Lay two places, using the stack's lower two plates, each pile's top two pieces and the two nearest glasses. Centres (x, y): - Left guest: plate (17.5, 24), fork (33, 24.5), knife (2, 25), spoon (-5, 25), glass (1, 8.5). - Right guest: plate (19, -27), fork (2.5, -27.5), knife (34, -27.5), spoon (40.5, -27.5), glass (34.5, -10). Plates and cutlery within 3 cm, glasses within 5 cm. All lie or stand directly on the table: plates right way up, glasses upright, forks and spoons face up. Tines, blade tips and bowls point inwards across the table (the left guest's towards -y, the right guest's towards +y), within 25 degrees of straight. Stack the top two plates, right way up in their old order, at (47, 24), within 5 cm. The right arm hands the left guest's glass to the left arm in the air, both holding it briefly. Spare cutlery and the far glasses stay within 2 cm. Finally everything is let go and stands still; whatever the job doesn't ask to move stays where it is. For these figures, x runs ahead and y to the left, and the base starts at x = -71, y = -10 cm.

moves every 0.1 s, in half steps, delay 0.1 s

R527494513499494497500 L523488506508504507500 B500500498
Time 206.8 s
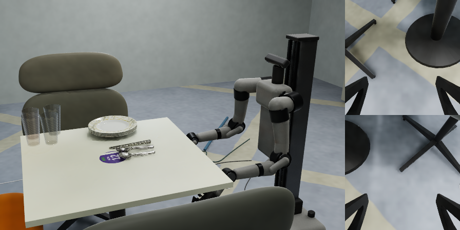C521 R488787781429570487467483593089e601729810 L529781652433567467472518594090e639728696

R554492529499490496500 L547480516516510514500
R558500534500490494500 L555488512515510511500
R565508539499490491500 L565504514516508508500
R567496539499488491500 L562490523521510513500
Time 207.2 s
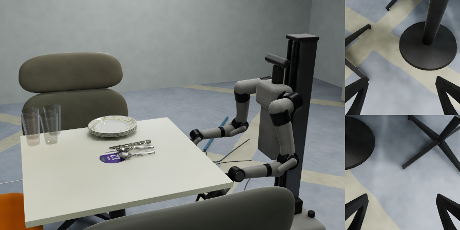C521 R496784784432571482460485591089e607730817 L535776653426563477476507597090e648730696

R554490535500490494500 L552484515517510512500
R552486534501488492495 L551486517517510512500
R559476533497484490495 L556480523520512515500
R548476533498488493500 L551482517515510511500
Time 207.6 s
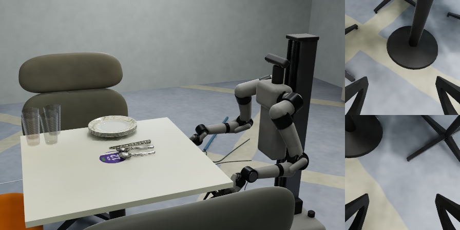C521 R507781790437573475452488587085e616728827 L545771656418557490482492598090e661731698

R547466531501484492489 L557478519519512513491
R552446528498478489489 L561460525525514519491
R539424534499476491480 L569448519523514520481
R531422527499476489486 L567446527525516519486
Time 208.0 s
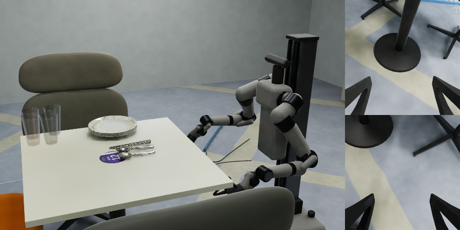C521 R516771797445576467441492580069e622723838 L557763658412547504492476597077e673731701

R527420515498476489478 L559436524525514519474
R519418519499476489486 L552434522523512518481
R522420516499476489477 L545436522522512516472
R520416517499476489485 L544438519521512513482
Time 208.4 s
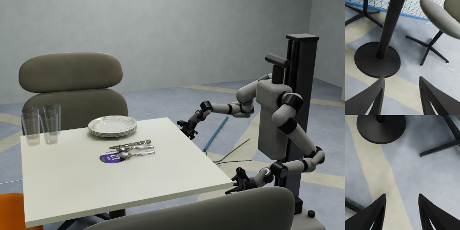C521 R519753802456579458428497570038e620715848 L568749661407532519506461592040e682729705

R515454505499486491493e489462528 L525464513512508508491
R509490499e495480515 L508494509
R509510497 L501504509
R506506502 L502502507
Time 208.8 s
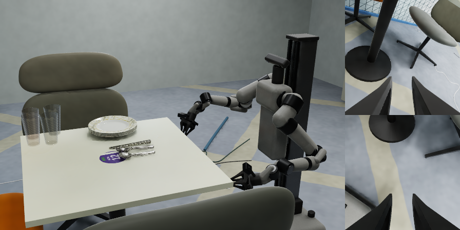C521 R521744803462580454423500563026e618708853 L572742662407527525511456589026e684728706

R504502499 L503502505
R504502499 L503504505
L503502505
L501502504
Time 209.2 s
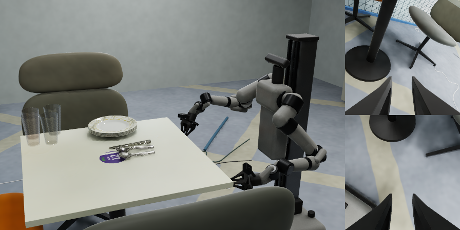C521 R522745803463581454423501563026e618708853 L572742663407527525511456589026e684728707

hold
hold
R500486500e502486501 L500486500e499486502
R500472500e502472501 L500472500e499472502
R497460501e500460500 L500460500e500462500
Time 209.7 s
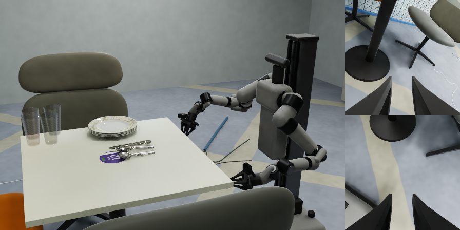C521 R522744803463581454423501564026e619707853 L572741663407526525512455589026e684727707

R497456501e500458500 L501456498e500458500
R498454499e500458500 L501458498e500456500
R498454499e502456501 L501458498e500456500
R499454502e502456501 L501458498e500456500
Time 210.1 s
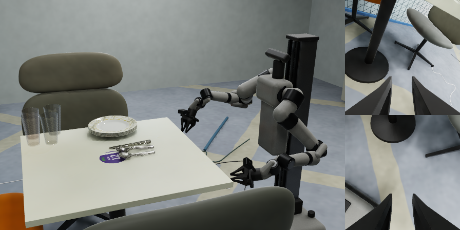C521 R522737803463581454423501564026e619701853 L572735663407526526512455589026e684720707

R497454501e502458501 L501456498e500456500
R498456499e500458500 L501458498e500456500
R498454499e500458500 L501458498e500458500
R500456500e502458501 L501458498e500458500
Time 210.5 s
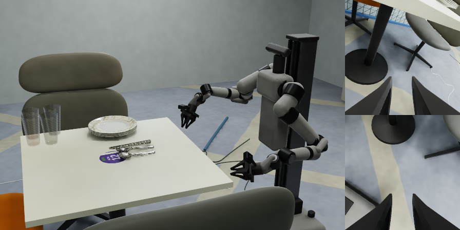C521 R522730803463581454423501564026e619693853 L572728663407526526512455588026e684713707

R499456502e502458501 L501458498e500456500
R498454499e500456500 L501456498e500456500
R498454499e500456500 L501456498e500456500
R498454499e500456500 L501456498e500456500
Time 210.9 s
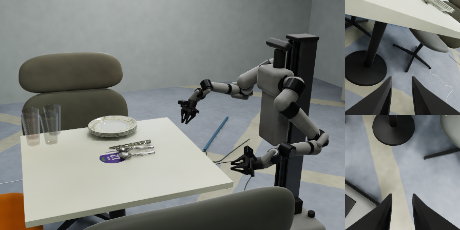C521 R522723803463581454423501564026e619687853 L572721663407526526512455588026e684706707

R498454499e500456500 L501458498e500456500
R498454499e500458500 L501458498e500456500
R498454499e502458501 L501456498e500456500
R500456500e502458501 L501456498e500456500
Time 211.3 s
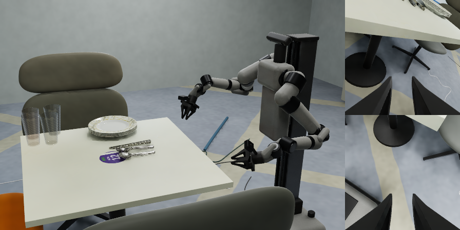C521 R522716803463581454423501564026e619679853 L572714663407526526512455588026e684699707

R500456500e502458501 L501458498e500456500
R498456499e500458500 L501458498e500456500
R498456499e500458500 L501458498e500456500
R498454499e502458501 L501456498e500456500
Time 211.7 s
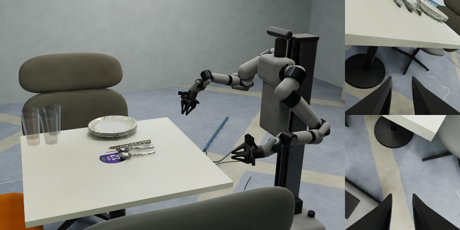C521 R522709803463581454423501564026e619673853 L572707663407526526512455588026e684692707

R500454500e502458501 L501456498e500456500
R501454498e502458501 L501458498e500456500
R498456499e500458500 L499458497e500456500
R498456499e500458500 L501456498e500456500
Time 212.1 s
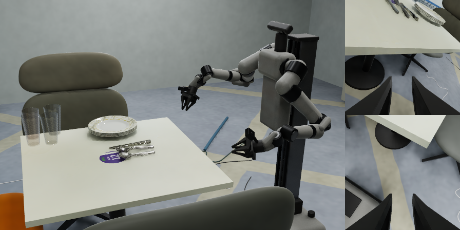C521 R522702803463581454423501564026e619666853 L572700663407526526512455588026e684685707

R498454499e502458501 L501456498e500456500
R500454500e502458501 L501456498e500456500
R500456500e502458501 L500456500e500456500
R500466500e502466501 L498466499e500466500
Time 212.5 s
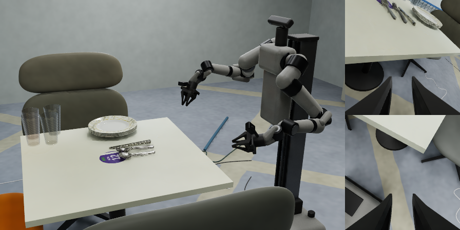C521 R522695803463581454423501564026e619659853 L572693663407526526512455588026e684679707

R498478499e500480500 L501480498e500480500
R498490499e503492499 L500492500e500490500
R500496500e503496499 Le500492500
Re503496499 Le500494500
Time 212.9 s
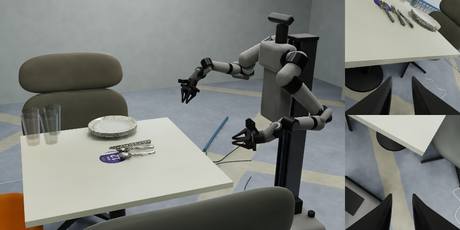C521 R522692803463581454423501563026e618656853 L572690664407526526512455588026e684676707

Re503496499 Le500494500
hold
R497496501
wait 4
B505500500
B510500500
B514500500
B518500500
B519500501
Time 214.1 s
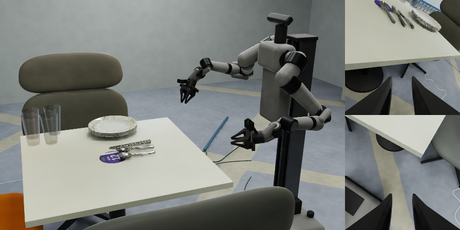C521 R520692802463581454423501563026e616656852 L570690663407526526512455588026e683676706

B519500501
B519500501
B519500500
B519500500
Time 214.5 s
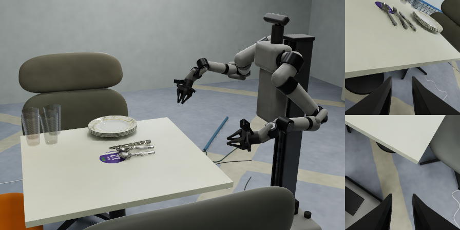C521 R515692801463581454423501563026e612656851 L565690661407526526512455588026e678676705

B519500500
B519500500
B519500501
B519500501
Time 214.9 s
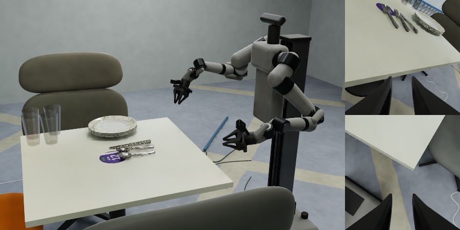C521 R511692799463581454423501563026e607656849 L561690660407526526512455588026e673676703

B519500500
B519500500
B519500500
B519500501
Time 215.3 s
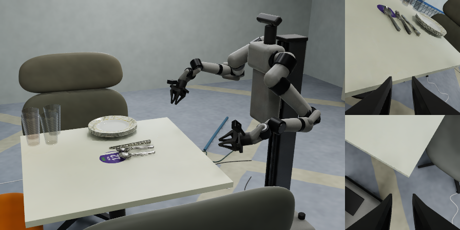C521 R506692798463581454423501563026e602656848 L556690658407526526512455588026e668676702

B519500501
B519500501
B519500500
B519500500
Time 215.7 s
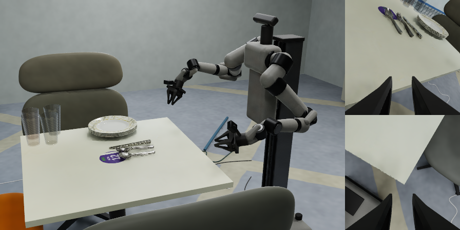C521 R501692796463581454423501563026e597656846 L551690656407526526512455588026e664676700

B519500500
B519500500
B519500501
B519501501
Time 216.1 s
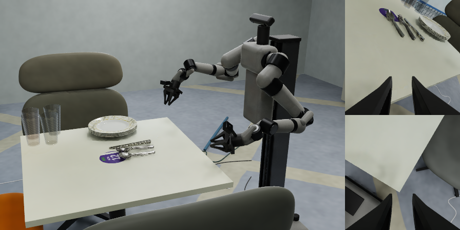C521 R496692794463581454423501563026e593656844 L546690655407526526512455588026e659676698

B519501501
B519501500
B520500500
B520500501
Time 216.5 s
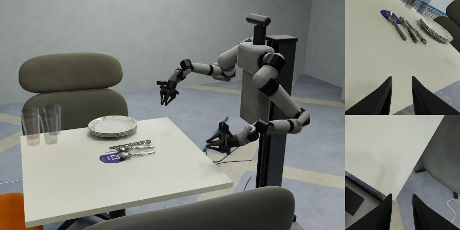C521 R492692793463581454423501563026e588656843 L542690653407526525512455588026e654676697

B520500501
B519500501
B519500501
B519500500
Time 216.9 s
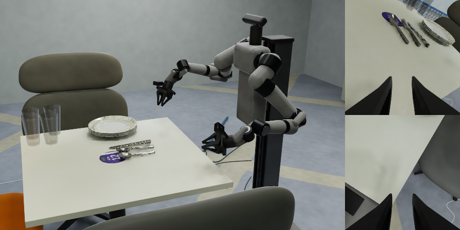C521 R487692791464581454423501563026e583656841 L537690651407526525511455588026e649676695

B519500500
B519501500
B519501500
B519501501
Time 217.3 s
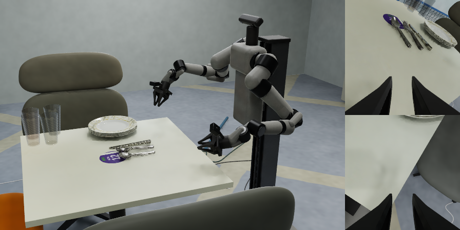C521 R482692789464581454423501563026e578655839 L532690650407526525511455588026e645676694

B519500501
B519500501
B519500500
B519500500
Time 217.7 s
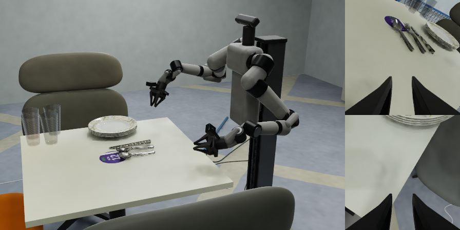C521 R477692787464581454422501563026e573655838 L528690648407526525511455588026e640676692

B519500501
B519500501
B519501501
B519501500
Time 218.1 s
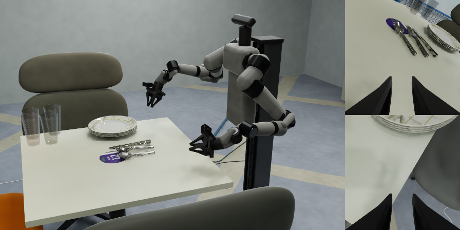C521 R472692785464581454422501563026e568655836 L523690646407526525511455589026e635676690

B519501500
B519500500
B519500501
B519500501
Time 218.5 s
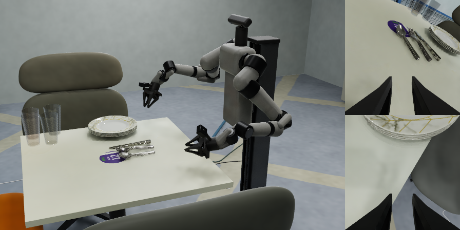C521 R468692784464581454422501563026e564655834 L518690644407526525511455589026e631676689

B520500501
B520500500
B520501500
B519501501
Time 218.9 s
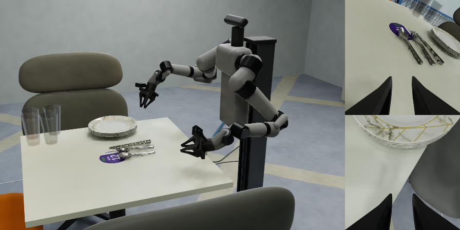C521 R463692782464581454422501563026e559655833 L514690643407526525511455589026e626676687

B519501501
B519501501
B519500500
B519500500
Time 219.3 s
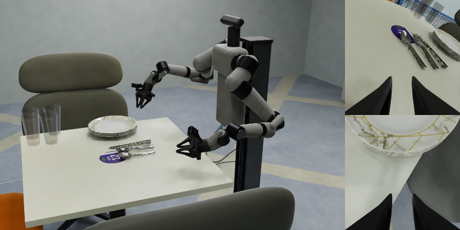C521 R458692780464581454422501563026e554655831 L509690641407526525511455589026e621676685

B519500501
B519500501
B519500500
B519501500
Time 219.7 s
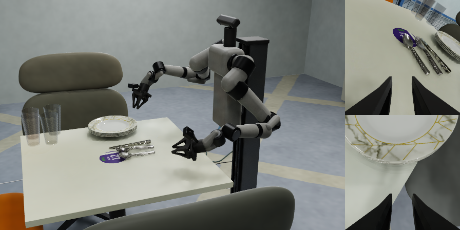C521 R453692778464581454422501563026e549655829 L504690639407526525511455589026e616676684

B519501500
B519501501
B519501501
B519500501
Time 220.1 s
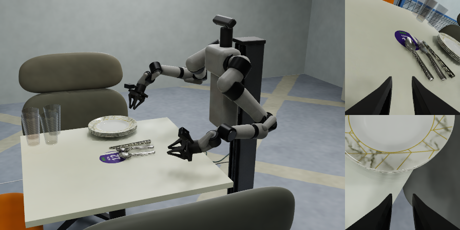C521 R448692776464581453422501563026e544655827 L500690637407526525511455589026e612676682

B519500500
B519500500
B519500501
B519500501
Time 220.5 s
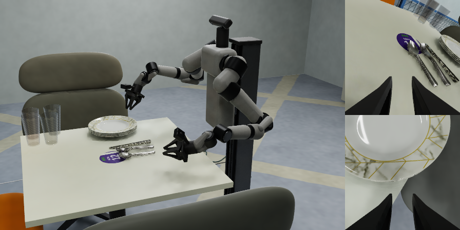C521 R444692775464581453422501563026e539655826 L495690636407526525511455589026e607676680

B519501500
B519501500
B519501501
B520501501
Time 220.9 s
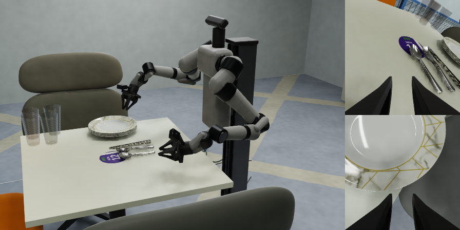C521 R439692773464581453422501563026e534655824 L490690634407526524511455589026e602676679

B520500501
B520500500
B519500500
B519500501
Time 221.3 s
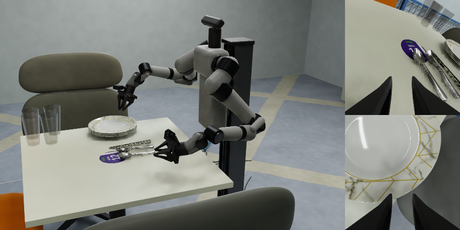C521 R434692771464581453422501562026e529655822 L486690632407526524511455589026e598676677

B519501501
B519501500
B519501500
B519501501
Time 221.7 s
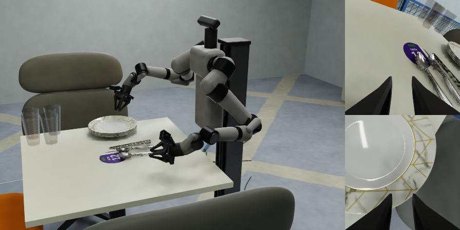C521 R429692769464581453422501562026e525655820 L481690630406526524510455589026e593676675

B519500501
B519500500
B514500500
B509500500
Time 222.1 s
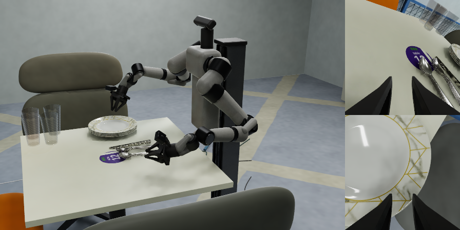C521 R424692767464581453422501562026e520655819 L476690628406526524510455589026e589676674

hold
hold
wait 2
R471500498503502499492 L483496511503488503500
R442504496505506498492 L466492524504478508500
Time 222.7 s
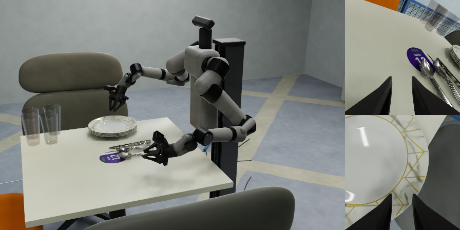C521 R422693767464581453422502562024e517655818 L475690628406526522509455589026e586676674

R428498500505508498500 L461490533505478510500
R423490502506508500492 L467492533506476508500
R420494504509508499492 L464492540510476508500
R425494501507508498500 L464490547511478506500
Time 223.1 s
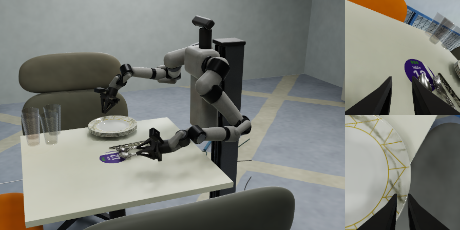C521 R410695765465583457425503566011e504651816 L467688636402520509498451587026e584679682

R425494503506508500500 L473494548513482500500
R425500501504508499500 L477492558517488500500e557464410
R429506496503506499500 L480502569517494495500
R453498494 L490506545508498494500
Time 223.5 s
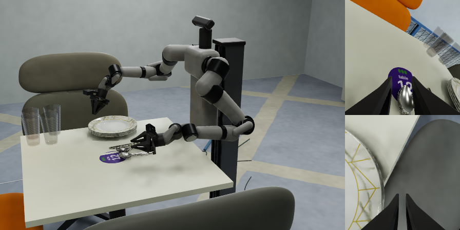C521 R396697767466587464428501570009e491646812 L460686646401517498488441580026e587677678

R475514493499500504491 L496502547512504491500e513426350
R487546493499500502491 L495496557516504491500
R495570496 L495506581520510486500e438358281
R517550481 L503510575521512482500e417370334
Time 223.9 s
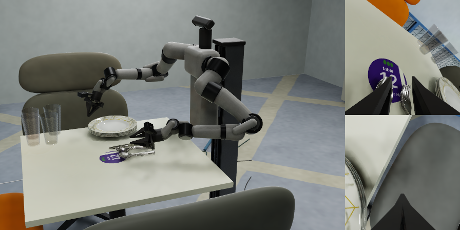C521 R390702766464586464429500570000e487646808 L459686658402520501487431571026e589664652

R531522473 L503502563517514483500
R530508470 L495488538512508491500
R518508485 L497492545515508493500
R506502496 L503498563523510489500
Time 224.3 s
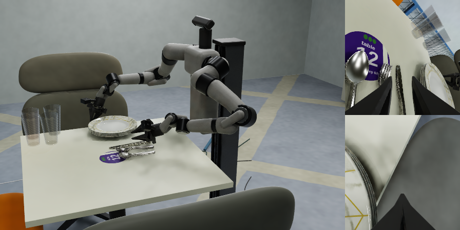C521 R395708762465587464429500570000e490650807 L459687672405529513485424563026e577649632

R499496497 L500498553520508492500
R499496496 L494492551517508493500
R501498496 L500496566523510489500e474504501
R502498494 L503498558521510488500e470494494
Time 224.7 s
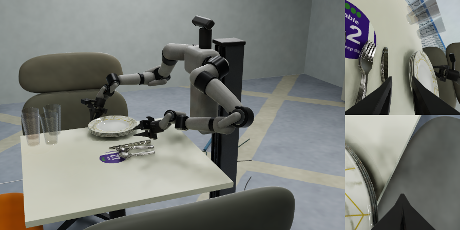C521 R395708762465587465429500570000e490651807 L461688685409534524483416552026e574650633

R499496496 L494494547517508493500
R501498496 L494494557522510493500
L502500560520510490500e475506504
L503502556519508488500e468500499
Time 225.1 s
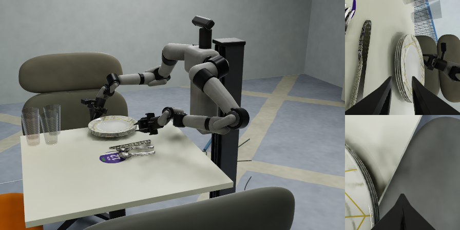C521 R395708762465586464429500570000e490651807 L461688697414536536480410539026e570652634

L496492558520510490500
L493490550519508494500
L500504559520510490500
L503514563521510488500e465508509
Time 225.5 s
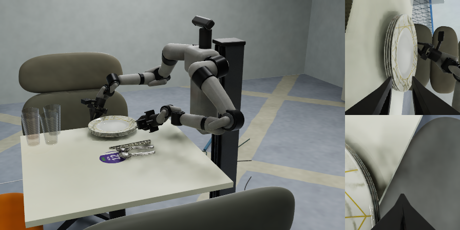C521 R395708762465586464429500570000e490651807 L461688708419536546475407528026e565654635

L503510558519508490500e459498502
L482508527507502498500
L470512513
L476516513
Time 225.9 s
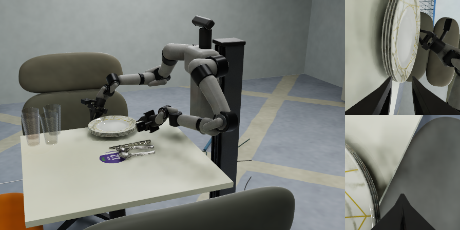C521 R395708762465586464429500570000e490651807 L461692718424536554470407521026e559656637

L483512511e465488496
L488506509e462476487
L484500503
L478498501
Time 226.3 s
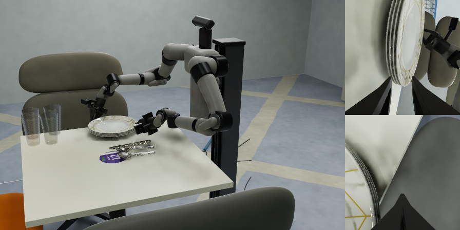C521 R395708762465586464429500570000e490651807 L459695720424536554470407521026e554656637

L485502507
L487504508e472486496
L486504510e466482494
L486496504
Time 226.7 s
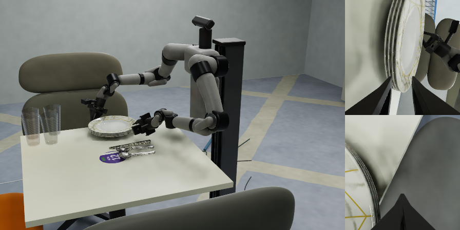C521 R395708762465586464429500570000e490651807 L457696721424536554470407520026e550656638

L490494499
hold
L496498499
L496498499
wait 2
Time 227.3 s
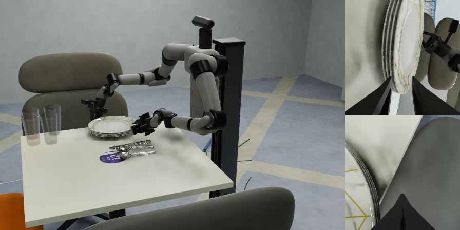C521 R395708762465586464429500570000e490651807 L455696722424536554471407520026e548655637

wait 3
L497502501
L494506504
L494508506
L493508508e479488499
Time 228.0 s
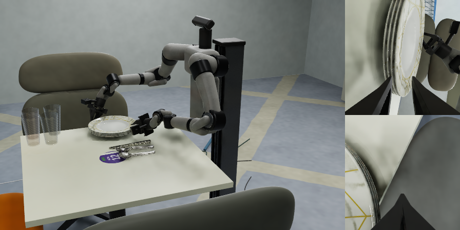C521 R395708762465586464429500570000e490651807 L454697722423536553471407520026e547655638

L498504506e480484495
L497496501
L498494499
L499496502
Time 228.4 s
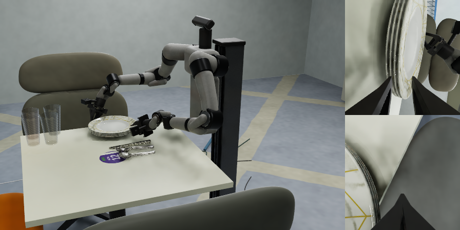C521 R395708762465586464429500570000e490651807 L454699723424536554470407520026e544654638

L499496502
L499496502
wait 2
L499498502
L497498503
L494498504
L492502504e480486497
L492504504e476482496
L490500503
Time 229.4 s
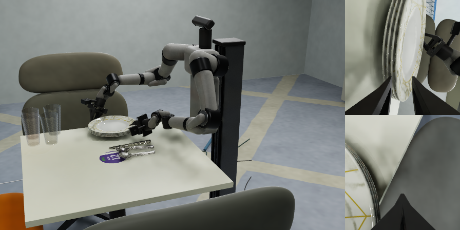C521 R395708762465586464429500570000e490651807 L452699723423536554470407520026e543653638

L490496505
L491498507
L494500504
Le491488497
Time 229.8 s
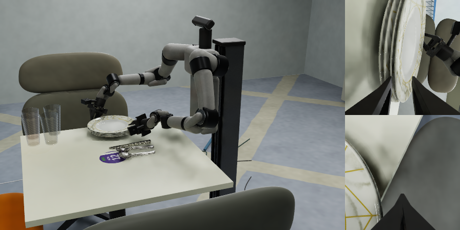C521 R395708762465586464429500570000e490651807 L451698725423535554471406520026e540653638

Le491488495
hold
hold
hold
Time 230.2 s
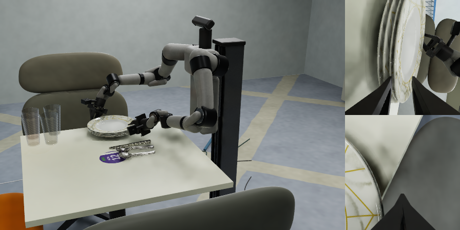C521 R395708762465586464429500570000e490651806 L451698725423535554471406520026e539652638

R494498500 L509500493
R488498498 L517500487
R490498499 L519490488
R496498499 L515488486
L512484491e499474485
L506490494e493476489
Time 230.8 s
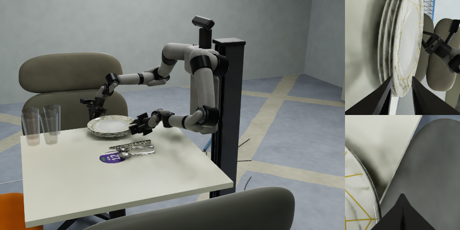C521 R394707761464586464429500571000e489651806 L453697724423535554471406519026e540650636

L502494494
L499496496
L496500499
L491504501
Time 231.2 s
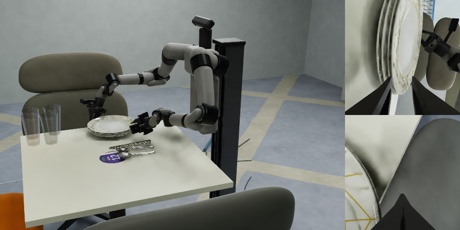C521 R394708761464586464429500571000e489651806 L454696723424535554471406520026e540648636

L494504500
L494504504
L491502507
L492500506
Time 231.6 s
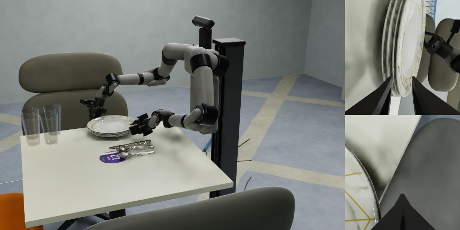C521 R394708762464586464429500571000e489651806 L453698723423536554471407520026e539648636

L497498501
hold
hold
L498502499
L497506501
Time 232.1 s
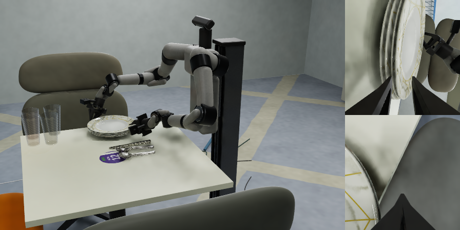C521 R394708762464586464429500571000e489651806 L452698723423536553471407520026e538649637

L497502501
L501498504
L501496504
L501496504
L501496503
L501498503
L501496503
L499500504
L496500505
L494502506
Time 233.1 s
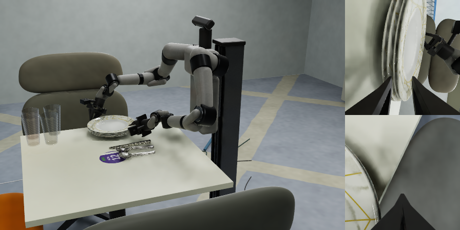C521 R394708762464586464429500571000e489651806 L451699724423535553471406520026e538650637

L492502506
L492502506
L491500507
L494498506
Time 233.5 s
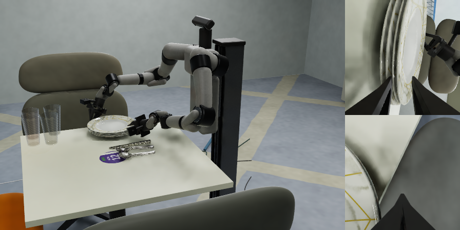C521 R394708762464586464429500571000e489651806 L450699725423535553471406520026e537650638

L497498503
hold
hold
R504498499 L492498506
R511498498 L485496512
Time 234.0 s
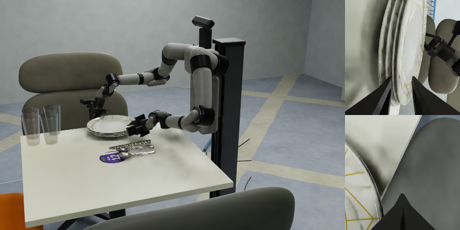C521 R394708762464586464429500571000e489651806 L449699725423535554471406520026e536651639

R507494498 L479494516
R504496499 L475490517
R502496501 L480488514504502506490
R502496501 L485486514507502511490
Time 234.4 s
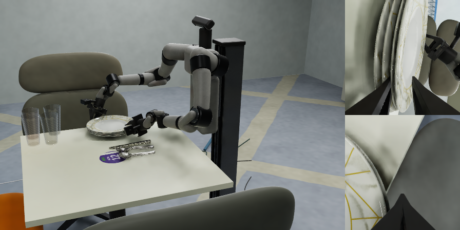C521 R394708761464586464429500570000e490651806 L446700728423536553470407520024e534653641

R488496510 L491488507510500514484
R476496519 L495486507511502517489
R465496526 L498488506506502513491
R462494524 L497492501502502507493
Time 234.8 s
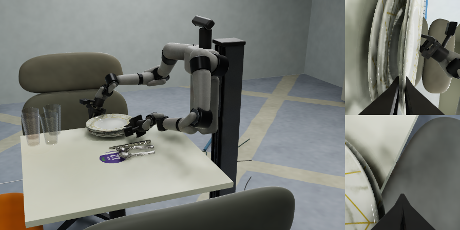C521 R392709763465586464429501571000e488650806 L445700729421527556477404514007e535654642

R473492516 L504470495501500504494
R488492504 L512450490501500504494
R499498496 L514438490
R499498496 L508440488500500506494
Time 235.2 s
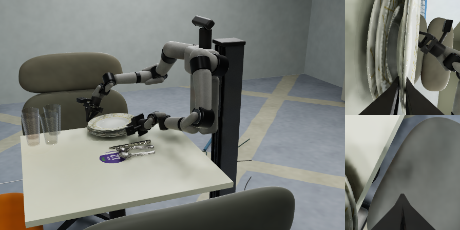C521 R388708767464587465430500571000e486648805 L448697728422527556477404514007e537653640

R499498497 L503444491500500506494
R499498497 L501460496
L501466498
L501464496
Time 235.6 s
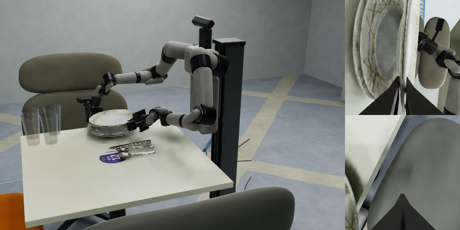C521 R388708766464586465429500571000e486648805 L449691726422527556477404515007e538649637

L501460498502500507494
L499460497502500507494
L501464498
L501466498
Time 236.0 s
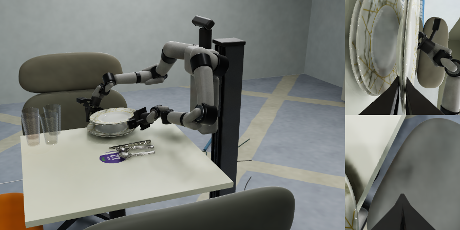C521 R388708766464586464429500571000e486648805 L451688725422527557478404515007e539648635

L499464497
L498470499
L495474502
L495478502
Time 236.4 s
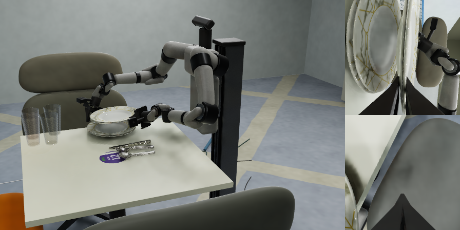C521 R388708766464586464429500571000e486648805 L451686725422527557478404515007e540646634

L495478502
L495478502
L495478502
L495480502
L497486503
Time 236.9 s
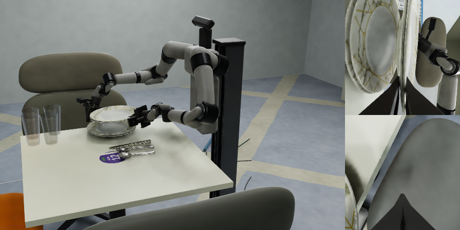C521 R388708766464586464429500571000e486648805 L451685725422526557478403515007e539646634

L497492501
L499494502
L499494502
L499496502
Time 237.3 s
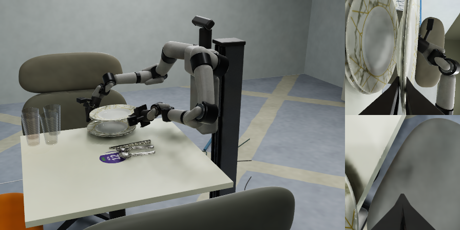C521 R388708766464586464429500571000e486648805 L451684725421525557479403514007e540645634

L499496502
hold
L502498471500492500494
L506498441500484500494
L508502424501480498494
L509512416498478495494
L509512414498478495494
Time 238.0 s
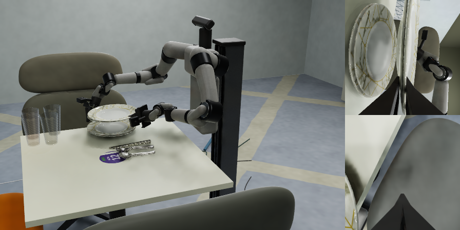C521 R388708766464586464429500571000e486648805 L452682715416524549479403512007e544642631

L510504425499482497494
L508502424500482500494
L509506420499480497494
L509510420499480497494
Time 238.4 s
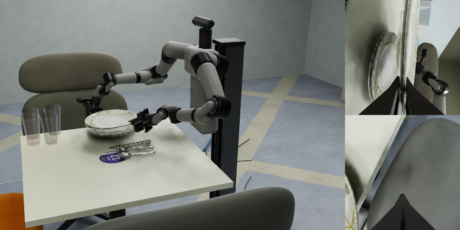C521 R388708766464586464429500571000e486648805 L453683700411524537477403509007e552637627

L509508422499480497494e538478488
L505504419499480497494e536480489
L507506422499482497494
L504510423499482497494
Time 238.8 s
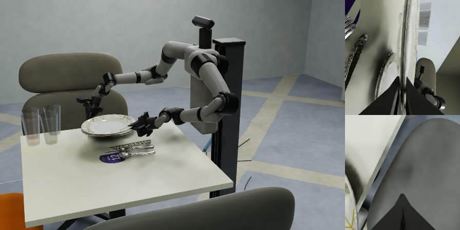C521 R388708766464586464429500571000e486648805 L454683685406525525476403505007e558632625

L499510419499480497494
L496504422498482499494
L493502423498484499494
L490504422499484497494
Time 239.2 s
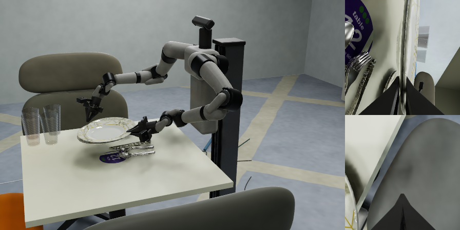C521 R388708766464586464429500571000e486648805 L453684671404525513475403502007e561628623

L487504423496484499494
L485508423496484499494e533538503
L487516430499484496494
L496528441503486492494
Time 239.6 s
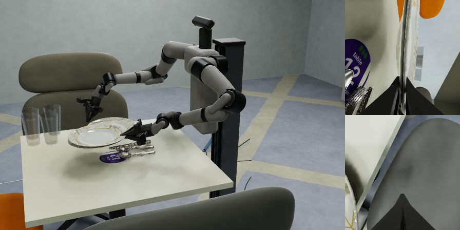C521 R388708766464586464429500571000e486648805 L448681654402522500478402502007e564631623

L494532447505488491494e535580532
L482520443506488496494e520570533
L477514441503488499494
L473512437501488498494
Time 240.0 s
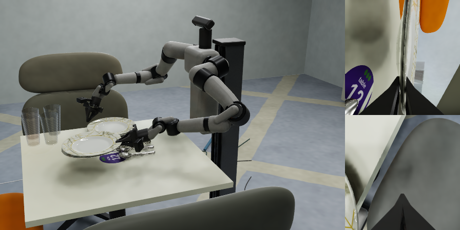C521 R388708766464586464429500571000e486648805 L445684642403524492476403498007e569645628

L467502433499488497494
L463492432497488501494
L463490432499488502494e476542525
L464494430499488502494e474548531
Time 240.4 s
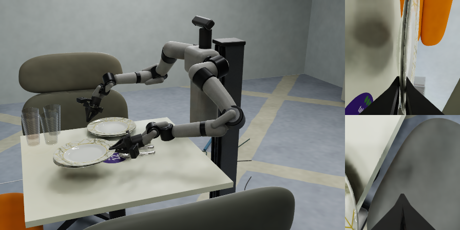C521 R388708766464586464429500571000e486648805 L439686630405525484475403496007e566651631

L467500433499486502494
L469506438501488498494
L464494434498488499494
L462488433497488501494e457524521
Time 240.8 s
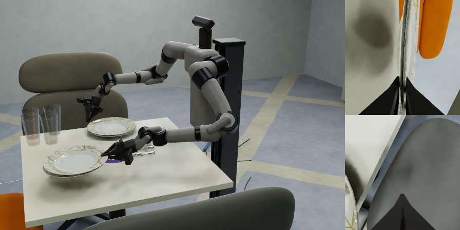C521 R388708766464586464429500571000e486648805 L432688616407525474477403493007e560658635

L464490434499488502494e453528526
L466496435502488501494
L466498435500490500494
L465500432497488501494e443504516
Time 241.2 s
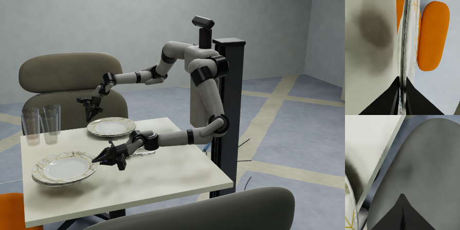C521 R388708766464586464429500571000e486648805 L426689604409524466477403490007e551661638

L465506443497490503494e443508522
L472510458501492503494
L483518475500496500505
L490516481
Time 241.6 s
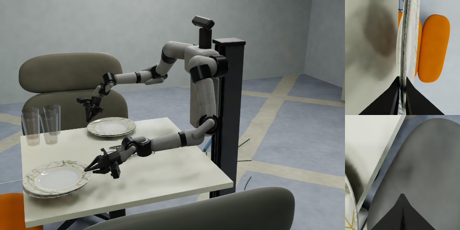C521 R388708766464586464429500571000e486648805 L421693594412524460479403489007e542662642

L493516491e481510519
L495508496e486514521
L499510497
L501516496
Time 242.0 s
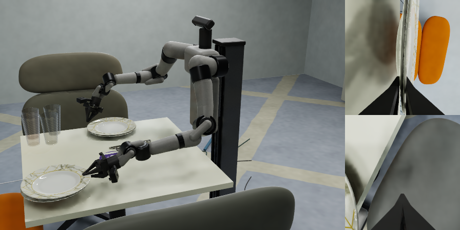C521 R388708766464586464429500571000e486648805 L419696593412523459480403490007e539664644

L503516492
L500510494
L496506499
L496504499e491506514
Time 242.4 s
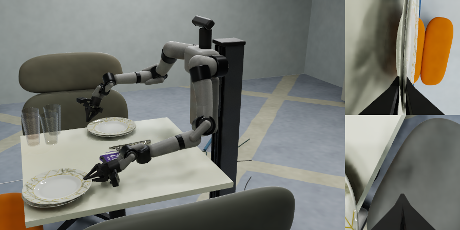C521 R388708766464586464429500571000e486648805 L420700592412524459479403489007e538665645

L497502497e491506514
L499500496
L501502496
L501498496
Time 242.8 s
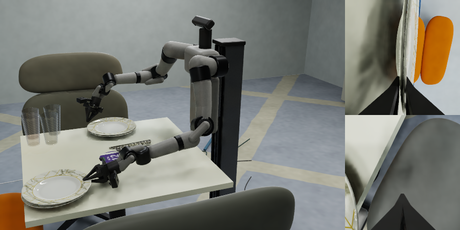C521 R388708766464586464429500571000e486648805 L420701592412523459479403490007e537666647

L501496496
L502496494
L502496494
L502496494
L502496494
L501498496
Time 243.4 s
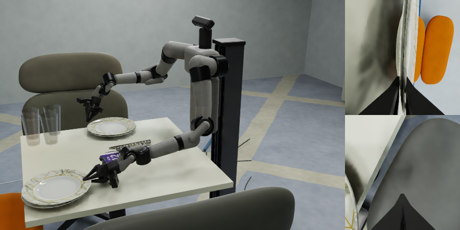C521 R388708766464586464429500571000e486648805 L420701593412523459479403490007e537666647

hold
L499496497
L498494499
L498496499
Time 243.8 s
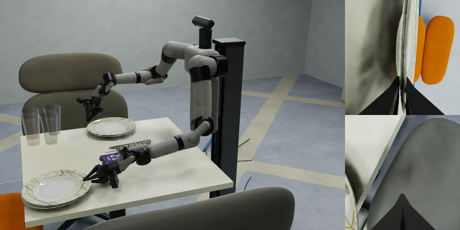C521 R388708766464586464429500571000e486648805 L420701592412523459479403490007e536666647

hold
hold
R521498482 L498508499505500493517
R542498466501500498500 L496516499507500487517
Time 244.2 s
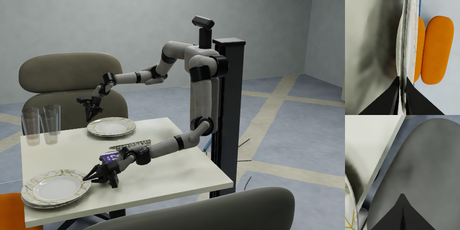C521 R389708766464586464429500570000e486648805 L419701592412524459479403490010e536665647

R535502474 L498522499507500486522
R510502501 L502532505508500484514
R499496510 L515534512508500488507
R497494509 L523526519506500494500
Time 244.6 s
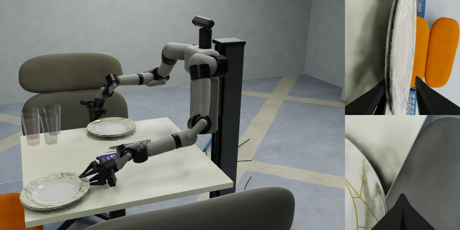C521 R394709760466587463428501569000e489651805 L418700590413529459473404488035e534663646

R497496508 L542526526506500496500
R497496508 L558530527505498493500
R499496504 L562508518505496491500
R499496502 L552484516505498491500
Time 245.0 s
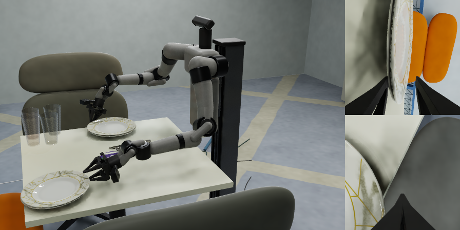C521 R394708761466587464428501570000e489650805 L422698595412529461474404488036e540667647

L535482510505498493500
L529484519505502493500
L531486532505506491500
L533480539505506491500
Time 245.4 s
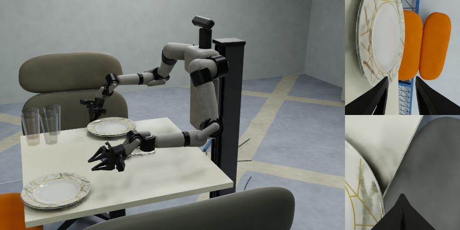C521 R394708761466587464429501570000e489650805 L427686598412528462475404489036e547667645

L528506523504504489500
L527522537503508491500
L530534559506514489500
L533534580506518489500
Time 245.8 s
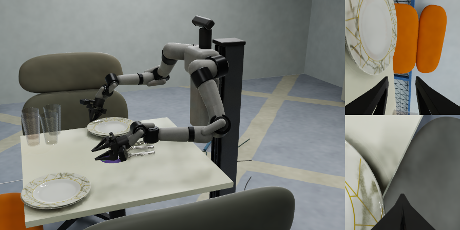C521 R394708761466587464429501570000e489650805 L429679605409527468475404491036e554662638

L531538549504510489500
L530540553506512489500
L532538565507514487500
L534534578506518489500
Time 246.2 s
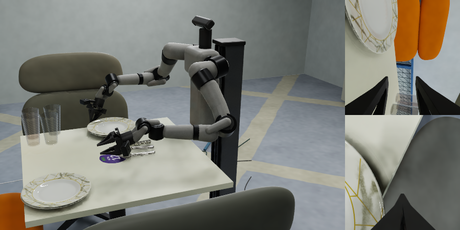C521 R394708761466587464429501570000e489650805 L432678617407527477473404495036e560661637

L528536552506512489500
L529538549506512489500
L530534564506516489500
L531530579506518489500
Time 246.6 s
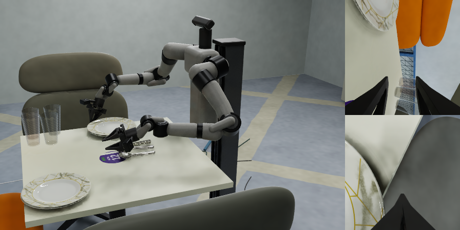C521 R394708761466587464429501570000e489650805 L435678629405528488472404498036e565659636

L526534552504512489500
L527538554504512489500
L530536564504514489500
L533534582504518489500e519480490
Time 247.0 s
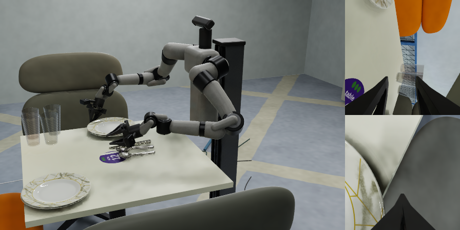C521 R394708761466587464429501570000e489650805 L438677640404529497471404500036e567658635

L526532552501512490500e512476485
L524530545501510492500
L527528556503512492500
L530528576503516492500
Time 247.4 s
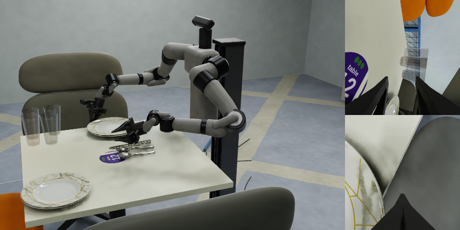C521 R394708761466587464429501570000e489650806 L441679652405531508470405504036e569655633

L524530551501512490500e501476485
L526532552503512491500e498470482
L523526555501512492500
L525524568500514494500
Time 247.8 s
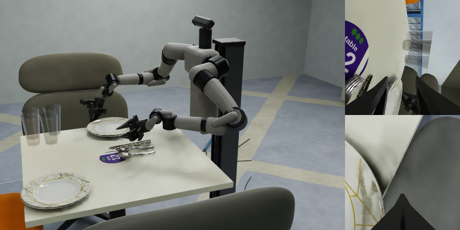C521 R394708761466587464429501570000e489650806 L445680665407532518469405507036e569652632

L521526548501510492500e493482491
L522526550503510492500e488478487
L521522554500510494500
L525528566499514491500
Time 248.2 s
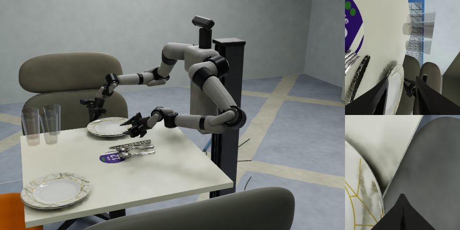C521 R394708761466587464429501570000e489650805 L448681677409532527470405510036e567649630

L521528548501510492500e488492498
L520526552503510492494e484490497
L517524553498510493494
L524528564499512491500
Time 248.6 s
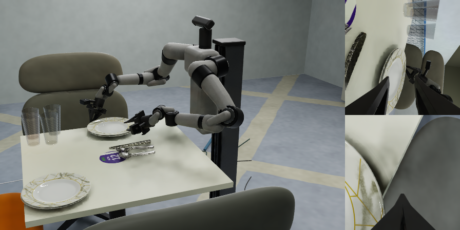C521 R394708761466587464429501570000e489650805 L451682689413533536470406514032e564649630

L521524550501508492500e484498503
L522528552501510492500e479492499
L517522553498512495500
L521524567500514494500
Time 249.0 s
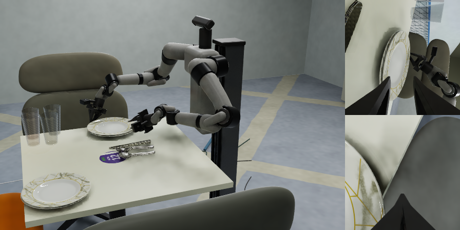C521 R394708761466587464429501570000e489650805 L454685700416535543470406517030e560649631

L523524555501510492500
L520534552501510492500e473500505
L521542561499512491500e464498506
L516538561498512493500
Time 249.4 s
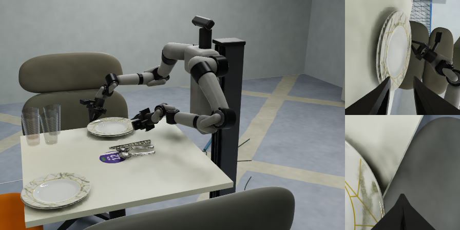C521 R394708761466587464429501570000e489650805 L457687712421536550470407520030e556652633

L506522536499506496500
L504534525500502494500
L498546518498500493500e470496506
L497546520501500492500e464492504
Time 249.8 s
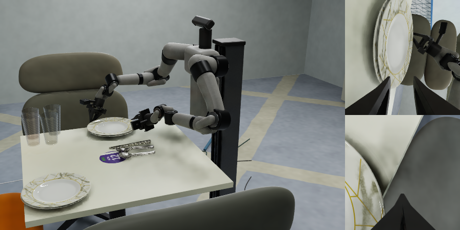C521 R394708761466587464429501570000e489650805 L456691719423535553472406521030e551654636

L492532510
L494522506
L501526509500500494500
L500526511500500494500e478492503
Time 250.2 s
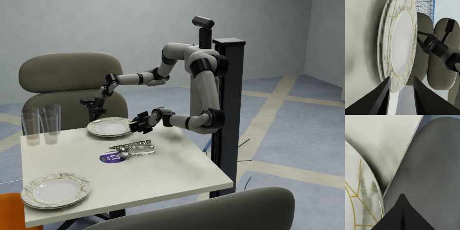C521 R394708761466587464429501570000e489650805 L453694721424536554472407522030e546653636

L500526511500498494500e472488501
L499520510500498494500
L497520509500498494500
L503524510501500492500
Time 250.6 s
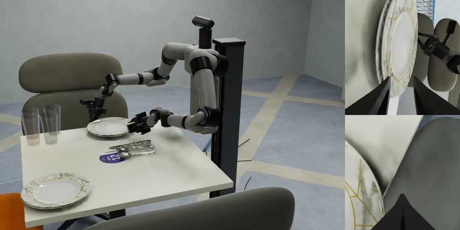C521 R394708761466587464429501570000e489650805 L451695722423535554473406522030e542651637

L509524505501500492500e489492502
L513522505501498492500e492490499
L512518502500498494500
L510518501500498494500
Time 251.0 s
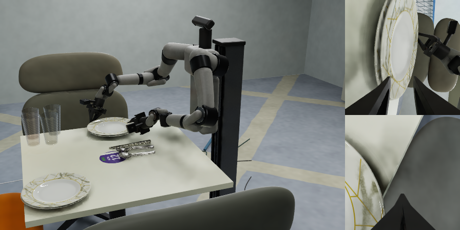C521 R394708761466587464429501570000e489650805 L450695723423535554473406522030e539650637

L514522503501500492500
L514522503501500492500
L511516504500500494500
L508508503
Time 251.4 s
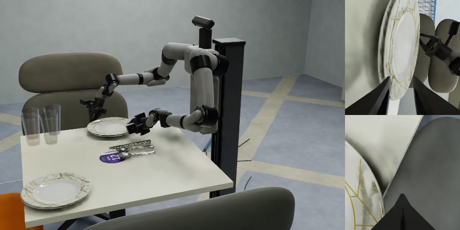C521 R394708761466587464429501570000e489650805 L450697722424536554471407522030e539650637

L506506502
L504504501
hold
hold
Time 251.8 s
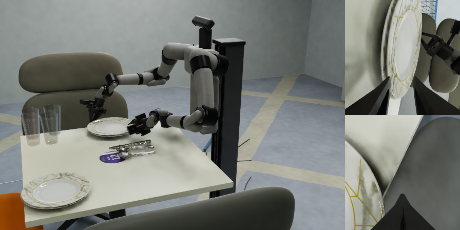C521 R394708761466587464429501570000e489650805 L451698723424537554470407522030e539651637

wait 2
L498502499
L497506501
L497506501
L495502502
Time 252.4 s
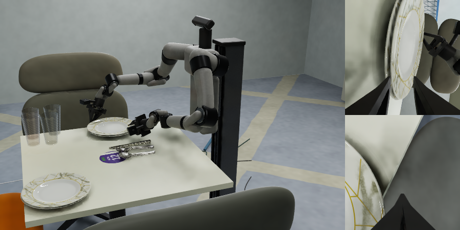C521 R394708761466587464429501570000e489650805 L451699723424538553469407522030e539651637

L495500502e487488500
L497496503e488486498
L494490498
L489488494
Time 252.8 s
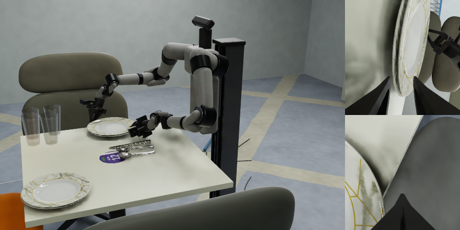C521 R394708761466587464429501570000e489650805 L453701724426539555468408522030e538650638

L491490497
L491490495
L493492495
L496494499
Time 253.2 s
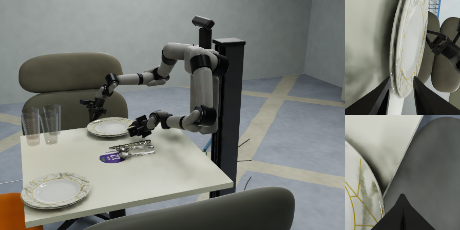C521 R394708761466587464429501570000e489650805 L452701724425538554469408522030e538650637

hold
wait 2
L506490496
L509482493
L511482493
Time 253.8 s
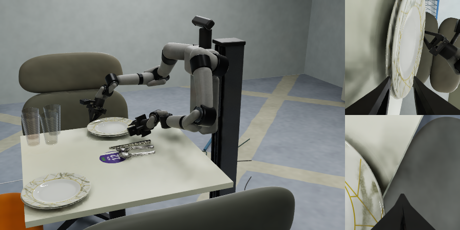C521 R394708761466587464429501570000e489650805 L451698724425537554470407521030e538650637

L510494489
L508502496
L504504501e490488499
L499508504e485490501
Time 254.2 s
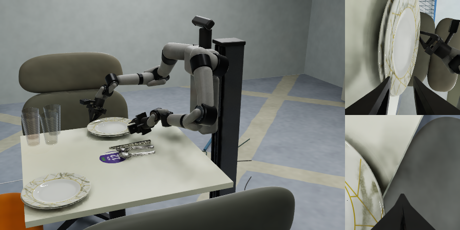C521 R394708761466587464429501570000e489650805 L452697723424536554470407521030e538648636

L495508502
L493504508
L492504510
L497504508
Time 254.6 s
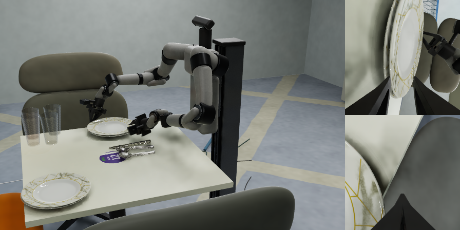C521 R394708761466587464429501570000e489650805 L451699723425538554469407522030e537648636

hold
hold
hold
L499504502
L499506504
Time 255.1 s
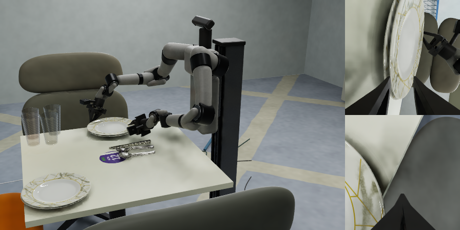C521 R394708761466587464429501570000e489650805 L451699724425538554469407522030e536648637

L497504501
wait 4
L501500503
L499502504
L496504505
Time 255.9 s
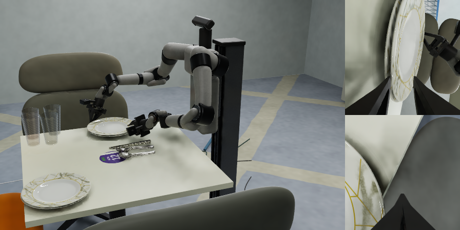C521 R394708761466587464429501570000e489650805 L450700724424538554469407522030e536649637

L494502506
L493500508
L491498507
L494498504
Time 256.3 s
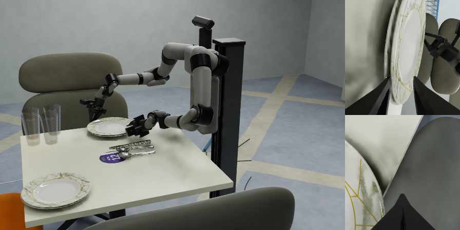C521 R394708761466587464429501570000e489650805 L449700725424537554470407522030e535649638

L497496503
L499496502
L499496502
L499496502
L499496502
L499496502
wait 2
R508498496 L492496506
R515498493 L486496510
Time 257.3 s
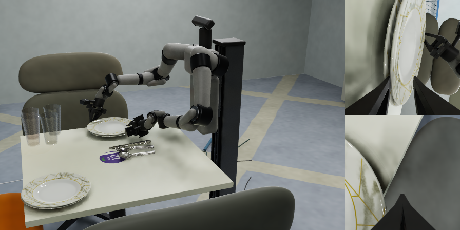C521 R394708761465587464429501570000e489651805 L448701725424538554469407522030e534650639

R513498492 L479492516
R512504496 L477490517
R509504499 L483490513504500506488
R507502498 L491494507509500512488
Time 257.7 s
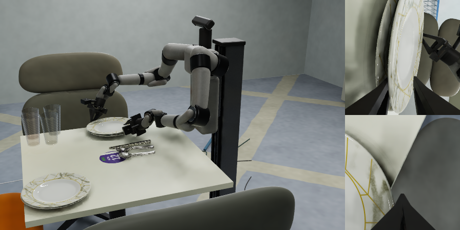C521 R395708760465586464429500570000e490651806 L444700728424537554470407521027e532652641

R500500500 L495494502509498516482
R496500505 L501498503509498516489
R483500513 L502496501507500511491
R471500522 L499494496504500508500
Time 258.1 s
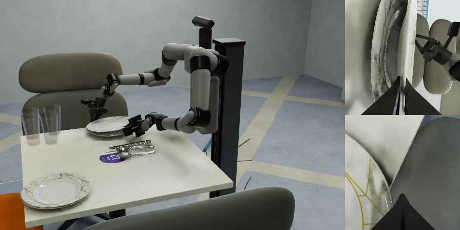C521 R395708761465587464429501571000e489651806 L444700729421528555477404515004e533654642

R465496521 L505474491
R463494521 L512456485
R479496512 L515444486
R494498498 L512454483
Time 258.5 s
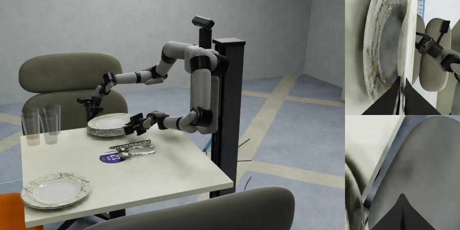C521 R388708767465587465430500571000e486648805 L446695728421525556478403513004e535652640

R503502492 L512462485
R503502492 L508476490
R503502492 L505478491
R503502492 L507478492
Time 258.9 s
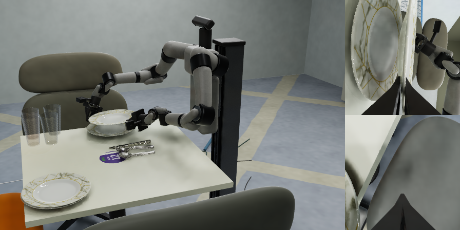C521 R388708767465587465430500571000e485647805 L447690726421525556479403514004e537649637

R502502494 L506474494
L505480491
L505480491
L505478493
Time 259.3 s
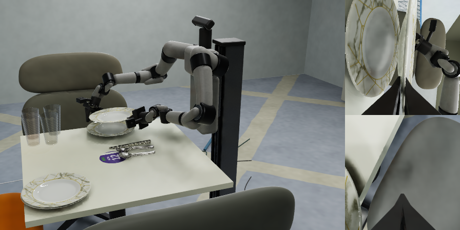C521 R388708767465587465429500571000e485648805 L449687726421525556479403514004e537647636

L505478493
L502484494
L501490496
L501494496
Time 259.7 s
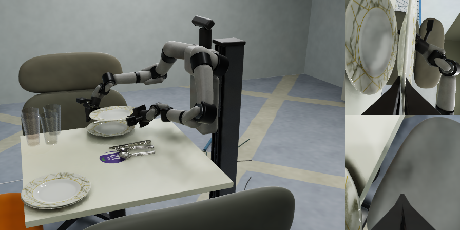C521 R388708767465587465429500571000e485648804 L449684725421525556479403514004e538646635

L501494498
L498492499
L498494499
L500494500
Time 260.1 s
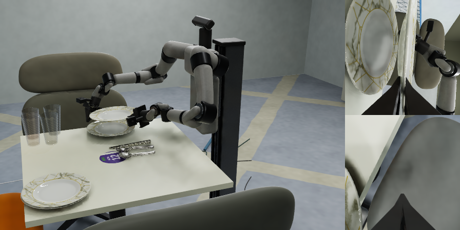C521 R388708767465587465429500571000e485648804 L449684724421525556479403514004e538646634

hold
hold
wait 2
L503498469
L504498440500498500497
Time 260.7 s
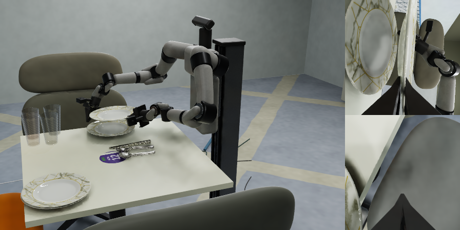C521 R388708767465587465429500571000e485648804 L450683724421524556480403513004e539645634

L505502425
L504504423496496499497
L506500428e545472476
L504498429500498500497e543476479
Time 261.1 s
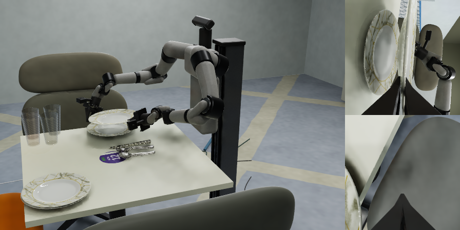C521 R388708767465587465429500571000e485648805 L451684710420525554479403514004e545637628

L508502431
L517510434500498494497
L508502431
R496474494496504505500 L505498425498496499497
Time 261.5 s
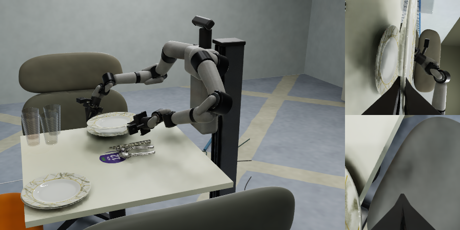C521 R388708767465587465429500571000e486648805 L452684697419525553478403513004e552631624

R491450490494506511500 L507498426e530466487
R489440490492508512500 L507502426e529470489
R493444489491510514514 L513506428501496498497
R497448484488510517510 L520510431
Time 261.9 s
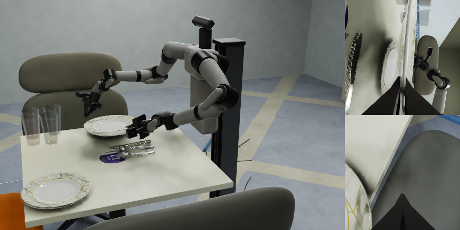C521 R386698764458582462431498573001e487649805 L452682683418524551480403513004e557624622

R499456478486510516508 L515506427
R502470477486512514518 L516504425496496499497
R502476475486512516518 L518500426
R505480474486510516511 L519500428499498497497
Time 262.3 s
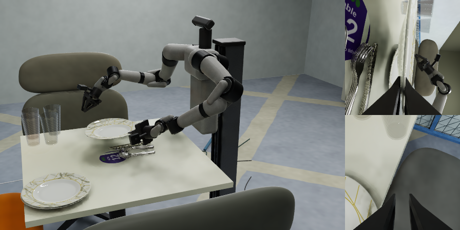C521 R385690760445572458437497577022e492656803 L456684670417525550478403512004e560617621

R504484476485510518523 L520502424499496497497
R502482475484512520522 L522502425
R504486476485512518512 L525502430
R502488475485512518522 L527502429498496499497
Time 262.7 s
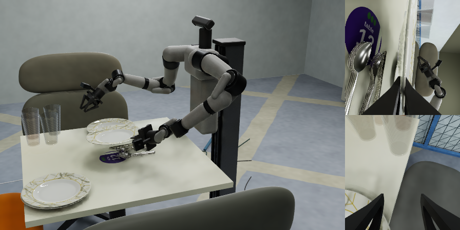C521 R385686754434560455442497582048e498664799 L461685656417526549477403512004e563610621

R497486478487512519521 L531502430
R494486481487512519512 L532504433501496498497
R486488480487512519517 L533506431
R482494474487512519516 L535506430501496498497
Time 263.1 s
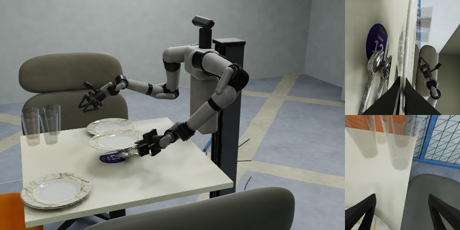C521 R384683749423545455449498586072e503671793 L466685643416525547478403512004e565605621

R479496476487512519509 L536504434
R462506482488512515507 L539506433499496497497
R446510479490510511507 L539506433
R440506477492508512500 L539506437
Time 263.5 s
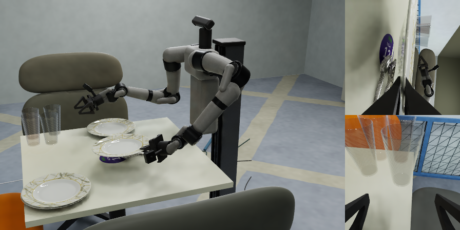C521 R378684743416532457454500589087e503674785 L473686631414525545477403511004e566603621

R440488479494506511500 L538504435497498497497
R445492483499504504500 L540504434
R449492482 L538504435499498497497
R469490491 L540506434
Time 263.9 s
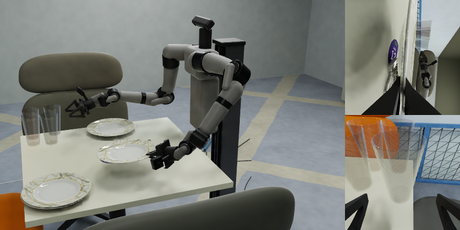C521 R367685738413527458457500590089e495672779 L480687618414526544477403511004e566602621

R488492498 L540506436499496497497
R497496503 L537506437
R501502504 L536518441
R501502504 L532528446501498498497
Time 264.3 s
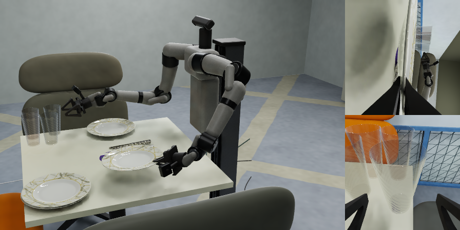C521 R364683737413525458457500590089e492670777 L488688605414527542476404512004e566604621

L523528464
L513534488
L509536493
L505530493
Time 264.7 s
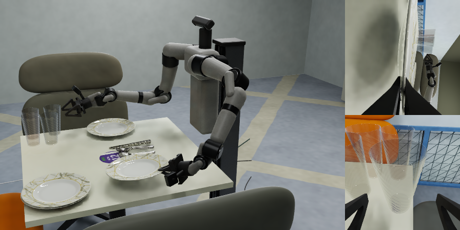C521 R364683737413525458457500590089e492670777 L492694598414528542475404512004e565610620

L504516495
L501514496e489508502
L501514496e489508502
L495510496
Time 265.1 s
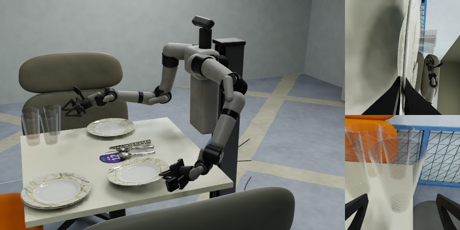C521 R364683737413526458457500590089e492670777 L493698598414529542474404512004e563614620

L490506499
L497510497
L504516495
L504514495
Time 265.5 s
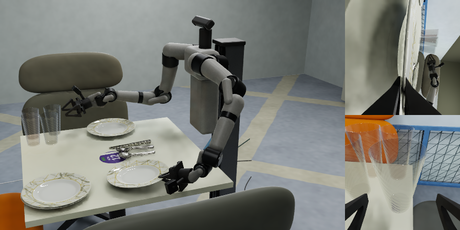C521 R364683737413526458457500590089e492670777 L492701598414528542475404511004e562617620

L501506496
hold
L499498496
L500498494
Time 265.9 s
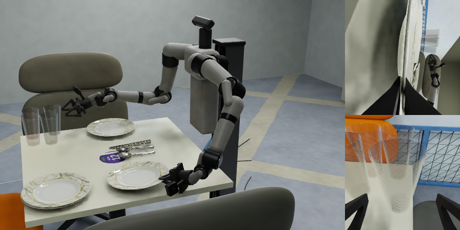C521 R364683737413526458457500590089e492670777 L492702598414528542475404511004e562618620

hold
hold
hold
hold
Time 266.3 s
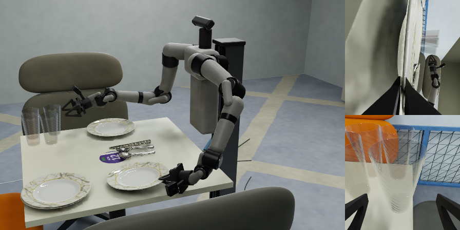C521 R364683737413526458457500590089e491670777 L492702597413528541475404512004e562618620

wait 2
R482498485 L497502501499498497519
R466498471 L497508503496498492519
R456490463 L497512503494498492528
R451476464 L497510501496498494516
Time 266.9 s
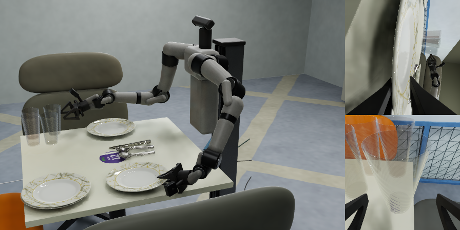C521 R361687735413528459458500591089e488668774 L491703598414530541473405512024e562618620

R452482473 L506506496498498495508
R456488469 L513502494
R473488475 L533502486
R487484483 L550502479
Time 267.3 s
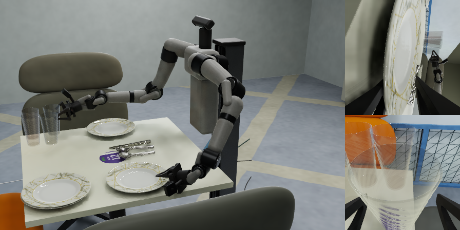C521 R352686731412527461459500591089e480662768 L491703598414530540473405512035e562617620

R495486490497498503495 L558480474
R499494491497498501495 L552464480498500493500
R500496494498498499490 L533468486
R499496496500498500490 L514466490
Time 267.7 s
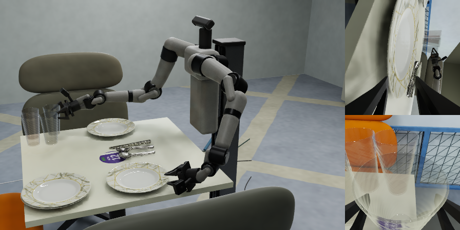C521 R351684730412526460459500591082e479661767 L500699594414532540471405513035e564613620

R499496496500498500490 L511466500
R501496498498498499490 L508466501
R501498498498498499495 L511470493
R501498496500498500495 L510476497
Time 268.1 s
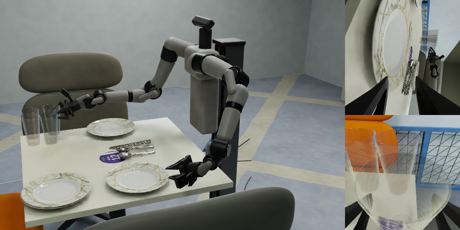C521 R351684729412526459458500591077e479661767 L501692593414532540471405514035e565607620

R501498498500500500495 L508482501
R500498500500500500505 L507484498
L509486499
L509488499
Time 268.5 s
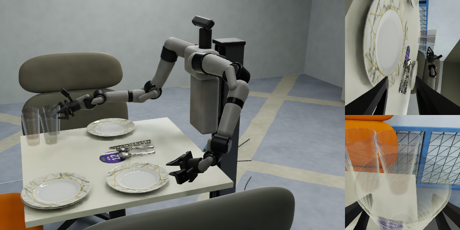C521 R351684729412526459458500591077e479661767 L501688593414532540471405514035e566604621

L507486498
L507490498
L506496500
L508502503
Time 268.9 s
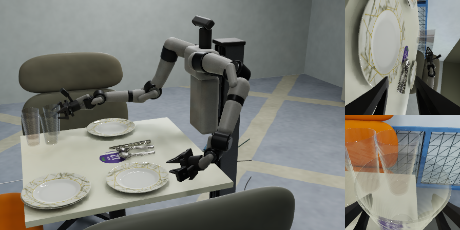C521 R351684729412526459458500591077e479661767 L501686593414532540471405514035e566602621

L506502502
L507500498
L507500498
L504502499
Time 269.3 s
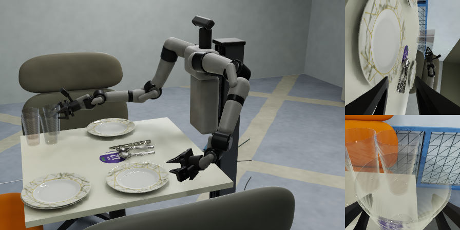C521 R351684729412526459458500591077e479661767 L502686593414532540471405513035e566602621

hold
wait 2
R511480506 L476500515487504502500
R521464512 L449498531473508503500
R519460513 L448492528477508505500
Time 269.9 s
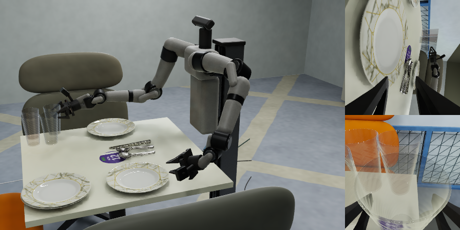C521 R353682729413526458457501590077e480662768 L500687596415535540471406519035e567600621

R538480520 L455488518478506503500
R556482527 L458496517474504501500
R568488531 L449494529476506502500
R541496527 L469494514487504502500
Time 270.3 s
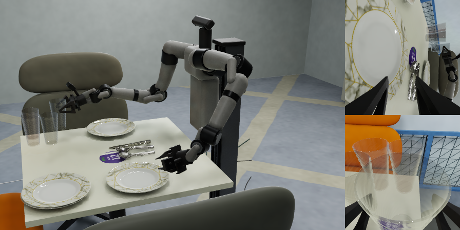C521 R361676730413525457455501590077e487667773 L490686601416540537473411536035e568597622

R534496495500498500500 L467494516482506502500
R543492464500492500500 L453500524474506501500
R543486458499490502500 L450496533478508503500
R535494449500490500500 L452496528475508504500
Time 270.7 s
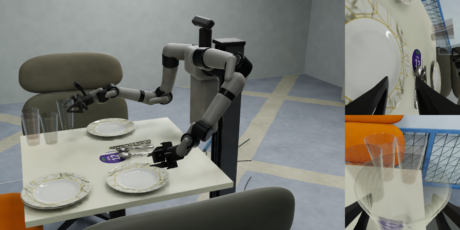C521 R370676729415526454453501588077e493671776 L481685605417544534475416549035e567596623

R530496445500490500500 L447502530471510503500
R527496442500490500500 L447498536476510502500
R526494445501492503500 L446496534475510504500
R525494441501492503500 L442496531471508505500
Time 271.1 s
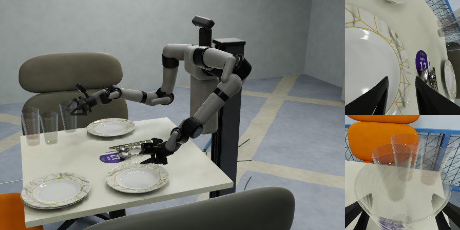C521 R376676718419526448446501584077e495672776 L472686611419550530479427564035e566597622

R526492439499490502500 L444494531475508504500
R524490443499490502500 L443492535477510505500
R524488443501490503500 L441492530473510505500
R524490443499492502500 L442492532475508504500
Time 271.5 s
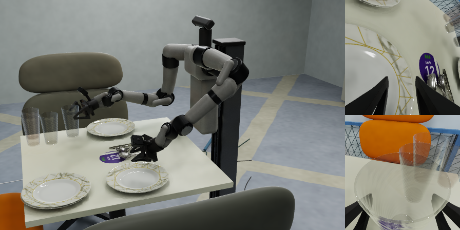C521 R382678706423527441439501580077e495673774 L463687616420554524483440578035e564601621

R523486440499492502500 L440492536475508504500
R523484440499492502500 L437492533473510505500
R523486442499490502500 L442490532476510507500
R522492444501492503500 L443492535477510505500
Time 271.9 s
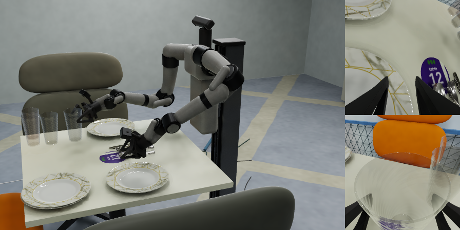C521 R388677693428526435433502575077e495673771 L452686622420557519488455588035e559607620

R521492440501490503500 L441494534473508503500
R523494440499490502500 L442492532475508504500
R520490443499492502500 L442494532475508504500
R522490438499490502500 L441496528471508503500
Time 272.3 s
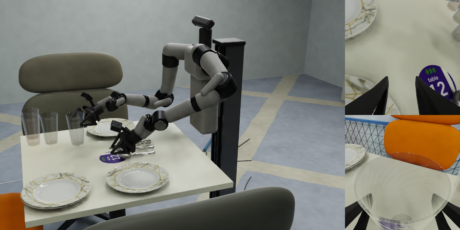C521 R393677682433527430428501569077e494672768 L441686629420558513494470595035e553614620

R524490438499490502500 L444492531477508505500
R515502459499494504500 L439490534475510506500
R508516471499496504500 L436494530469510504500
R507520479 L446494532478508503500
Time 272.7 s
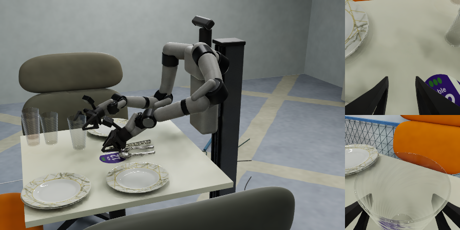C521 R397678672437526427424501565077e493672764 L431686634419559506500489599035e545620622

R505518487 L445492536478508503500
R500520494 L438496531471508503500
R501520496 L446496532478506503500
R501508496 L447498541481500500500
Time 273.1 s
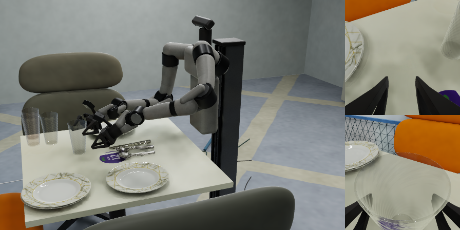C521 R397683670437526426424500565077e493672763 L420685640419558500504507600035e535627626

R502496494 L447506534479494493500
R501496496 L449504537483494494500
R501496496 L481530542502482488500e478668609
R501496496 L504556537512474477500e473646630
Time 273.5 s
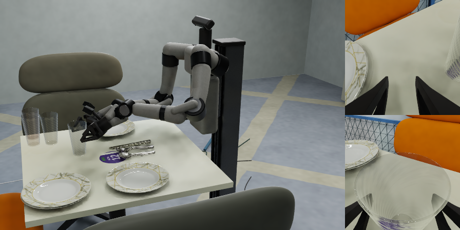C521 R397684670437526426424500565077e493672763 L409682644421559486499522598035e527644636

R501496496 L507542528521470482500
R501496496 L507526528522472485500
R501496496 L511516504519470488500e468546608
L511514506516474491500
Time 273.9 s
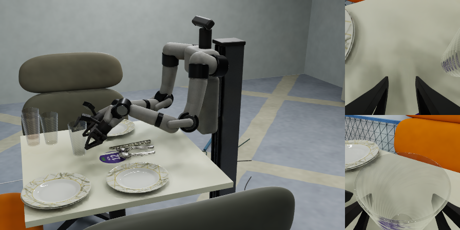C521 R398684670437526426424500565077e493672762 L412691647434572478481512597035e521665658

L511518512516482491500
L512514502512484489500
L513514494512482491500
L513516498512482491500
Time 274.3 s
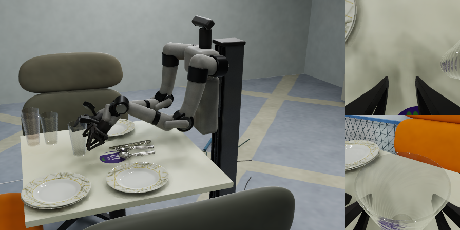C521 R398684669438525426424500565077e493672762 L413692647440577477469504595035e517668671

L515516501512484491500
L510512501506490494500
L504506501
L505506498
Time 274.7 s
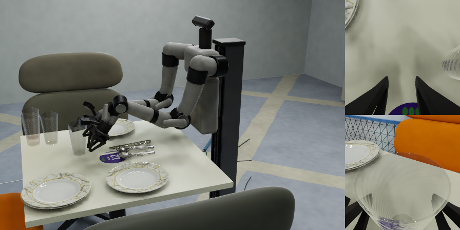C521 R398684669438525426424500565077e493672762 L414694648445580477462500592035e514668678

L506506496
L506506496
L506506496
L503506497
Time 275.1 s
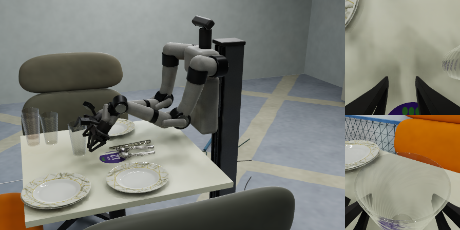C521 R398684669438525426424500565077e493672762 L415694648445580477461500592035e514668678

L503502499
hold
hold
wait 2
R499498502500500500514
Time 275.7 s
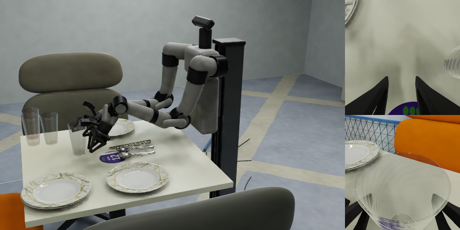C521 R398684669438525426424500565077e493672762 L415695648446581477461500592035e514668679

R500498500500498500514
R500498500500500500510
hold
hold
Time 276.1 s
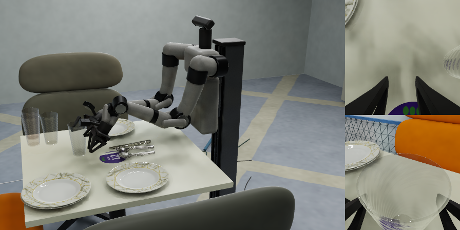C521 R398684669438525426423500564089e494673763 L415695648446581477461500592035e514668679

hold
R517498523
R534496542
R543502558
R544512567504502495500
R527508550504502495500
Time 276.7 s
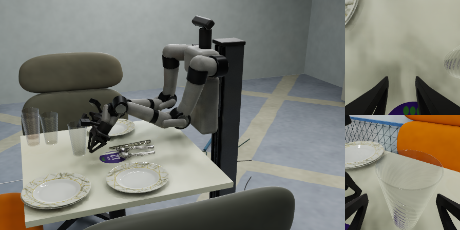C521 R405682675439524425422500563089e499675769 L415695647446581477461500592035e514668679

R510508557508510490495
R503506569512516483495
R498496559508514488494
R495506556510516484490
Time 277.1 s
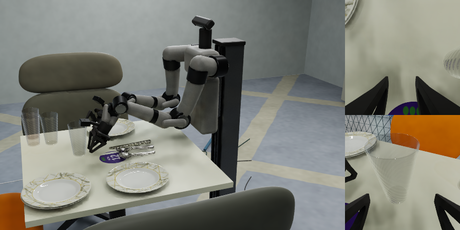C521 R407683687436533431427502568084e503676775 L415695648446581477461500592035e514668679

R493514568515522476490
R485504579517526476490
R485498571514524478490
R486498569514524478490
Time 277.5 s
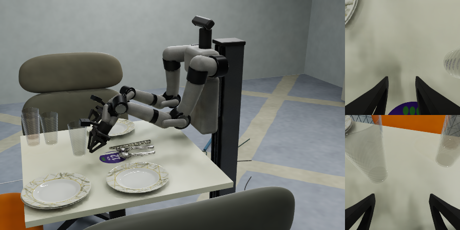C521 R406687701433551446439505579068e503677775 L415695648446581477461500592035e514668679

R483496571514524478490
R486494563514522479490
R489494554512518483490e489498460
R492496542509514486492e490498462
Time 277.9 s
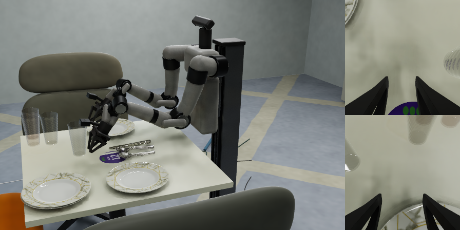C521 R403688715435567463453503588051e500676770 L415695648446581477461500592035e514668679

R495494521503508492495
R494494517502506494490
R496498524505508493491
R494498528505510493495
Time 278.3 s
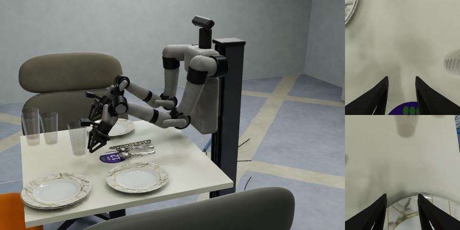C521 R402688720437572469459503591038e499676765 L415695648446581477461500592035e514668679

R496500522505508493500
R494502523506508494500
R494500523506508494500
R496500522505506493500
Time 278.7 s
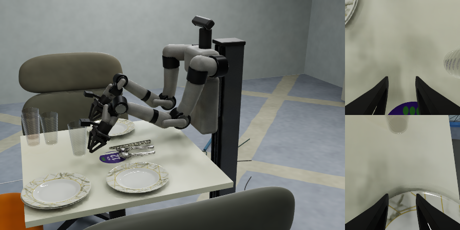C521 R401688723439575474463502593035e497675763 L415695648446581477461500592035e514668679

R496498522504506495500
R497500516503504497500
R499500508
R499500508e502500488
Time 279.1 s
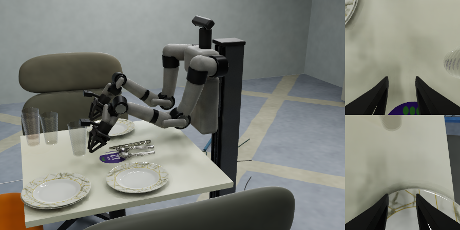C521 R401688726441577476465502594035e496675762 L415695648446581477461500592036e514668679

R499500508e502500488
R503498497
R504496495
R503496499
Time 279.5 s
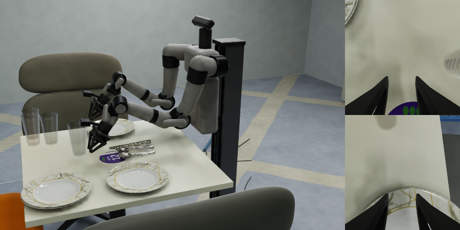C521 R400689727440577478466500594035e496675761 L415695648446581477461500592036e514668679

hold
B496500501
B491500501
B486500500
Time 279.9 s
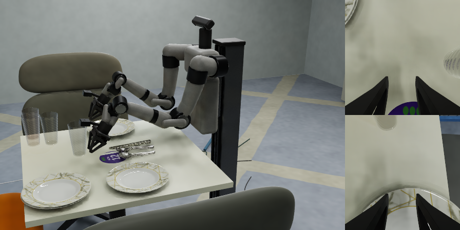C521 R400688728440577479466500594035e496675761 L415695648446581477461500592036e514668679

B482500500
B481499500
B481499500
B481499501
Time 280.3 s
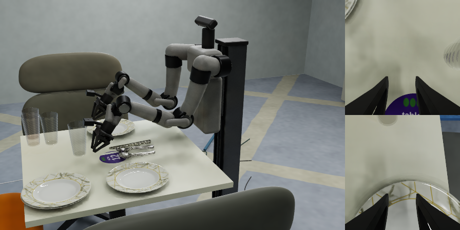C521 R404688729441577478466500594035e500675763 L419695649446581477461500592036e518668680

B481499501
B481499500
B481499500
B481498500
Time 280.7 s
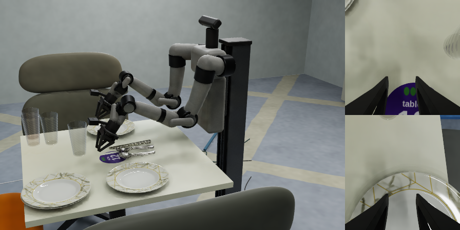C521 R409688731441577478466500594035e505675764 L424695651446581477461500592036e523668682

B481498501
B481498501
B481498501
B481499500
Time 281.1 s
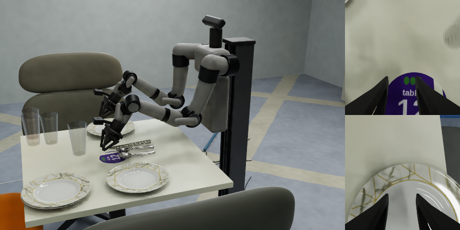C521 R414688732441577478466500594035e509675766 L429695653446581477461500592036e527668684

B481499500
B481499500
B481499500
B481498501
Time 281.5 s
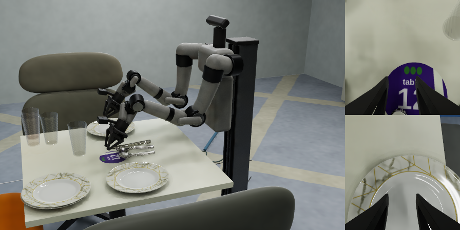C521 R418688734441577478466500594035e514675768 L433695654446581477461500592036e532668686

B481498501
B481498500
B481498500
B480499501
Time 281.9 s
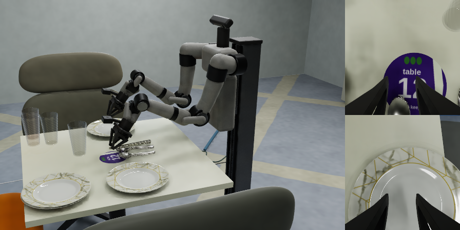C521 R423688736441577478466500594035e519675770 L438695656446581477461500592036e537668688

B481499500
B481499500
B481499500
B481498501
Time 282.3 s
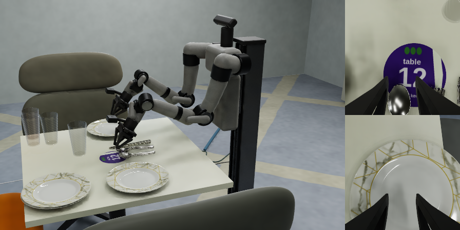C521 R428688738441577478466500594035e523675772 L443695658446581477461500592036e541668690

B481498501
B481498500
B481499500
B481499501
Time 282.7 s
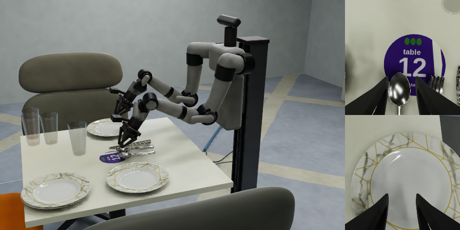C521 R432688740441577478466500594035e528675774 L447695660446581477460500592036e546668692

B481499501
B481498500
B480498500
B480498500
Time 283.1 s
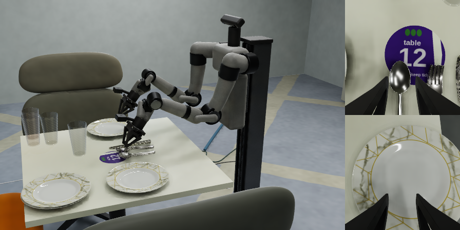C521 R437688742441577478466500594035e533675776 L452695662446581477460500592036e551668693

B480499500
B481499500
B481499501
B481498501
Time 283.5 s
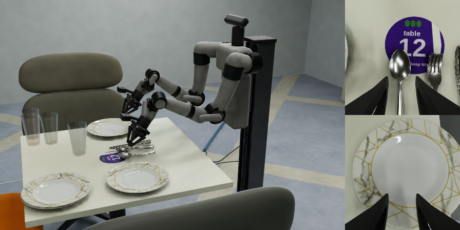C521 R442688744441577478466500594035e537675778 L457695664446581477460500592036e555668695

B481498501
B481498500
B486499500
B491499500
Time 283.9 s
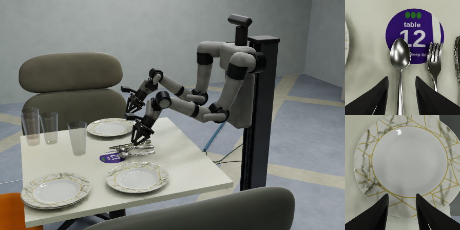C521 R446688745441577478466500594035e541675780 L462695666446581477460500592036e560668697

hold
hold
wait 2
L505522498
L510542497
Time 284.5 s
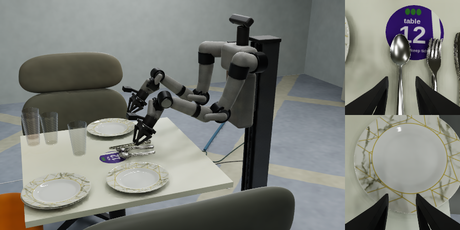C521 R447688746441577478466500594035e543675780 L463695666446581476460500592036e562669698

L508538501
L506536500e507506517
L497526501e503504522
L495522509
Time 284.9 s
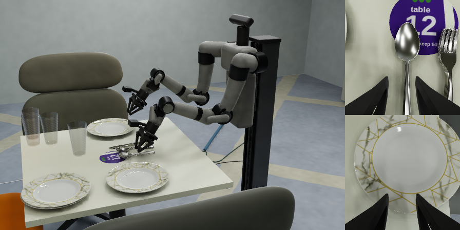C521 R447688746441577478466500594035e543675780 L465703664447581475459502591036e564670699

L497518508
L499514504
L497514503e497500520
L497514503e497500526
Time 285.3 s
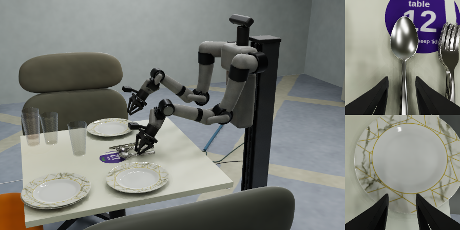C521 R447688746441577478466500594035e543675780 L465706665447581475460501591036e564671701

L497510509
L496508505
L497510501
L497510503
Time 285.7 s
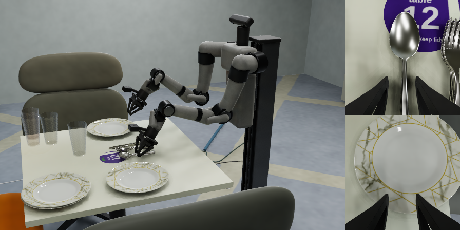C521 R447688746441577478466500594035e543675780 L465708665447581476460501592036e564671704

L497506501e496498516
L499504502e497498514
L501504504
L501504504
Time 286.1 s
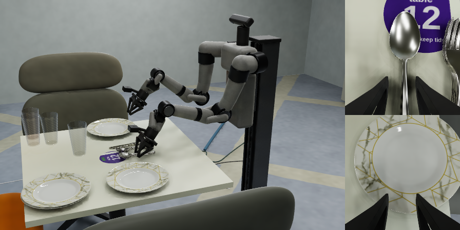C521 R448688746441577478466500594035e543675780 L464709665447581475460501592036e564671705

L501504504
L501504504
L501502504
L501502503
L501498503
L501492503
L499486504
L499480504
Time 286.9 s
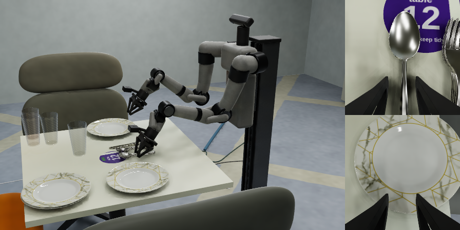C521 R448688746441577478466500594035e543675780 L465709665446581476460501591036e564671705

L497478501
L496472501
L493476502499500502490e491492512
L493480502499502502490e491494512
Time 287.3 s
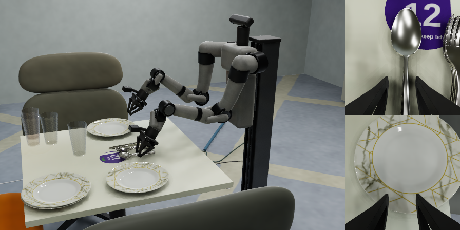C521 R448688746441577478466500594035e543675780 L466708665448582476459501591033e564671706

L493484502499502502495
L498488499
L496488499
L496488499
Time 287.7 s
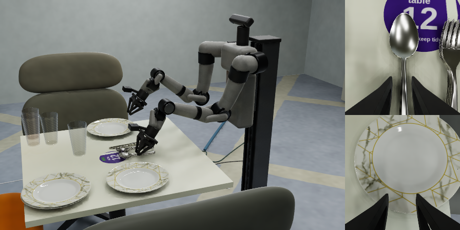C521 R448688746441577478466500594035e543675780 L465707665447581477460500592025e563671707

L496490501
L496492501
L498494499
hold
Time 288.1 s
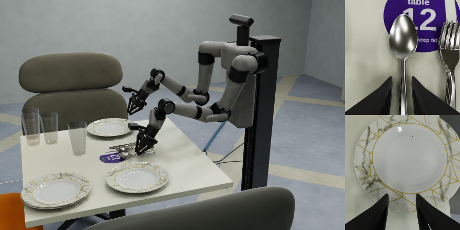C521 R448688746441577478466500594035e543675780 L465706666447581476460500592025e563671707

hold
hold
hold
L500496500
L500494500
L500494500
L500496500
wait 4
L500502500
L500506500
L501506498500498500483
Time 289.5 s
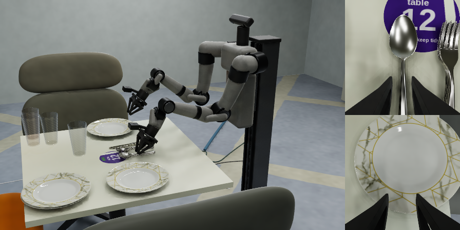C521 R448688746441577478466500594035e543675780 L465706666447581476460500592025e563671707

L501504498500498500483
L498500499500500500493
hold
hold
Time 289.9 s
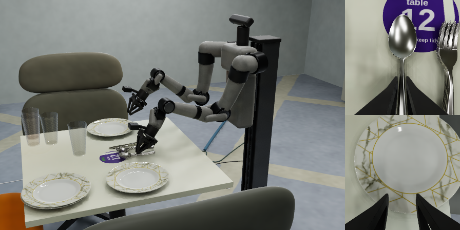C521 R448688746441577478466500594035e543675780 L465706666447581477460500592011e563671707

hold
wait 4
L500492500500500500489
L500484500500500500489
L500466500500500500490
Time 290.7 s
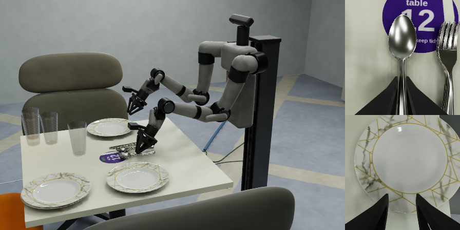C521 R448688746441577478466500594035e543675780 L465706666447581477460500592011e563670707

L501450498
L494456498
L496476499
L500492500
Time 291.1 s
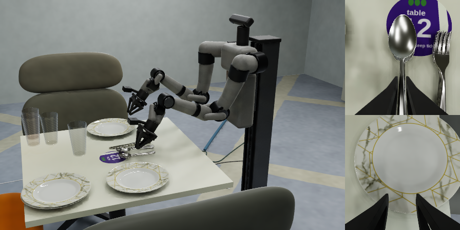C521 R448688746441577478466500594035e543675780 L464700665447581476460500592011e561669706

L501496503
L502496501
L502496501
L502496501
L499496502
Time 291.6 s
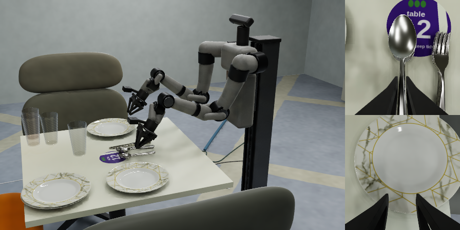C521 R448688746441577478466500594035e543675780 L464699665447581476460500592011e561669706

hold
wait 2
R490502516501492498495 L520480486500504500490
R479506533504484495495 L537460473499506502490
R470508553508480495500 L546450461497508503490
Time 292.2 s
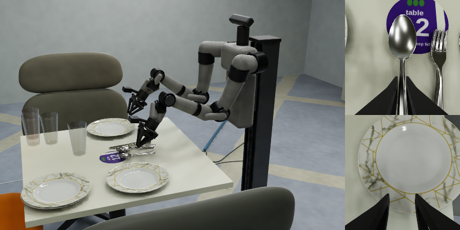C521 R447689746443578474461502592032e542674783 L467697665446581478461500592011e563670705

R477502540505486498500 L530470477498506499490
R473504544505482498495 L531482473496518501490
R466510552506474494495 L540486472497532503490
R471506557510482497493 L538488465493524502490
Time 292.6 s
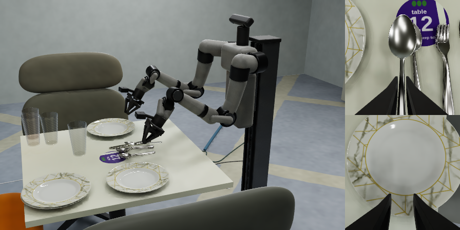C521 R443691753450581469448501586027e536667798 L474691661443580483472500596011e570672694

R469500555508480496490 L536500466494522500490
R468506548505472493491e466412581 L532500477497532503490
R471506557508482496500 L526498475493524502490
R466498564510482497494 L532502469494522500490
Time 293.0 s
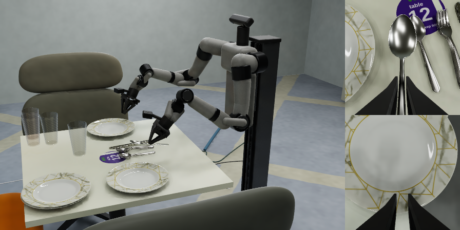C521 R437693763459584465435500576014e530655813 L481690654439579490489505599011e582672678

R466504553505472493495 L533500480497534503490
R470502559508484496500 L530500477495524502490
R464502564508486501500 L534504470494524500490
R466520552505476498500 L535500481497536503490e574458437
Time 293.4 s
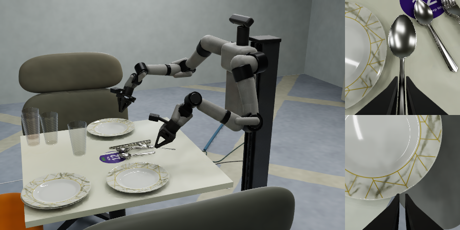C521 R432695773468587462424501566007e526642820 L487691649438578498507508599011e594668666

R479538546506484496495 L549502465493540502490e584448433
R487538531505496498495 L552504457491538501490
R497544503 L550508473493540502490
R501550498 L550508473493540502490
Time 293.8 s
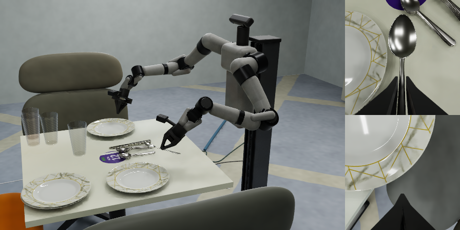C521 R428702780473588462419500558000e524638819 L495690643436576512533513593011e608660657

R501528498 L551510472494540500490
R501512503 L551510470494538500490
R499502504 L551508472496540501490
R499500504 L551506472496540501490
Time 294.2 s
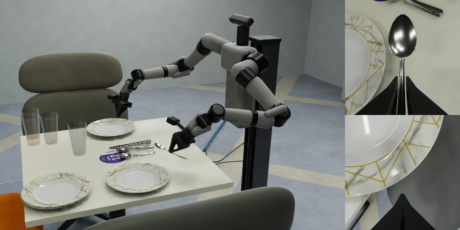C521 R428706779473588461418501558000e523640817 L504691637440576525558519579011e618655653

R499502504 L550504469496538501490
L547502470495538502490
L545502470495538502490
L546500468495538502490
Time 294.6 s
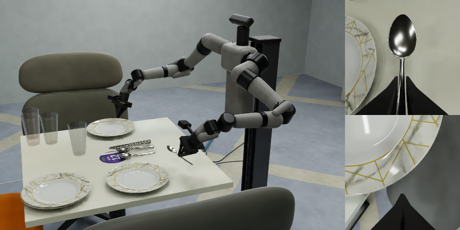C521 R428707779473588461418501558000e523640817 L514693631449577538578523559011e622651652

L543508469495536502490
L536518471494534504490
L519508483497520503490
L506512489497508501490e490482488
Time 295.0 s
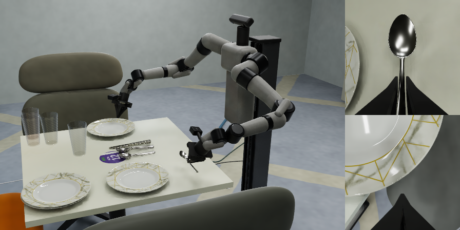C521 R428707779473588461418501558000e523640817 L523698626458578547589525538011e621648649

L500518494497506501490e489484490
L501522492
L499508491
L494502494
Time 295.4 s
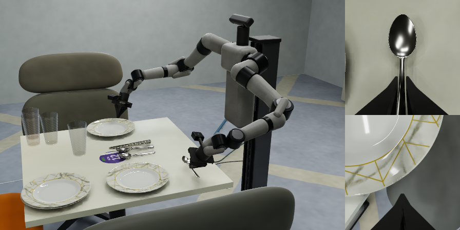C521 R428707779473588461418501558000e523640817 L525703625461579548591524535011e619647648

L493504495
L496508499
L496508499
L494506498
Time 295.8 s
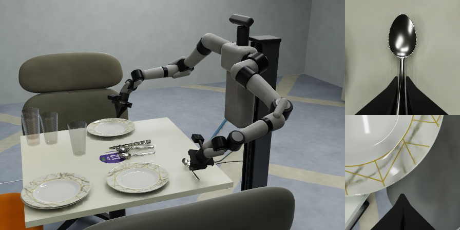C521 R428707779473588461418501558000e523640817 L525705625461579547591524534011e618647648

L492506497
L492504497
L494498498
L494494498
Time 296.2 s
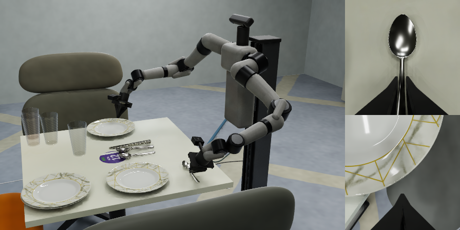C521 R428707779473588461418501558000e523640817 L524708625461579547591524535011e617648648

L496494499
L496494499
L496494499
L496494499
L496494499
L498496499
L499496497
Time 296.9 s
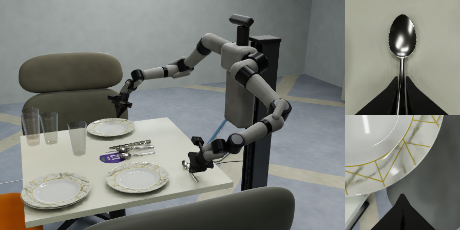C521 R428707779473588461418501558000e523640817 L524708625460579547590525534011e617648648

hold
hold
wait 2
R482498496 L499498502500502500514
R464498489 L499498502500502500509
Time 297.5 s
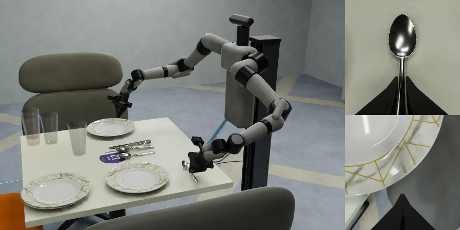C521 R428707780473588462419501558000e523640816 L524707625460579547590526534011e617648648

R474492467 L504490495500500500507
R487482447 L509484493
R498490448 L510454489
R499496455 L513436492
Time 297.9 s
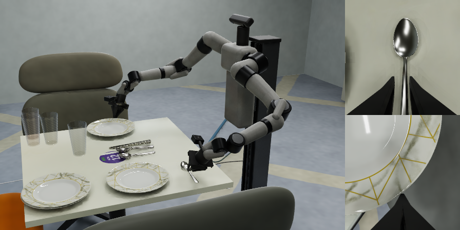C521 R424708775474588461419501558000e519640811 L524704624458577547590527535019e617648648

R499496468 L512450491
R499494468 L495462515501492496500
R497492467 L481462536506480494500
R498494471 L484470537506484496500e524492504
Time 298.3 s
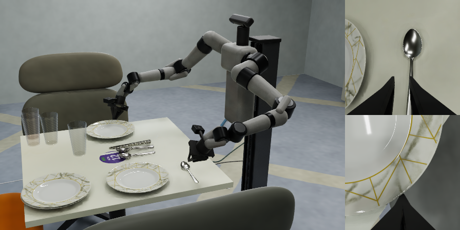C521 R424708768474588461418501558000e518641807 L523693624456578545588527539019e621645648

R499494468 L476488536503480497500e518496504
R498496470 L466502547506472496500
R499496472 L470502549505480498500
R500492481 L470502542505478498500
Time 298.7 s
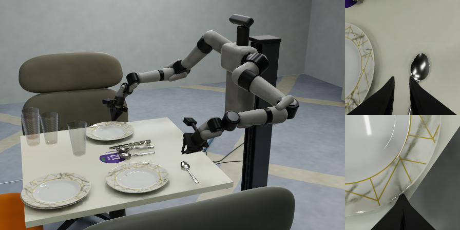C521 R424707762474588461418501557000e517641804 L516689632451577540581525553019e625645649

R499486497 L462504546506470496500
R497484501 L468500548505480498500
R507468505501506504507 L466492541503478499505
R517450506498512506507 L457492542503470497505
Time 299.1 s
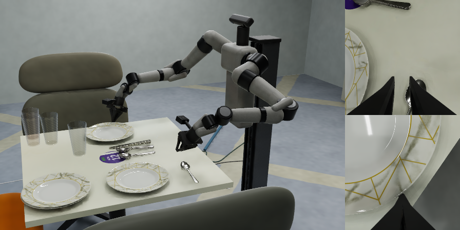C521 R424706760473588461418501558000e517641804 L511691641446577534571520567020e624647650

R514458509497510503507 L465492549504480499500
R524476504499520504509 L465490538502478501500
R541482487496532505509 L455492541503470499500
R541488475494522504505 L463490548504480499500
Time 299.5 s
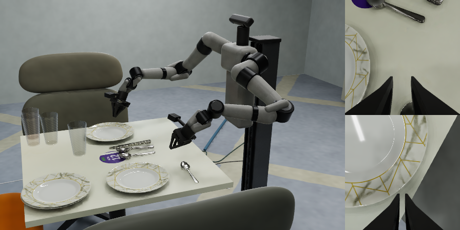C521 R427697760464586464426497567008e521645808 L504691649442577525557516580024e619650650

R543492469493522502509 L460482534502478501500
R544482473492530504509 L455488537503470499500
R538480467492522505505 L462490546506480502500
R542486466492522504509 L460484541503478503505e448526521
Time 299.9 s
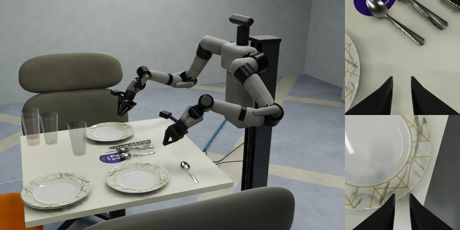C521 R435694754454583468440497580018e528658803 L496691659439577518543512589024e609655653

R546480474492530505509 L455490541503470499505e433532533
R538480471492522505505 L462490546507478498500
R538484471492522504509 L461488543506478500500
R541480481495532507509 L458494546505470498500
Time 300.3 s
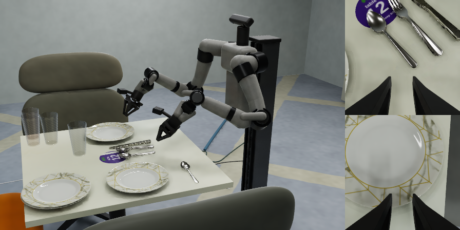C521 R443691748446580473454499589028e536669791 L488690667437577509527511596028e598663660

R538480471492524505506 L463494550506478500500
R521494482494508500500 L461490548506478500500
R505498504 L460496541503470497500e431528585
R500494511 L463496548507478498500e442520577
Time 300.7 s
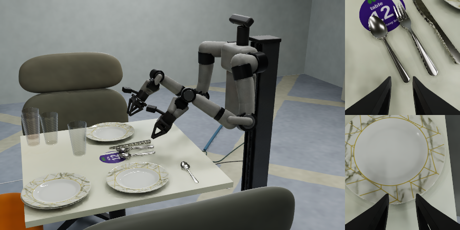C521 R448689743441577476464502593034e543675780 L481690674438578498507509599028e586670673

R500496511 L463492555509480499500
R500496511 L460496551505472498500
R500498506 L465498549507478498500
L470498553510480497506
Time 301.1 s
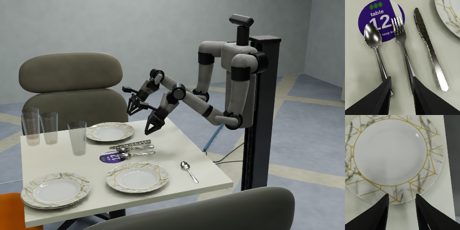C521 R447688743441577476465501593034e543675780 L473688684439578490490505599028e574673692

L471500538504474495506
L470504547506478496500e461484607
L480496531504488500500e478488571
L487506525506492500500
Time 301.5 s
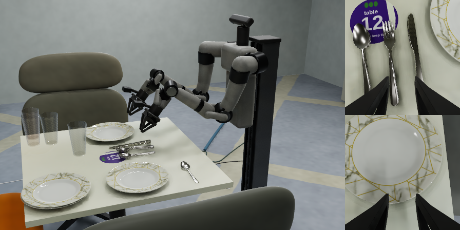C521 R447688744441577477465501594034e543675780 L467688691443580483475503597033e566672709

L489518517502492501500
L494528515503492497500
L493518514503494499500
L492510510500494500500e494490538
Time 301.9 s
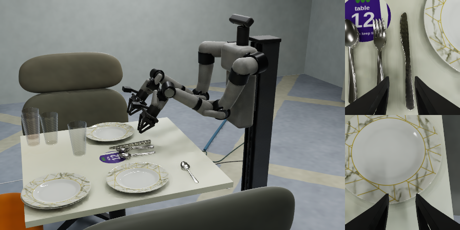C521 R447688744441577477465501594034e543675780 L465692695444581482471501596033e564671716

L495512507500494500500e496488541
L494512517504496499500
L493512512
Re503500491 L494510511503496499500
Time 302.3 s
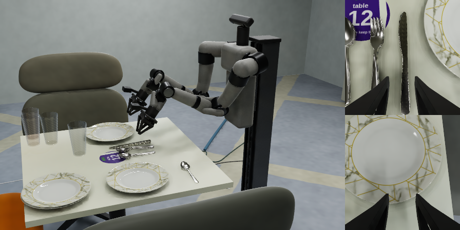C521 R447688744441577477465501594034e543675780 L463694696445581480467501594033e563669722

Re503500491 L499506502e497492520
R503500492 Le499494515
R503500492 L501500504
R501500496 L501500504
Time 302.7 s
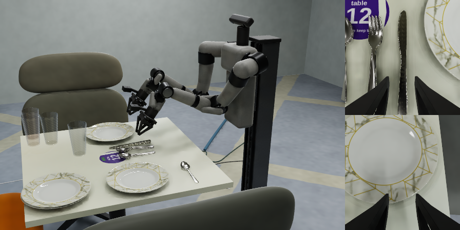C521 R447688746440577478466500594034e543675780 L463695697446581479465501594033e563668725

hold
hold
hold
hold
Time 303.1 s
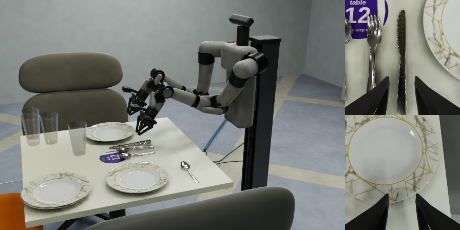C521 R447688746440577478466500594034e543675780 L463695697446581479465500594033e563668725

hold
hold
L494520498
L491540497
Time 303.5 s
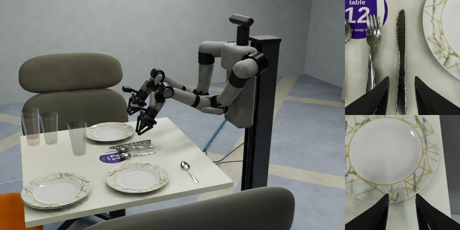C521 R447688745440577478466500594034e543675780 L463695697445581479465500594033e563668725

L497540497
L503532497
L501528498
L501530498
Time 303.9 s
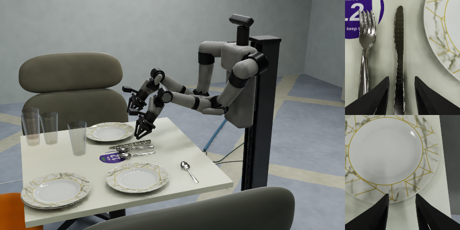C521 R447688745440577478466500594034e543675780 L461701697444581479465500594033e563669725

L503526499e502498511
L502518501e502496511
L502518501
L500514500
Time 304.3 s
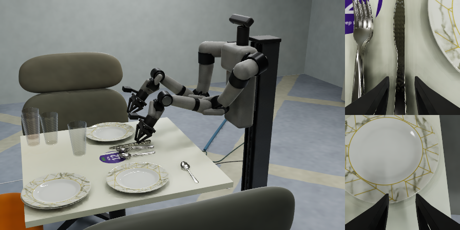C521 R447688745440577478466500594034e543675780 L461706697445581479466501594033e564669726

L503512499
L503512499
L503516499
L503516499
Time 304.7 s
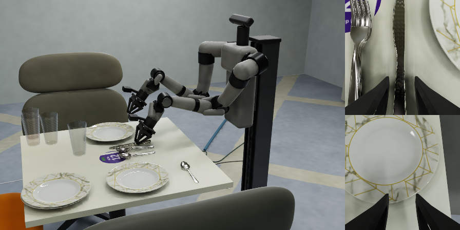C521 R447688745440577478466500594034e543675780 L461708697445581479466501594033e564669726

L504510499
L503504499
L503504499
L503504499
L503504499
L503504499
L503504499
L503504499
hold
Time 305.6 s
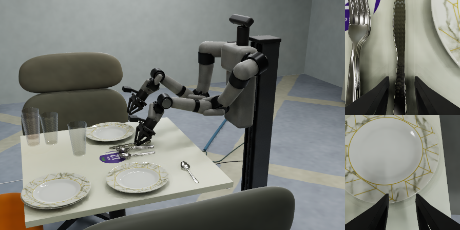C521 R447688745440577478466500594034e543675780 L461709697445581479465501594033e564669727

hold
L502492501
L500484500
L500478500
L500474500
L498480499499500502492
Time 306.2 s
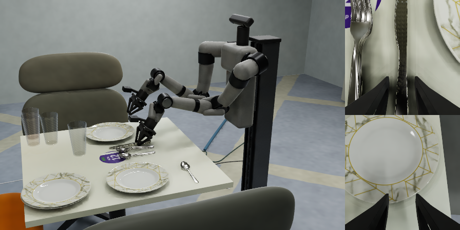C521 R447688745440577478466500594034e543675780 L462709696446582480465500594033e564669727

L495482502497502501492
L495488502
L495488502
L497490501
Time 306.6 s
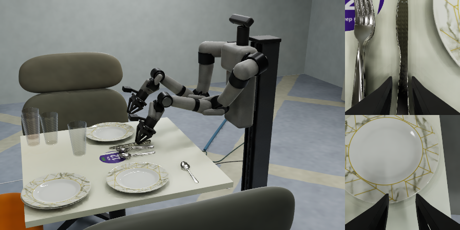C521 R447688745440577478466500594034e543675780 L462707696446582479465500594025e564669726

L497490501
L499492502
L499494502
hold
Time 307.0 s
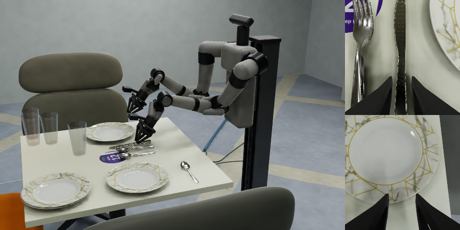C521 R447688745440577478466500594034e543675780 L462706697445581480465500594025e564669726

hold
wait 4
L501498498500498500483
L501498498500498500483
L501498498500500500493
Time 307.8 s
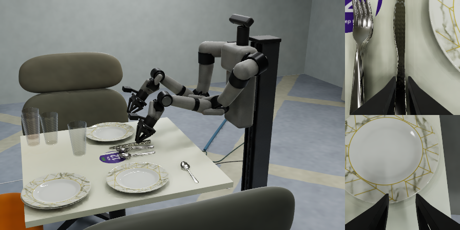C521 R447688745440577478466500594034e543675780 L462706697446581480465500594014e564669726

hold
hold
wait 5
L500492500500500500489
L500484500500500500489
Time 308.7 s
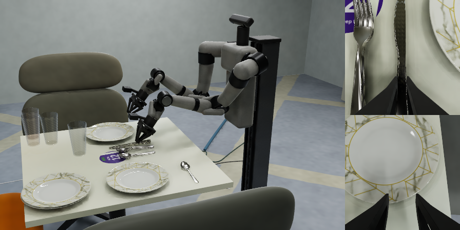C521 R447688745440577478466500594034e543675780 L462706697446581480465500594011e564669726

L498464499499500502489
L496448501
L494462500
L496486501
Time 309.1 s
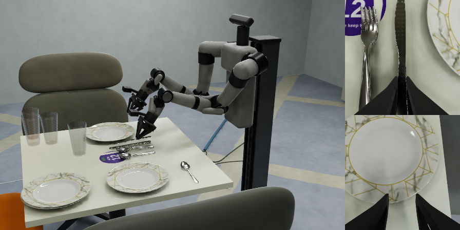C521 R447688745440577478466500594034e543675780 L462701696446581480465500594011e563668726

L500498500
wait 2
L520470469
L539442435500504500490
L535444421494512504490
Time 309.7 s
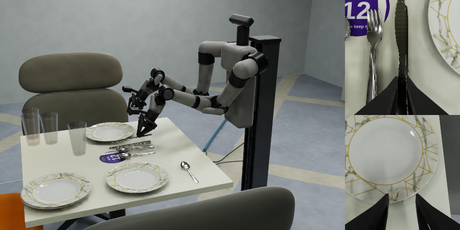C521 R447688746440577478466500594034e543675780 L465696694446582481466499594011e564669723

L532470431492520504490
L534490442494524500490
L537498439494528500490
L534496436490532503490
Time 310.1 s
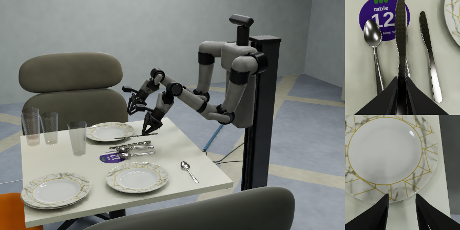C521 R447688746440577478466500594034e543675780 L471690681442580486479501598011e570674705

L524498451490522503490
L524502451493524502490
L526498452496534505490
L525496449492522504490
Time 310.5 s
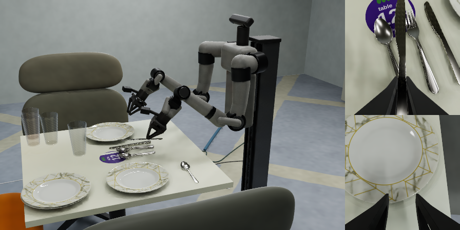C521 R447688746440577478466500594034e543675780 L477691671438578495498505600011e579674686

L528502451491522501490
L527500461497534503490
L529502451493522502490
L531508456492524499490
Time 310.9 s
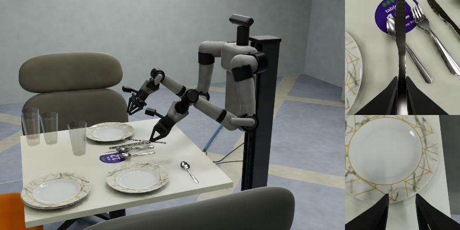C521 R447688746440577478466500594034e543675780 L482690659436577501515512598011e591670671

L532506465497536501490e561466443
L531502452494522500490
L529506455494522500490
L529506462497534503490
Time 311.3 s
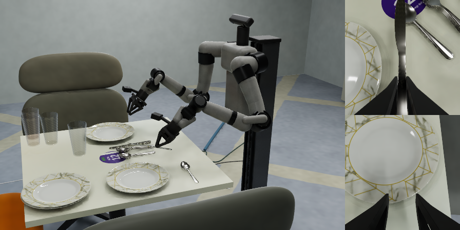C521 R447688745440577478466500594034e543675780 L488690650436576509532516594011e601665662

L532508454494522500490
L532512459494522498490
L533506463497534501490
L530506453496522500490
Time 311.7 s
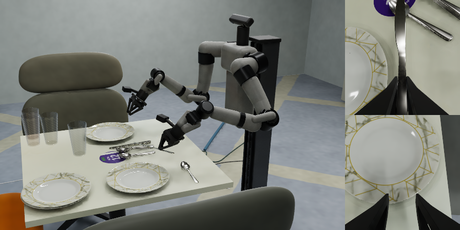C521 R447688745440577478466500594034e543675780 L493691643436575519549520585011e608662658

L531506456496522501490
L533502463497534501490e519468477
L530504453496520499490e514470480
L529502455494522500490
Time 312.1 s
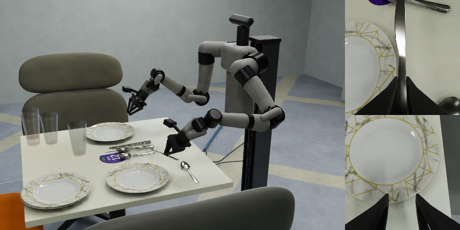C521 R447688745440577478466500594034e543675780 L499693632440576526563523574011e612657654

L530496458494534504490
L527500455497522501490
L524492453495522502490
L526488452493534506490
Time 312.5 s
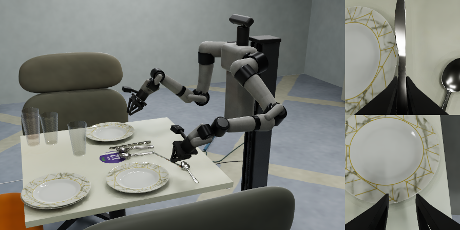C521 R447688745440577478465500594034e543675780 L505695624445576534575526561011e613653651

L524494453495520502490
L519506465497518501490
L517516470497526503490
L516512463497516503490
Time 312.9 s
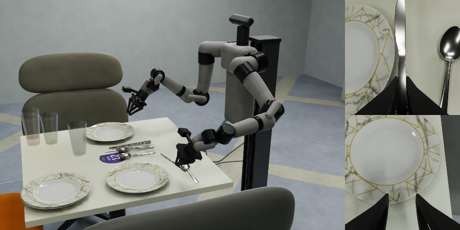C521 R447688745440577478465500594034e543675780 L511696615451577540584529546011e608649648

L501510485499508504490
L494518500499506504490
L500528500
L499514502e489490496
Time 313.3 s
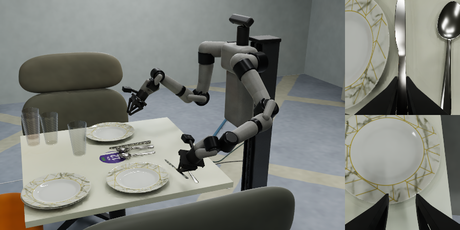C521 R447688745440577478465500594034e543675780 L513701611453578542586531541011e603647647

L496508500e491488495
L494502498
L495500492
L494506498
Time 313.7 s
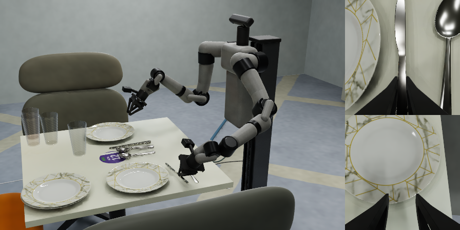C521 R447688745440577478465500594034e543675780 L513705612453577543586530541011e601647647

L496508499
L497510503
L495506502
L495500502
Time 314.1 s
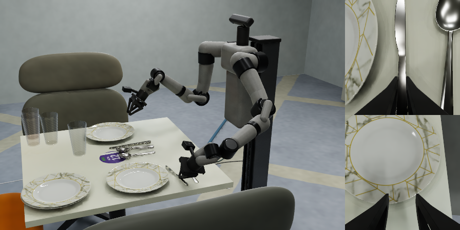C521 R447688745440577478465500594034e543675780 L513707611453578542586530541011e600648648

L496498500
hold
hold
L499498504
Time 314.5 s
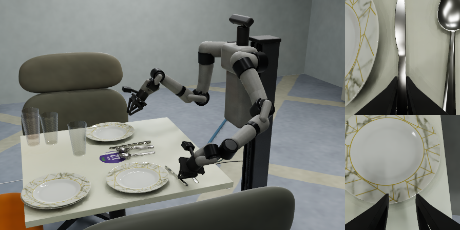C521 R447688745440577478465500594034e543675780 L513707611453577542586531541011e599648648

L499498504
hold
L497496501
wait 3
L500498500500500500514
L500498500500500500509
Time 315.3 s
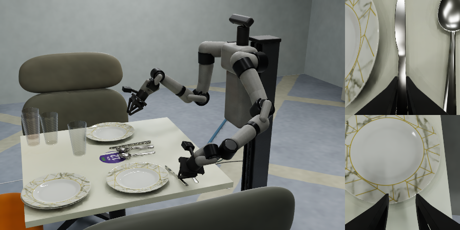C521 R447688745440577478465500594034e543675780 L512707611452577542586531541012e599648648

L500498500500500500507
hold
hold
hold
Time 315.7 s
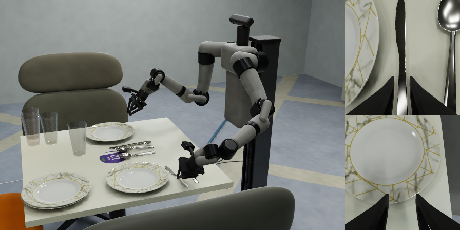C521 R447688745440577478465500594034e543675780 L512707611452577542586531541020e599648648

L504488495
L509478493
L512446490
L520422480
L500424504501486496500
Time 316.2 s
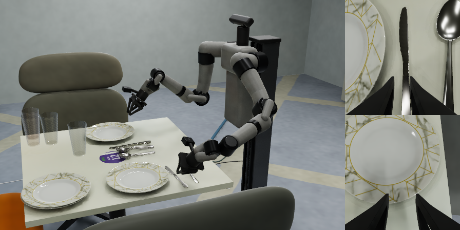C521 R447688745440577478465500594034e543675780 L512700612451576543586532540020e603646647

L479438535506472496500
L471478560508470495500e554486499
L476512559510468491500e535496502
L486518544507476492500
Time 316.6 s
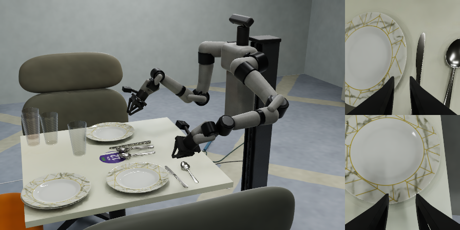C521 R447688745440577478465500594034e543675780 L507688618445575535577530556020e613643645

L478502543506476496500
L467498543508468496500
L471492543507478498500
L471498543507476498505
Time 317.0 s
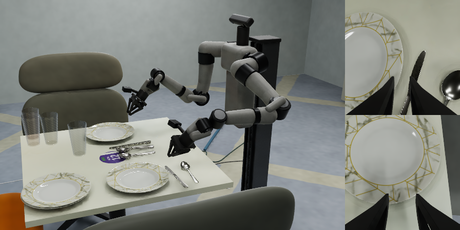C521 R447688745440577478465500594034e543675779 L502690627442576528566525570020e615645647

L464498546508468496505
L467492550507478498500
L466488541506476500500
L462492539505468498500
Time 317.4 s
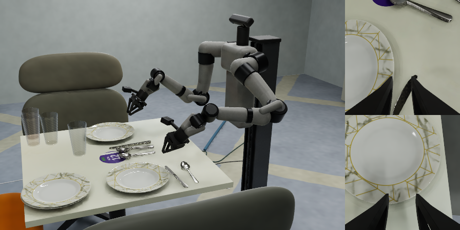C521 R447688745440577478465500594034e543675779 L496691636439576521553519583024e612649649

L467492548506480500500
L466488541504478500500
L462492539503466497500
L463488548506478500500
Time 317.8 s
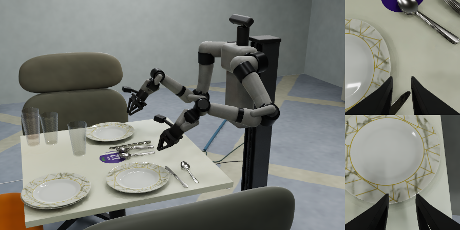C521 R447688745440577478465500594034e543675780 L490691645438577511536516592024e604655652

L464488546507478503505
L462490539505468498505
L466494545507476498500
L465492549506478500500
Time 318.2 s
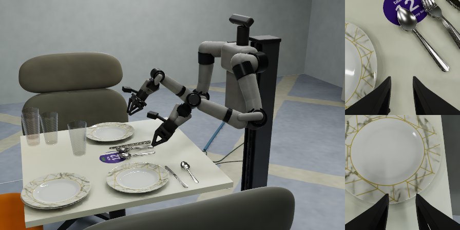C521 R447688745440577478465500594034e543675779 L483690656436577504519511598028e593663661

L464496540505468498500
L467496548509476499500
L466494551509476499500
L466498547506470496500e432516586
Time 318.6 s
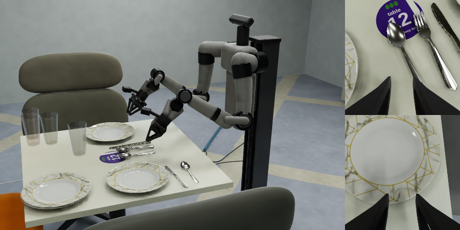C521 R447688745440577478465500594034e543675779 L476689664437577495501508600029e582669674

L469498548510478497500e445510574
L469496555511480498505
L469500548508474496505
L471504549508476495500
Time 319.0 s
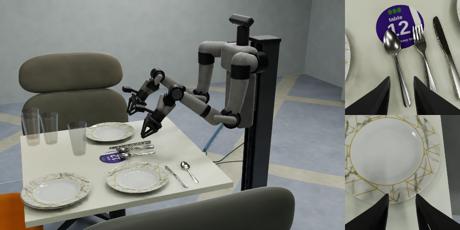C521 R447688745440577478465500594034e543675780 L470688671440578485482505598032e571671689

L485502535508490496500
L493512519505492498500
L495522513503490497500
L493528519503490497500e490498552
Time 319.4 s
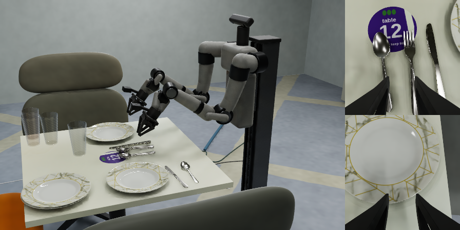C521 R447688745440577478465500594034e543675780 L466689678442580483474502596033e565671701

L493518514503492499500e489496547
L491514520504496500500
L494514515503496499500
L495514513503496499500
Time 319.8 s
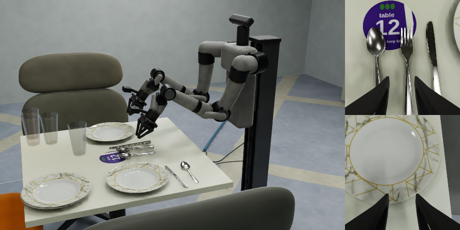C521 R447688745440577478465500594034e543675780 L464692680444580480468501595033e563670709

L496514511503496499500
L496512511503496499500
L498508506e493492525
L499506502e495494519
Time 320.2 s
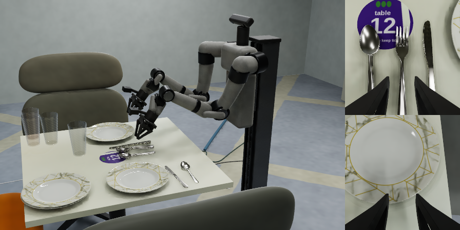C521 R447688745440577478465500594034e543675780 L463694681445581479465501594033e562670712

L499504508
L500502506
L500502504
L500502504
L500502504
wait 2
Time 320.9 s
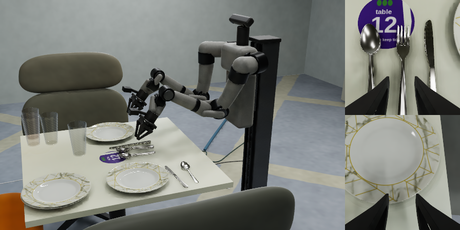C521 R447688745440577478465500594034e543675780 L463695682445581479465500594033e562670714

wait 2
L496522499499502497500
L492542497
L493534495
L499526491
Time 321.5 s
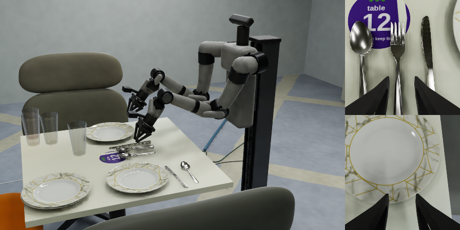C521 R447688745440577478465500594034e543675780 L462700683445581480467500594033e562670714

L500526494
L502530494
L504522495
L502514494
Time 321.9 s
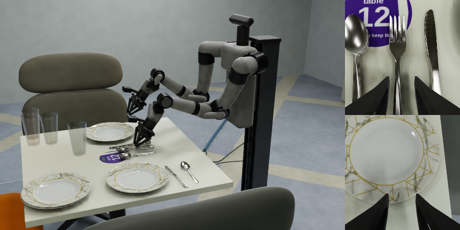C521 R447688745440577478465500594034e543675780 L462705683445581480467501594033e563670714

L500514494
L502518494
L504514495
L502510494
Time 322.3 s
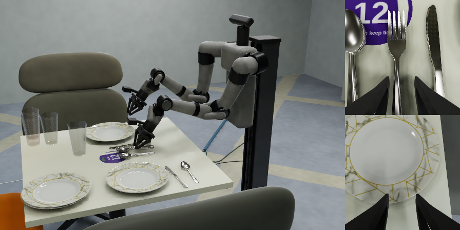C521 R447688745440577478465500594034e543675780 L461707683445581480467501594033e563671714

L502512494
L503512492
L504508495
L502502494e499498508
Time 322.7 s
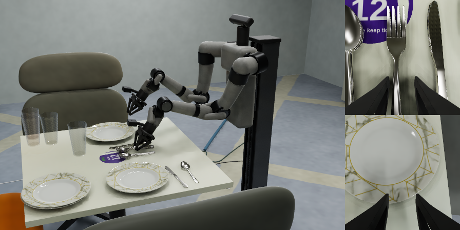C521 R447688745440577478465500594034e543675780 L461709683445581480467500594033e563671715

L502502494
L505504493
L507504494
L504504495
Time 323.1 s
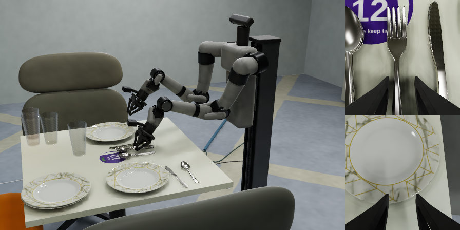C521 R447688745440577478465500594034e543675780 L461709683445581480467501594033e563671715

L503502497
L503502497
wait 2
L503494497
L501486496
L501480496
L499474497
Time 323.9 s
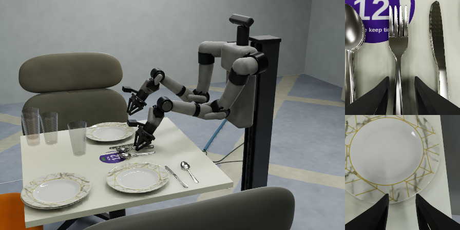C521 R447688745440577478465500594034e543675780 L462709682445581480466500594033e563671716

L495468496
L495470496
L494476498499504502488
L494480500499504502488
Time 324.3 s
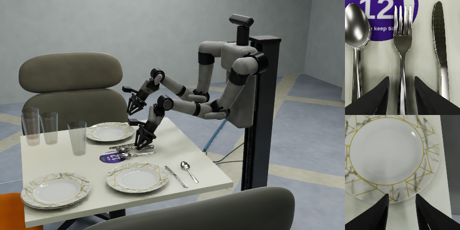C521 R447688745440577478465500594034e543675780 L463707682446582481465499594030e563671715

L493484502497502501494
L493484502
L493484502
L493484502
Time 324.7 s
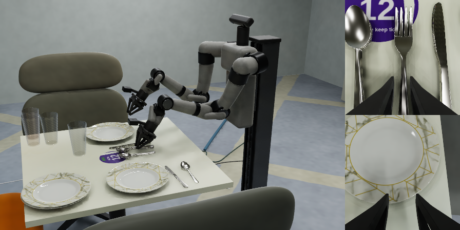C521 R447688745440577478465500594034e543675780 L463707681446582481466499594021e563671715

L495488502
L496492499
L498496499
hold
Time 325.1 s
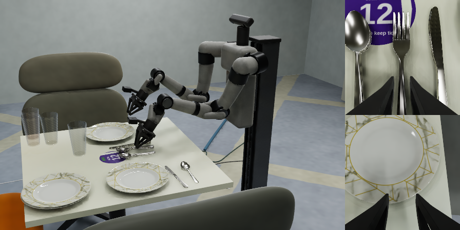C521 R447688745440577478465500594035e543675780 L462705682445582481467500594021e563670715

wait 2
L500502500
L500506500
L500504500500500500486
L499502502500500500486
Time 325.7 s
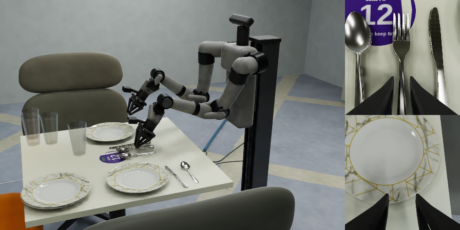C521 R447688745440577478465500594035e543675780 L462705682445582481467500594016e563670714

L500500500500500500495
hold
hold
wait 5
L500500500502500501514
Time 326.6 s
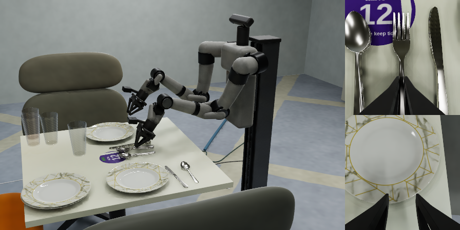C521 R447688745440577478465500594035e543675780 L462705682445582481467500594007e563670714

L500500500502500501514
L500498500500500500509
hold
hold
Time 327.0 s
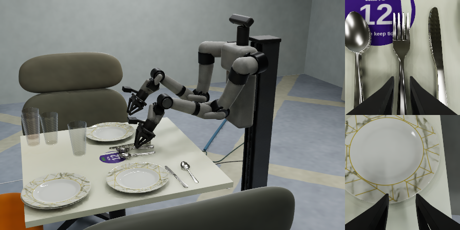C521 R447688745440577478465500594035e543675780 L462705682445582481467500594021e563670714

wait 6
L500496500
L500492500
L499494502
hold
hold
hold
hold
hold
L500502500
L501506498
L500502500499500502486
L500502500499500502486
L498498499499500502495
hold
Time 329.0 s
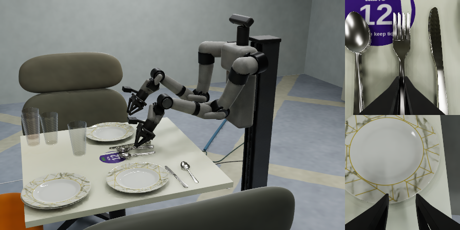C521 R447688745440577478465500594035e543675780 L462705682445581481467500594008e563670715

hold
hold
hold
hold
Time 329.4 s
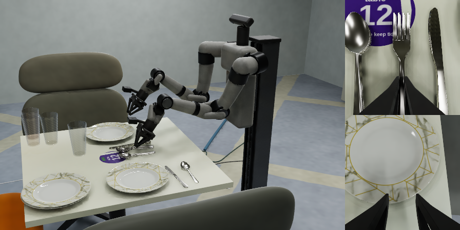C521 R447688745440577478465500594035e543675780 L462705682445581481467500594008e563670715

hold
hold
L500500500500500500514
L500498500500500500514
L500498500500500500509
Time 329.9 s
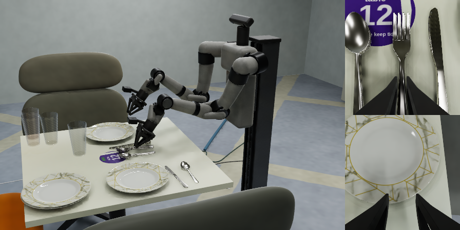C521 R447688745440577478465500594035e543675780 L462705682445581481467500594016e563670715

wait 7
L500494500
L500490500
L500492500
hold
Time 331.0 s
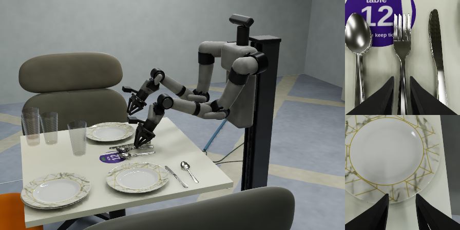C521 R447688745440577478465500594035e543675780 L462705681444581481466500594021e563670715

hold
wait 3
L500500500
L500504500
L500502500500500500486
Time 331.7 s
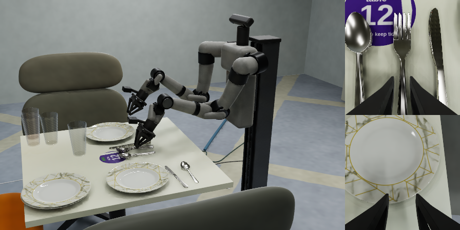C521 R447688745440577478465500594035e543675780 L462705681445581481467500594021e563670715

L500500500500500500486
L500500500500500500495
hold
hold
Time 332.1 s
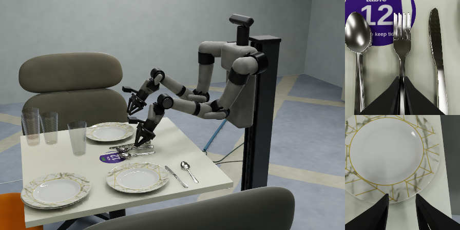C521 R447688745440577478465500594035e543675780 L462705681445581481467500594007e563670715

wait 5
L498492499500500500493
L498482499500500500493
L500466500500500500493
L500450500
L496458499
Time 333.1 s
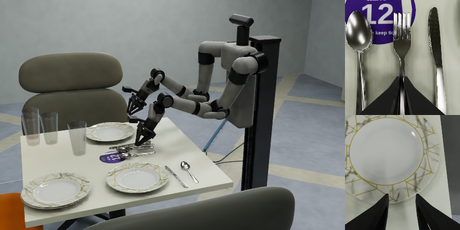C521 R447688745440577478465500594035e543675780 L463703682446582481467500594007e563670714

L497480497
L501496498
hold
hold
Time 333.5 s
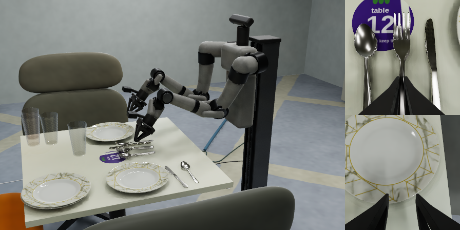C521 R447688745440577478465500594035e543675780 L462698681445581480467500594007e562669714

hold
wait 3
L506476479498504499494
L510456457497508501494
L506440443494510504494
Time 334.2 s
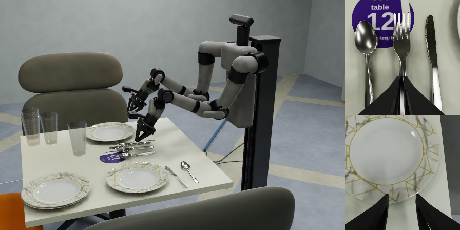C521 R447688745440577478466500594035e543675780 L463697680445582482469500595007e562669711

L501460462497506503494
L506478462493518502494
L509482452490532503494
R508498471 L517492436484530503494
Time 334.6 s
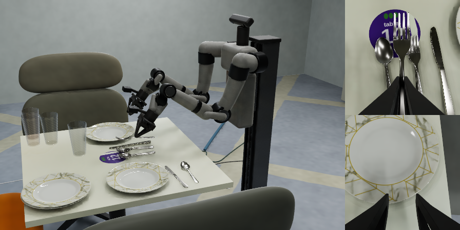C521 R447688746440577478466500594035e543675779 L464690672441580486480502598007e563669699

R517498442501500498500 L509492446485528505494
R518498432 L504496465490524503494
R517502440 L505496468490522503494
R518506438503502497500 L502494471492524505494
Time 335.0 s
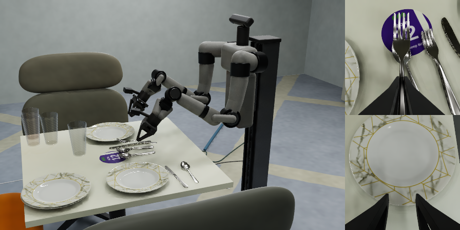C521 R450687735440577477465501594035e544675772 L466689663438578491497510599007e571668681

R522506427 L505498470492526504494
R511500457 L504498478495516502494
R509498457501500498500 L503496475492514504494
R514502445e515486442 L502496477492520504494
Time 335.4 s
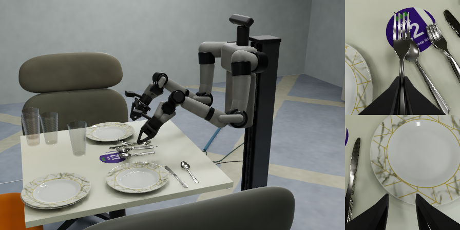C521 R454688724442578478465500594035e547674763 L467690657435576496511515598007e577666672

R520498422499500497500e522482429 L507498470492524504494
R514498445 L504498476495516502494
R510500455 L505500474493514502494
R515500442503500499500 L504500478495522502494
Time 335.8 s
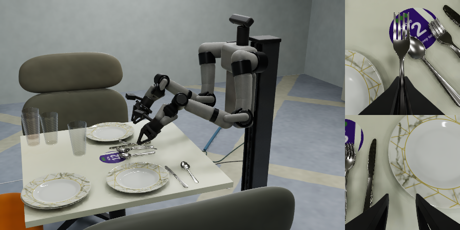C521 R456688713443579478465501594035e549671753 L467689653433574501523520595007e582663666

R524502424 L507500469493524502494
R511494453 L505498474493514502494
R509516463499500497500e523484461 L504498476493516502494
R509538458e528484459 L505500474492524504494
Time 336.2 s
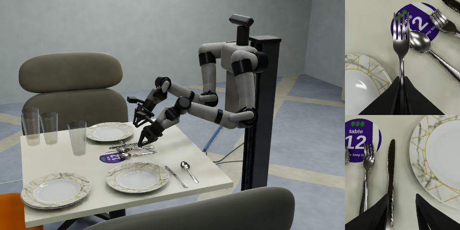C521 R459689703443580479465500594035e552668746 L468689649432573506536525590007e586660660

R521544444 L509502463493522502494
R510518472 L510502461490526503494e520468469
R499500496 L511500459490534505494
R498494499 L512498449488536504494
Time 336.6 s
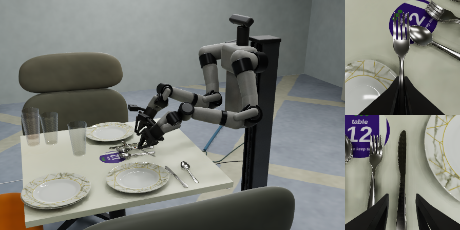C521 R462696696445581478465501593035e556667742 L469690643432572515551531580007e589656656

R498494499 L511498447488534504494
R498494499 L505496470492520504494
R496494499 L506494472492518504494
R498496499e506492489 L505494474492522504494
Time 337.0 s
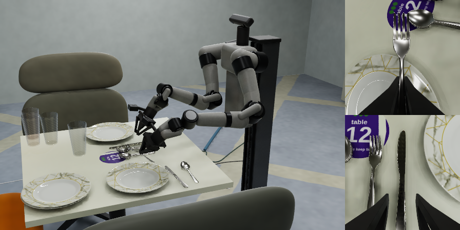C521 R462696696445581478465501594035e556667741 L471691636434571524565538566007e590651652

Re506492489 L507496462490520503494
R503500492 L503494475493512502494
L500492483495510502494
L501492485495512502494
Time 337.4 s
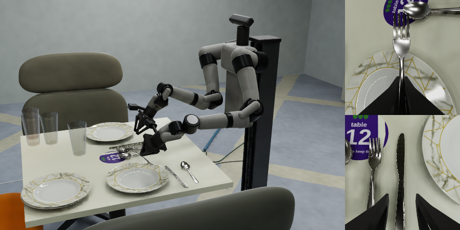C521 R461695696444580479465500594035e556666740 L472691631436572529572541556007e588648650

L503496480495512502494
L502494484495512502494
L499494485495512502494
L498492489497512503494
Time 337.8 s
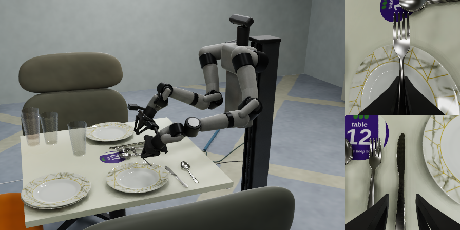C521 R461695696444580479465500594035e556666740 L474692627439573531576544548007e586646650

L497492490499506502494
L497492497
L497492503
L499494502
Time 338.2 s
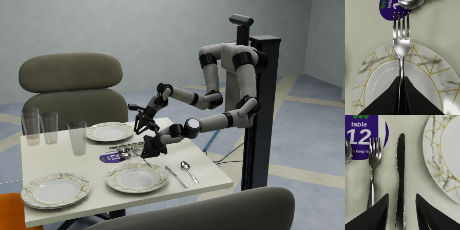C521 R461695696444580479465500594035e556666740 L474691625439573532577544545007e584645650

L497494501
L497496501
L497496501
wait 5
R509520499500502500500
R515540499
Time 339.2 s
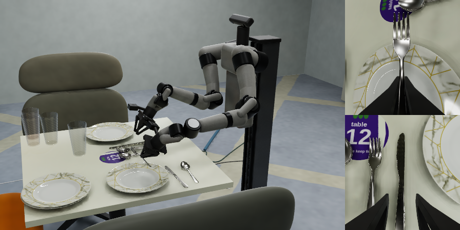C521 R461695696444580479465501594035e557666740 L473691626439572533577545545007e584645650

R518538502
R509528503503502499500
R502524501
R501526503
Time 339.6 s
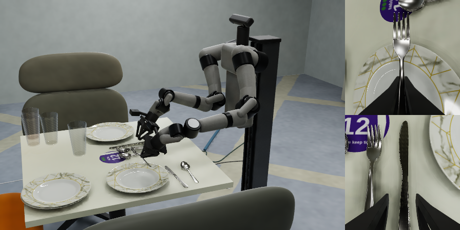C521 R463702695444580478466501594035e560668740 L473691626439572533577545545007e584645650

R504522508
R502518507
R500516504
R500520504
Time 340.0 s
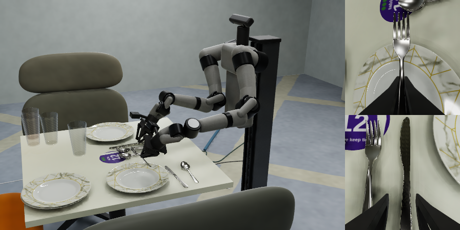C521 R463705695444580478466501594035e561668740 L473691626439572533577545545007e584645650

R500514504
R502514505
R500514504
R502514505
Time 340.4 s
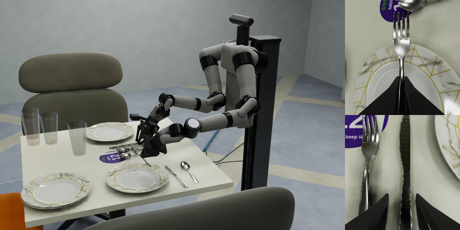C521 R463708695444580479466501594035e561668740 L473691626439572533577545545007e584645650

R503510503
R502504505
R502504505
R502502505
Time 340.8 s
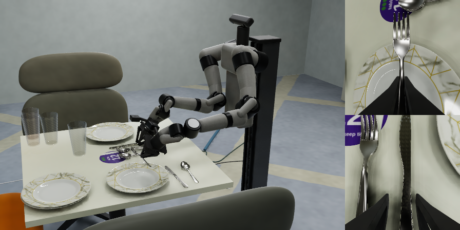C521 R463709695444580479466501594035e561668741 L473691626439572533577545545007e584645650

R500502504
R500502504
hold
hold
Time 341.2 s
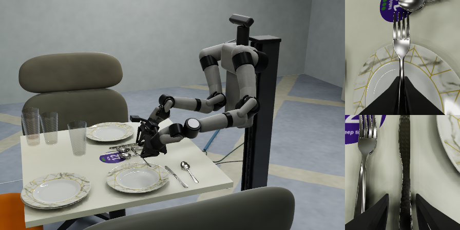C521 R463709695444580479466501594035e561668741 L473691626439572533577545545007e584645650

R500500500
R500504500
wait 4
R502504501
R502506501
R502506501
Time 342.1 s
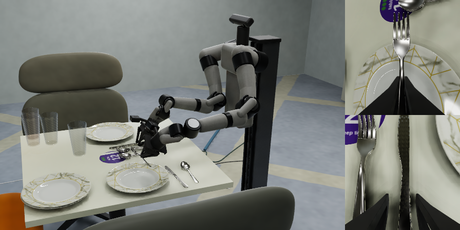C521 R463710695444580479466501594035e561669741 L473691626439572533577545545007e584645650

R502506501
R502506501
R504506501
R504506501
R504506501
R504506501
R504506501
R503500503
R501492503
R500486504
R500482504
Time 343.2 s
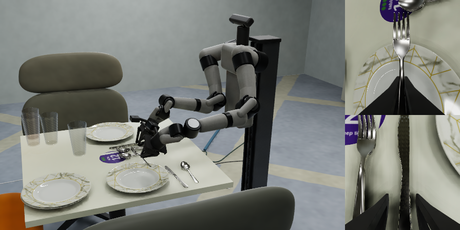C521 R463710695444580479466501594035e561668741 L473691626439572533577545545007e584645650

R499484502500500500491
R498488499500500500491
R499490497499500502495
R499490497
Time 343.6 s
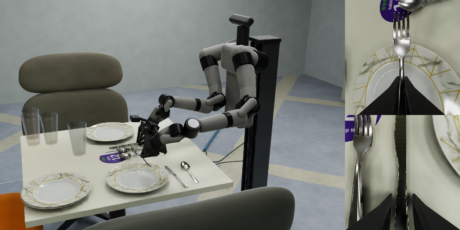C521 R463710697445581480467500594025e561669741 L473691626439572533577545545007e584645650

R499488497
R497486497
R497490497
R499494497
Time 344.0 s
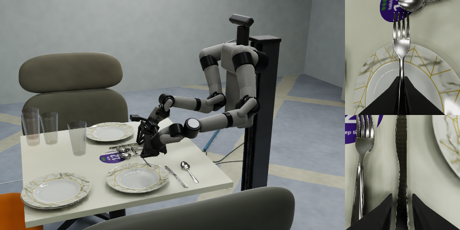C521 R463709696444581480467500594025e561669741 L473691626439572533577545545007e584645650

R500496500
hold
R498496499
hold
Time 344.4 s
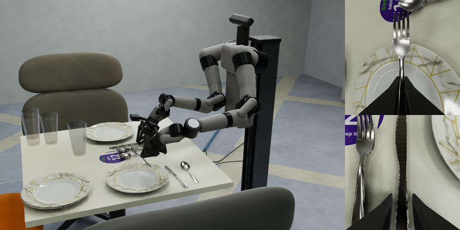C521 R463708696444580480467501594025e561669741 L473691626439572533577545545007e584645650

hold
hold
hold
R500498500
R500496500
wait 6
R502496501
R502496501
R499496502
R497496503
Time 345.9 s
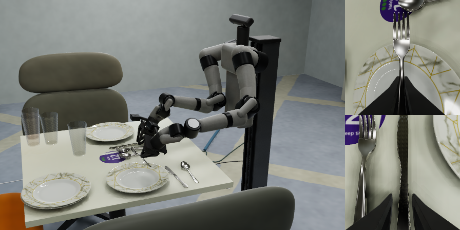C521 R463708696444581480466500594025e561669741 L473691626439572533577545545007e584645650

hold
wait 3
R500498500500500500483
R500498500500500500484
R500498500500500500493
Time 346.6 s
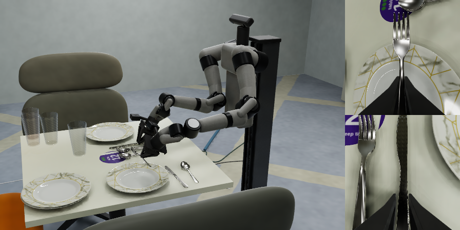C521 R463708696444580480466500594014e561669741 L473691626439572533577545545007e584645650

hold
hold
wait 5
R500492500500500500489
R500482500500500500489
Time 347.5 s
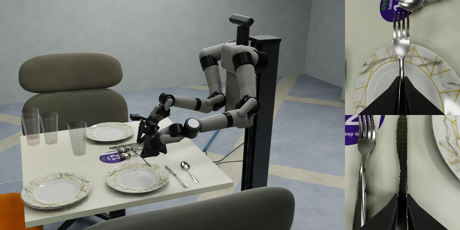C521 R463708696444581480466500594011e561668741 L473691626439572533577545545007e584645650

R500466500500500500490
R498450495
R496460494
R496480494
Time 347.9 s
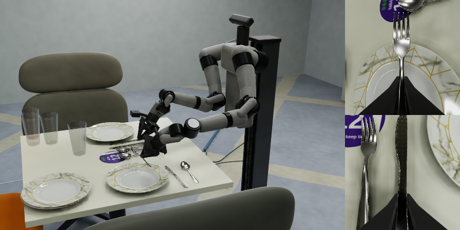C521 R464703697445581480467500594011e560668741 L473691626439572533577545545007e584645650

R499496497
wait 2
R479466528502496501490
R459436559501492503490
R441434572502482511490
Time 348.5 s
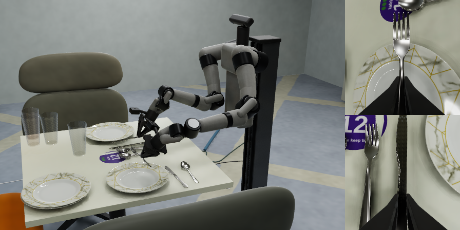C521 R462698699446581479464501593011e557668743 L474691626439572533577545545007e584645650

R451464563506470513490
R469488544507476509490
R471498545509476510490
R471498538505466510490
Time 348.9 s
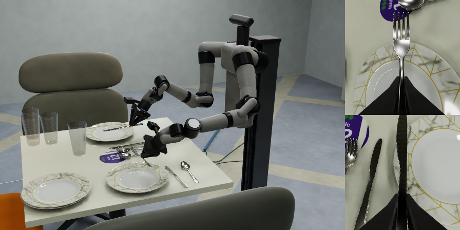C521 R453691711444578473450494587011e545671760 L474691625439572532577545545007e584645650

R462496550508460514490
R463498554510462514490
R463498553510462514490
R464498551508462514490
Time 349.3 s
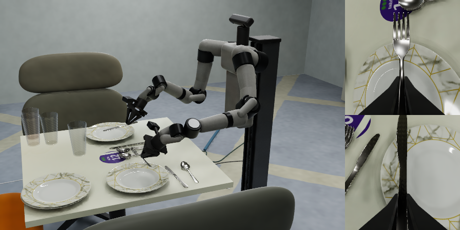C521 R448692719447576462430486570011e538671781 L474691625439572532577545545007e584645650

R465498553508462514490
R468498552508462514490
R469500550507462511490
R466502551507462511490
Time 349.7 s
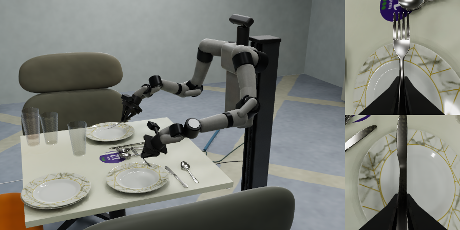C521 R441691728452572451415476548011e535666798 L474691625439572532577545545007e584645650

R467508554509464510490
R470508551509462510490
R469502550507462511490
R467500556507464511490
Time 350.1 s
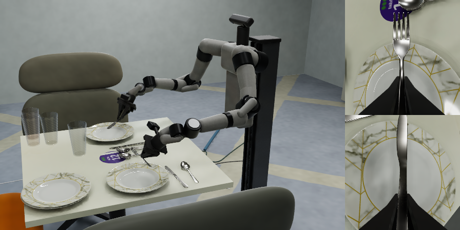C521 R435693737460571442408466521011e533661808 L474691625439572532577545545007e584645650

R481500534504480506490
R483498528505482504490
R482496525504476506490
R478496530504478506490
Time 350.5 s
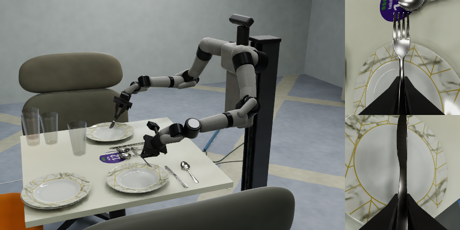C521 R431694745467572439408461503011e530656812 L474691626439572533577545545007e584645650

R485494522500488504490
R489492517500490504490
R492496516501488503490
R488496521501488503490
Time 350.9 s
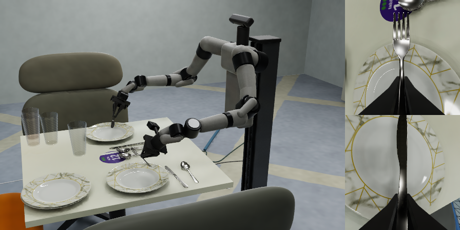C521 R428694748471572437410458493011e528653812 L474691626439572533577545545007e584645650

R487492519501490503490
R488492515501490503490
R491492514500490504490
R491494514500490504490
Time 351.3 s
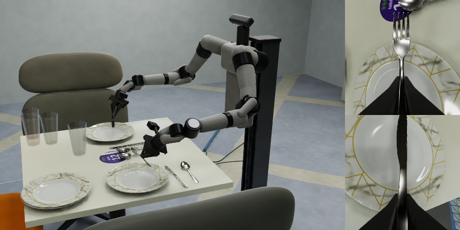C521 R426694752475572436411456485011e525650811 L474691626439572533577545545007e584645650

R493496506501494503490
R495494502
R498494499
R500494500
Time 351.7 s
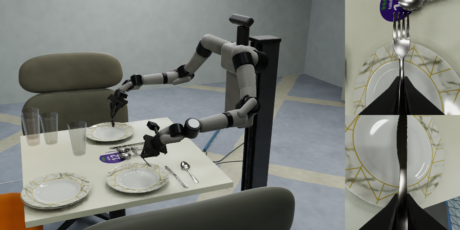C521 R425694753476573436412455482011e524649810 L474691626439572533577545545007e584645650

R500496500
hold
hold
hold
hold
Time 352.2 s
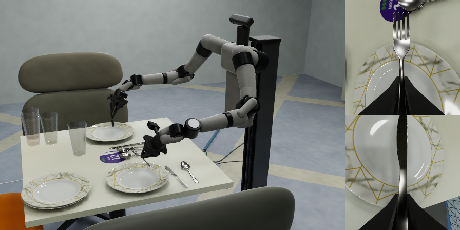C521 R425694753476573436413455482011e524649810 L474691626439572533577545545007e584645650

B504502500
B509503500
B513505500
B517506500
B518506500
B519506500
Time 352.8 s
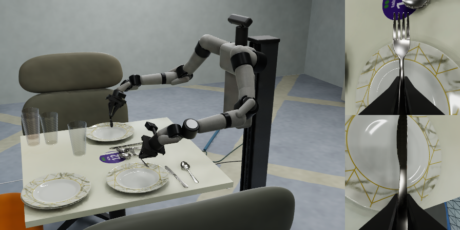C521 R423694752476573436413455482011e521649808 L471691624439572533577545545007e582645648

B519506500
B518507500
B518507500
B518507500
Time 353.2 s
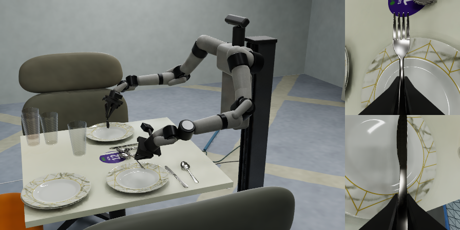C521 R419694748476572435413455482011e517649805 L467691620439572533577545545007e578645645

B518507500
B519506500
B519506500
B519506500
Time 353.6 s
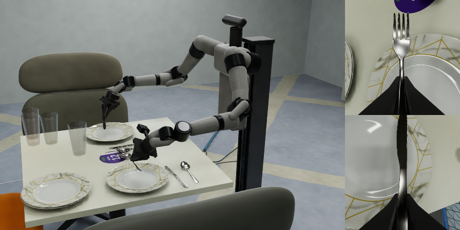C521 R415694745476572435413455482011e513649802 L463691617439572533577545545007e574645641

B519507500
B518507500
B518507500
B518506501
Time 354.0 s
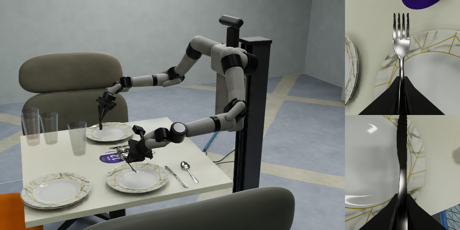C521 R411694742476572435413455482011e509649799 L459691614439572533577545545007e570645638

B518506501
B518506500
B518507500
B518507500
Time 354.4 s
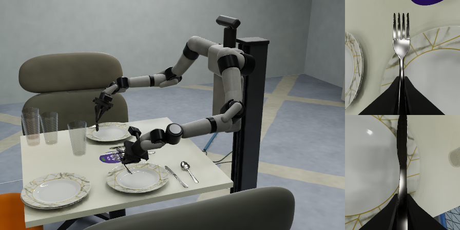C521 R407694739476572435413455482011e505649796 L455691611439572533577545545007e566645635

B519507500
B519506500
B519506500
B519506500
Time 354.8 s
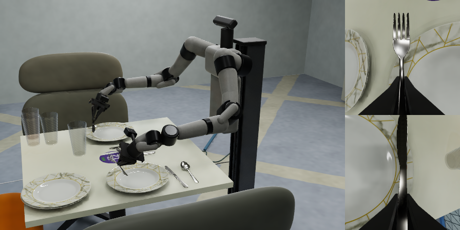C521 R403694735476573435413455482011e502649792 L451691608439572533577545545007e562645632

B518506500
B518507500
B518507500
B518507500
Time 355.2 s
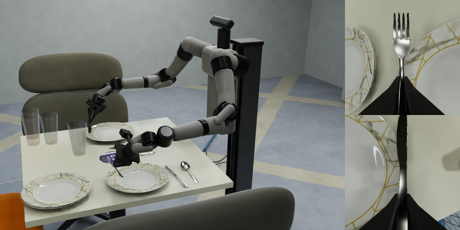C521 R399694732476573435413455482011e497649789 L447691604439572533577545545007e558645629

B518507500
B519506500
B519506500
B519506500
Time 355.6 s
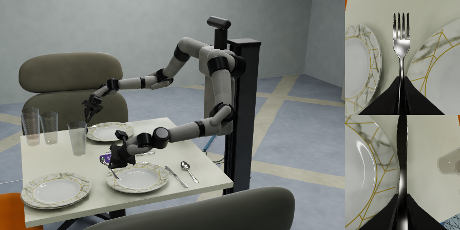C521 R395694729476573435413455482011e494649786 L444691601439572533577545545007e554645625

B518506500
B518507500
B518507500
B518507500
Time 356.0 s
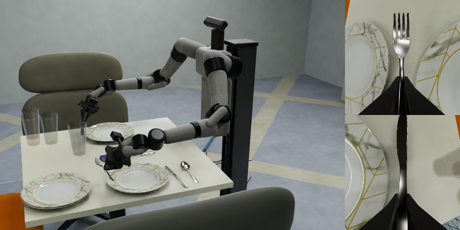C521 R391694726476573435413455482011e490649783 L440691598439572533577545545007e550645622

B519506500
B519506500
B519506500
B514505500
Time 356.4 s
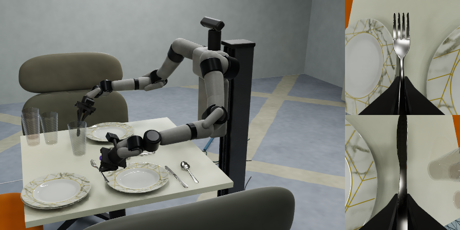C521 R387694723476573435413455482011e486649780 L436691595439572533577545545007e546645619

B509504500
hold
hold
hold
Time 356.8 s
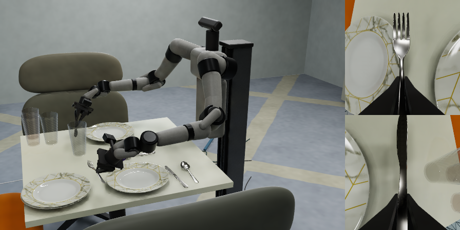C521 R385694721476573435413455482011e483649777 L433691593439572533577545545007e544645617

hold
R497522503 L499522502
R493542506499500497490 L498542506499502502494
R494542504 L497544508
R494528498 L497534508
R491514495 L498530506
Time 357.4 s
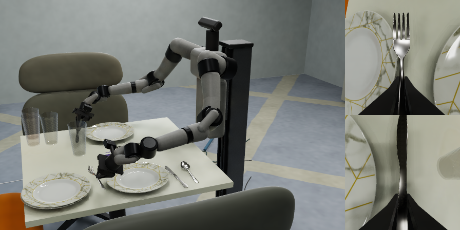C521 R386703722479573436411458481011e482649774 L433697593439572532577546544007e541647619

R491510497 L498526506
R492506499 L497510503
R494504500 L495504502
R492502497 L496506500
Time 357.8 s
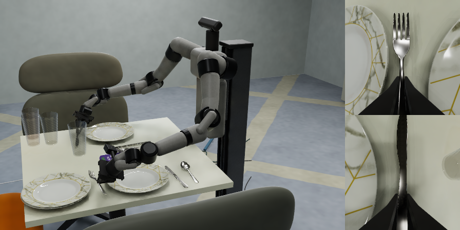C521 R385707722479573435411457481011e481649771 L434702593439572533577545544007e539648620

R494506498 L497512501
R494508498 L499514504
R494508498 L497512501
R496510500 L496508500
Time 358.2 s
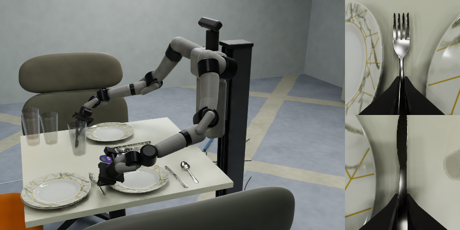C521 R384708722478573435412456481011e480649770 L434706594440572533578545544007e538648621

R497506501 L496500500
L497496501
hold
hold
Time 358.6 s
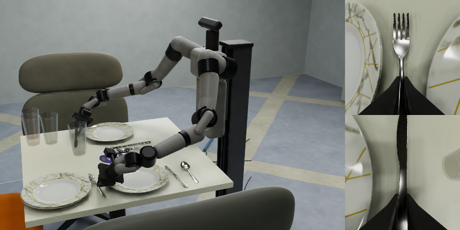C521 R384708721477572435412456482011e479648768 L433706594439572533578545544007e537648622

hold
hold
hold
hold
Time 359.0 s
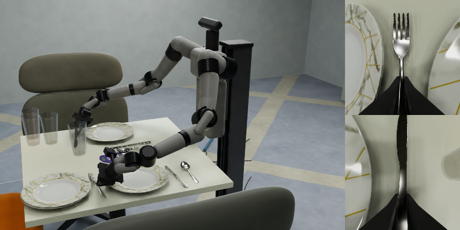C521 R384708721477572435412455482011e479648768 L433706594439572533577546544007e537648622

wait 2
R501500503500502500514 L501498498500500500514
R501500503500502500509 L501500498500500500509
R502500501500500500507 L500500500500500500506
hold
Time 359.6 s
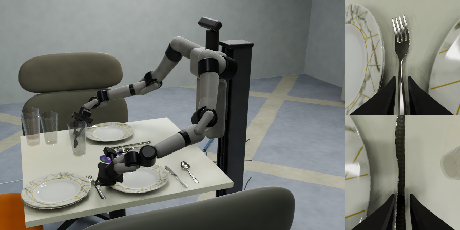C521 R383708721475572435412455483019e480649769 L433706594439572533577546544016e537648622

R501496498
R501496498
R502488505 L506488496
R504480512 L514478492
R506450519 L516444491
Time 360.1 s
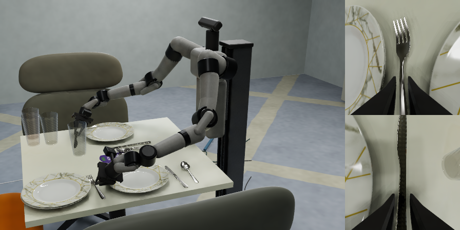C521 R384708722476572435413455482019e480649770 L432704594438571533577547543015e538648621

R505424521 L525428486
R509420516489512500508 L529428519513502499509
R513428511482526498508 L534438551527504497509
R519458505480528497513 L539472568531506497517
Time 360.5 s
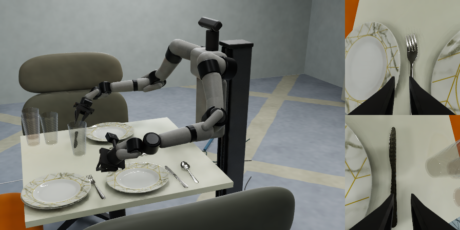C521 R386694724473569433411455489024e486650779 L435688596437568538576545546021e547647617

R518480502480526497509 L539494568531506497512
R511488500484520498505 L530504552525504496506
R507482498485520501510 L526498550525504496512
R507476498481526499510 L526488561529504498512
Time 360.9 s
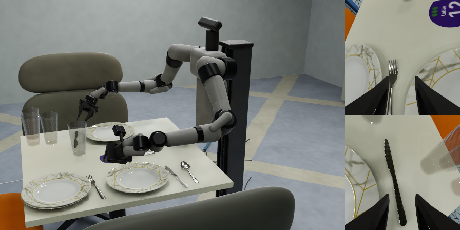C521 R389691724464562430410458509036e494656785 L441686609439559553578535551037e556649616

R505476498483520500506 L521486553522504499506
R510486497484520498509 L526496552524506498512
R508480495481526499509 L527490559530504498512
R507478492483520500505 L523492553524504498506
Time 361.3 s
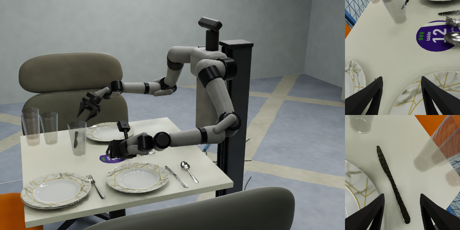C521 R391687724454556431412461527048e500661785 L445683619440549564580526554053e561652617

R505482493481520499509 L525492554523506500512
R501478496479526499509 L527488559528504500511
R503480492483520500506 L523492553524504498506
R502484490483520500509 L523494553524504498512
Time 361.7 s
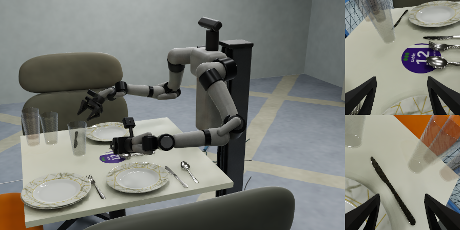C521 R392685723445548432417466543058e505666783 L450681631443536574582517555067e566655620

R497482497479526499508 L525488560530504498512
R498482493481522499505 L520486554525504501507
R495486492483522500508 L522492551526504499512
R490484492481526499508 L523484560530504500511
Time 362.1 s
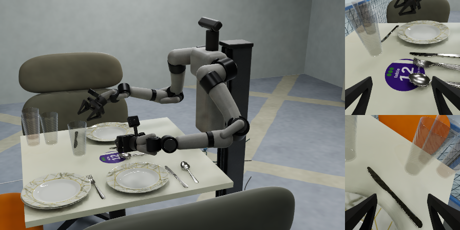C521 R392684721436542436424472558067e509671778 L454679641445524580583507555081e570658622

R493484491483520500505 L520486556525504501506
R487490484479522499508 L509496527513502499500
R477494481475528497507 L502498505
R467498469474530497509e489512436 L499494502
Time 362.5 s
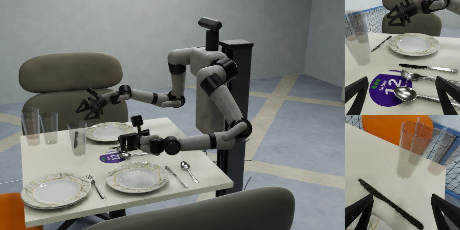C521 R390682720426535443435480573077e510675770 L457678649447514583584501554089e573661625

R457506473474532497507 L499494502
R449500471477530498509 L499494502
R450494469478524501506 L499494502
R455488471482518502500 L499496502
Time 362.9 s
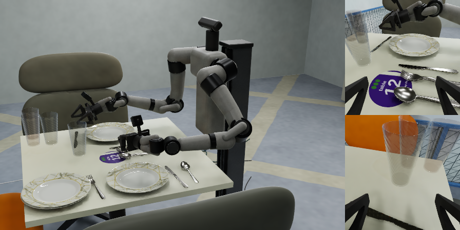C521 R382686715416529454451495587087e507677757 L457678649447514584584500554089e573661625

R460488481491512501500
R467488486
R472486490
R477486492
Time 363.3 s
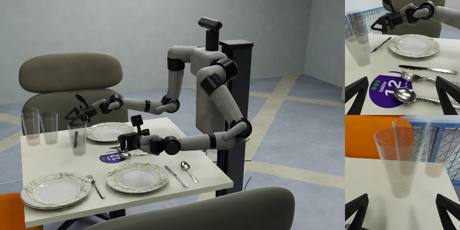C521 R375685711414527457456501590088e502674750 L457678649447513584584500554089e572661625

R481490493
R483490494
R481490493
R481490493499504504500
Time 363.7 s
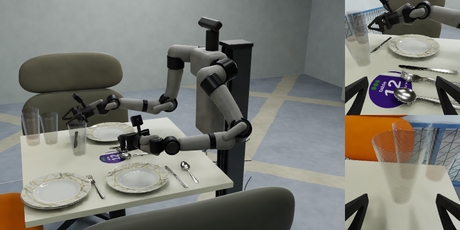C521 R372685709414527457456501590088e499673749 L457678649447513584584500554089e572661625

R484488496
R492490499
R493490502
R495490502
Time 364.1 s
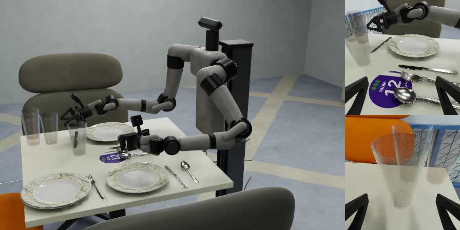C521 R370685708413526458456501590088e498672747 L457678649447513584584500554089e572661625

R495492502
R495490502
R495490502
R497492503
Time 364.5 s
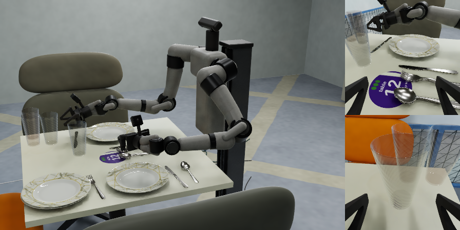C521 R370685708413526458457500590088e497671747 L457678649447513584584500554089e572661625

R499496502
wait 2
R481496489
R460496475
R470490478
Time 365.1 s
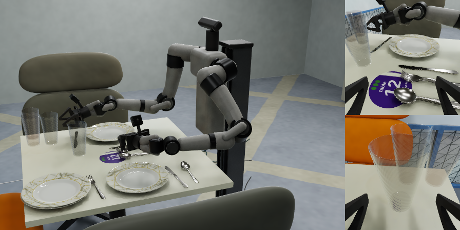C521 R367686707413527459457500590088e495670746 L457678649447513584584500554089e572661625

R471484485
R468492488
R472502490
R474488488
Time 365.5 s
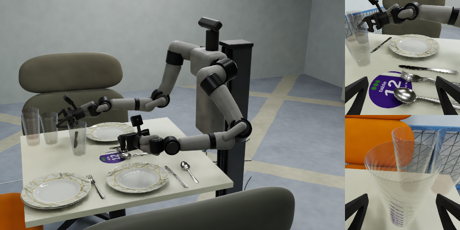C521 R362685703413526458457500590088e489664742 L457678649447513584584500554089e572661625

R476488491
R479494494
R484496496
R486496497
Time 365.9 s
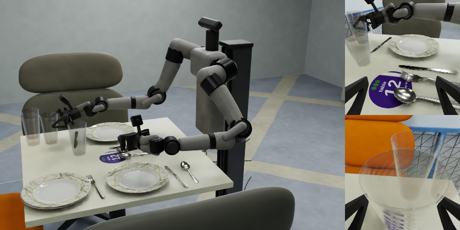C521 R357684701413526458457500590088e485659740 L457678649447513584584500554089e572661625

R487496495
R488496493
R487494495
R492494497498500499495
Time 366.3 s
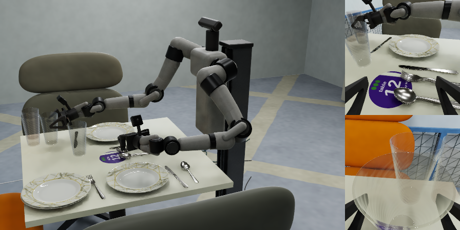C521 R355685700413526459457500590088e482656739 L457678649447513584584500554089e572661625

R497494501498500499495
R500498500498500499490
R499500502498500499492
R499498502499500497495
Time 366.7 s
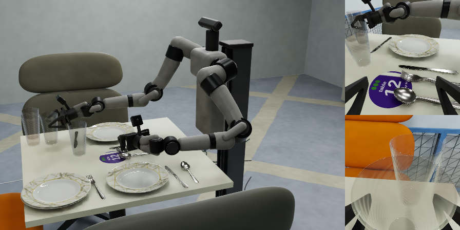C521 R354684699413526459457500590079e481655738 L457678649447513584584500554089e572661625

hold
hold
hold
R501500503500500500495
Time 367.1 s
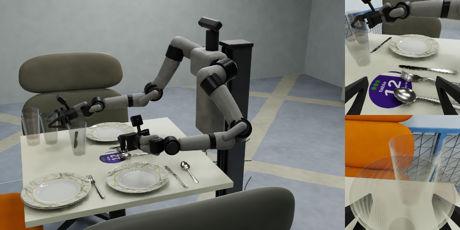C521 R354684700413526459457500590078e481655738 L457678649447513584584500554089e572661625

R499500502500500500505
R500496500
hold
hold
R499496497
R498496499
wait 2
R515478506
R527458512
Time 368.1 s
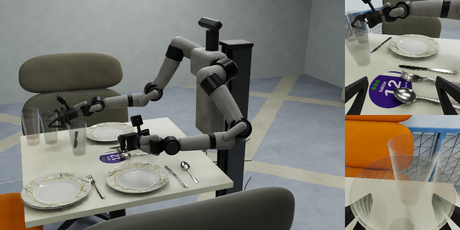C521 R354683700413526459458501591078e482656739 L457678649447513584584500554089e572661625

R548458515499496502500
R561482525
R569492528501496496500
R543504516
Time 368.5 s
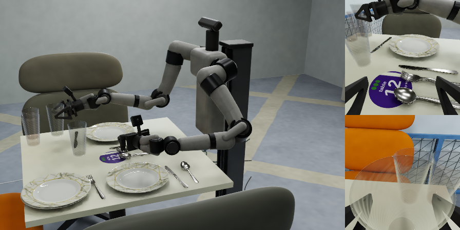C521 R364674704413524458457501590078e490666744 L457678649447513584584500554089e572661625

R544500508503492499500
R561490503500488500500
R574488506499488502500
R549506505501492498500
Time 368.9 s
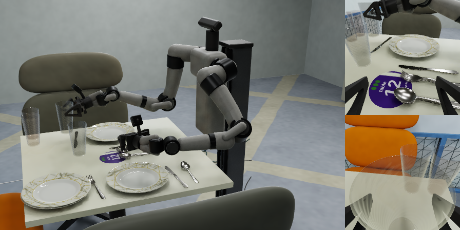C521 R374672706415524454453500588078e499672750 L457678649447513584584500554089e572661625

R551506502501490496500
R563494502501488498500
R574484502499486502500
R548502503501490498500
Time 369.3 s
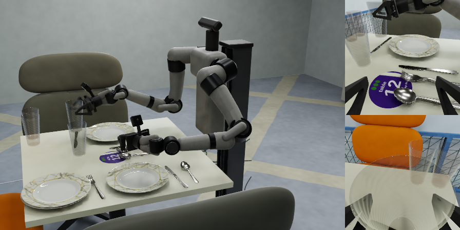C521 R386671708418524449447500585078e507677755 L457678649447513584584500554089e572661625

R549506499501488496500
R562494495501484498500
R572482495499482502500
R545500500501490498500
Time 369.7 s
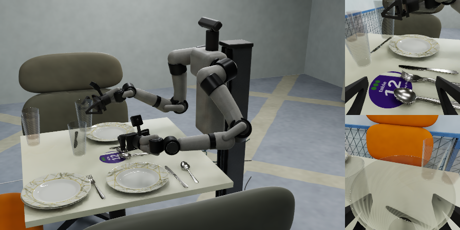C521 R398670707423525441439500579078e514679761 L457678649447513584584500554089e572661625

R547502489501486498500
R558492476500478500500
R570486472500474500500e525494548
R541498487503486499500e512492536
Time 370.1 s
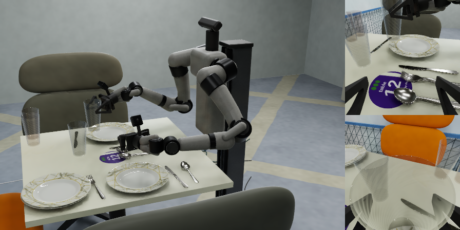C521 R409669704431524432430501571078e520680766 L457678649447513584584500554089e572661625

R537500480503484499500
R548496462501478498500
R555490456500474500500
R551492448500472500500
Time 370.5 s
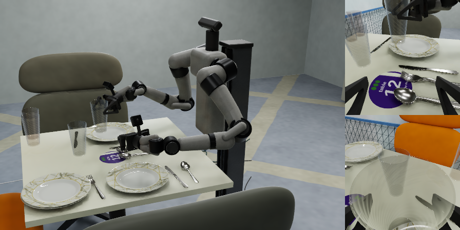C521 R418668699440525424422500562078e522679772 L457678649447513584584500554089e572661625

R550494444500470500500e481480534
R545490448500472500500e478480530
R537488452501474503500
R542488443499470502500
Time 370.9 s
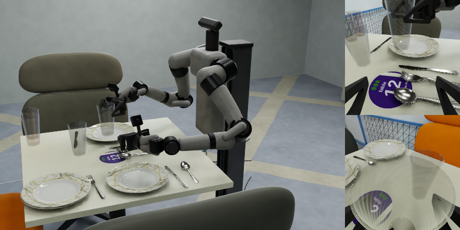C521 R427668689455526414411501547078e520676776 L457678649447513584584500554089e572661625

R538492448500474500500
R532494454502476501500e466476517
R537494452502474501500e461474518
R536492454499474502500
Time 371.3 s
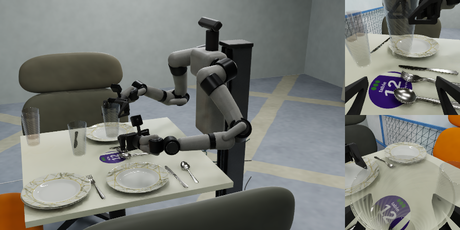C521 R436667678472526408404501529078e515674778 L457678649447513584584500554089e572661625

R518494475499486502500
R514498480500488500500
R516498478502488501500
R520496475502486501500e473478509
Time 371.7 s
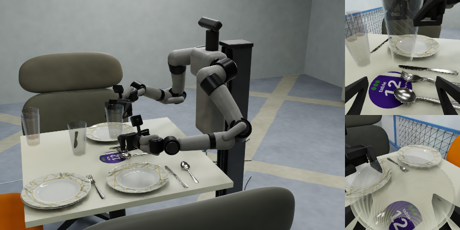C521 R441666672483525405402501518078e511671779 L457678649447513584584500554089e572661625

R513496481502490501500e474478512
R507498488500492500500
R505496487500494500500
R509498486500494500500
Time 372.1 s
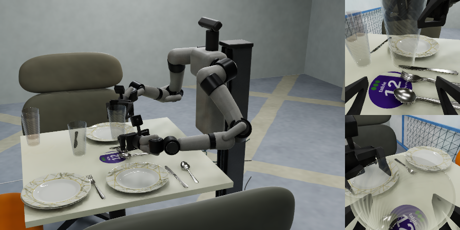C521 R444665668489526404401500511078e507669780 L457678649447513584584500554089e572661625

R509496486500494500500
R509498488500492500500e482482508
R505498491e481480510
hold
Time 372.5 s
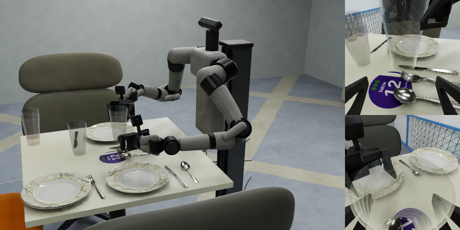C521 R446665666494525403400501507078e505667780 L457678649447513584584500554089e572661625

hold
hold
hold
hold
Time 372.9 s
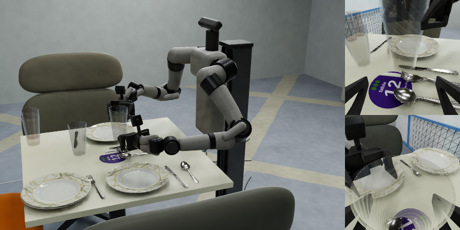C521 R446665666494526404400501506078e504666780 L457678649447513584584500554089e572661625

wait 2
L486498527
L472498554
L463496565
L474492535
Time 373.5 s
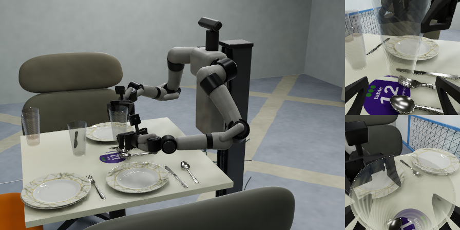C521 R446665665494526404400500506078e503666780 L454679656447513584585498553089e570663626

L477492528
L475498533
L480496531
L481494523
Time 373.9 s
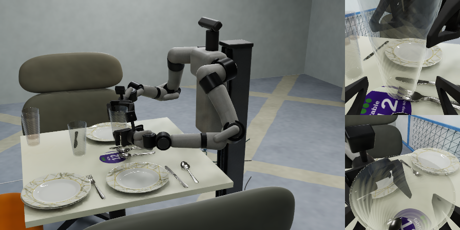C521 R446665666494526404400501506078e503666780 L450678664448512584585499553089e566665628

L480498520
L481496523
L486500516
L491502507
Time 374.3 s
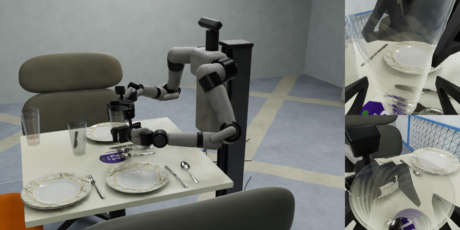C521 R446665666494526404400501506078e503666780 L446677669448512584585499553089e563666630

L492502505
L489502507
L488500510
L490500509
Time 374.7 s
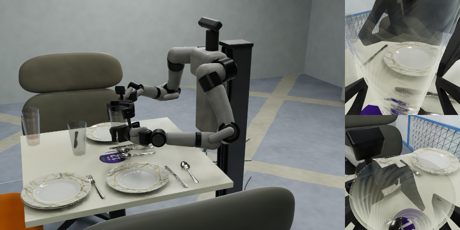C521 R446665666494526404400501506078e503666780 L445678671448512584585499553089e562666630

L490500509
L492502504
L496502500497498501495
L497502497497498501495
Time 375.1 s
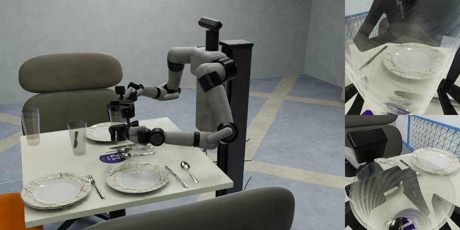C521 R446665666494526404400501506078e503666780 L444677673448512584585499553088e561667631

L497502497
L499502497
hold
hold
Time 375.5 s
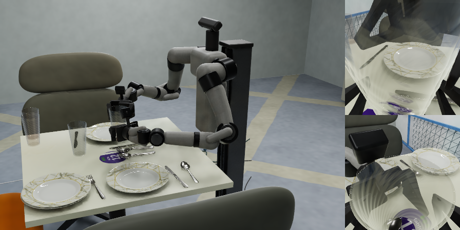C521 R446665666494526404400501506078e503666780 L444678672447513584585500553084e561667631

L499498497498498499495
L499498497498500499495
L500498500500500500490
L500498500500500500490
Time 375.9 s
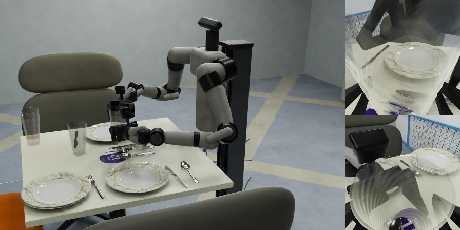C521 R446665666494526404400501506078e503666780 L443678672446513583584500554077e561667631

L500500500500500500490
L500500500500500500494
L500500500500500500495
L500500500500500500495
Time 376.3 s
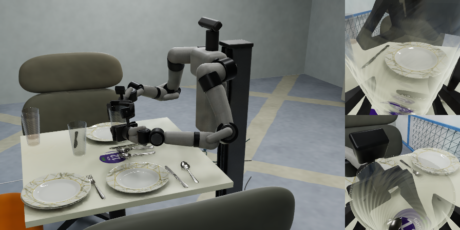C521 R446665666494526404400501506078e503666780 L443678672446513583584500554069e561667631

L500498500500500500495
L500498500500500500505
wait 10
R500498500500500500514
R500498500500500500513
R500500500500500500509
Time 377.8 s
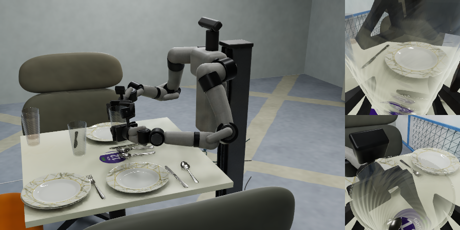C521 R446665666494526404400500506084e504666781 L443678672446513583584500554069e561667631

hold
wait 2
R503498531
R506496560
R504498553
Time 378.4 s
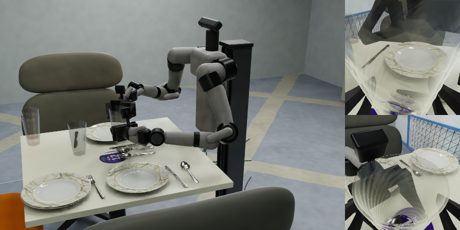C521 R445664669493525403400500507089e505666783 L443678672446513583584500554069e561667631

R510504548503500497500
R507500562503504497500e524474551
R500502562504504500500e519468552
R489518552509514493495 L502500484500496500500
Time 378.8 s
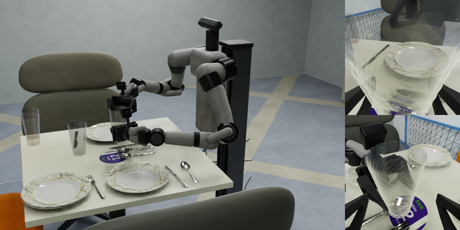C521 R445664681492527404400501509089e509663791 L443678672446513583584500554069e561667631

R473522550515526488495 L506502466500490500500
R471522538514528490490 L508504443500484500500
R476516523511522493493 L512504434500480500500
R479514518510520491500e490488505 L512504428500478500500
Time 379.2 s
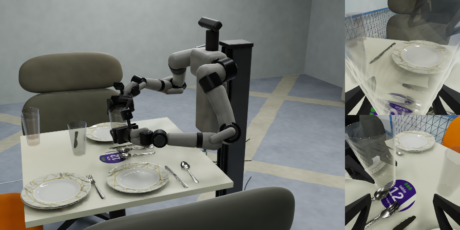C521 R440669690478536409404506526079e512661795 L444678664440513579580500560069e564667631

R485502512506512496500e486482508 L509502459502486501500
R483506513508512496495 L509502459502486501500
R479514516511518493495 L511500442502482501500
R477516517512522492500 L511502423499478502500
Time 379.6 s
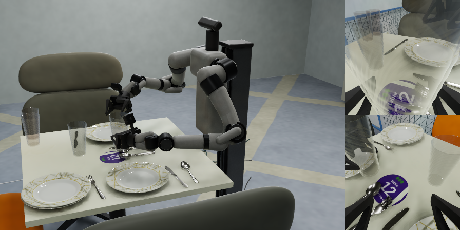C521 R436671693469542415408507537073e510660795 L446680653431513571572499570069e569667631

R484506509504514495500 L508502454499488502500
R483506511504512495495e487490501 L510504457502488501500
R477514515509518493495e481488499 L510502438502482501500
R472516519514520492495 L511506423500476500500
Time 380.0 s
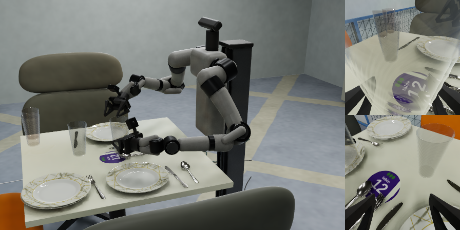C521 R432673695461547421413510549068e509661793 L448680641423512563564500577069e573667631

R483508513507512494500 L508506454500486500500
R477510515507518492495 L506502485
R466520524512530490494 L501496498
R459522525515534488490 L500494500
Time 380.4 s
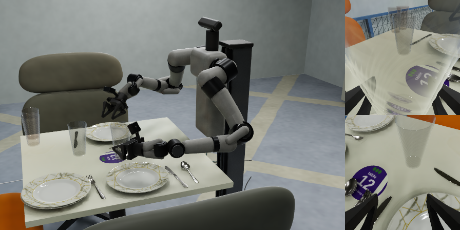C521 R426677700453556432422509561062e506662790 L449682633418513556557500582069e575667632

R462518522513532488493e484528441 L500494500
R459516523513532488491 L500494500
R462518522513532488494 L501494498
R479508509507518492500e498528435 L501496498
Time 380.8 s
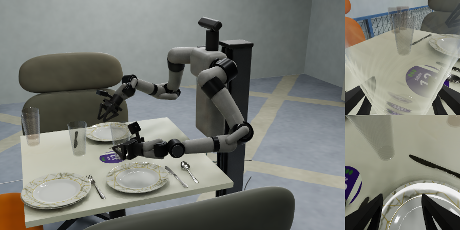C521 R418683706444567451440507580048e503667779 L449682633418513556557500582069e575667632

R480506508507516494495
R475512514507518492495 L500496500
R472510517508520495500
R483502513505514498500
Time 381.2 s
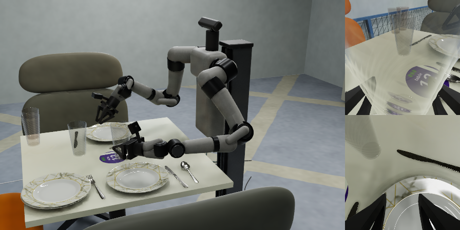C521 R413686708442573463450505587042e502672766 L449682633418513556557500582069e575667632

R486502508503512497495
R484506515506512496495
R484506515504512495500
R486502514503512497500e500504460
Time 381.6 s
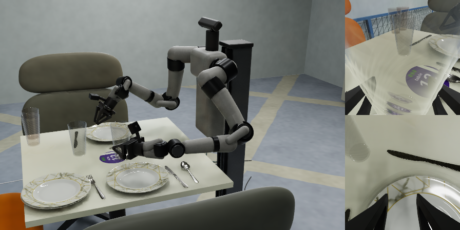C521 R411687709441575469457503590037e502674758 L449682633418513556557500582069e575667632

R489504513505512498500e500504460
R492504505502508494500
R491506507502508494500
R493502508503506499500
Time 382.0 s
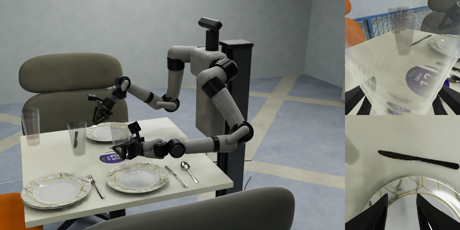C521 R408689711441577476463501593037e502674753 L449682633418513556557500582069e575667632

R498498506
R498500506
R498498506
R500498506
R500500506
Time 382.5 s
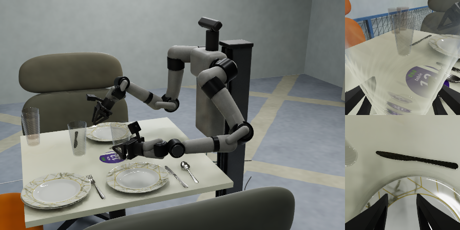C521 R408689711441577477465501594037e501674751 L449682633418513556557500582069e575667632

hold
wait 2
B496502500
B491503500
B487505500
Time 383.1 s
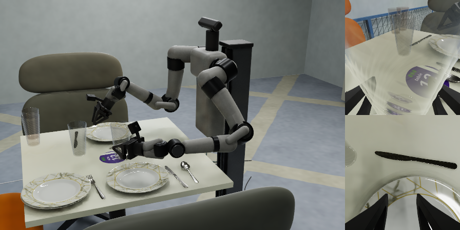C521 R408689711441577477465500594037e502674751 L449681633418513556557500582069e576667632

B483506500
B482507500
B482507500
B482507500
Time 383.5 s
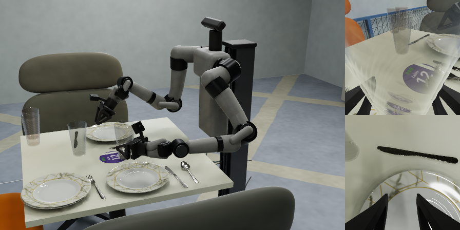C521 R412689712441577478465500594037e506674751 L453681633418513556557500582069e580667632

B482507500
B482507500
B482508500
B482508500
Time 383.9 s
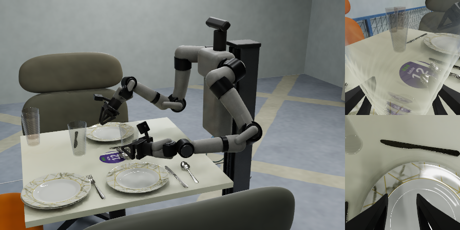C521 R417689712441577478465500594037e511674751 L459681633418513556557500582069e585667632

B482508500
B482507499
B482507500
B482507500
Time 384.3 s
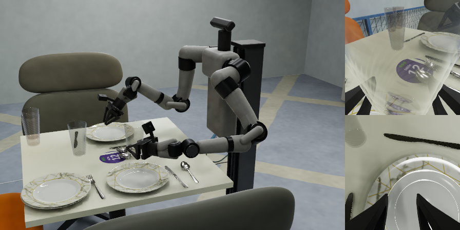C521 R422689712441577478465500594037e516674751 L464681633418513556557500582069e590667631

B482507500
B482507500
B482507500
B482507500
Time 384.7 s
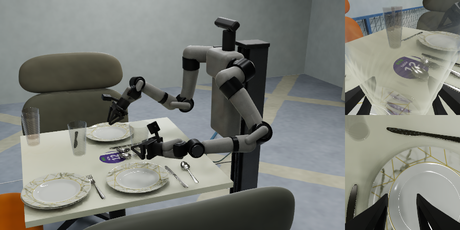C521 R427689712441577478465500594037e521674751 L469681633418513556557500582069e595667631

B482507500
B482507500
B482507500
B482507500
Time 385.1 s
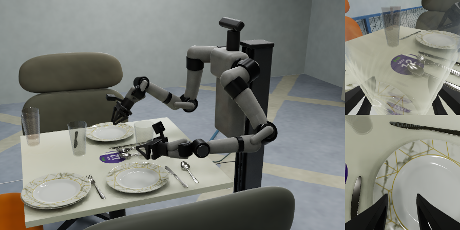C521 R432689711441577478465500594037e526674751 L474681633418513556557500582069e600667631

B482507500
B482508499
B482508500
B482508500
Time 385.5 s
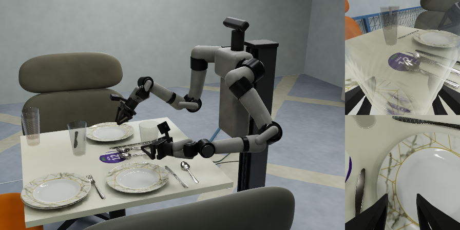C521 R437689711441577478465500594037e531674751 L479681633418513556557500582069e605667631

B482507500
B482507500
B482507500
B483507500
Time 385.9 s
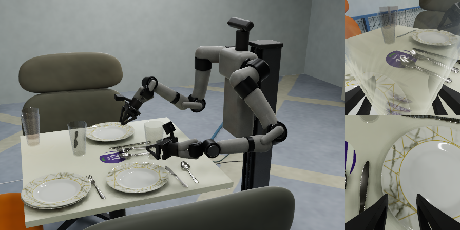C521 R442689711441577478465500594037e536674751 L484681633418513556557500582069e610667631

B483507500
B483507500
B482507500
B482507499
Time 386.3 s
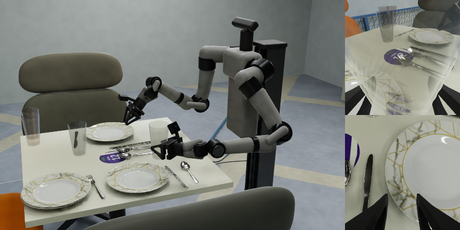C521 R447689711441577478465500594037e541674751 L489681633418513556557500582069e615667631

B482507500
B482507500
B482507500
B482508500
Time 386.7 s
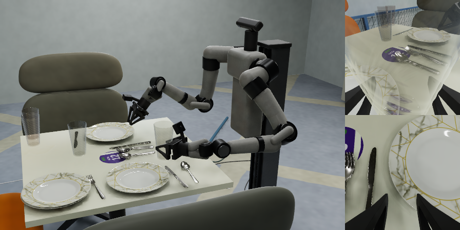C521 R452689711441577478465500594037e546674751 L494681633418513556557500582069e620667631

B482508500
B482508500
B482507500
B487505500
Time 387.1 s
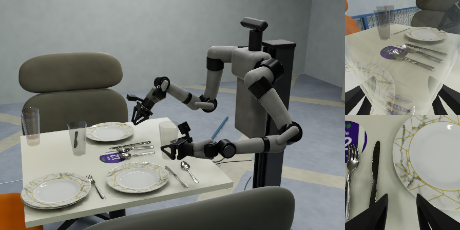C521 R457689711441577478465500594037e551674751 L499681632418513556557500582069e625667631

B491503500
hold
hold
hold
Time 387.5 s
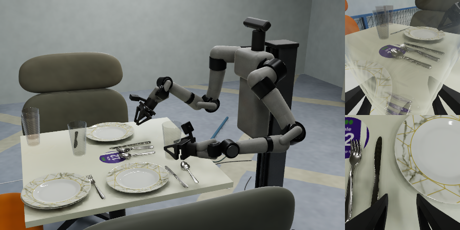C521 R460689711441577478465500594037e554674750 L502681633418513556557500582069e628667631

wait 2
R501500468501500498500
R503500439501500496500
R507500417498496495500
R502494448
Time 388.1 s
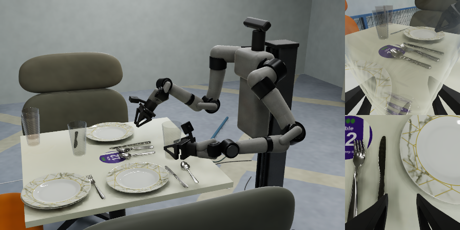C521 R461689705442579479466500594037e554674745 L502681633418513556557500582069e628667631

R501496451501500498500
R503500439503500497500e501488439
R508500420498496495500
R505494440495496496500
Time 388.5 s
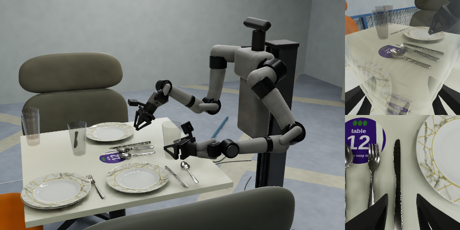C521 R461690695443580481467499594037e554672735 L502681633419513557557500582069e628667631

R501506462
R500516470
R501518473e512498473
R503512475e513496471
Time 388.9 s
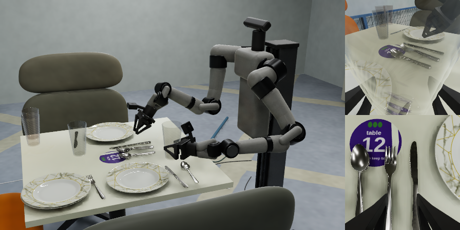C521 R461691688444580480466500594037e554671730 L502681633418513557557500582069e628667631

R506510472
R503510475
R501510481
R503510480499498497500
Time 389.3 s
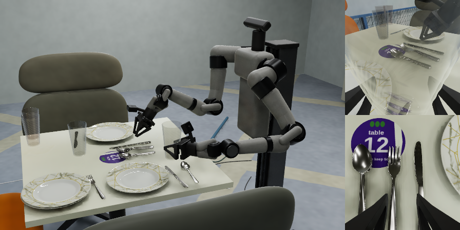C521 R461693685444580480466500594037e555670726 L502681633418513557557500582069e628667631

R502508482e510494474
R498504487e511494474
R505500481
R505500487
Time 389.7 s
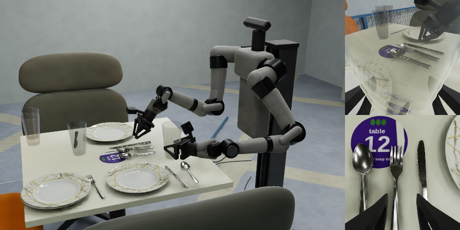C521 R461695684445581480467500594037e556670723 L502681633418513557557500582069e628667631

R503502491
R503500491
R503500491
R502500494
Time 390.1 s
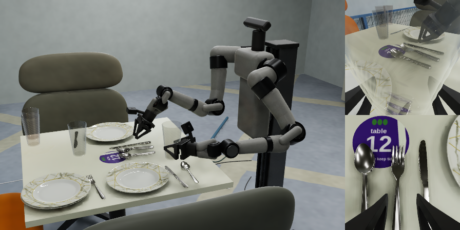C521 R461695683445581480466500594037e557670722 L502681633418513557557500582069e628667631

hold
hold
hold
R503524492501504503500
R505542487501508503500
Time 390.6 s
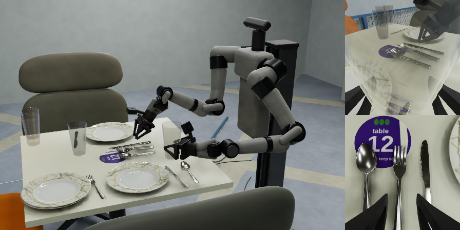C521 R461695682444580479466501594037e557670722 L502681633418513557557500582069e628667631

R512542491501506498500
R504530499
R499524504e514498484
R498524506e515498482
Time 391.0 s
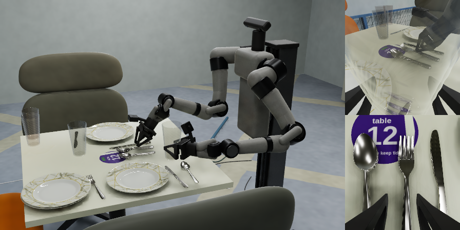C521 R462703680443580481468500595037e561671720 L502681633418513557557500582069e628667631

R503522497
R503518499
R499514504
R498514506
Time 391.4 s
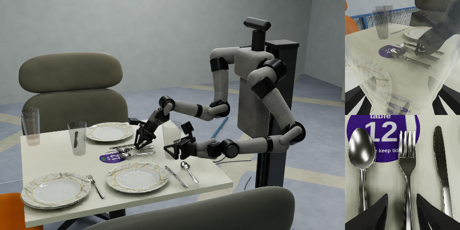C521 R462707679443580480468500595037e563671718 L502681633418513557557500582069e628667631

R500514506
R498514506
R500514506
R500508506
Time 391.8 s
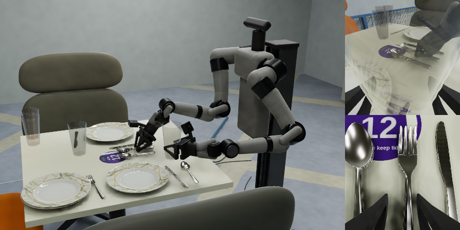C521 R462709679443580481468500595037e563671718 L502681633418513557557500582069e628667631

R500506506
R500506506
R502506507
R502506507
R502506507
R502504507
R502504505
R502504505
R500498506
R500492506
R498484506
R499480504
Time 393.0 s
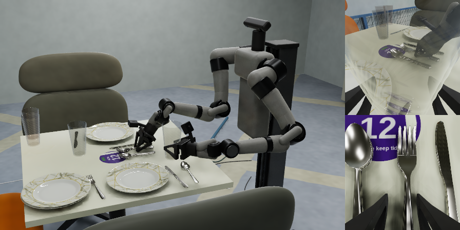C521 R462710680443580481468501595037e563671718 L502681633418513557557500582069e628667631

R497474503
R496472501
R494476498499500502485
R494482498501500503485
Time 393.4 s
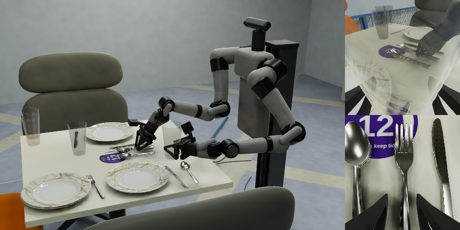C521 R463708681445581481469501595033e563671718 L502681633418513557557500582069e628667631

R497484497499500502493
R496486499
R496486499
R496486499
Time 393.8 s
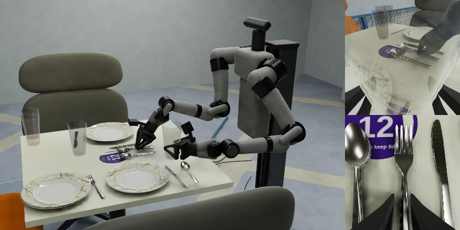C521 R463708681445581481469501595020e563671718 L502681633418513557557500582069e628667631

R496486499
R498490499
R500496500
hold
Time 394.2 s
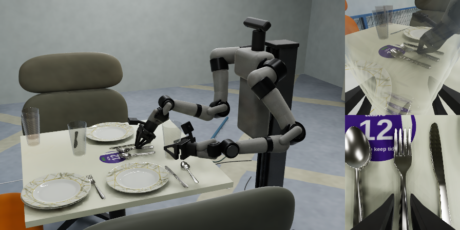C521 R462707681444581481469501595020e562671718 L502681633418513557557500582069e628667631

hold
R500496500
R500494500
R500496500
R499496497
R499496497
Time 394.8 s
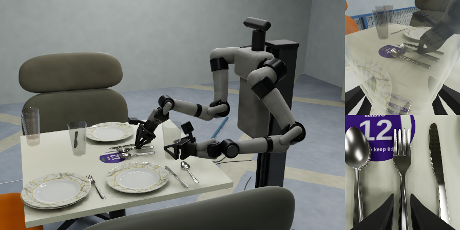C521 R462707681444581481469501595020e562671718 L502681633418513557557500582069e628667631

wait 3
R501502498
R501508498
R500506500500500500487
R500504500502500501487
R500504500502500501494
hold
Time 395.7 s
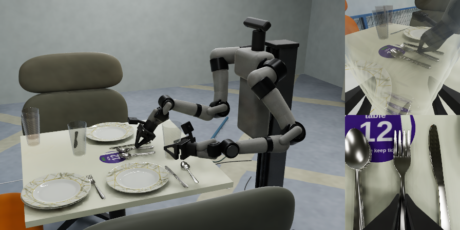C521 R462706681444581481469501595007e562671718 L502681633418513557557500582069e628667631

hold
hold
hold
hold
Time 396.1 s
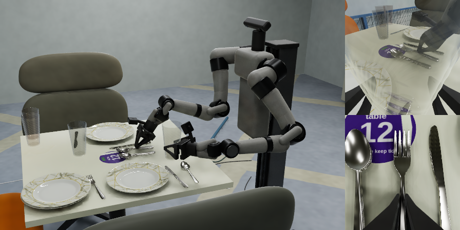C521 R462706681444580481469500595007e562671718 L502681633418513557557500582069e628667631

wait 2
R501492503500500500493
R502484501500500500493
R500464500498500499494
R497448501
R494456500
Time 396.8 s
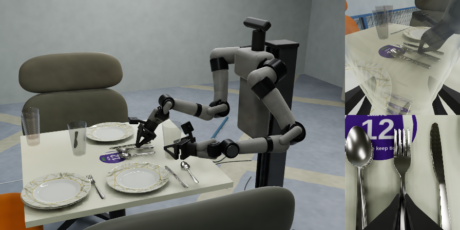C521 R463705681445582482469501595007e562671718 L502681633418513557557500582069e628667631

R494472498
R500490500
R500492500
R500492500
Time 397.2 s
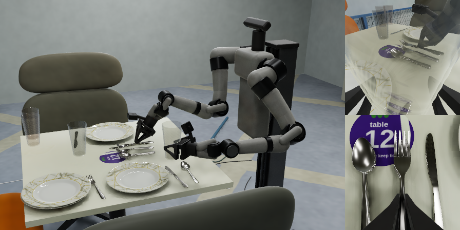C521 R462701681444581482469500595007e561670717 L502681633418513557557500582069e628667631

R500492500
R500492500
R500496500
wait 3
R498466533501492503494
R497436565501486503494
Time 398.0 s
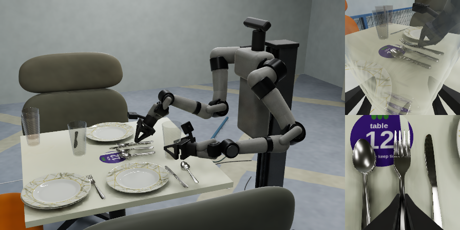C521 R463699682444581481468501595007e560670720 L502681633418513556557500582069e628667631

R491446576504474508494
R491472565504466508494
R495498564506464507494
R496506563506462507494
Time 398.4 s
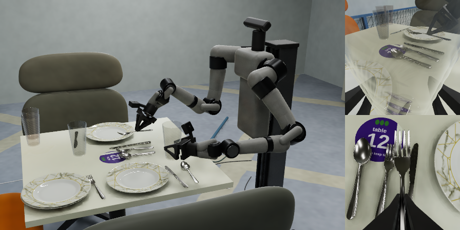C521 R463691693446579470450499587007e554673740 L502681632418513556557500582069e628667631

R494502556505462508494
R493496555505462508494
R493498553505462508494
R494500556505462508494
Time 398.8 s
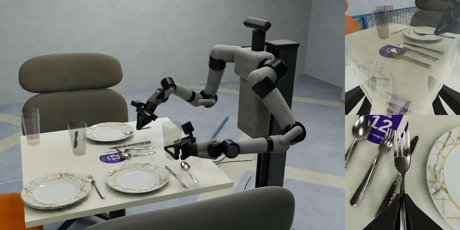C521 R463692703453578458428494570007e552670764 L502681632418513556557500582069e628667631

R498500552504462506494
R500504551505462504494
R500506551504462506494
R499506555504462506494e508452571
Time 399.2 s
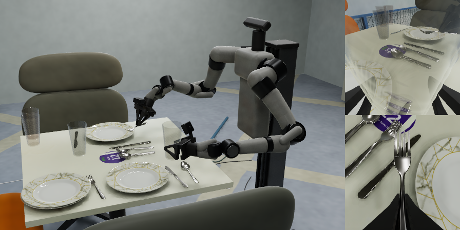C521 R462691712461576447413487547007e552662781 L502681632418513556557500582069e628667631

R501512556505464504494e507452562
R500510558507464505494
R499506555505462504494
R501506556503462503494
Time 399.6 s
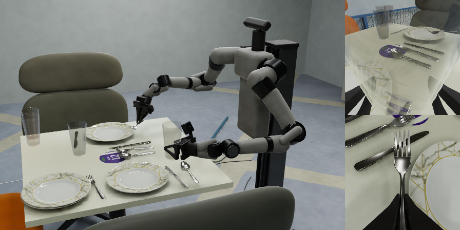C521 R462692722473576440404482520007e553655793 L502681632418513556557500582069e628667631

R498504557502464505494
R499504555504464506494
R500504553505464504494
R498502552502464505494
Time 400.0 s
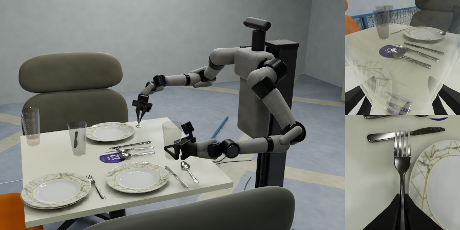C521 R463695732488577437403478493007e553650797 L502681632418513556557500582069e628667631

R493506548502466507494
R493518547502468505494
R497514526501482503494
R497518508499494502494
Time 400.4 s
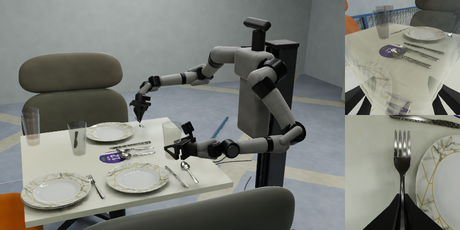C521 R462698742499578437408475470007e550647796 L502681632418513556557500582069e628667631

R497524501499494502494
R499530504
R499516504
R498508499
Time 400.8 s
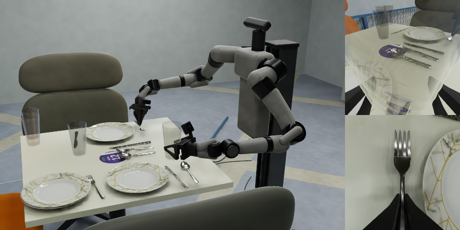C521 R463703743501578437409475468007e548648794 L502681633418513556557500582069e628667631

R497510501
R500514500
R500514500
R496512499
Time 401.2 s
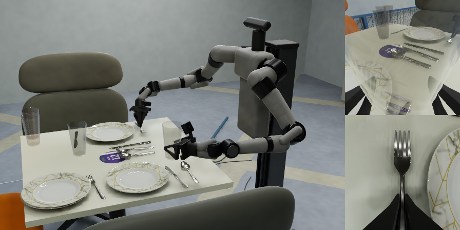C521 R463706743502578438409476467007e548649793 L502681633418513556557500582069e628667631

R496512500
R496508499
R496502499
hold
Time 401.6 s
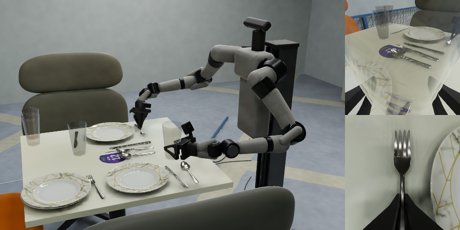C521 R463708743502578438409475467007e548650792 L502681633418513556557500582069e628667631

hold
hold
R499502502500500500514
R499502502500500500509
R499500502500500500507
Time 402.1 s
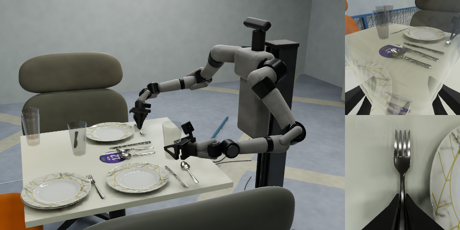C521 R463708743502578438409475467012e548650792 L502681633418513556557500582069e628667631

R498496499
R498496499
hold
R499484508
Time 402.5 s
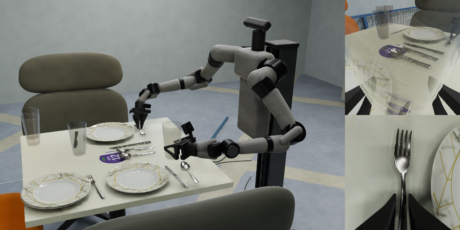C521 R462708743502578437409475467015e548650792 L502681633418513556557500582069e628667631

R500472517
R500436517
R498402516500504500500
R500422483501518496500
R505456453500530494500
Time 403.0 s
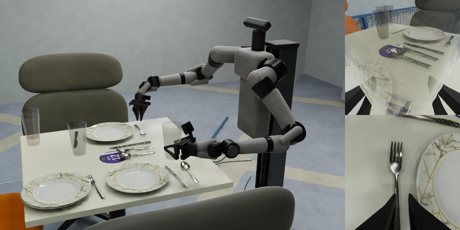C521 R461695744498577437408474471015e549646796 L502681633418513556557500582069e628667631

R511488459498520495500
R515506459499522491500
R504500444499534491500
R508492420496534494506
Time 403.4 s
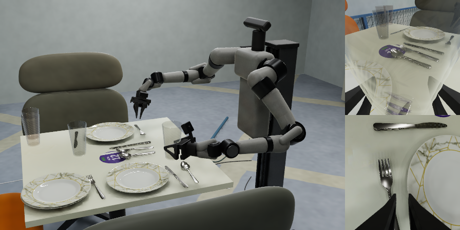C521 R462691736489577438403479490015e552647798 L502681633418513556557500582069e628667631

R504498425496538494506
R504496455497522497500e494508487
R503490452497520497500e489508483
R497490444499532496500
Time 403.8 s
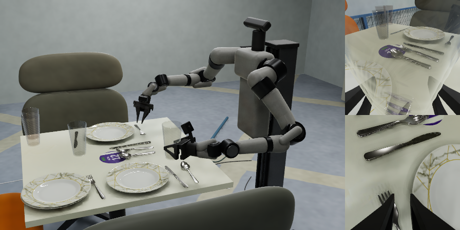C521 R463692723479577440402483512020e552651795 L502681633418513556557500582069e628667631

R504488448496520499500
R503486446494520498500
R494490447499534496500
R504490419496536494506
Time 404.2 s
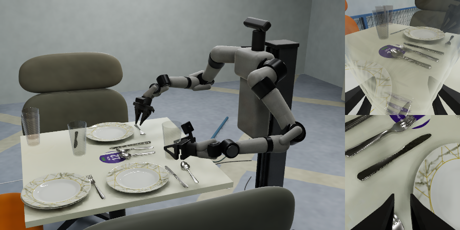C521 R463692714470578445406486532020e550655788 L502681633418513557557500582069e628667631

R505484415493534495506
R499484451494522498500
R501488451494522498500
R498494446499534496500
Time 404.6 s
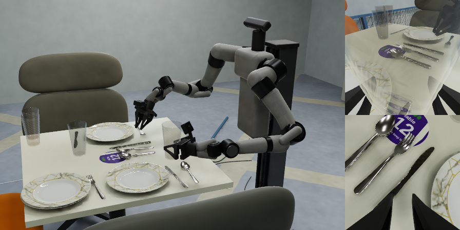C521 R463691700461577450414490551025e547662774 L502681633418513557557500582069e628667631

R505494446496520494500
R505492444493520495505
R497496450498534495505
R503494452496522494500
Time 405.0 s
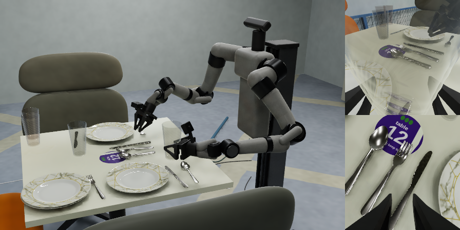C521 R462690691453578458426491567028e547667759 L502681633419513557557500582069e628667631

R510494444494520494500
R501502449499534491500
R507500428495536490505
R511494429494530494505
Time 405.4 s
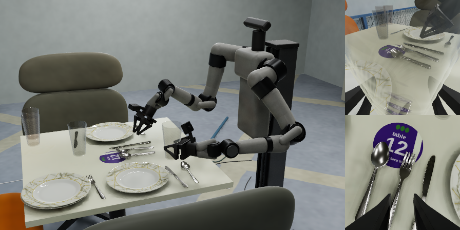C521 R462689680448578467441495581030e549669738 L502681633419513557557500582069e628667631

R510498448496524494500
R509512463496516494500
R503518475498510495500
R503524486499510496500
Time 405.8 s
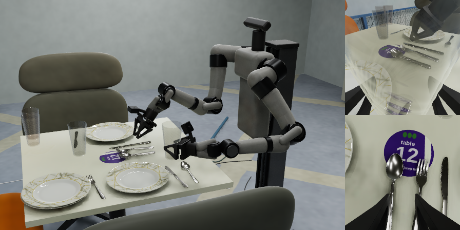C521 R463690670445579473453498588033e554667721 L502681633419513557557500582069e628667631

R501520492499510497500
R503516492499508497500
R502514494499506497500
R499514496499506497500
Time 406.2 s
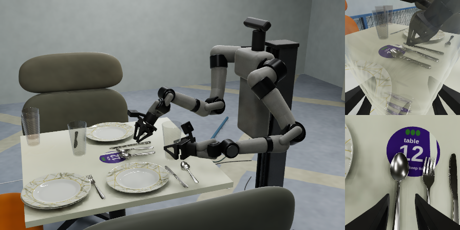C521 R464693667445580475458499591033e557666716 L502681633419513557557500582069e628667631

R499516496501506498500
R501514496501506498500
R502508501e511494483
R501504504e509496488
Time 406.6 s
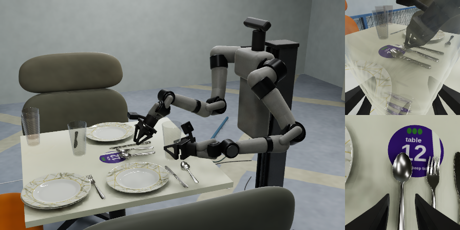C521 R463694666444580478461499592033e558665713 L502681633419513557557500582069e628667631

R503504499
hold
hold
hold
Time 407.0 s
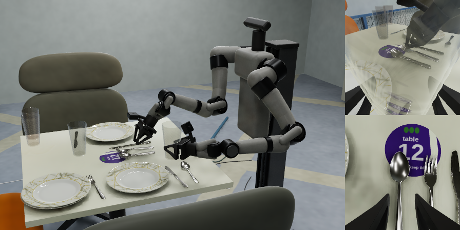C521 R463695666444580478462498592033e559665712 L502681633419513557557500582069e628667631

hold
hold
hold
hold
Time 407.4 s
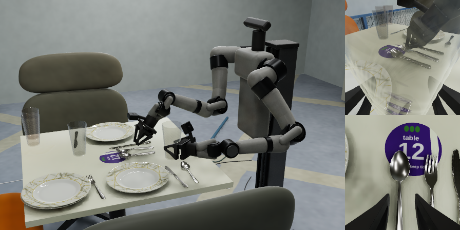C521 R463695666445580478462499592033e559665712 L502681633419513557557500582069e628667631

R505522498499500497500
R509542493
R511540493
R508534496
R501526498
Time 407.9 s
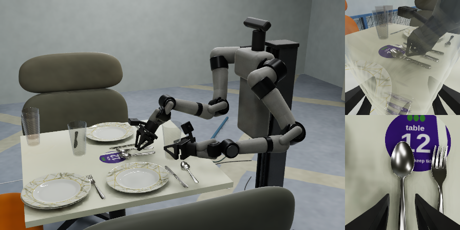C521 R465702666446581477462500592033e561666712 L502681633419513557557500582069e628667631

R501524498
R503518499
R502518501
R502516501
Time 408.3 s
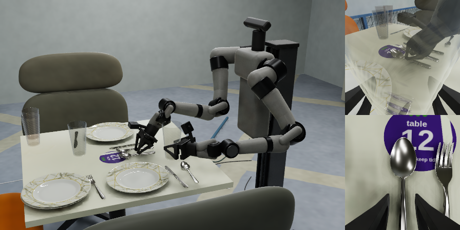C521 R464706665445580477462500592033e561667712 L502681633419513557557500582069e628667631

R502516501
R502510501
R502510501
R503514499
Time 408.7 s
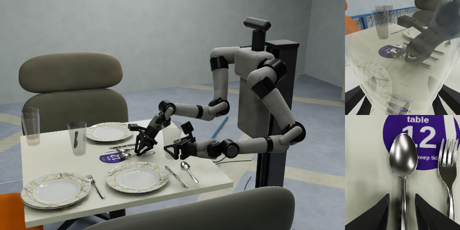C521 R464708665445580477462501592033e561667712 L502681633419513557557500582069e628667631

R502514501
R502508501
hold
R502504501
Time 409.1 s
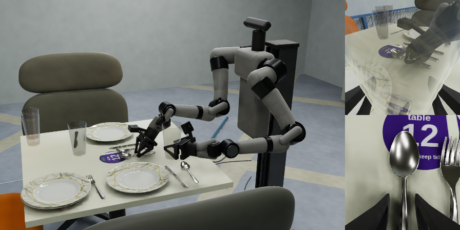C521 R464710665445580477462501592033e561667712 L502681633419513557557500582069e628667631

R502504501
R502504501
R504504501
R504504501
R502504501
hold
R502496501
R502488501
R502480501
R502474501
R498478499499500502493
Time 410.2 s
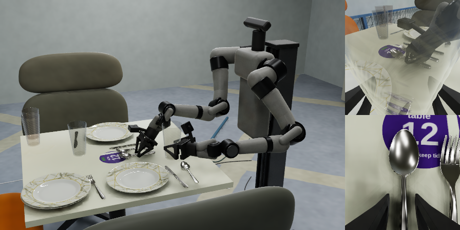C521 R465709665446581477462501592033e561667712 L502681633419513557557500582069e628667631

R497482497499498502493
R497486497
R497486497
R497488497
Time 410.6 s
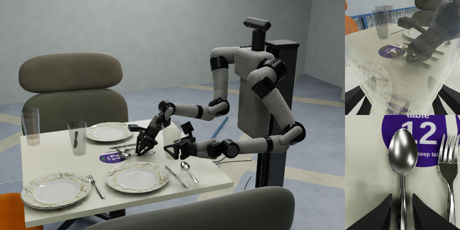C521 R465709666447582477462501593026e561667712 L502681633419513557557500582069e628667631

R497488497
R499490497
R499490497
R498494499
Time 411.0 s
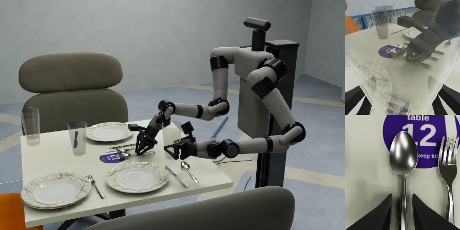C521 R465708665446581477462501592026e561667712 L502681633419513557557500582069e628667631

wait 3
R500502500
R500506500
R500506500500500500483
R500504500499500502483
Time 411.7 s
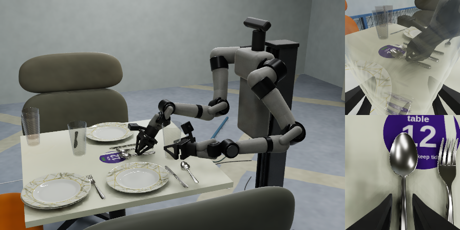C521 R465708665446581477462501592021e561667712 L502681633419513557557500582069e628667631

R500502500499500502493
hold
hold
hold
hold
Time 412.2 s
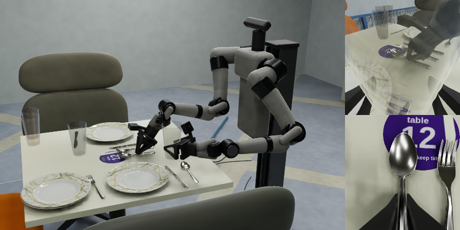C521 R464707665446581477461501592011e561667713 L502681633419513557557500582069e628667631

hold
hold
hold
R502494501501502498490
R500484500500500500490
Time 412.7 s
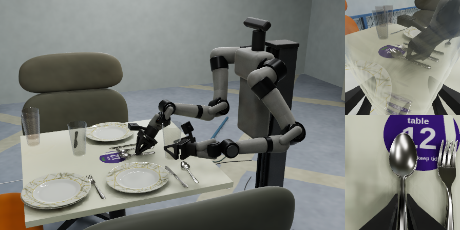C521 R464707665445580477461501592011e561667713 L502681633419513557557500582069e628667631

R499466502500500500490
R499448502
R498462499
R494478498
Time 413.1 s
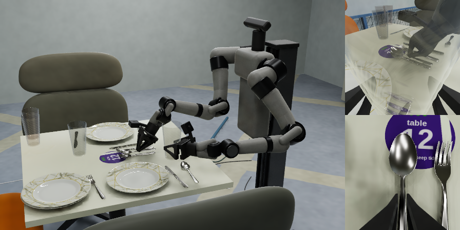C521 R465703665446581477461501592011e561667712 L502681633419513557557500582069e628667631

R497492503
R499494504
R497494501
R497492501
R497494503
R497496501
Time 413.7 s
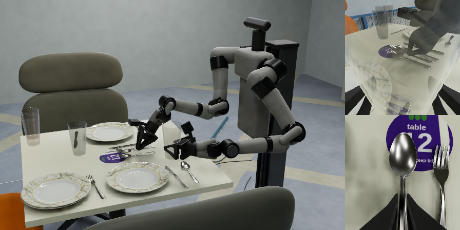C521 R465702665446581477461501592011e561667712 L502681633419513557557500582069e628667631

R499496502
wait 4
R492482523
R482464544
R473452556
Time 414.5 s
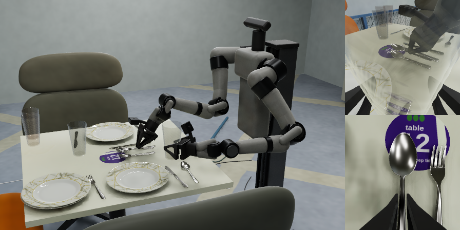C521 R464699667446581476461501592011e560667714 L502681633419513557557500582069e628667631

R473466562501494503490
R474476565503488503490
R471480573507488505490
R471486573507482509490
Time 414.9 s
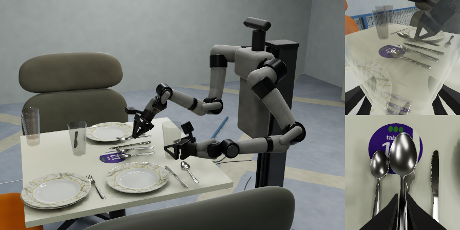C521 R460693679446580474457500590011e554668724 L502681633418513557557500582069e628667631

R472492571509476512490
R475502568509478510490
R473502567509478510490 L492502523500498500500
R471498568509476512490 L484504543500496500500
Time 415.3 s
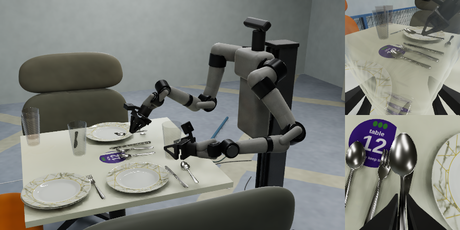C521 R455692692446579469444493582011e548669742 L501681633418513556556500583069e628667631

R472496564509480510490 L484502550502496501500
R474500565509478510490 L480500548502494501500
R472496564507474511490 L478504554500494500500
R474498565507480509490 L483502553
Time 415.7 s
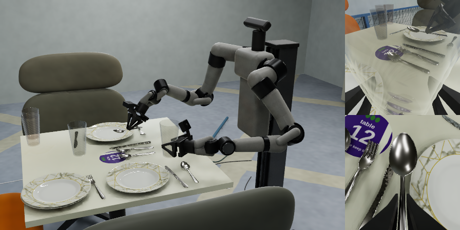C521 R451692703447576464431486571011e546667759 L499683642416513553554500584069e627669633

R476502566509480510490 L480500548502494501500
R477502562507474509490 L476502553500492500500
R479504563508480507490 L480498554
R480508567509480505490 L483506534
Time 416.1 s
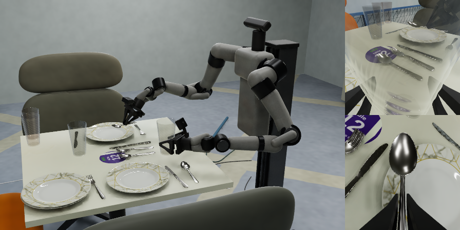C521 R445690714446573459423477559011e546662772 L495686654415514551551499586069e626672637

R480512565508474507490 L482516525499496502500
R481510570508480507490 L485520522
R482510568509480505490 L492518516
R481508563508476507490 L496522505
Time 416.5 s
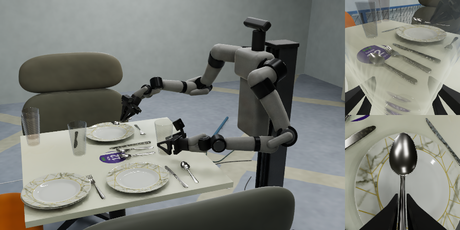C521 R441691726449572454416469545011e547658782 L493690659415514550550499586069e623674640

R480506567508482507490 L497522503
R480506565509480505490e495466530 L498524506
R483506560507476505490e491466524 L497524503
R480504565508482507490 L499524504
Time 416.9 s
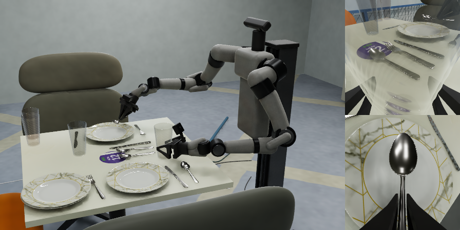C521 R437694738453572449412463529010e547654787 L492695659414514549549499587069e622675642

R485492535504490506490 L498510506
R490496528503490503490 L500502506
R489498530505488504490 L500502506
R489500536505492504490 L500502506
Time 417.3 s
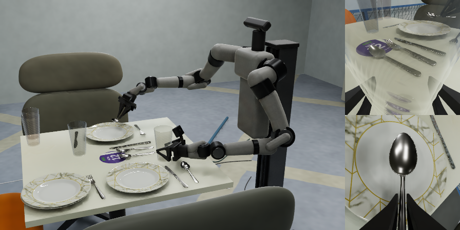C521 R435694745455572447411459520010e546651789 L492697659414513549549499587069e622675643

R488496532505492504490 L500502506
R490494526503492503490 L502502507
R493496525504494501490 L501502504
R494496521504496501490
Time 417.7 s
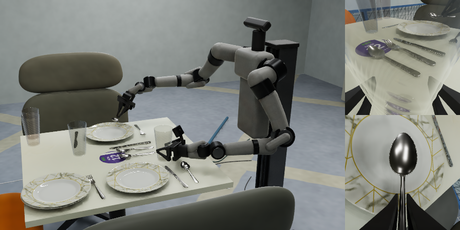C521 R433694749457572445411457515010e544649789 L492697659414513549549499587069e622676643

R492496521503496503490
R492498521503494503490
R496498518
R498496512
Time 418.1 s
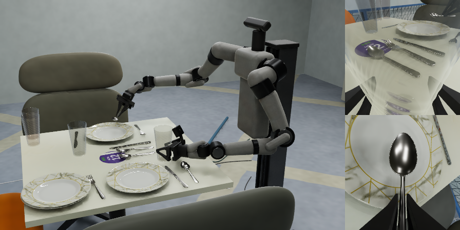C521 R432694752457572445411456511010e543647788 L492697659414513549550500587069e622676643

R500496506
R498496506
R498496506
R500496506
R501498504
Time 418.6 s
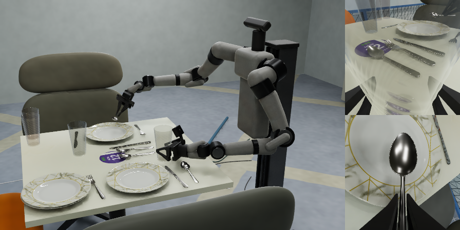C521 R432694753457572445411456511010e542647788 L492697659414513549550500587069e622676643

hold
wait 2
L500498500500498500520
L500500500500498500520
L500496500499500502513
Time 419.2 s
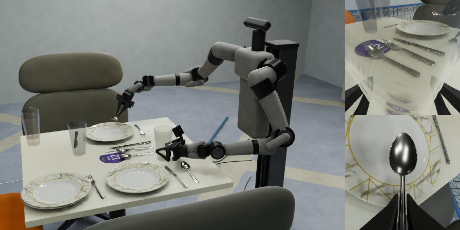C521 R432694753457572445411456511010e542647788 L492697660414513549550500587081e622676643

L501496498
L499494497
L499496497
L501496498
L509494493
L519494490
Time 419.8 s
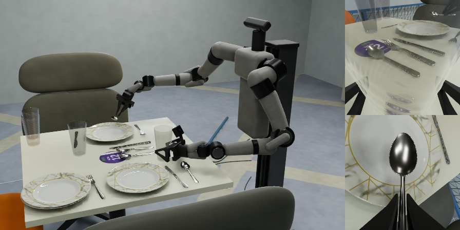C521 R432694753457572445411455511010e542647788 L492697660414513549550500587088e622675643

L541490476
L559490466
L544496478
L541496481501500496500
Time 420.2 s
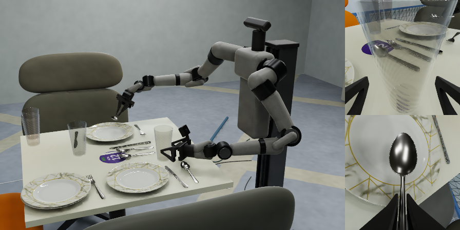C521 R432694753457572445411455511010e542647788 L499695654413513548549501587088e629674641

L548486467502498494500
L539492469
L528498470498496489500
L527488455498490487500
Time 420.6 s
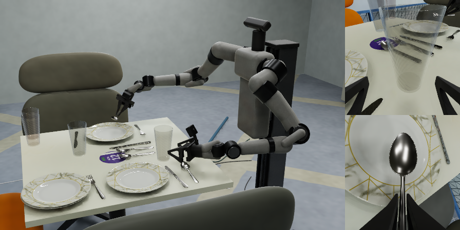C521 R432694753457572445411455511010e542647788 L506692648413515546547500588088e636671639

L527476437494488487500
L523480442495488483500
L521480442496488482500
L519482441495486483500e516472474
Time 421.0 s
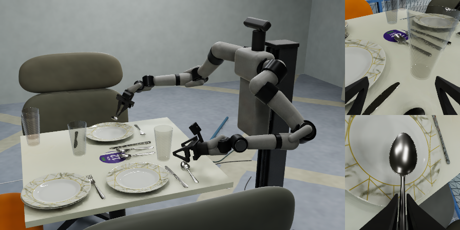C521 R432694753457572445411455511010e542647788 L511688636411525538539499592088e641667636

L517480440495486483500e512472472
L519482443495488483500
L518480445495488485500
L514488469498494489500
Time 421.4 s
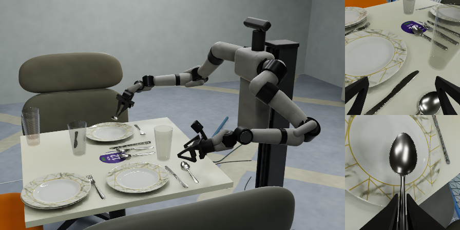C521 R432694753457572445411455511010e542647788 L514683622411536527529499596088e643663632

L511490476499494491500
L509490476499494491500
L508488473496494492500
L506490479498496493500e502480484
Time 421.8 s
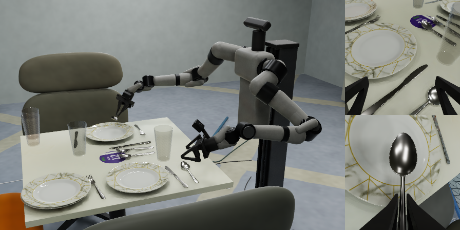C521 R432694753457572445411455511010e542647788 L517682616412542522524499597088e644662631

L504490482499496496500e502480482
L505494487
L505498485499496496500
L505496485500496494500
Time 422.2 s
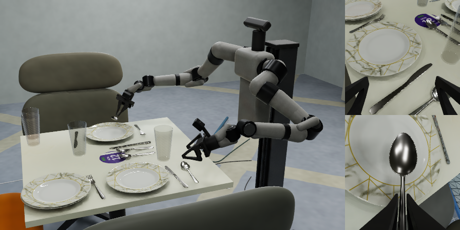C521 R432694753457572445411455511010e542647788 L518680613412544520522500598088e644659629

L505494485500496494500
L505494487
L500494494
Le500486489
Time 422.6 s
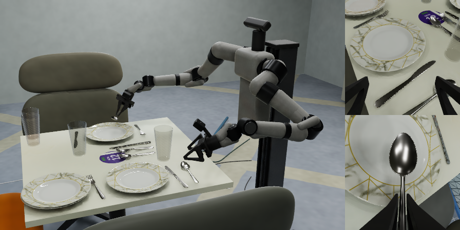C521 R432694753457572445411455511010e542647788 L519680610413546518520500598088e644659628

Le502486490
hold
L501496498
L501496498
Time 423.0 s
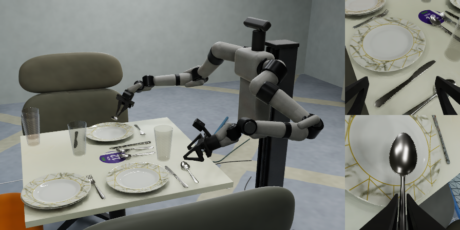C521 R432694753457572445411455511010e542647788 L519680610413547518520499598088e644658627

hold
hold
hold
B503497503
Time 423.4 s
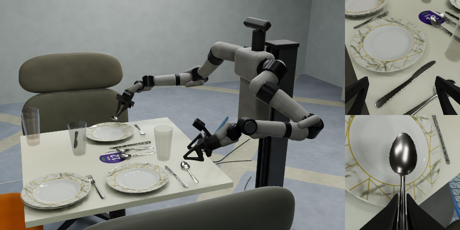C521 R432694753457572445411455511010e542647788 L518679610413547518520499598088e644658627

B507494507
B511491510
B514489512
B515488512
B515488512
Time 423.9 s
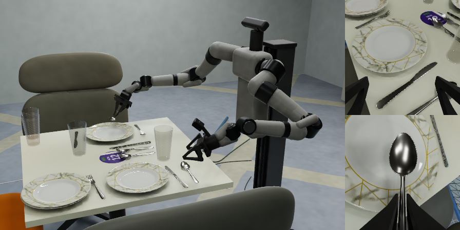C521 R428694751458572444411455509010e538647788 L517679609413547516518499598088e642657629

B515488512
B515488513
B515488513
B515488513
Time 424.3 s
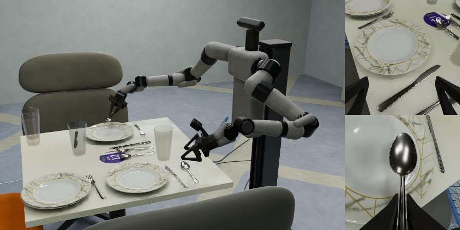C521 R422694748460572443411455507010e531647788 L516679609413547514515499599088e640657631

B515488512
B515488512
B515488512
B515488512
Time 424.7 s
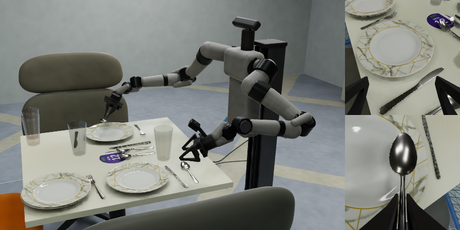C521 R417694744461572442411455504010e525647787 L514679608412547512513499599088e637657633

B515488513
B515488513
B515488513
B515488512
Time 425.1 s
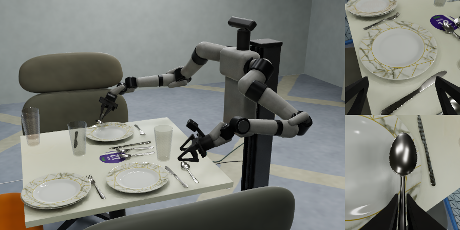C521 R411694740463572441410455502010e518647786 L512679607412547509510499599088e635657636

B515488512
B515488512
B515488513
B515488512
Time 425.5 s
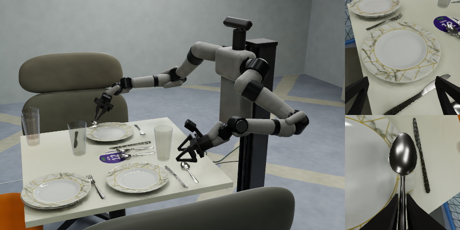C521 R406694737465572440410455500010e511647785 L510679606412547507507499600088e632657638

B515488512
B515488512
B515488512
B515488513
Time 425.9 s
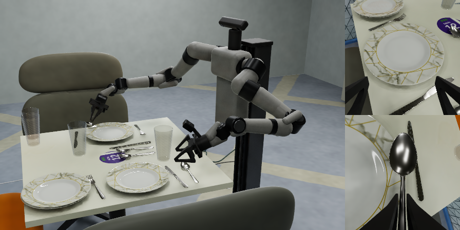C521 R401694733466572439411455497010e505647784 L508679605412547505505499600088e629657640

B515488513
B515488513
B514488512
B514488512
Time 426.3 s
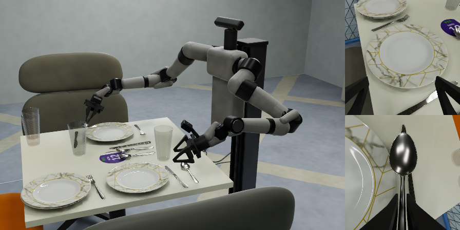C521 R395694729468572438411455495010e498647783 L506679603412547502502499600088e627657642

B514488512
B515488512
B515488512
B515488512
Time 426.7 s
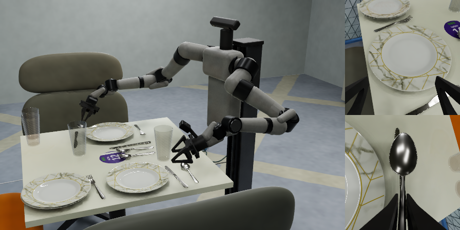C521 R390694725469572438411455492010e492647782 L505679602412547500499499600088e624657644

B515488512
B515488512
B515487512
B515487512
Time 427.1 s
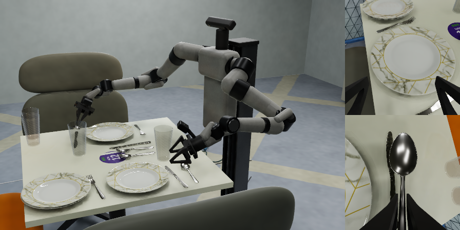C521 R385694720471572437411455490010e485647780 L503679601412547497497499600088e621657646

B515487513
B515488513
B515488513
B515488512
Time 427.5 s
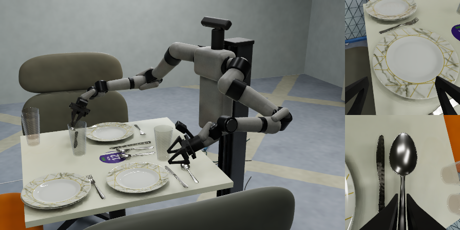C521 R380694716473572436411455488010e479647778 L501679600412547495494499600088e618657648

B514488512
B514488512
B514488512
B511491509
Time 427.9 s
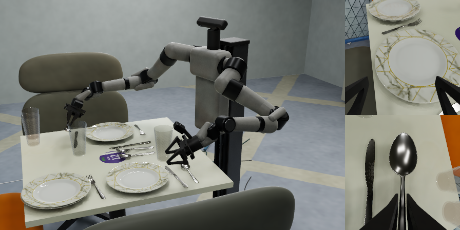C521 R376694712475572435412455485010e473647776 L499679599412547493491499600088e615657650

B507494505
B504496502
hold
hold
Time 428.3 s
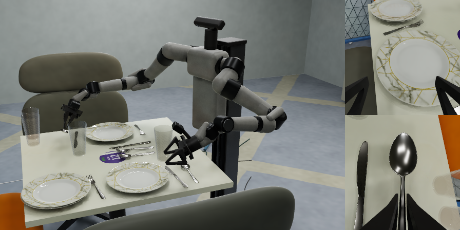C521 R373694709475572435412455484010e469647775 L498679598412547492490499600088e613657651

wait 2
R499522494
R497542490502498501491
R500546487
R502534484
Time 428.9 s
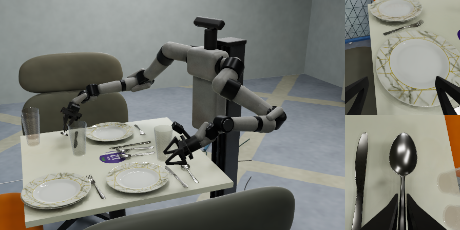C521 R373699710476573436412456483010e468647773 L498679598412547492490499600088e613657651

R496520489
R495518494
R499512492
R500510493
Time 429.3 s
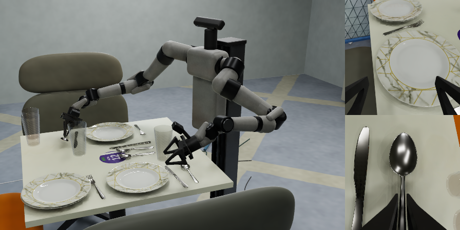C521 R373705709476573436412456483010e468648769 L498679598412547492490499600088e613657651

R499510494
R500512497
R501514496
R499514494
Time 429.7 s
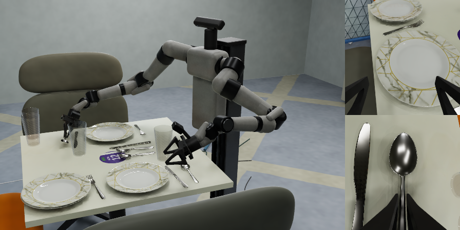C521 R373707709476573436412456483010e467649768 L498679598412547492490499600088e613657651

R500510493
R500502493
R499500494
R501500496
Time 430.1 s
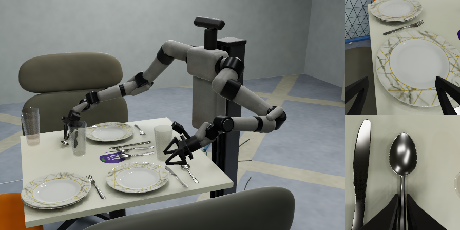C521 R373709709476573436412456483010e467649766 L498679598412547492490499600088e613657651

R501500496
hold
hold
hold
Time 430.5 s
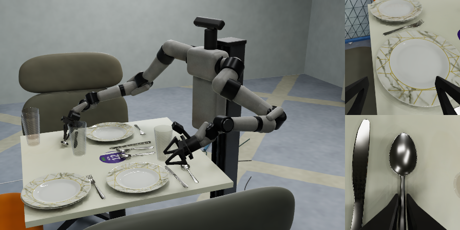C521 R372709709475573436412455483010e467649766 L498679598412547492490499600088e613657651

R502500497500498500514
R501500498500498500509
R500500500500500500507
hold
hold
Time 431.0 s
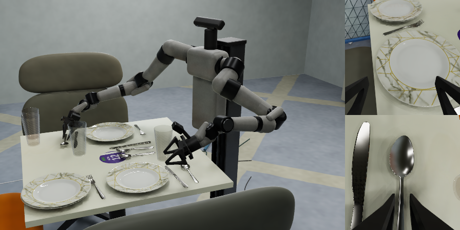C521 R372708708476572435413455483019e467649766 L498679598412547492490499600088e613657651

hold
R501492506
R503486510
R506462515
R506444525
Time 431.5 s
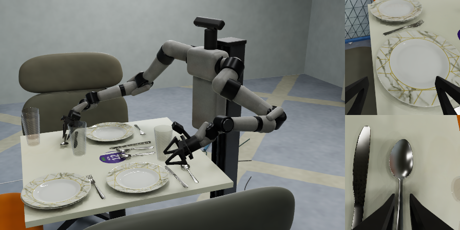C521 R373707707475572435413454483019e468649768 L498679598412547492490499600088e613657651

R514422528501500498507
R516406529501500498507
R534412528502500501523
R551426529502500501520
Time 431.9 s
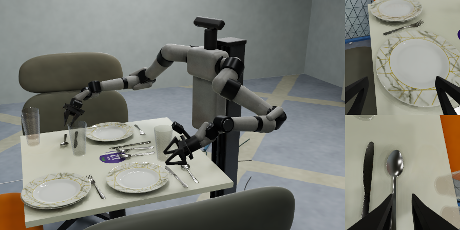C521 R376690711475571434413454483028e471647780 L498679598412547492490499600088e613657651

R564448528502500497530
R565458527504500495521
R542476514502498497511
R518498506
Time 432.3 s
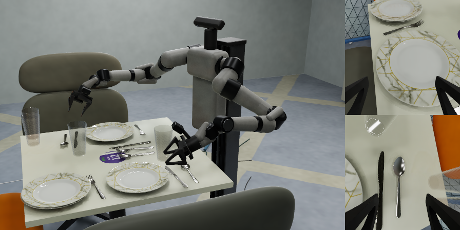C521 R386677716474571435413453484062e478645793 L498679598412547492490499600088e613657651

R506508502
R504504501
hold
hold
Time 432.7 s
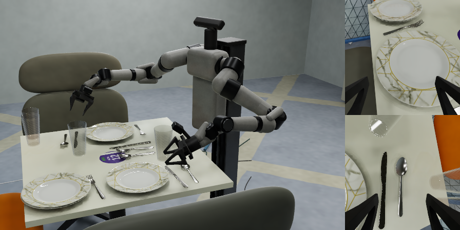C521 R387677716475571435413454483062e479645794 L498679598412547492490499600088e613657651

hold
hold
hold
hold
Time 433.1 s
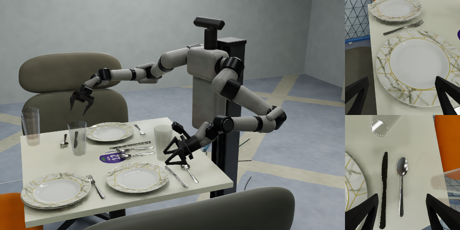C521 R388677716475572435413454483062e479645794 L498679598412547492490499600088e613657651

hold
hold
hold
hold
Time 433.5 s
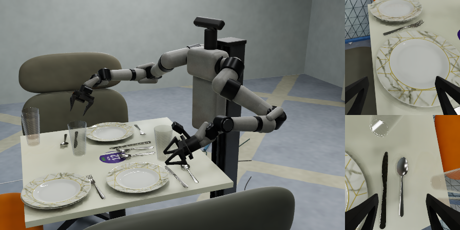C521 R388677716475572435413454483062e479645794 L498679598412547492490499600088e613657651

hold
hold
hold
hold
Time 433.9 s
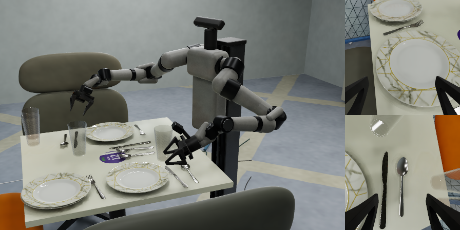C521 R388677716475572435413454483062e479645794 L498679598412547492490499600088e613657651

hold
hold
hold
hold
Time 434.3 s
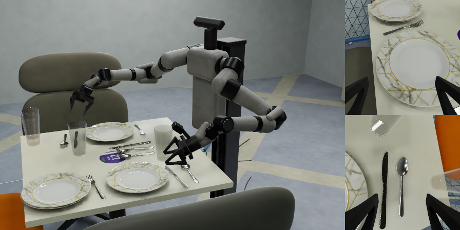C521 R388677716475572435413454483062e479645794 L498679598412547492490499600088e613657651

done
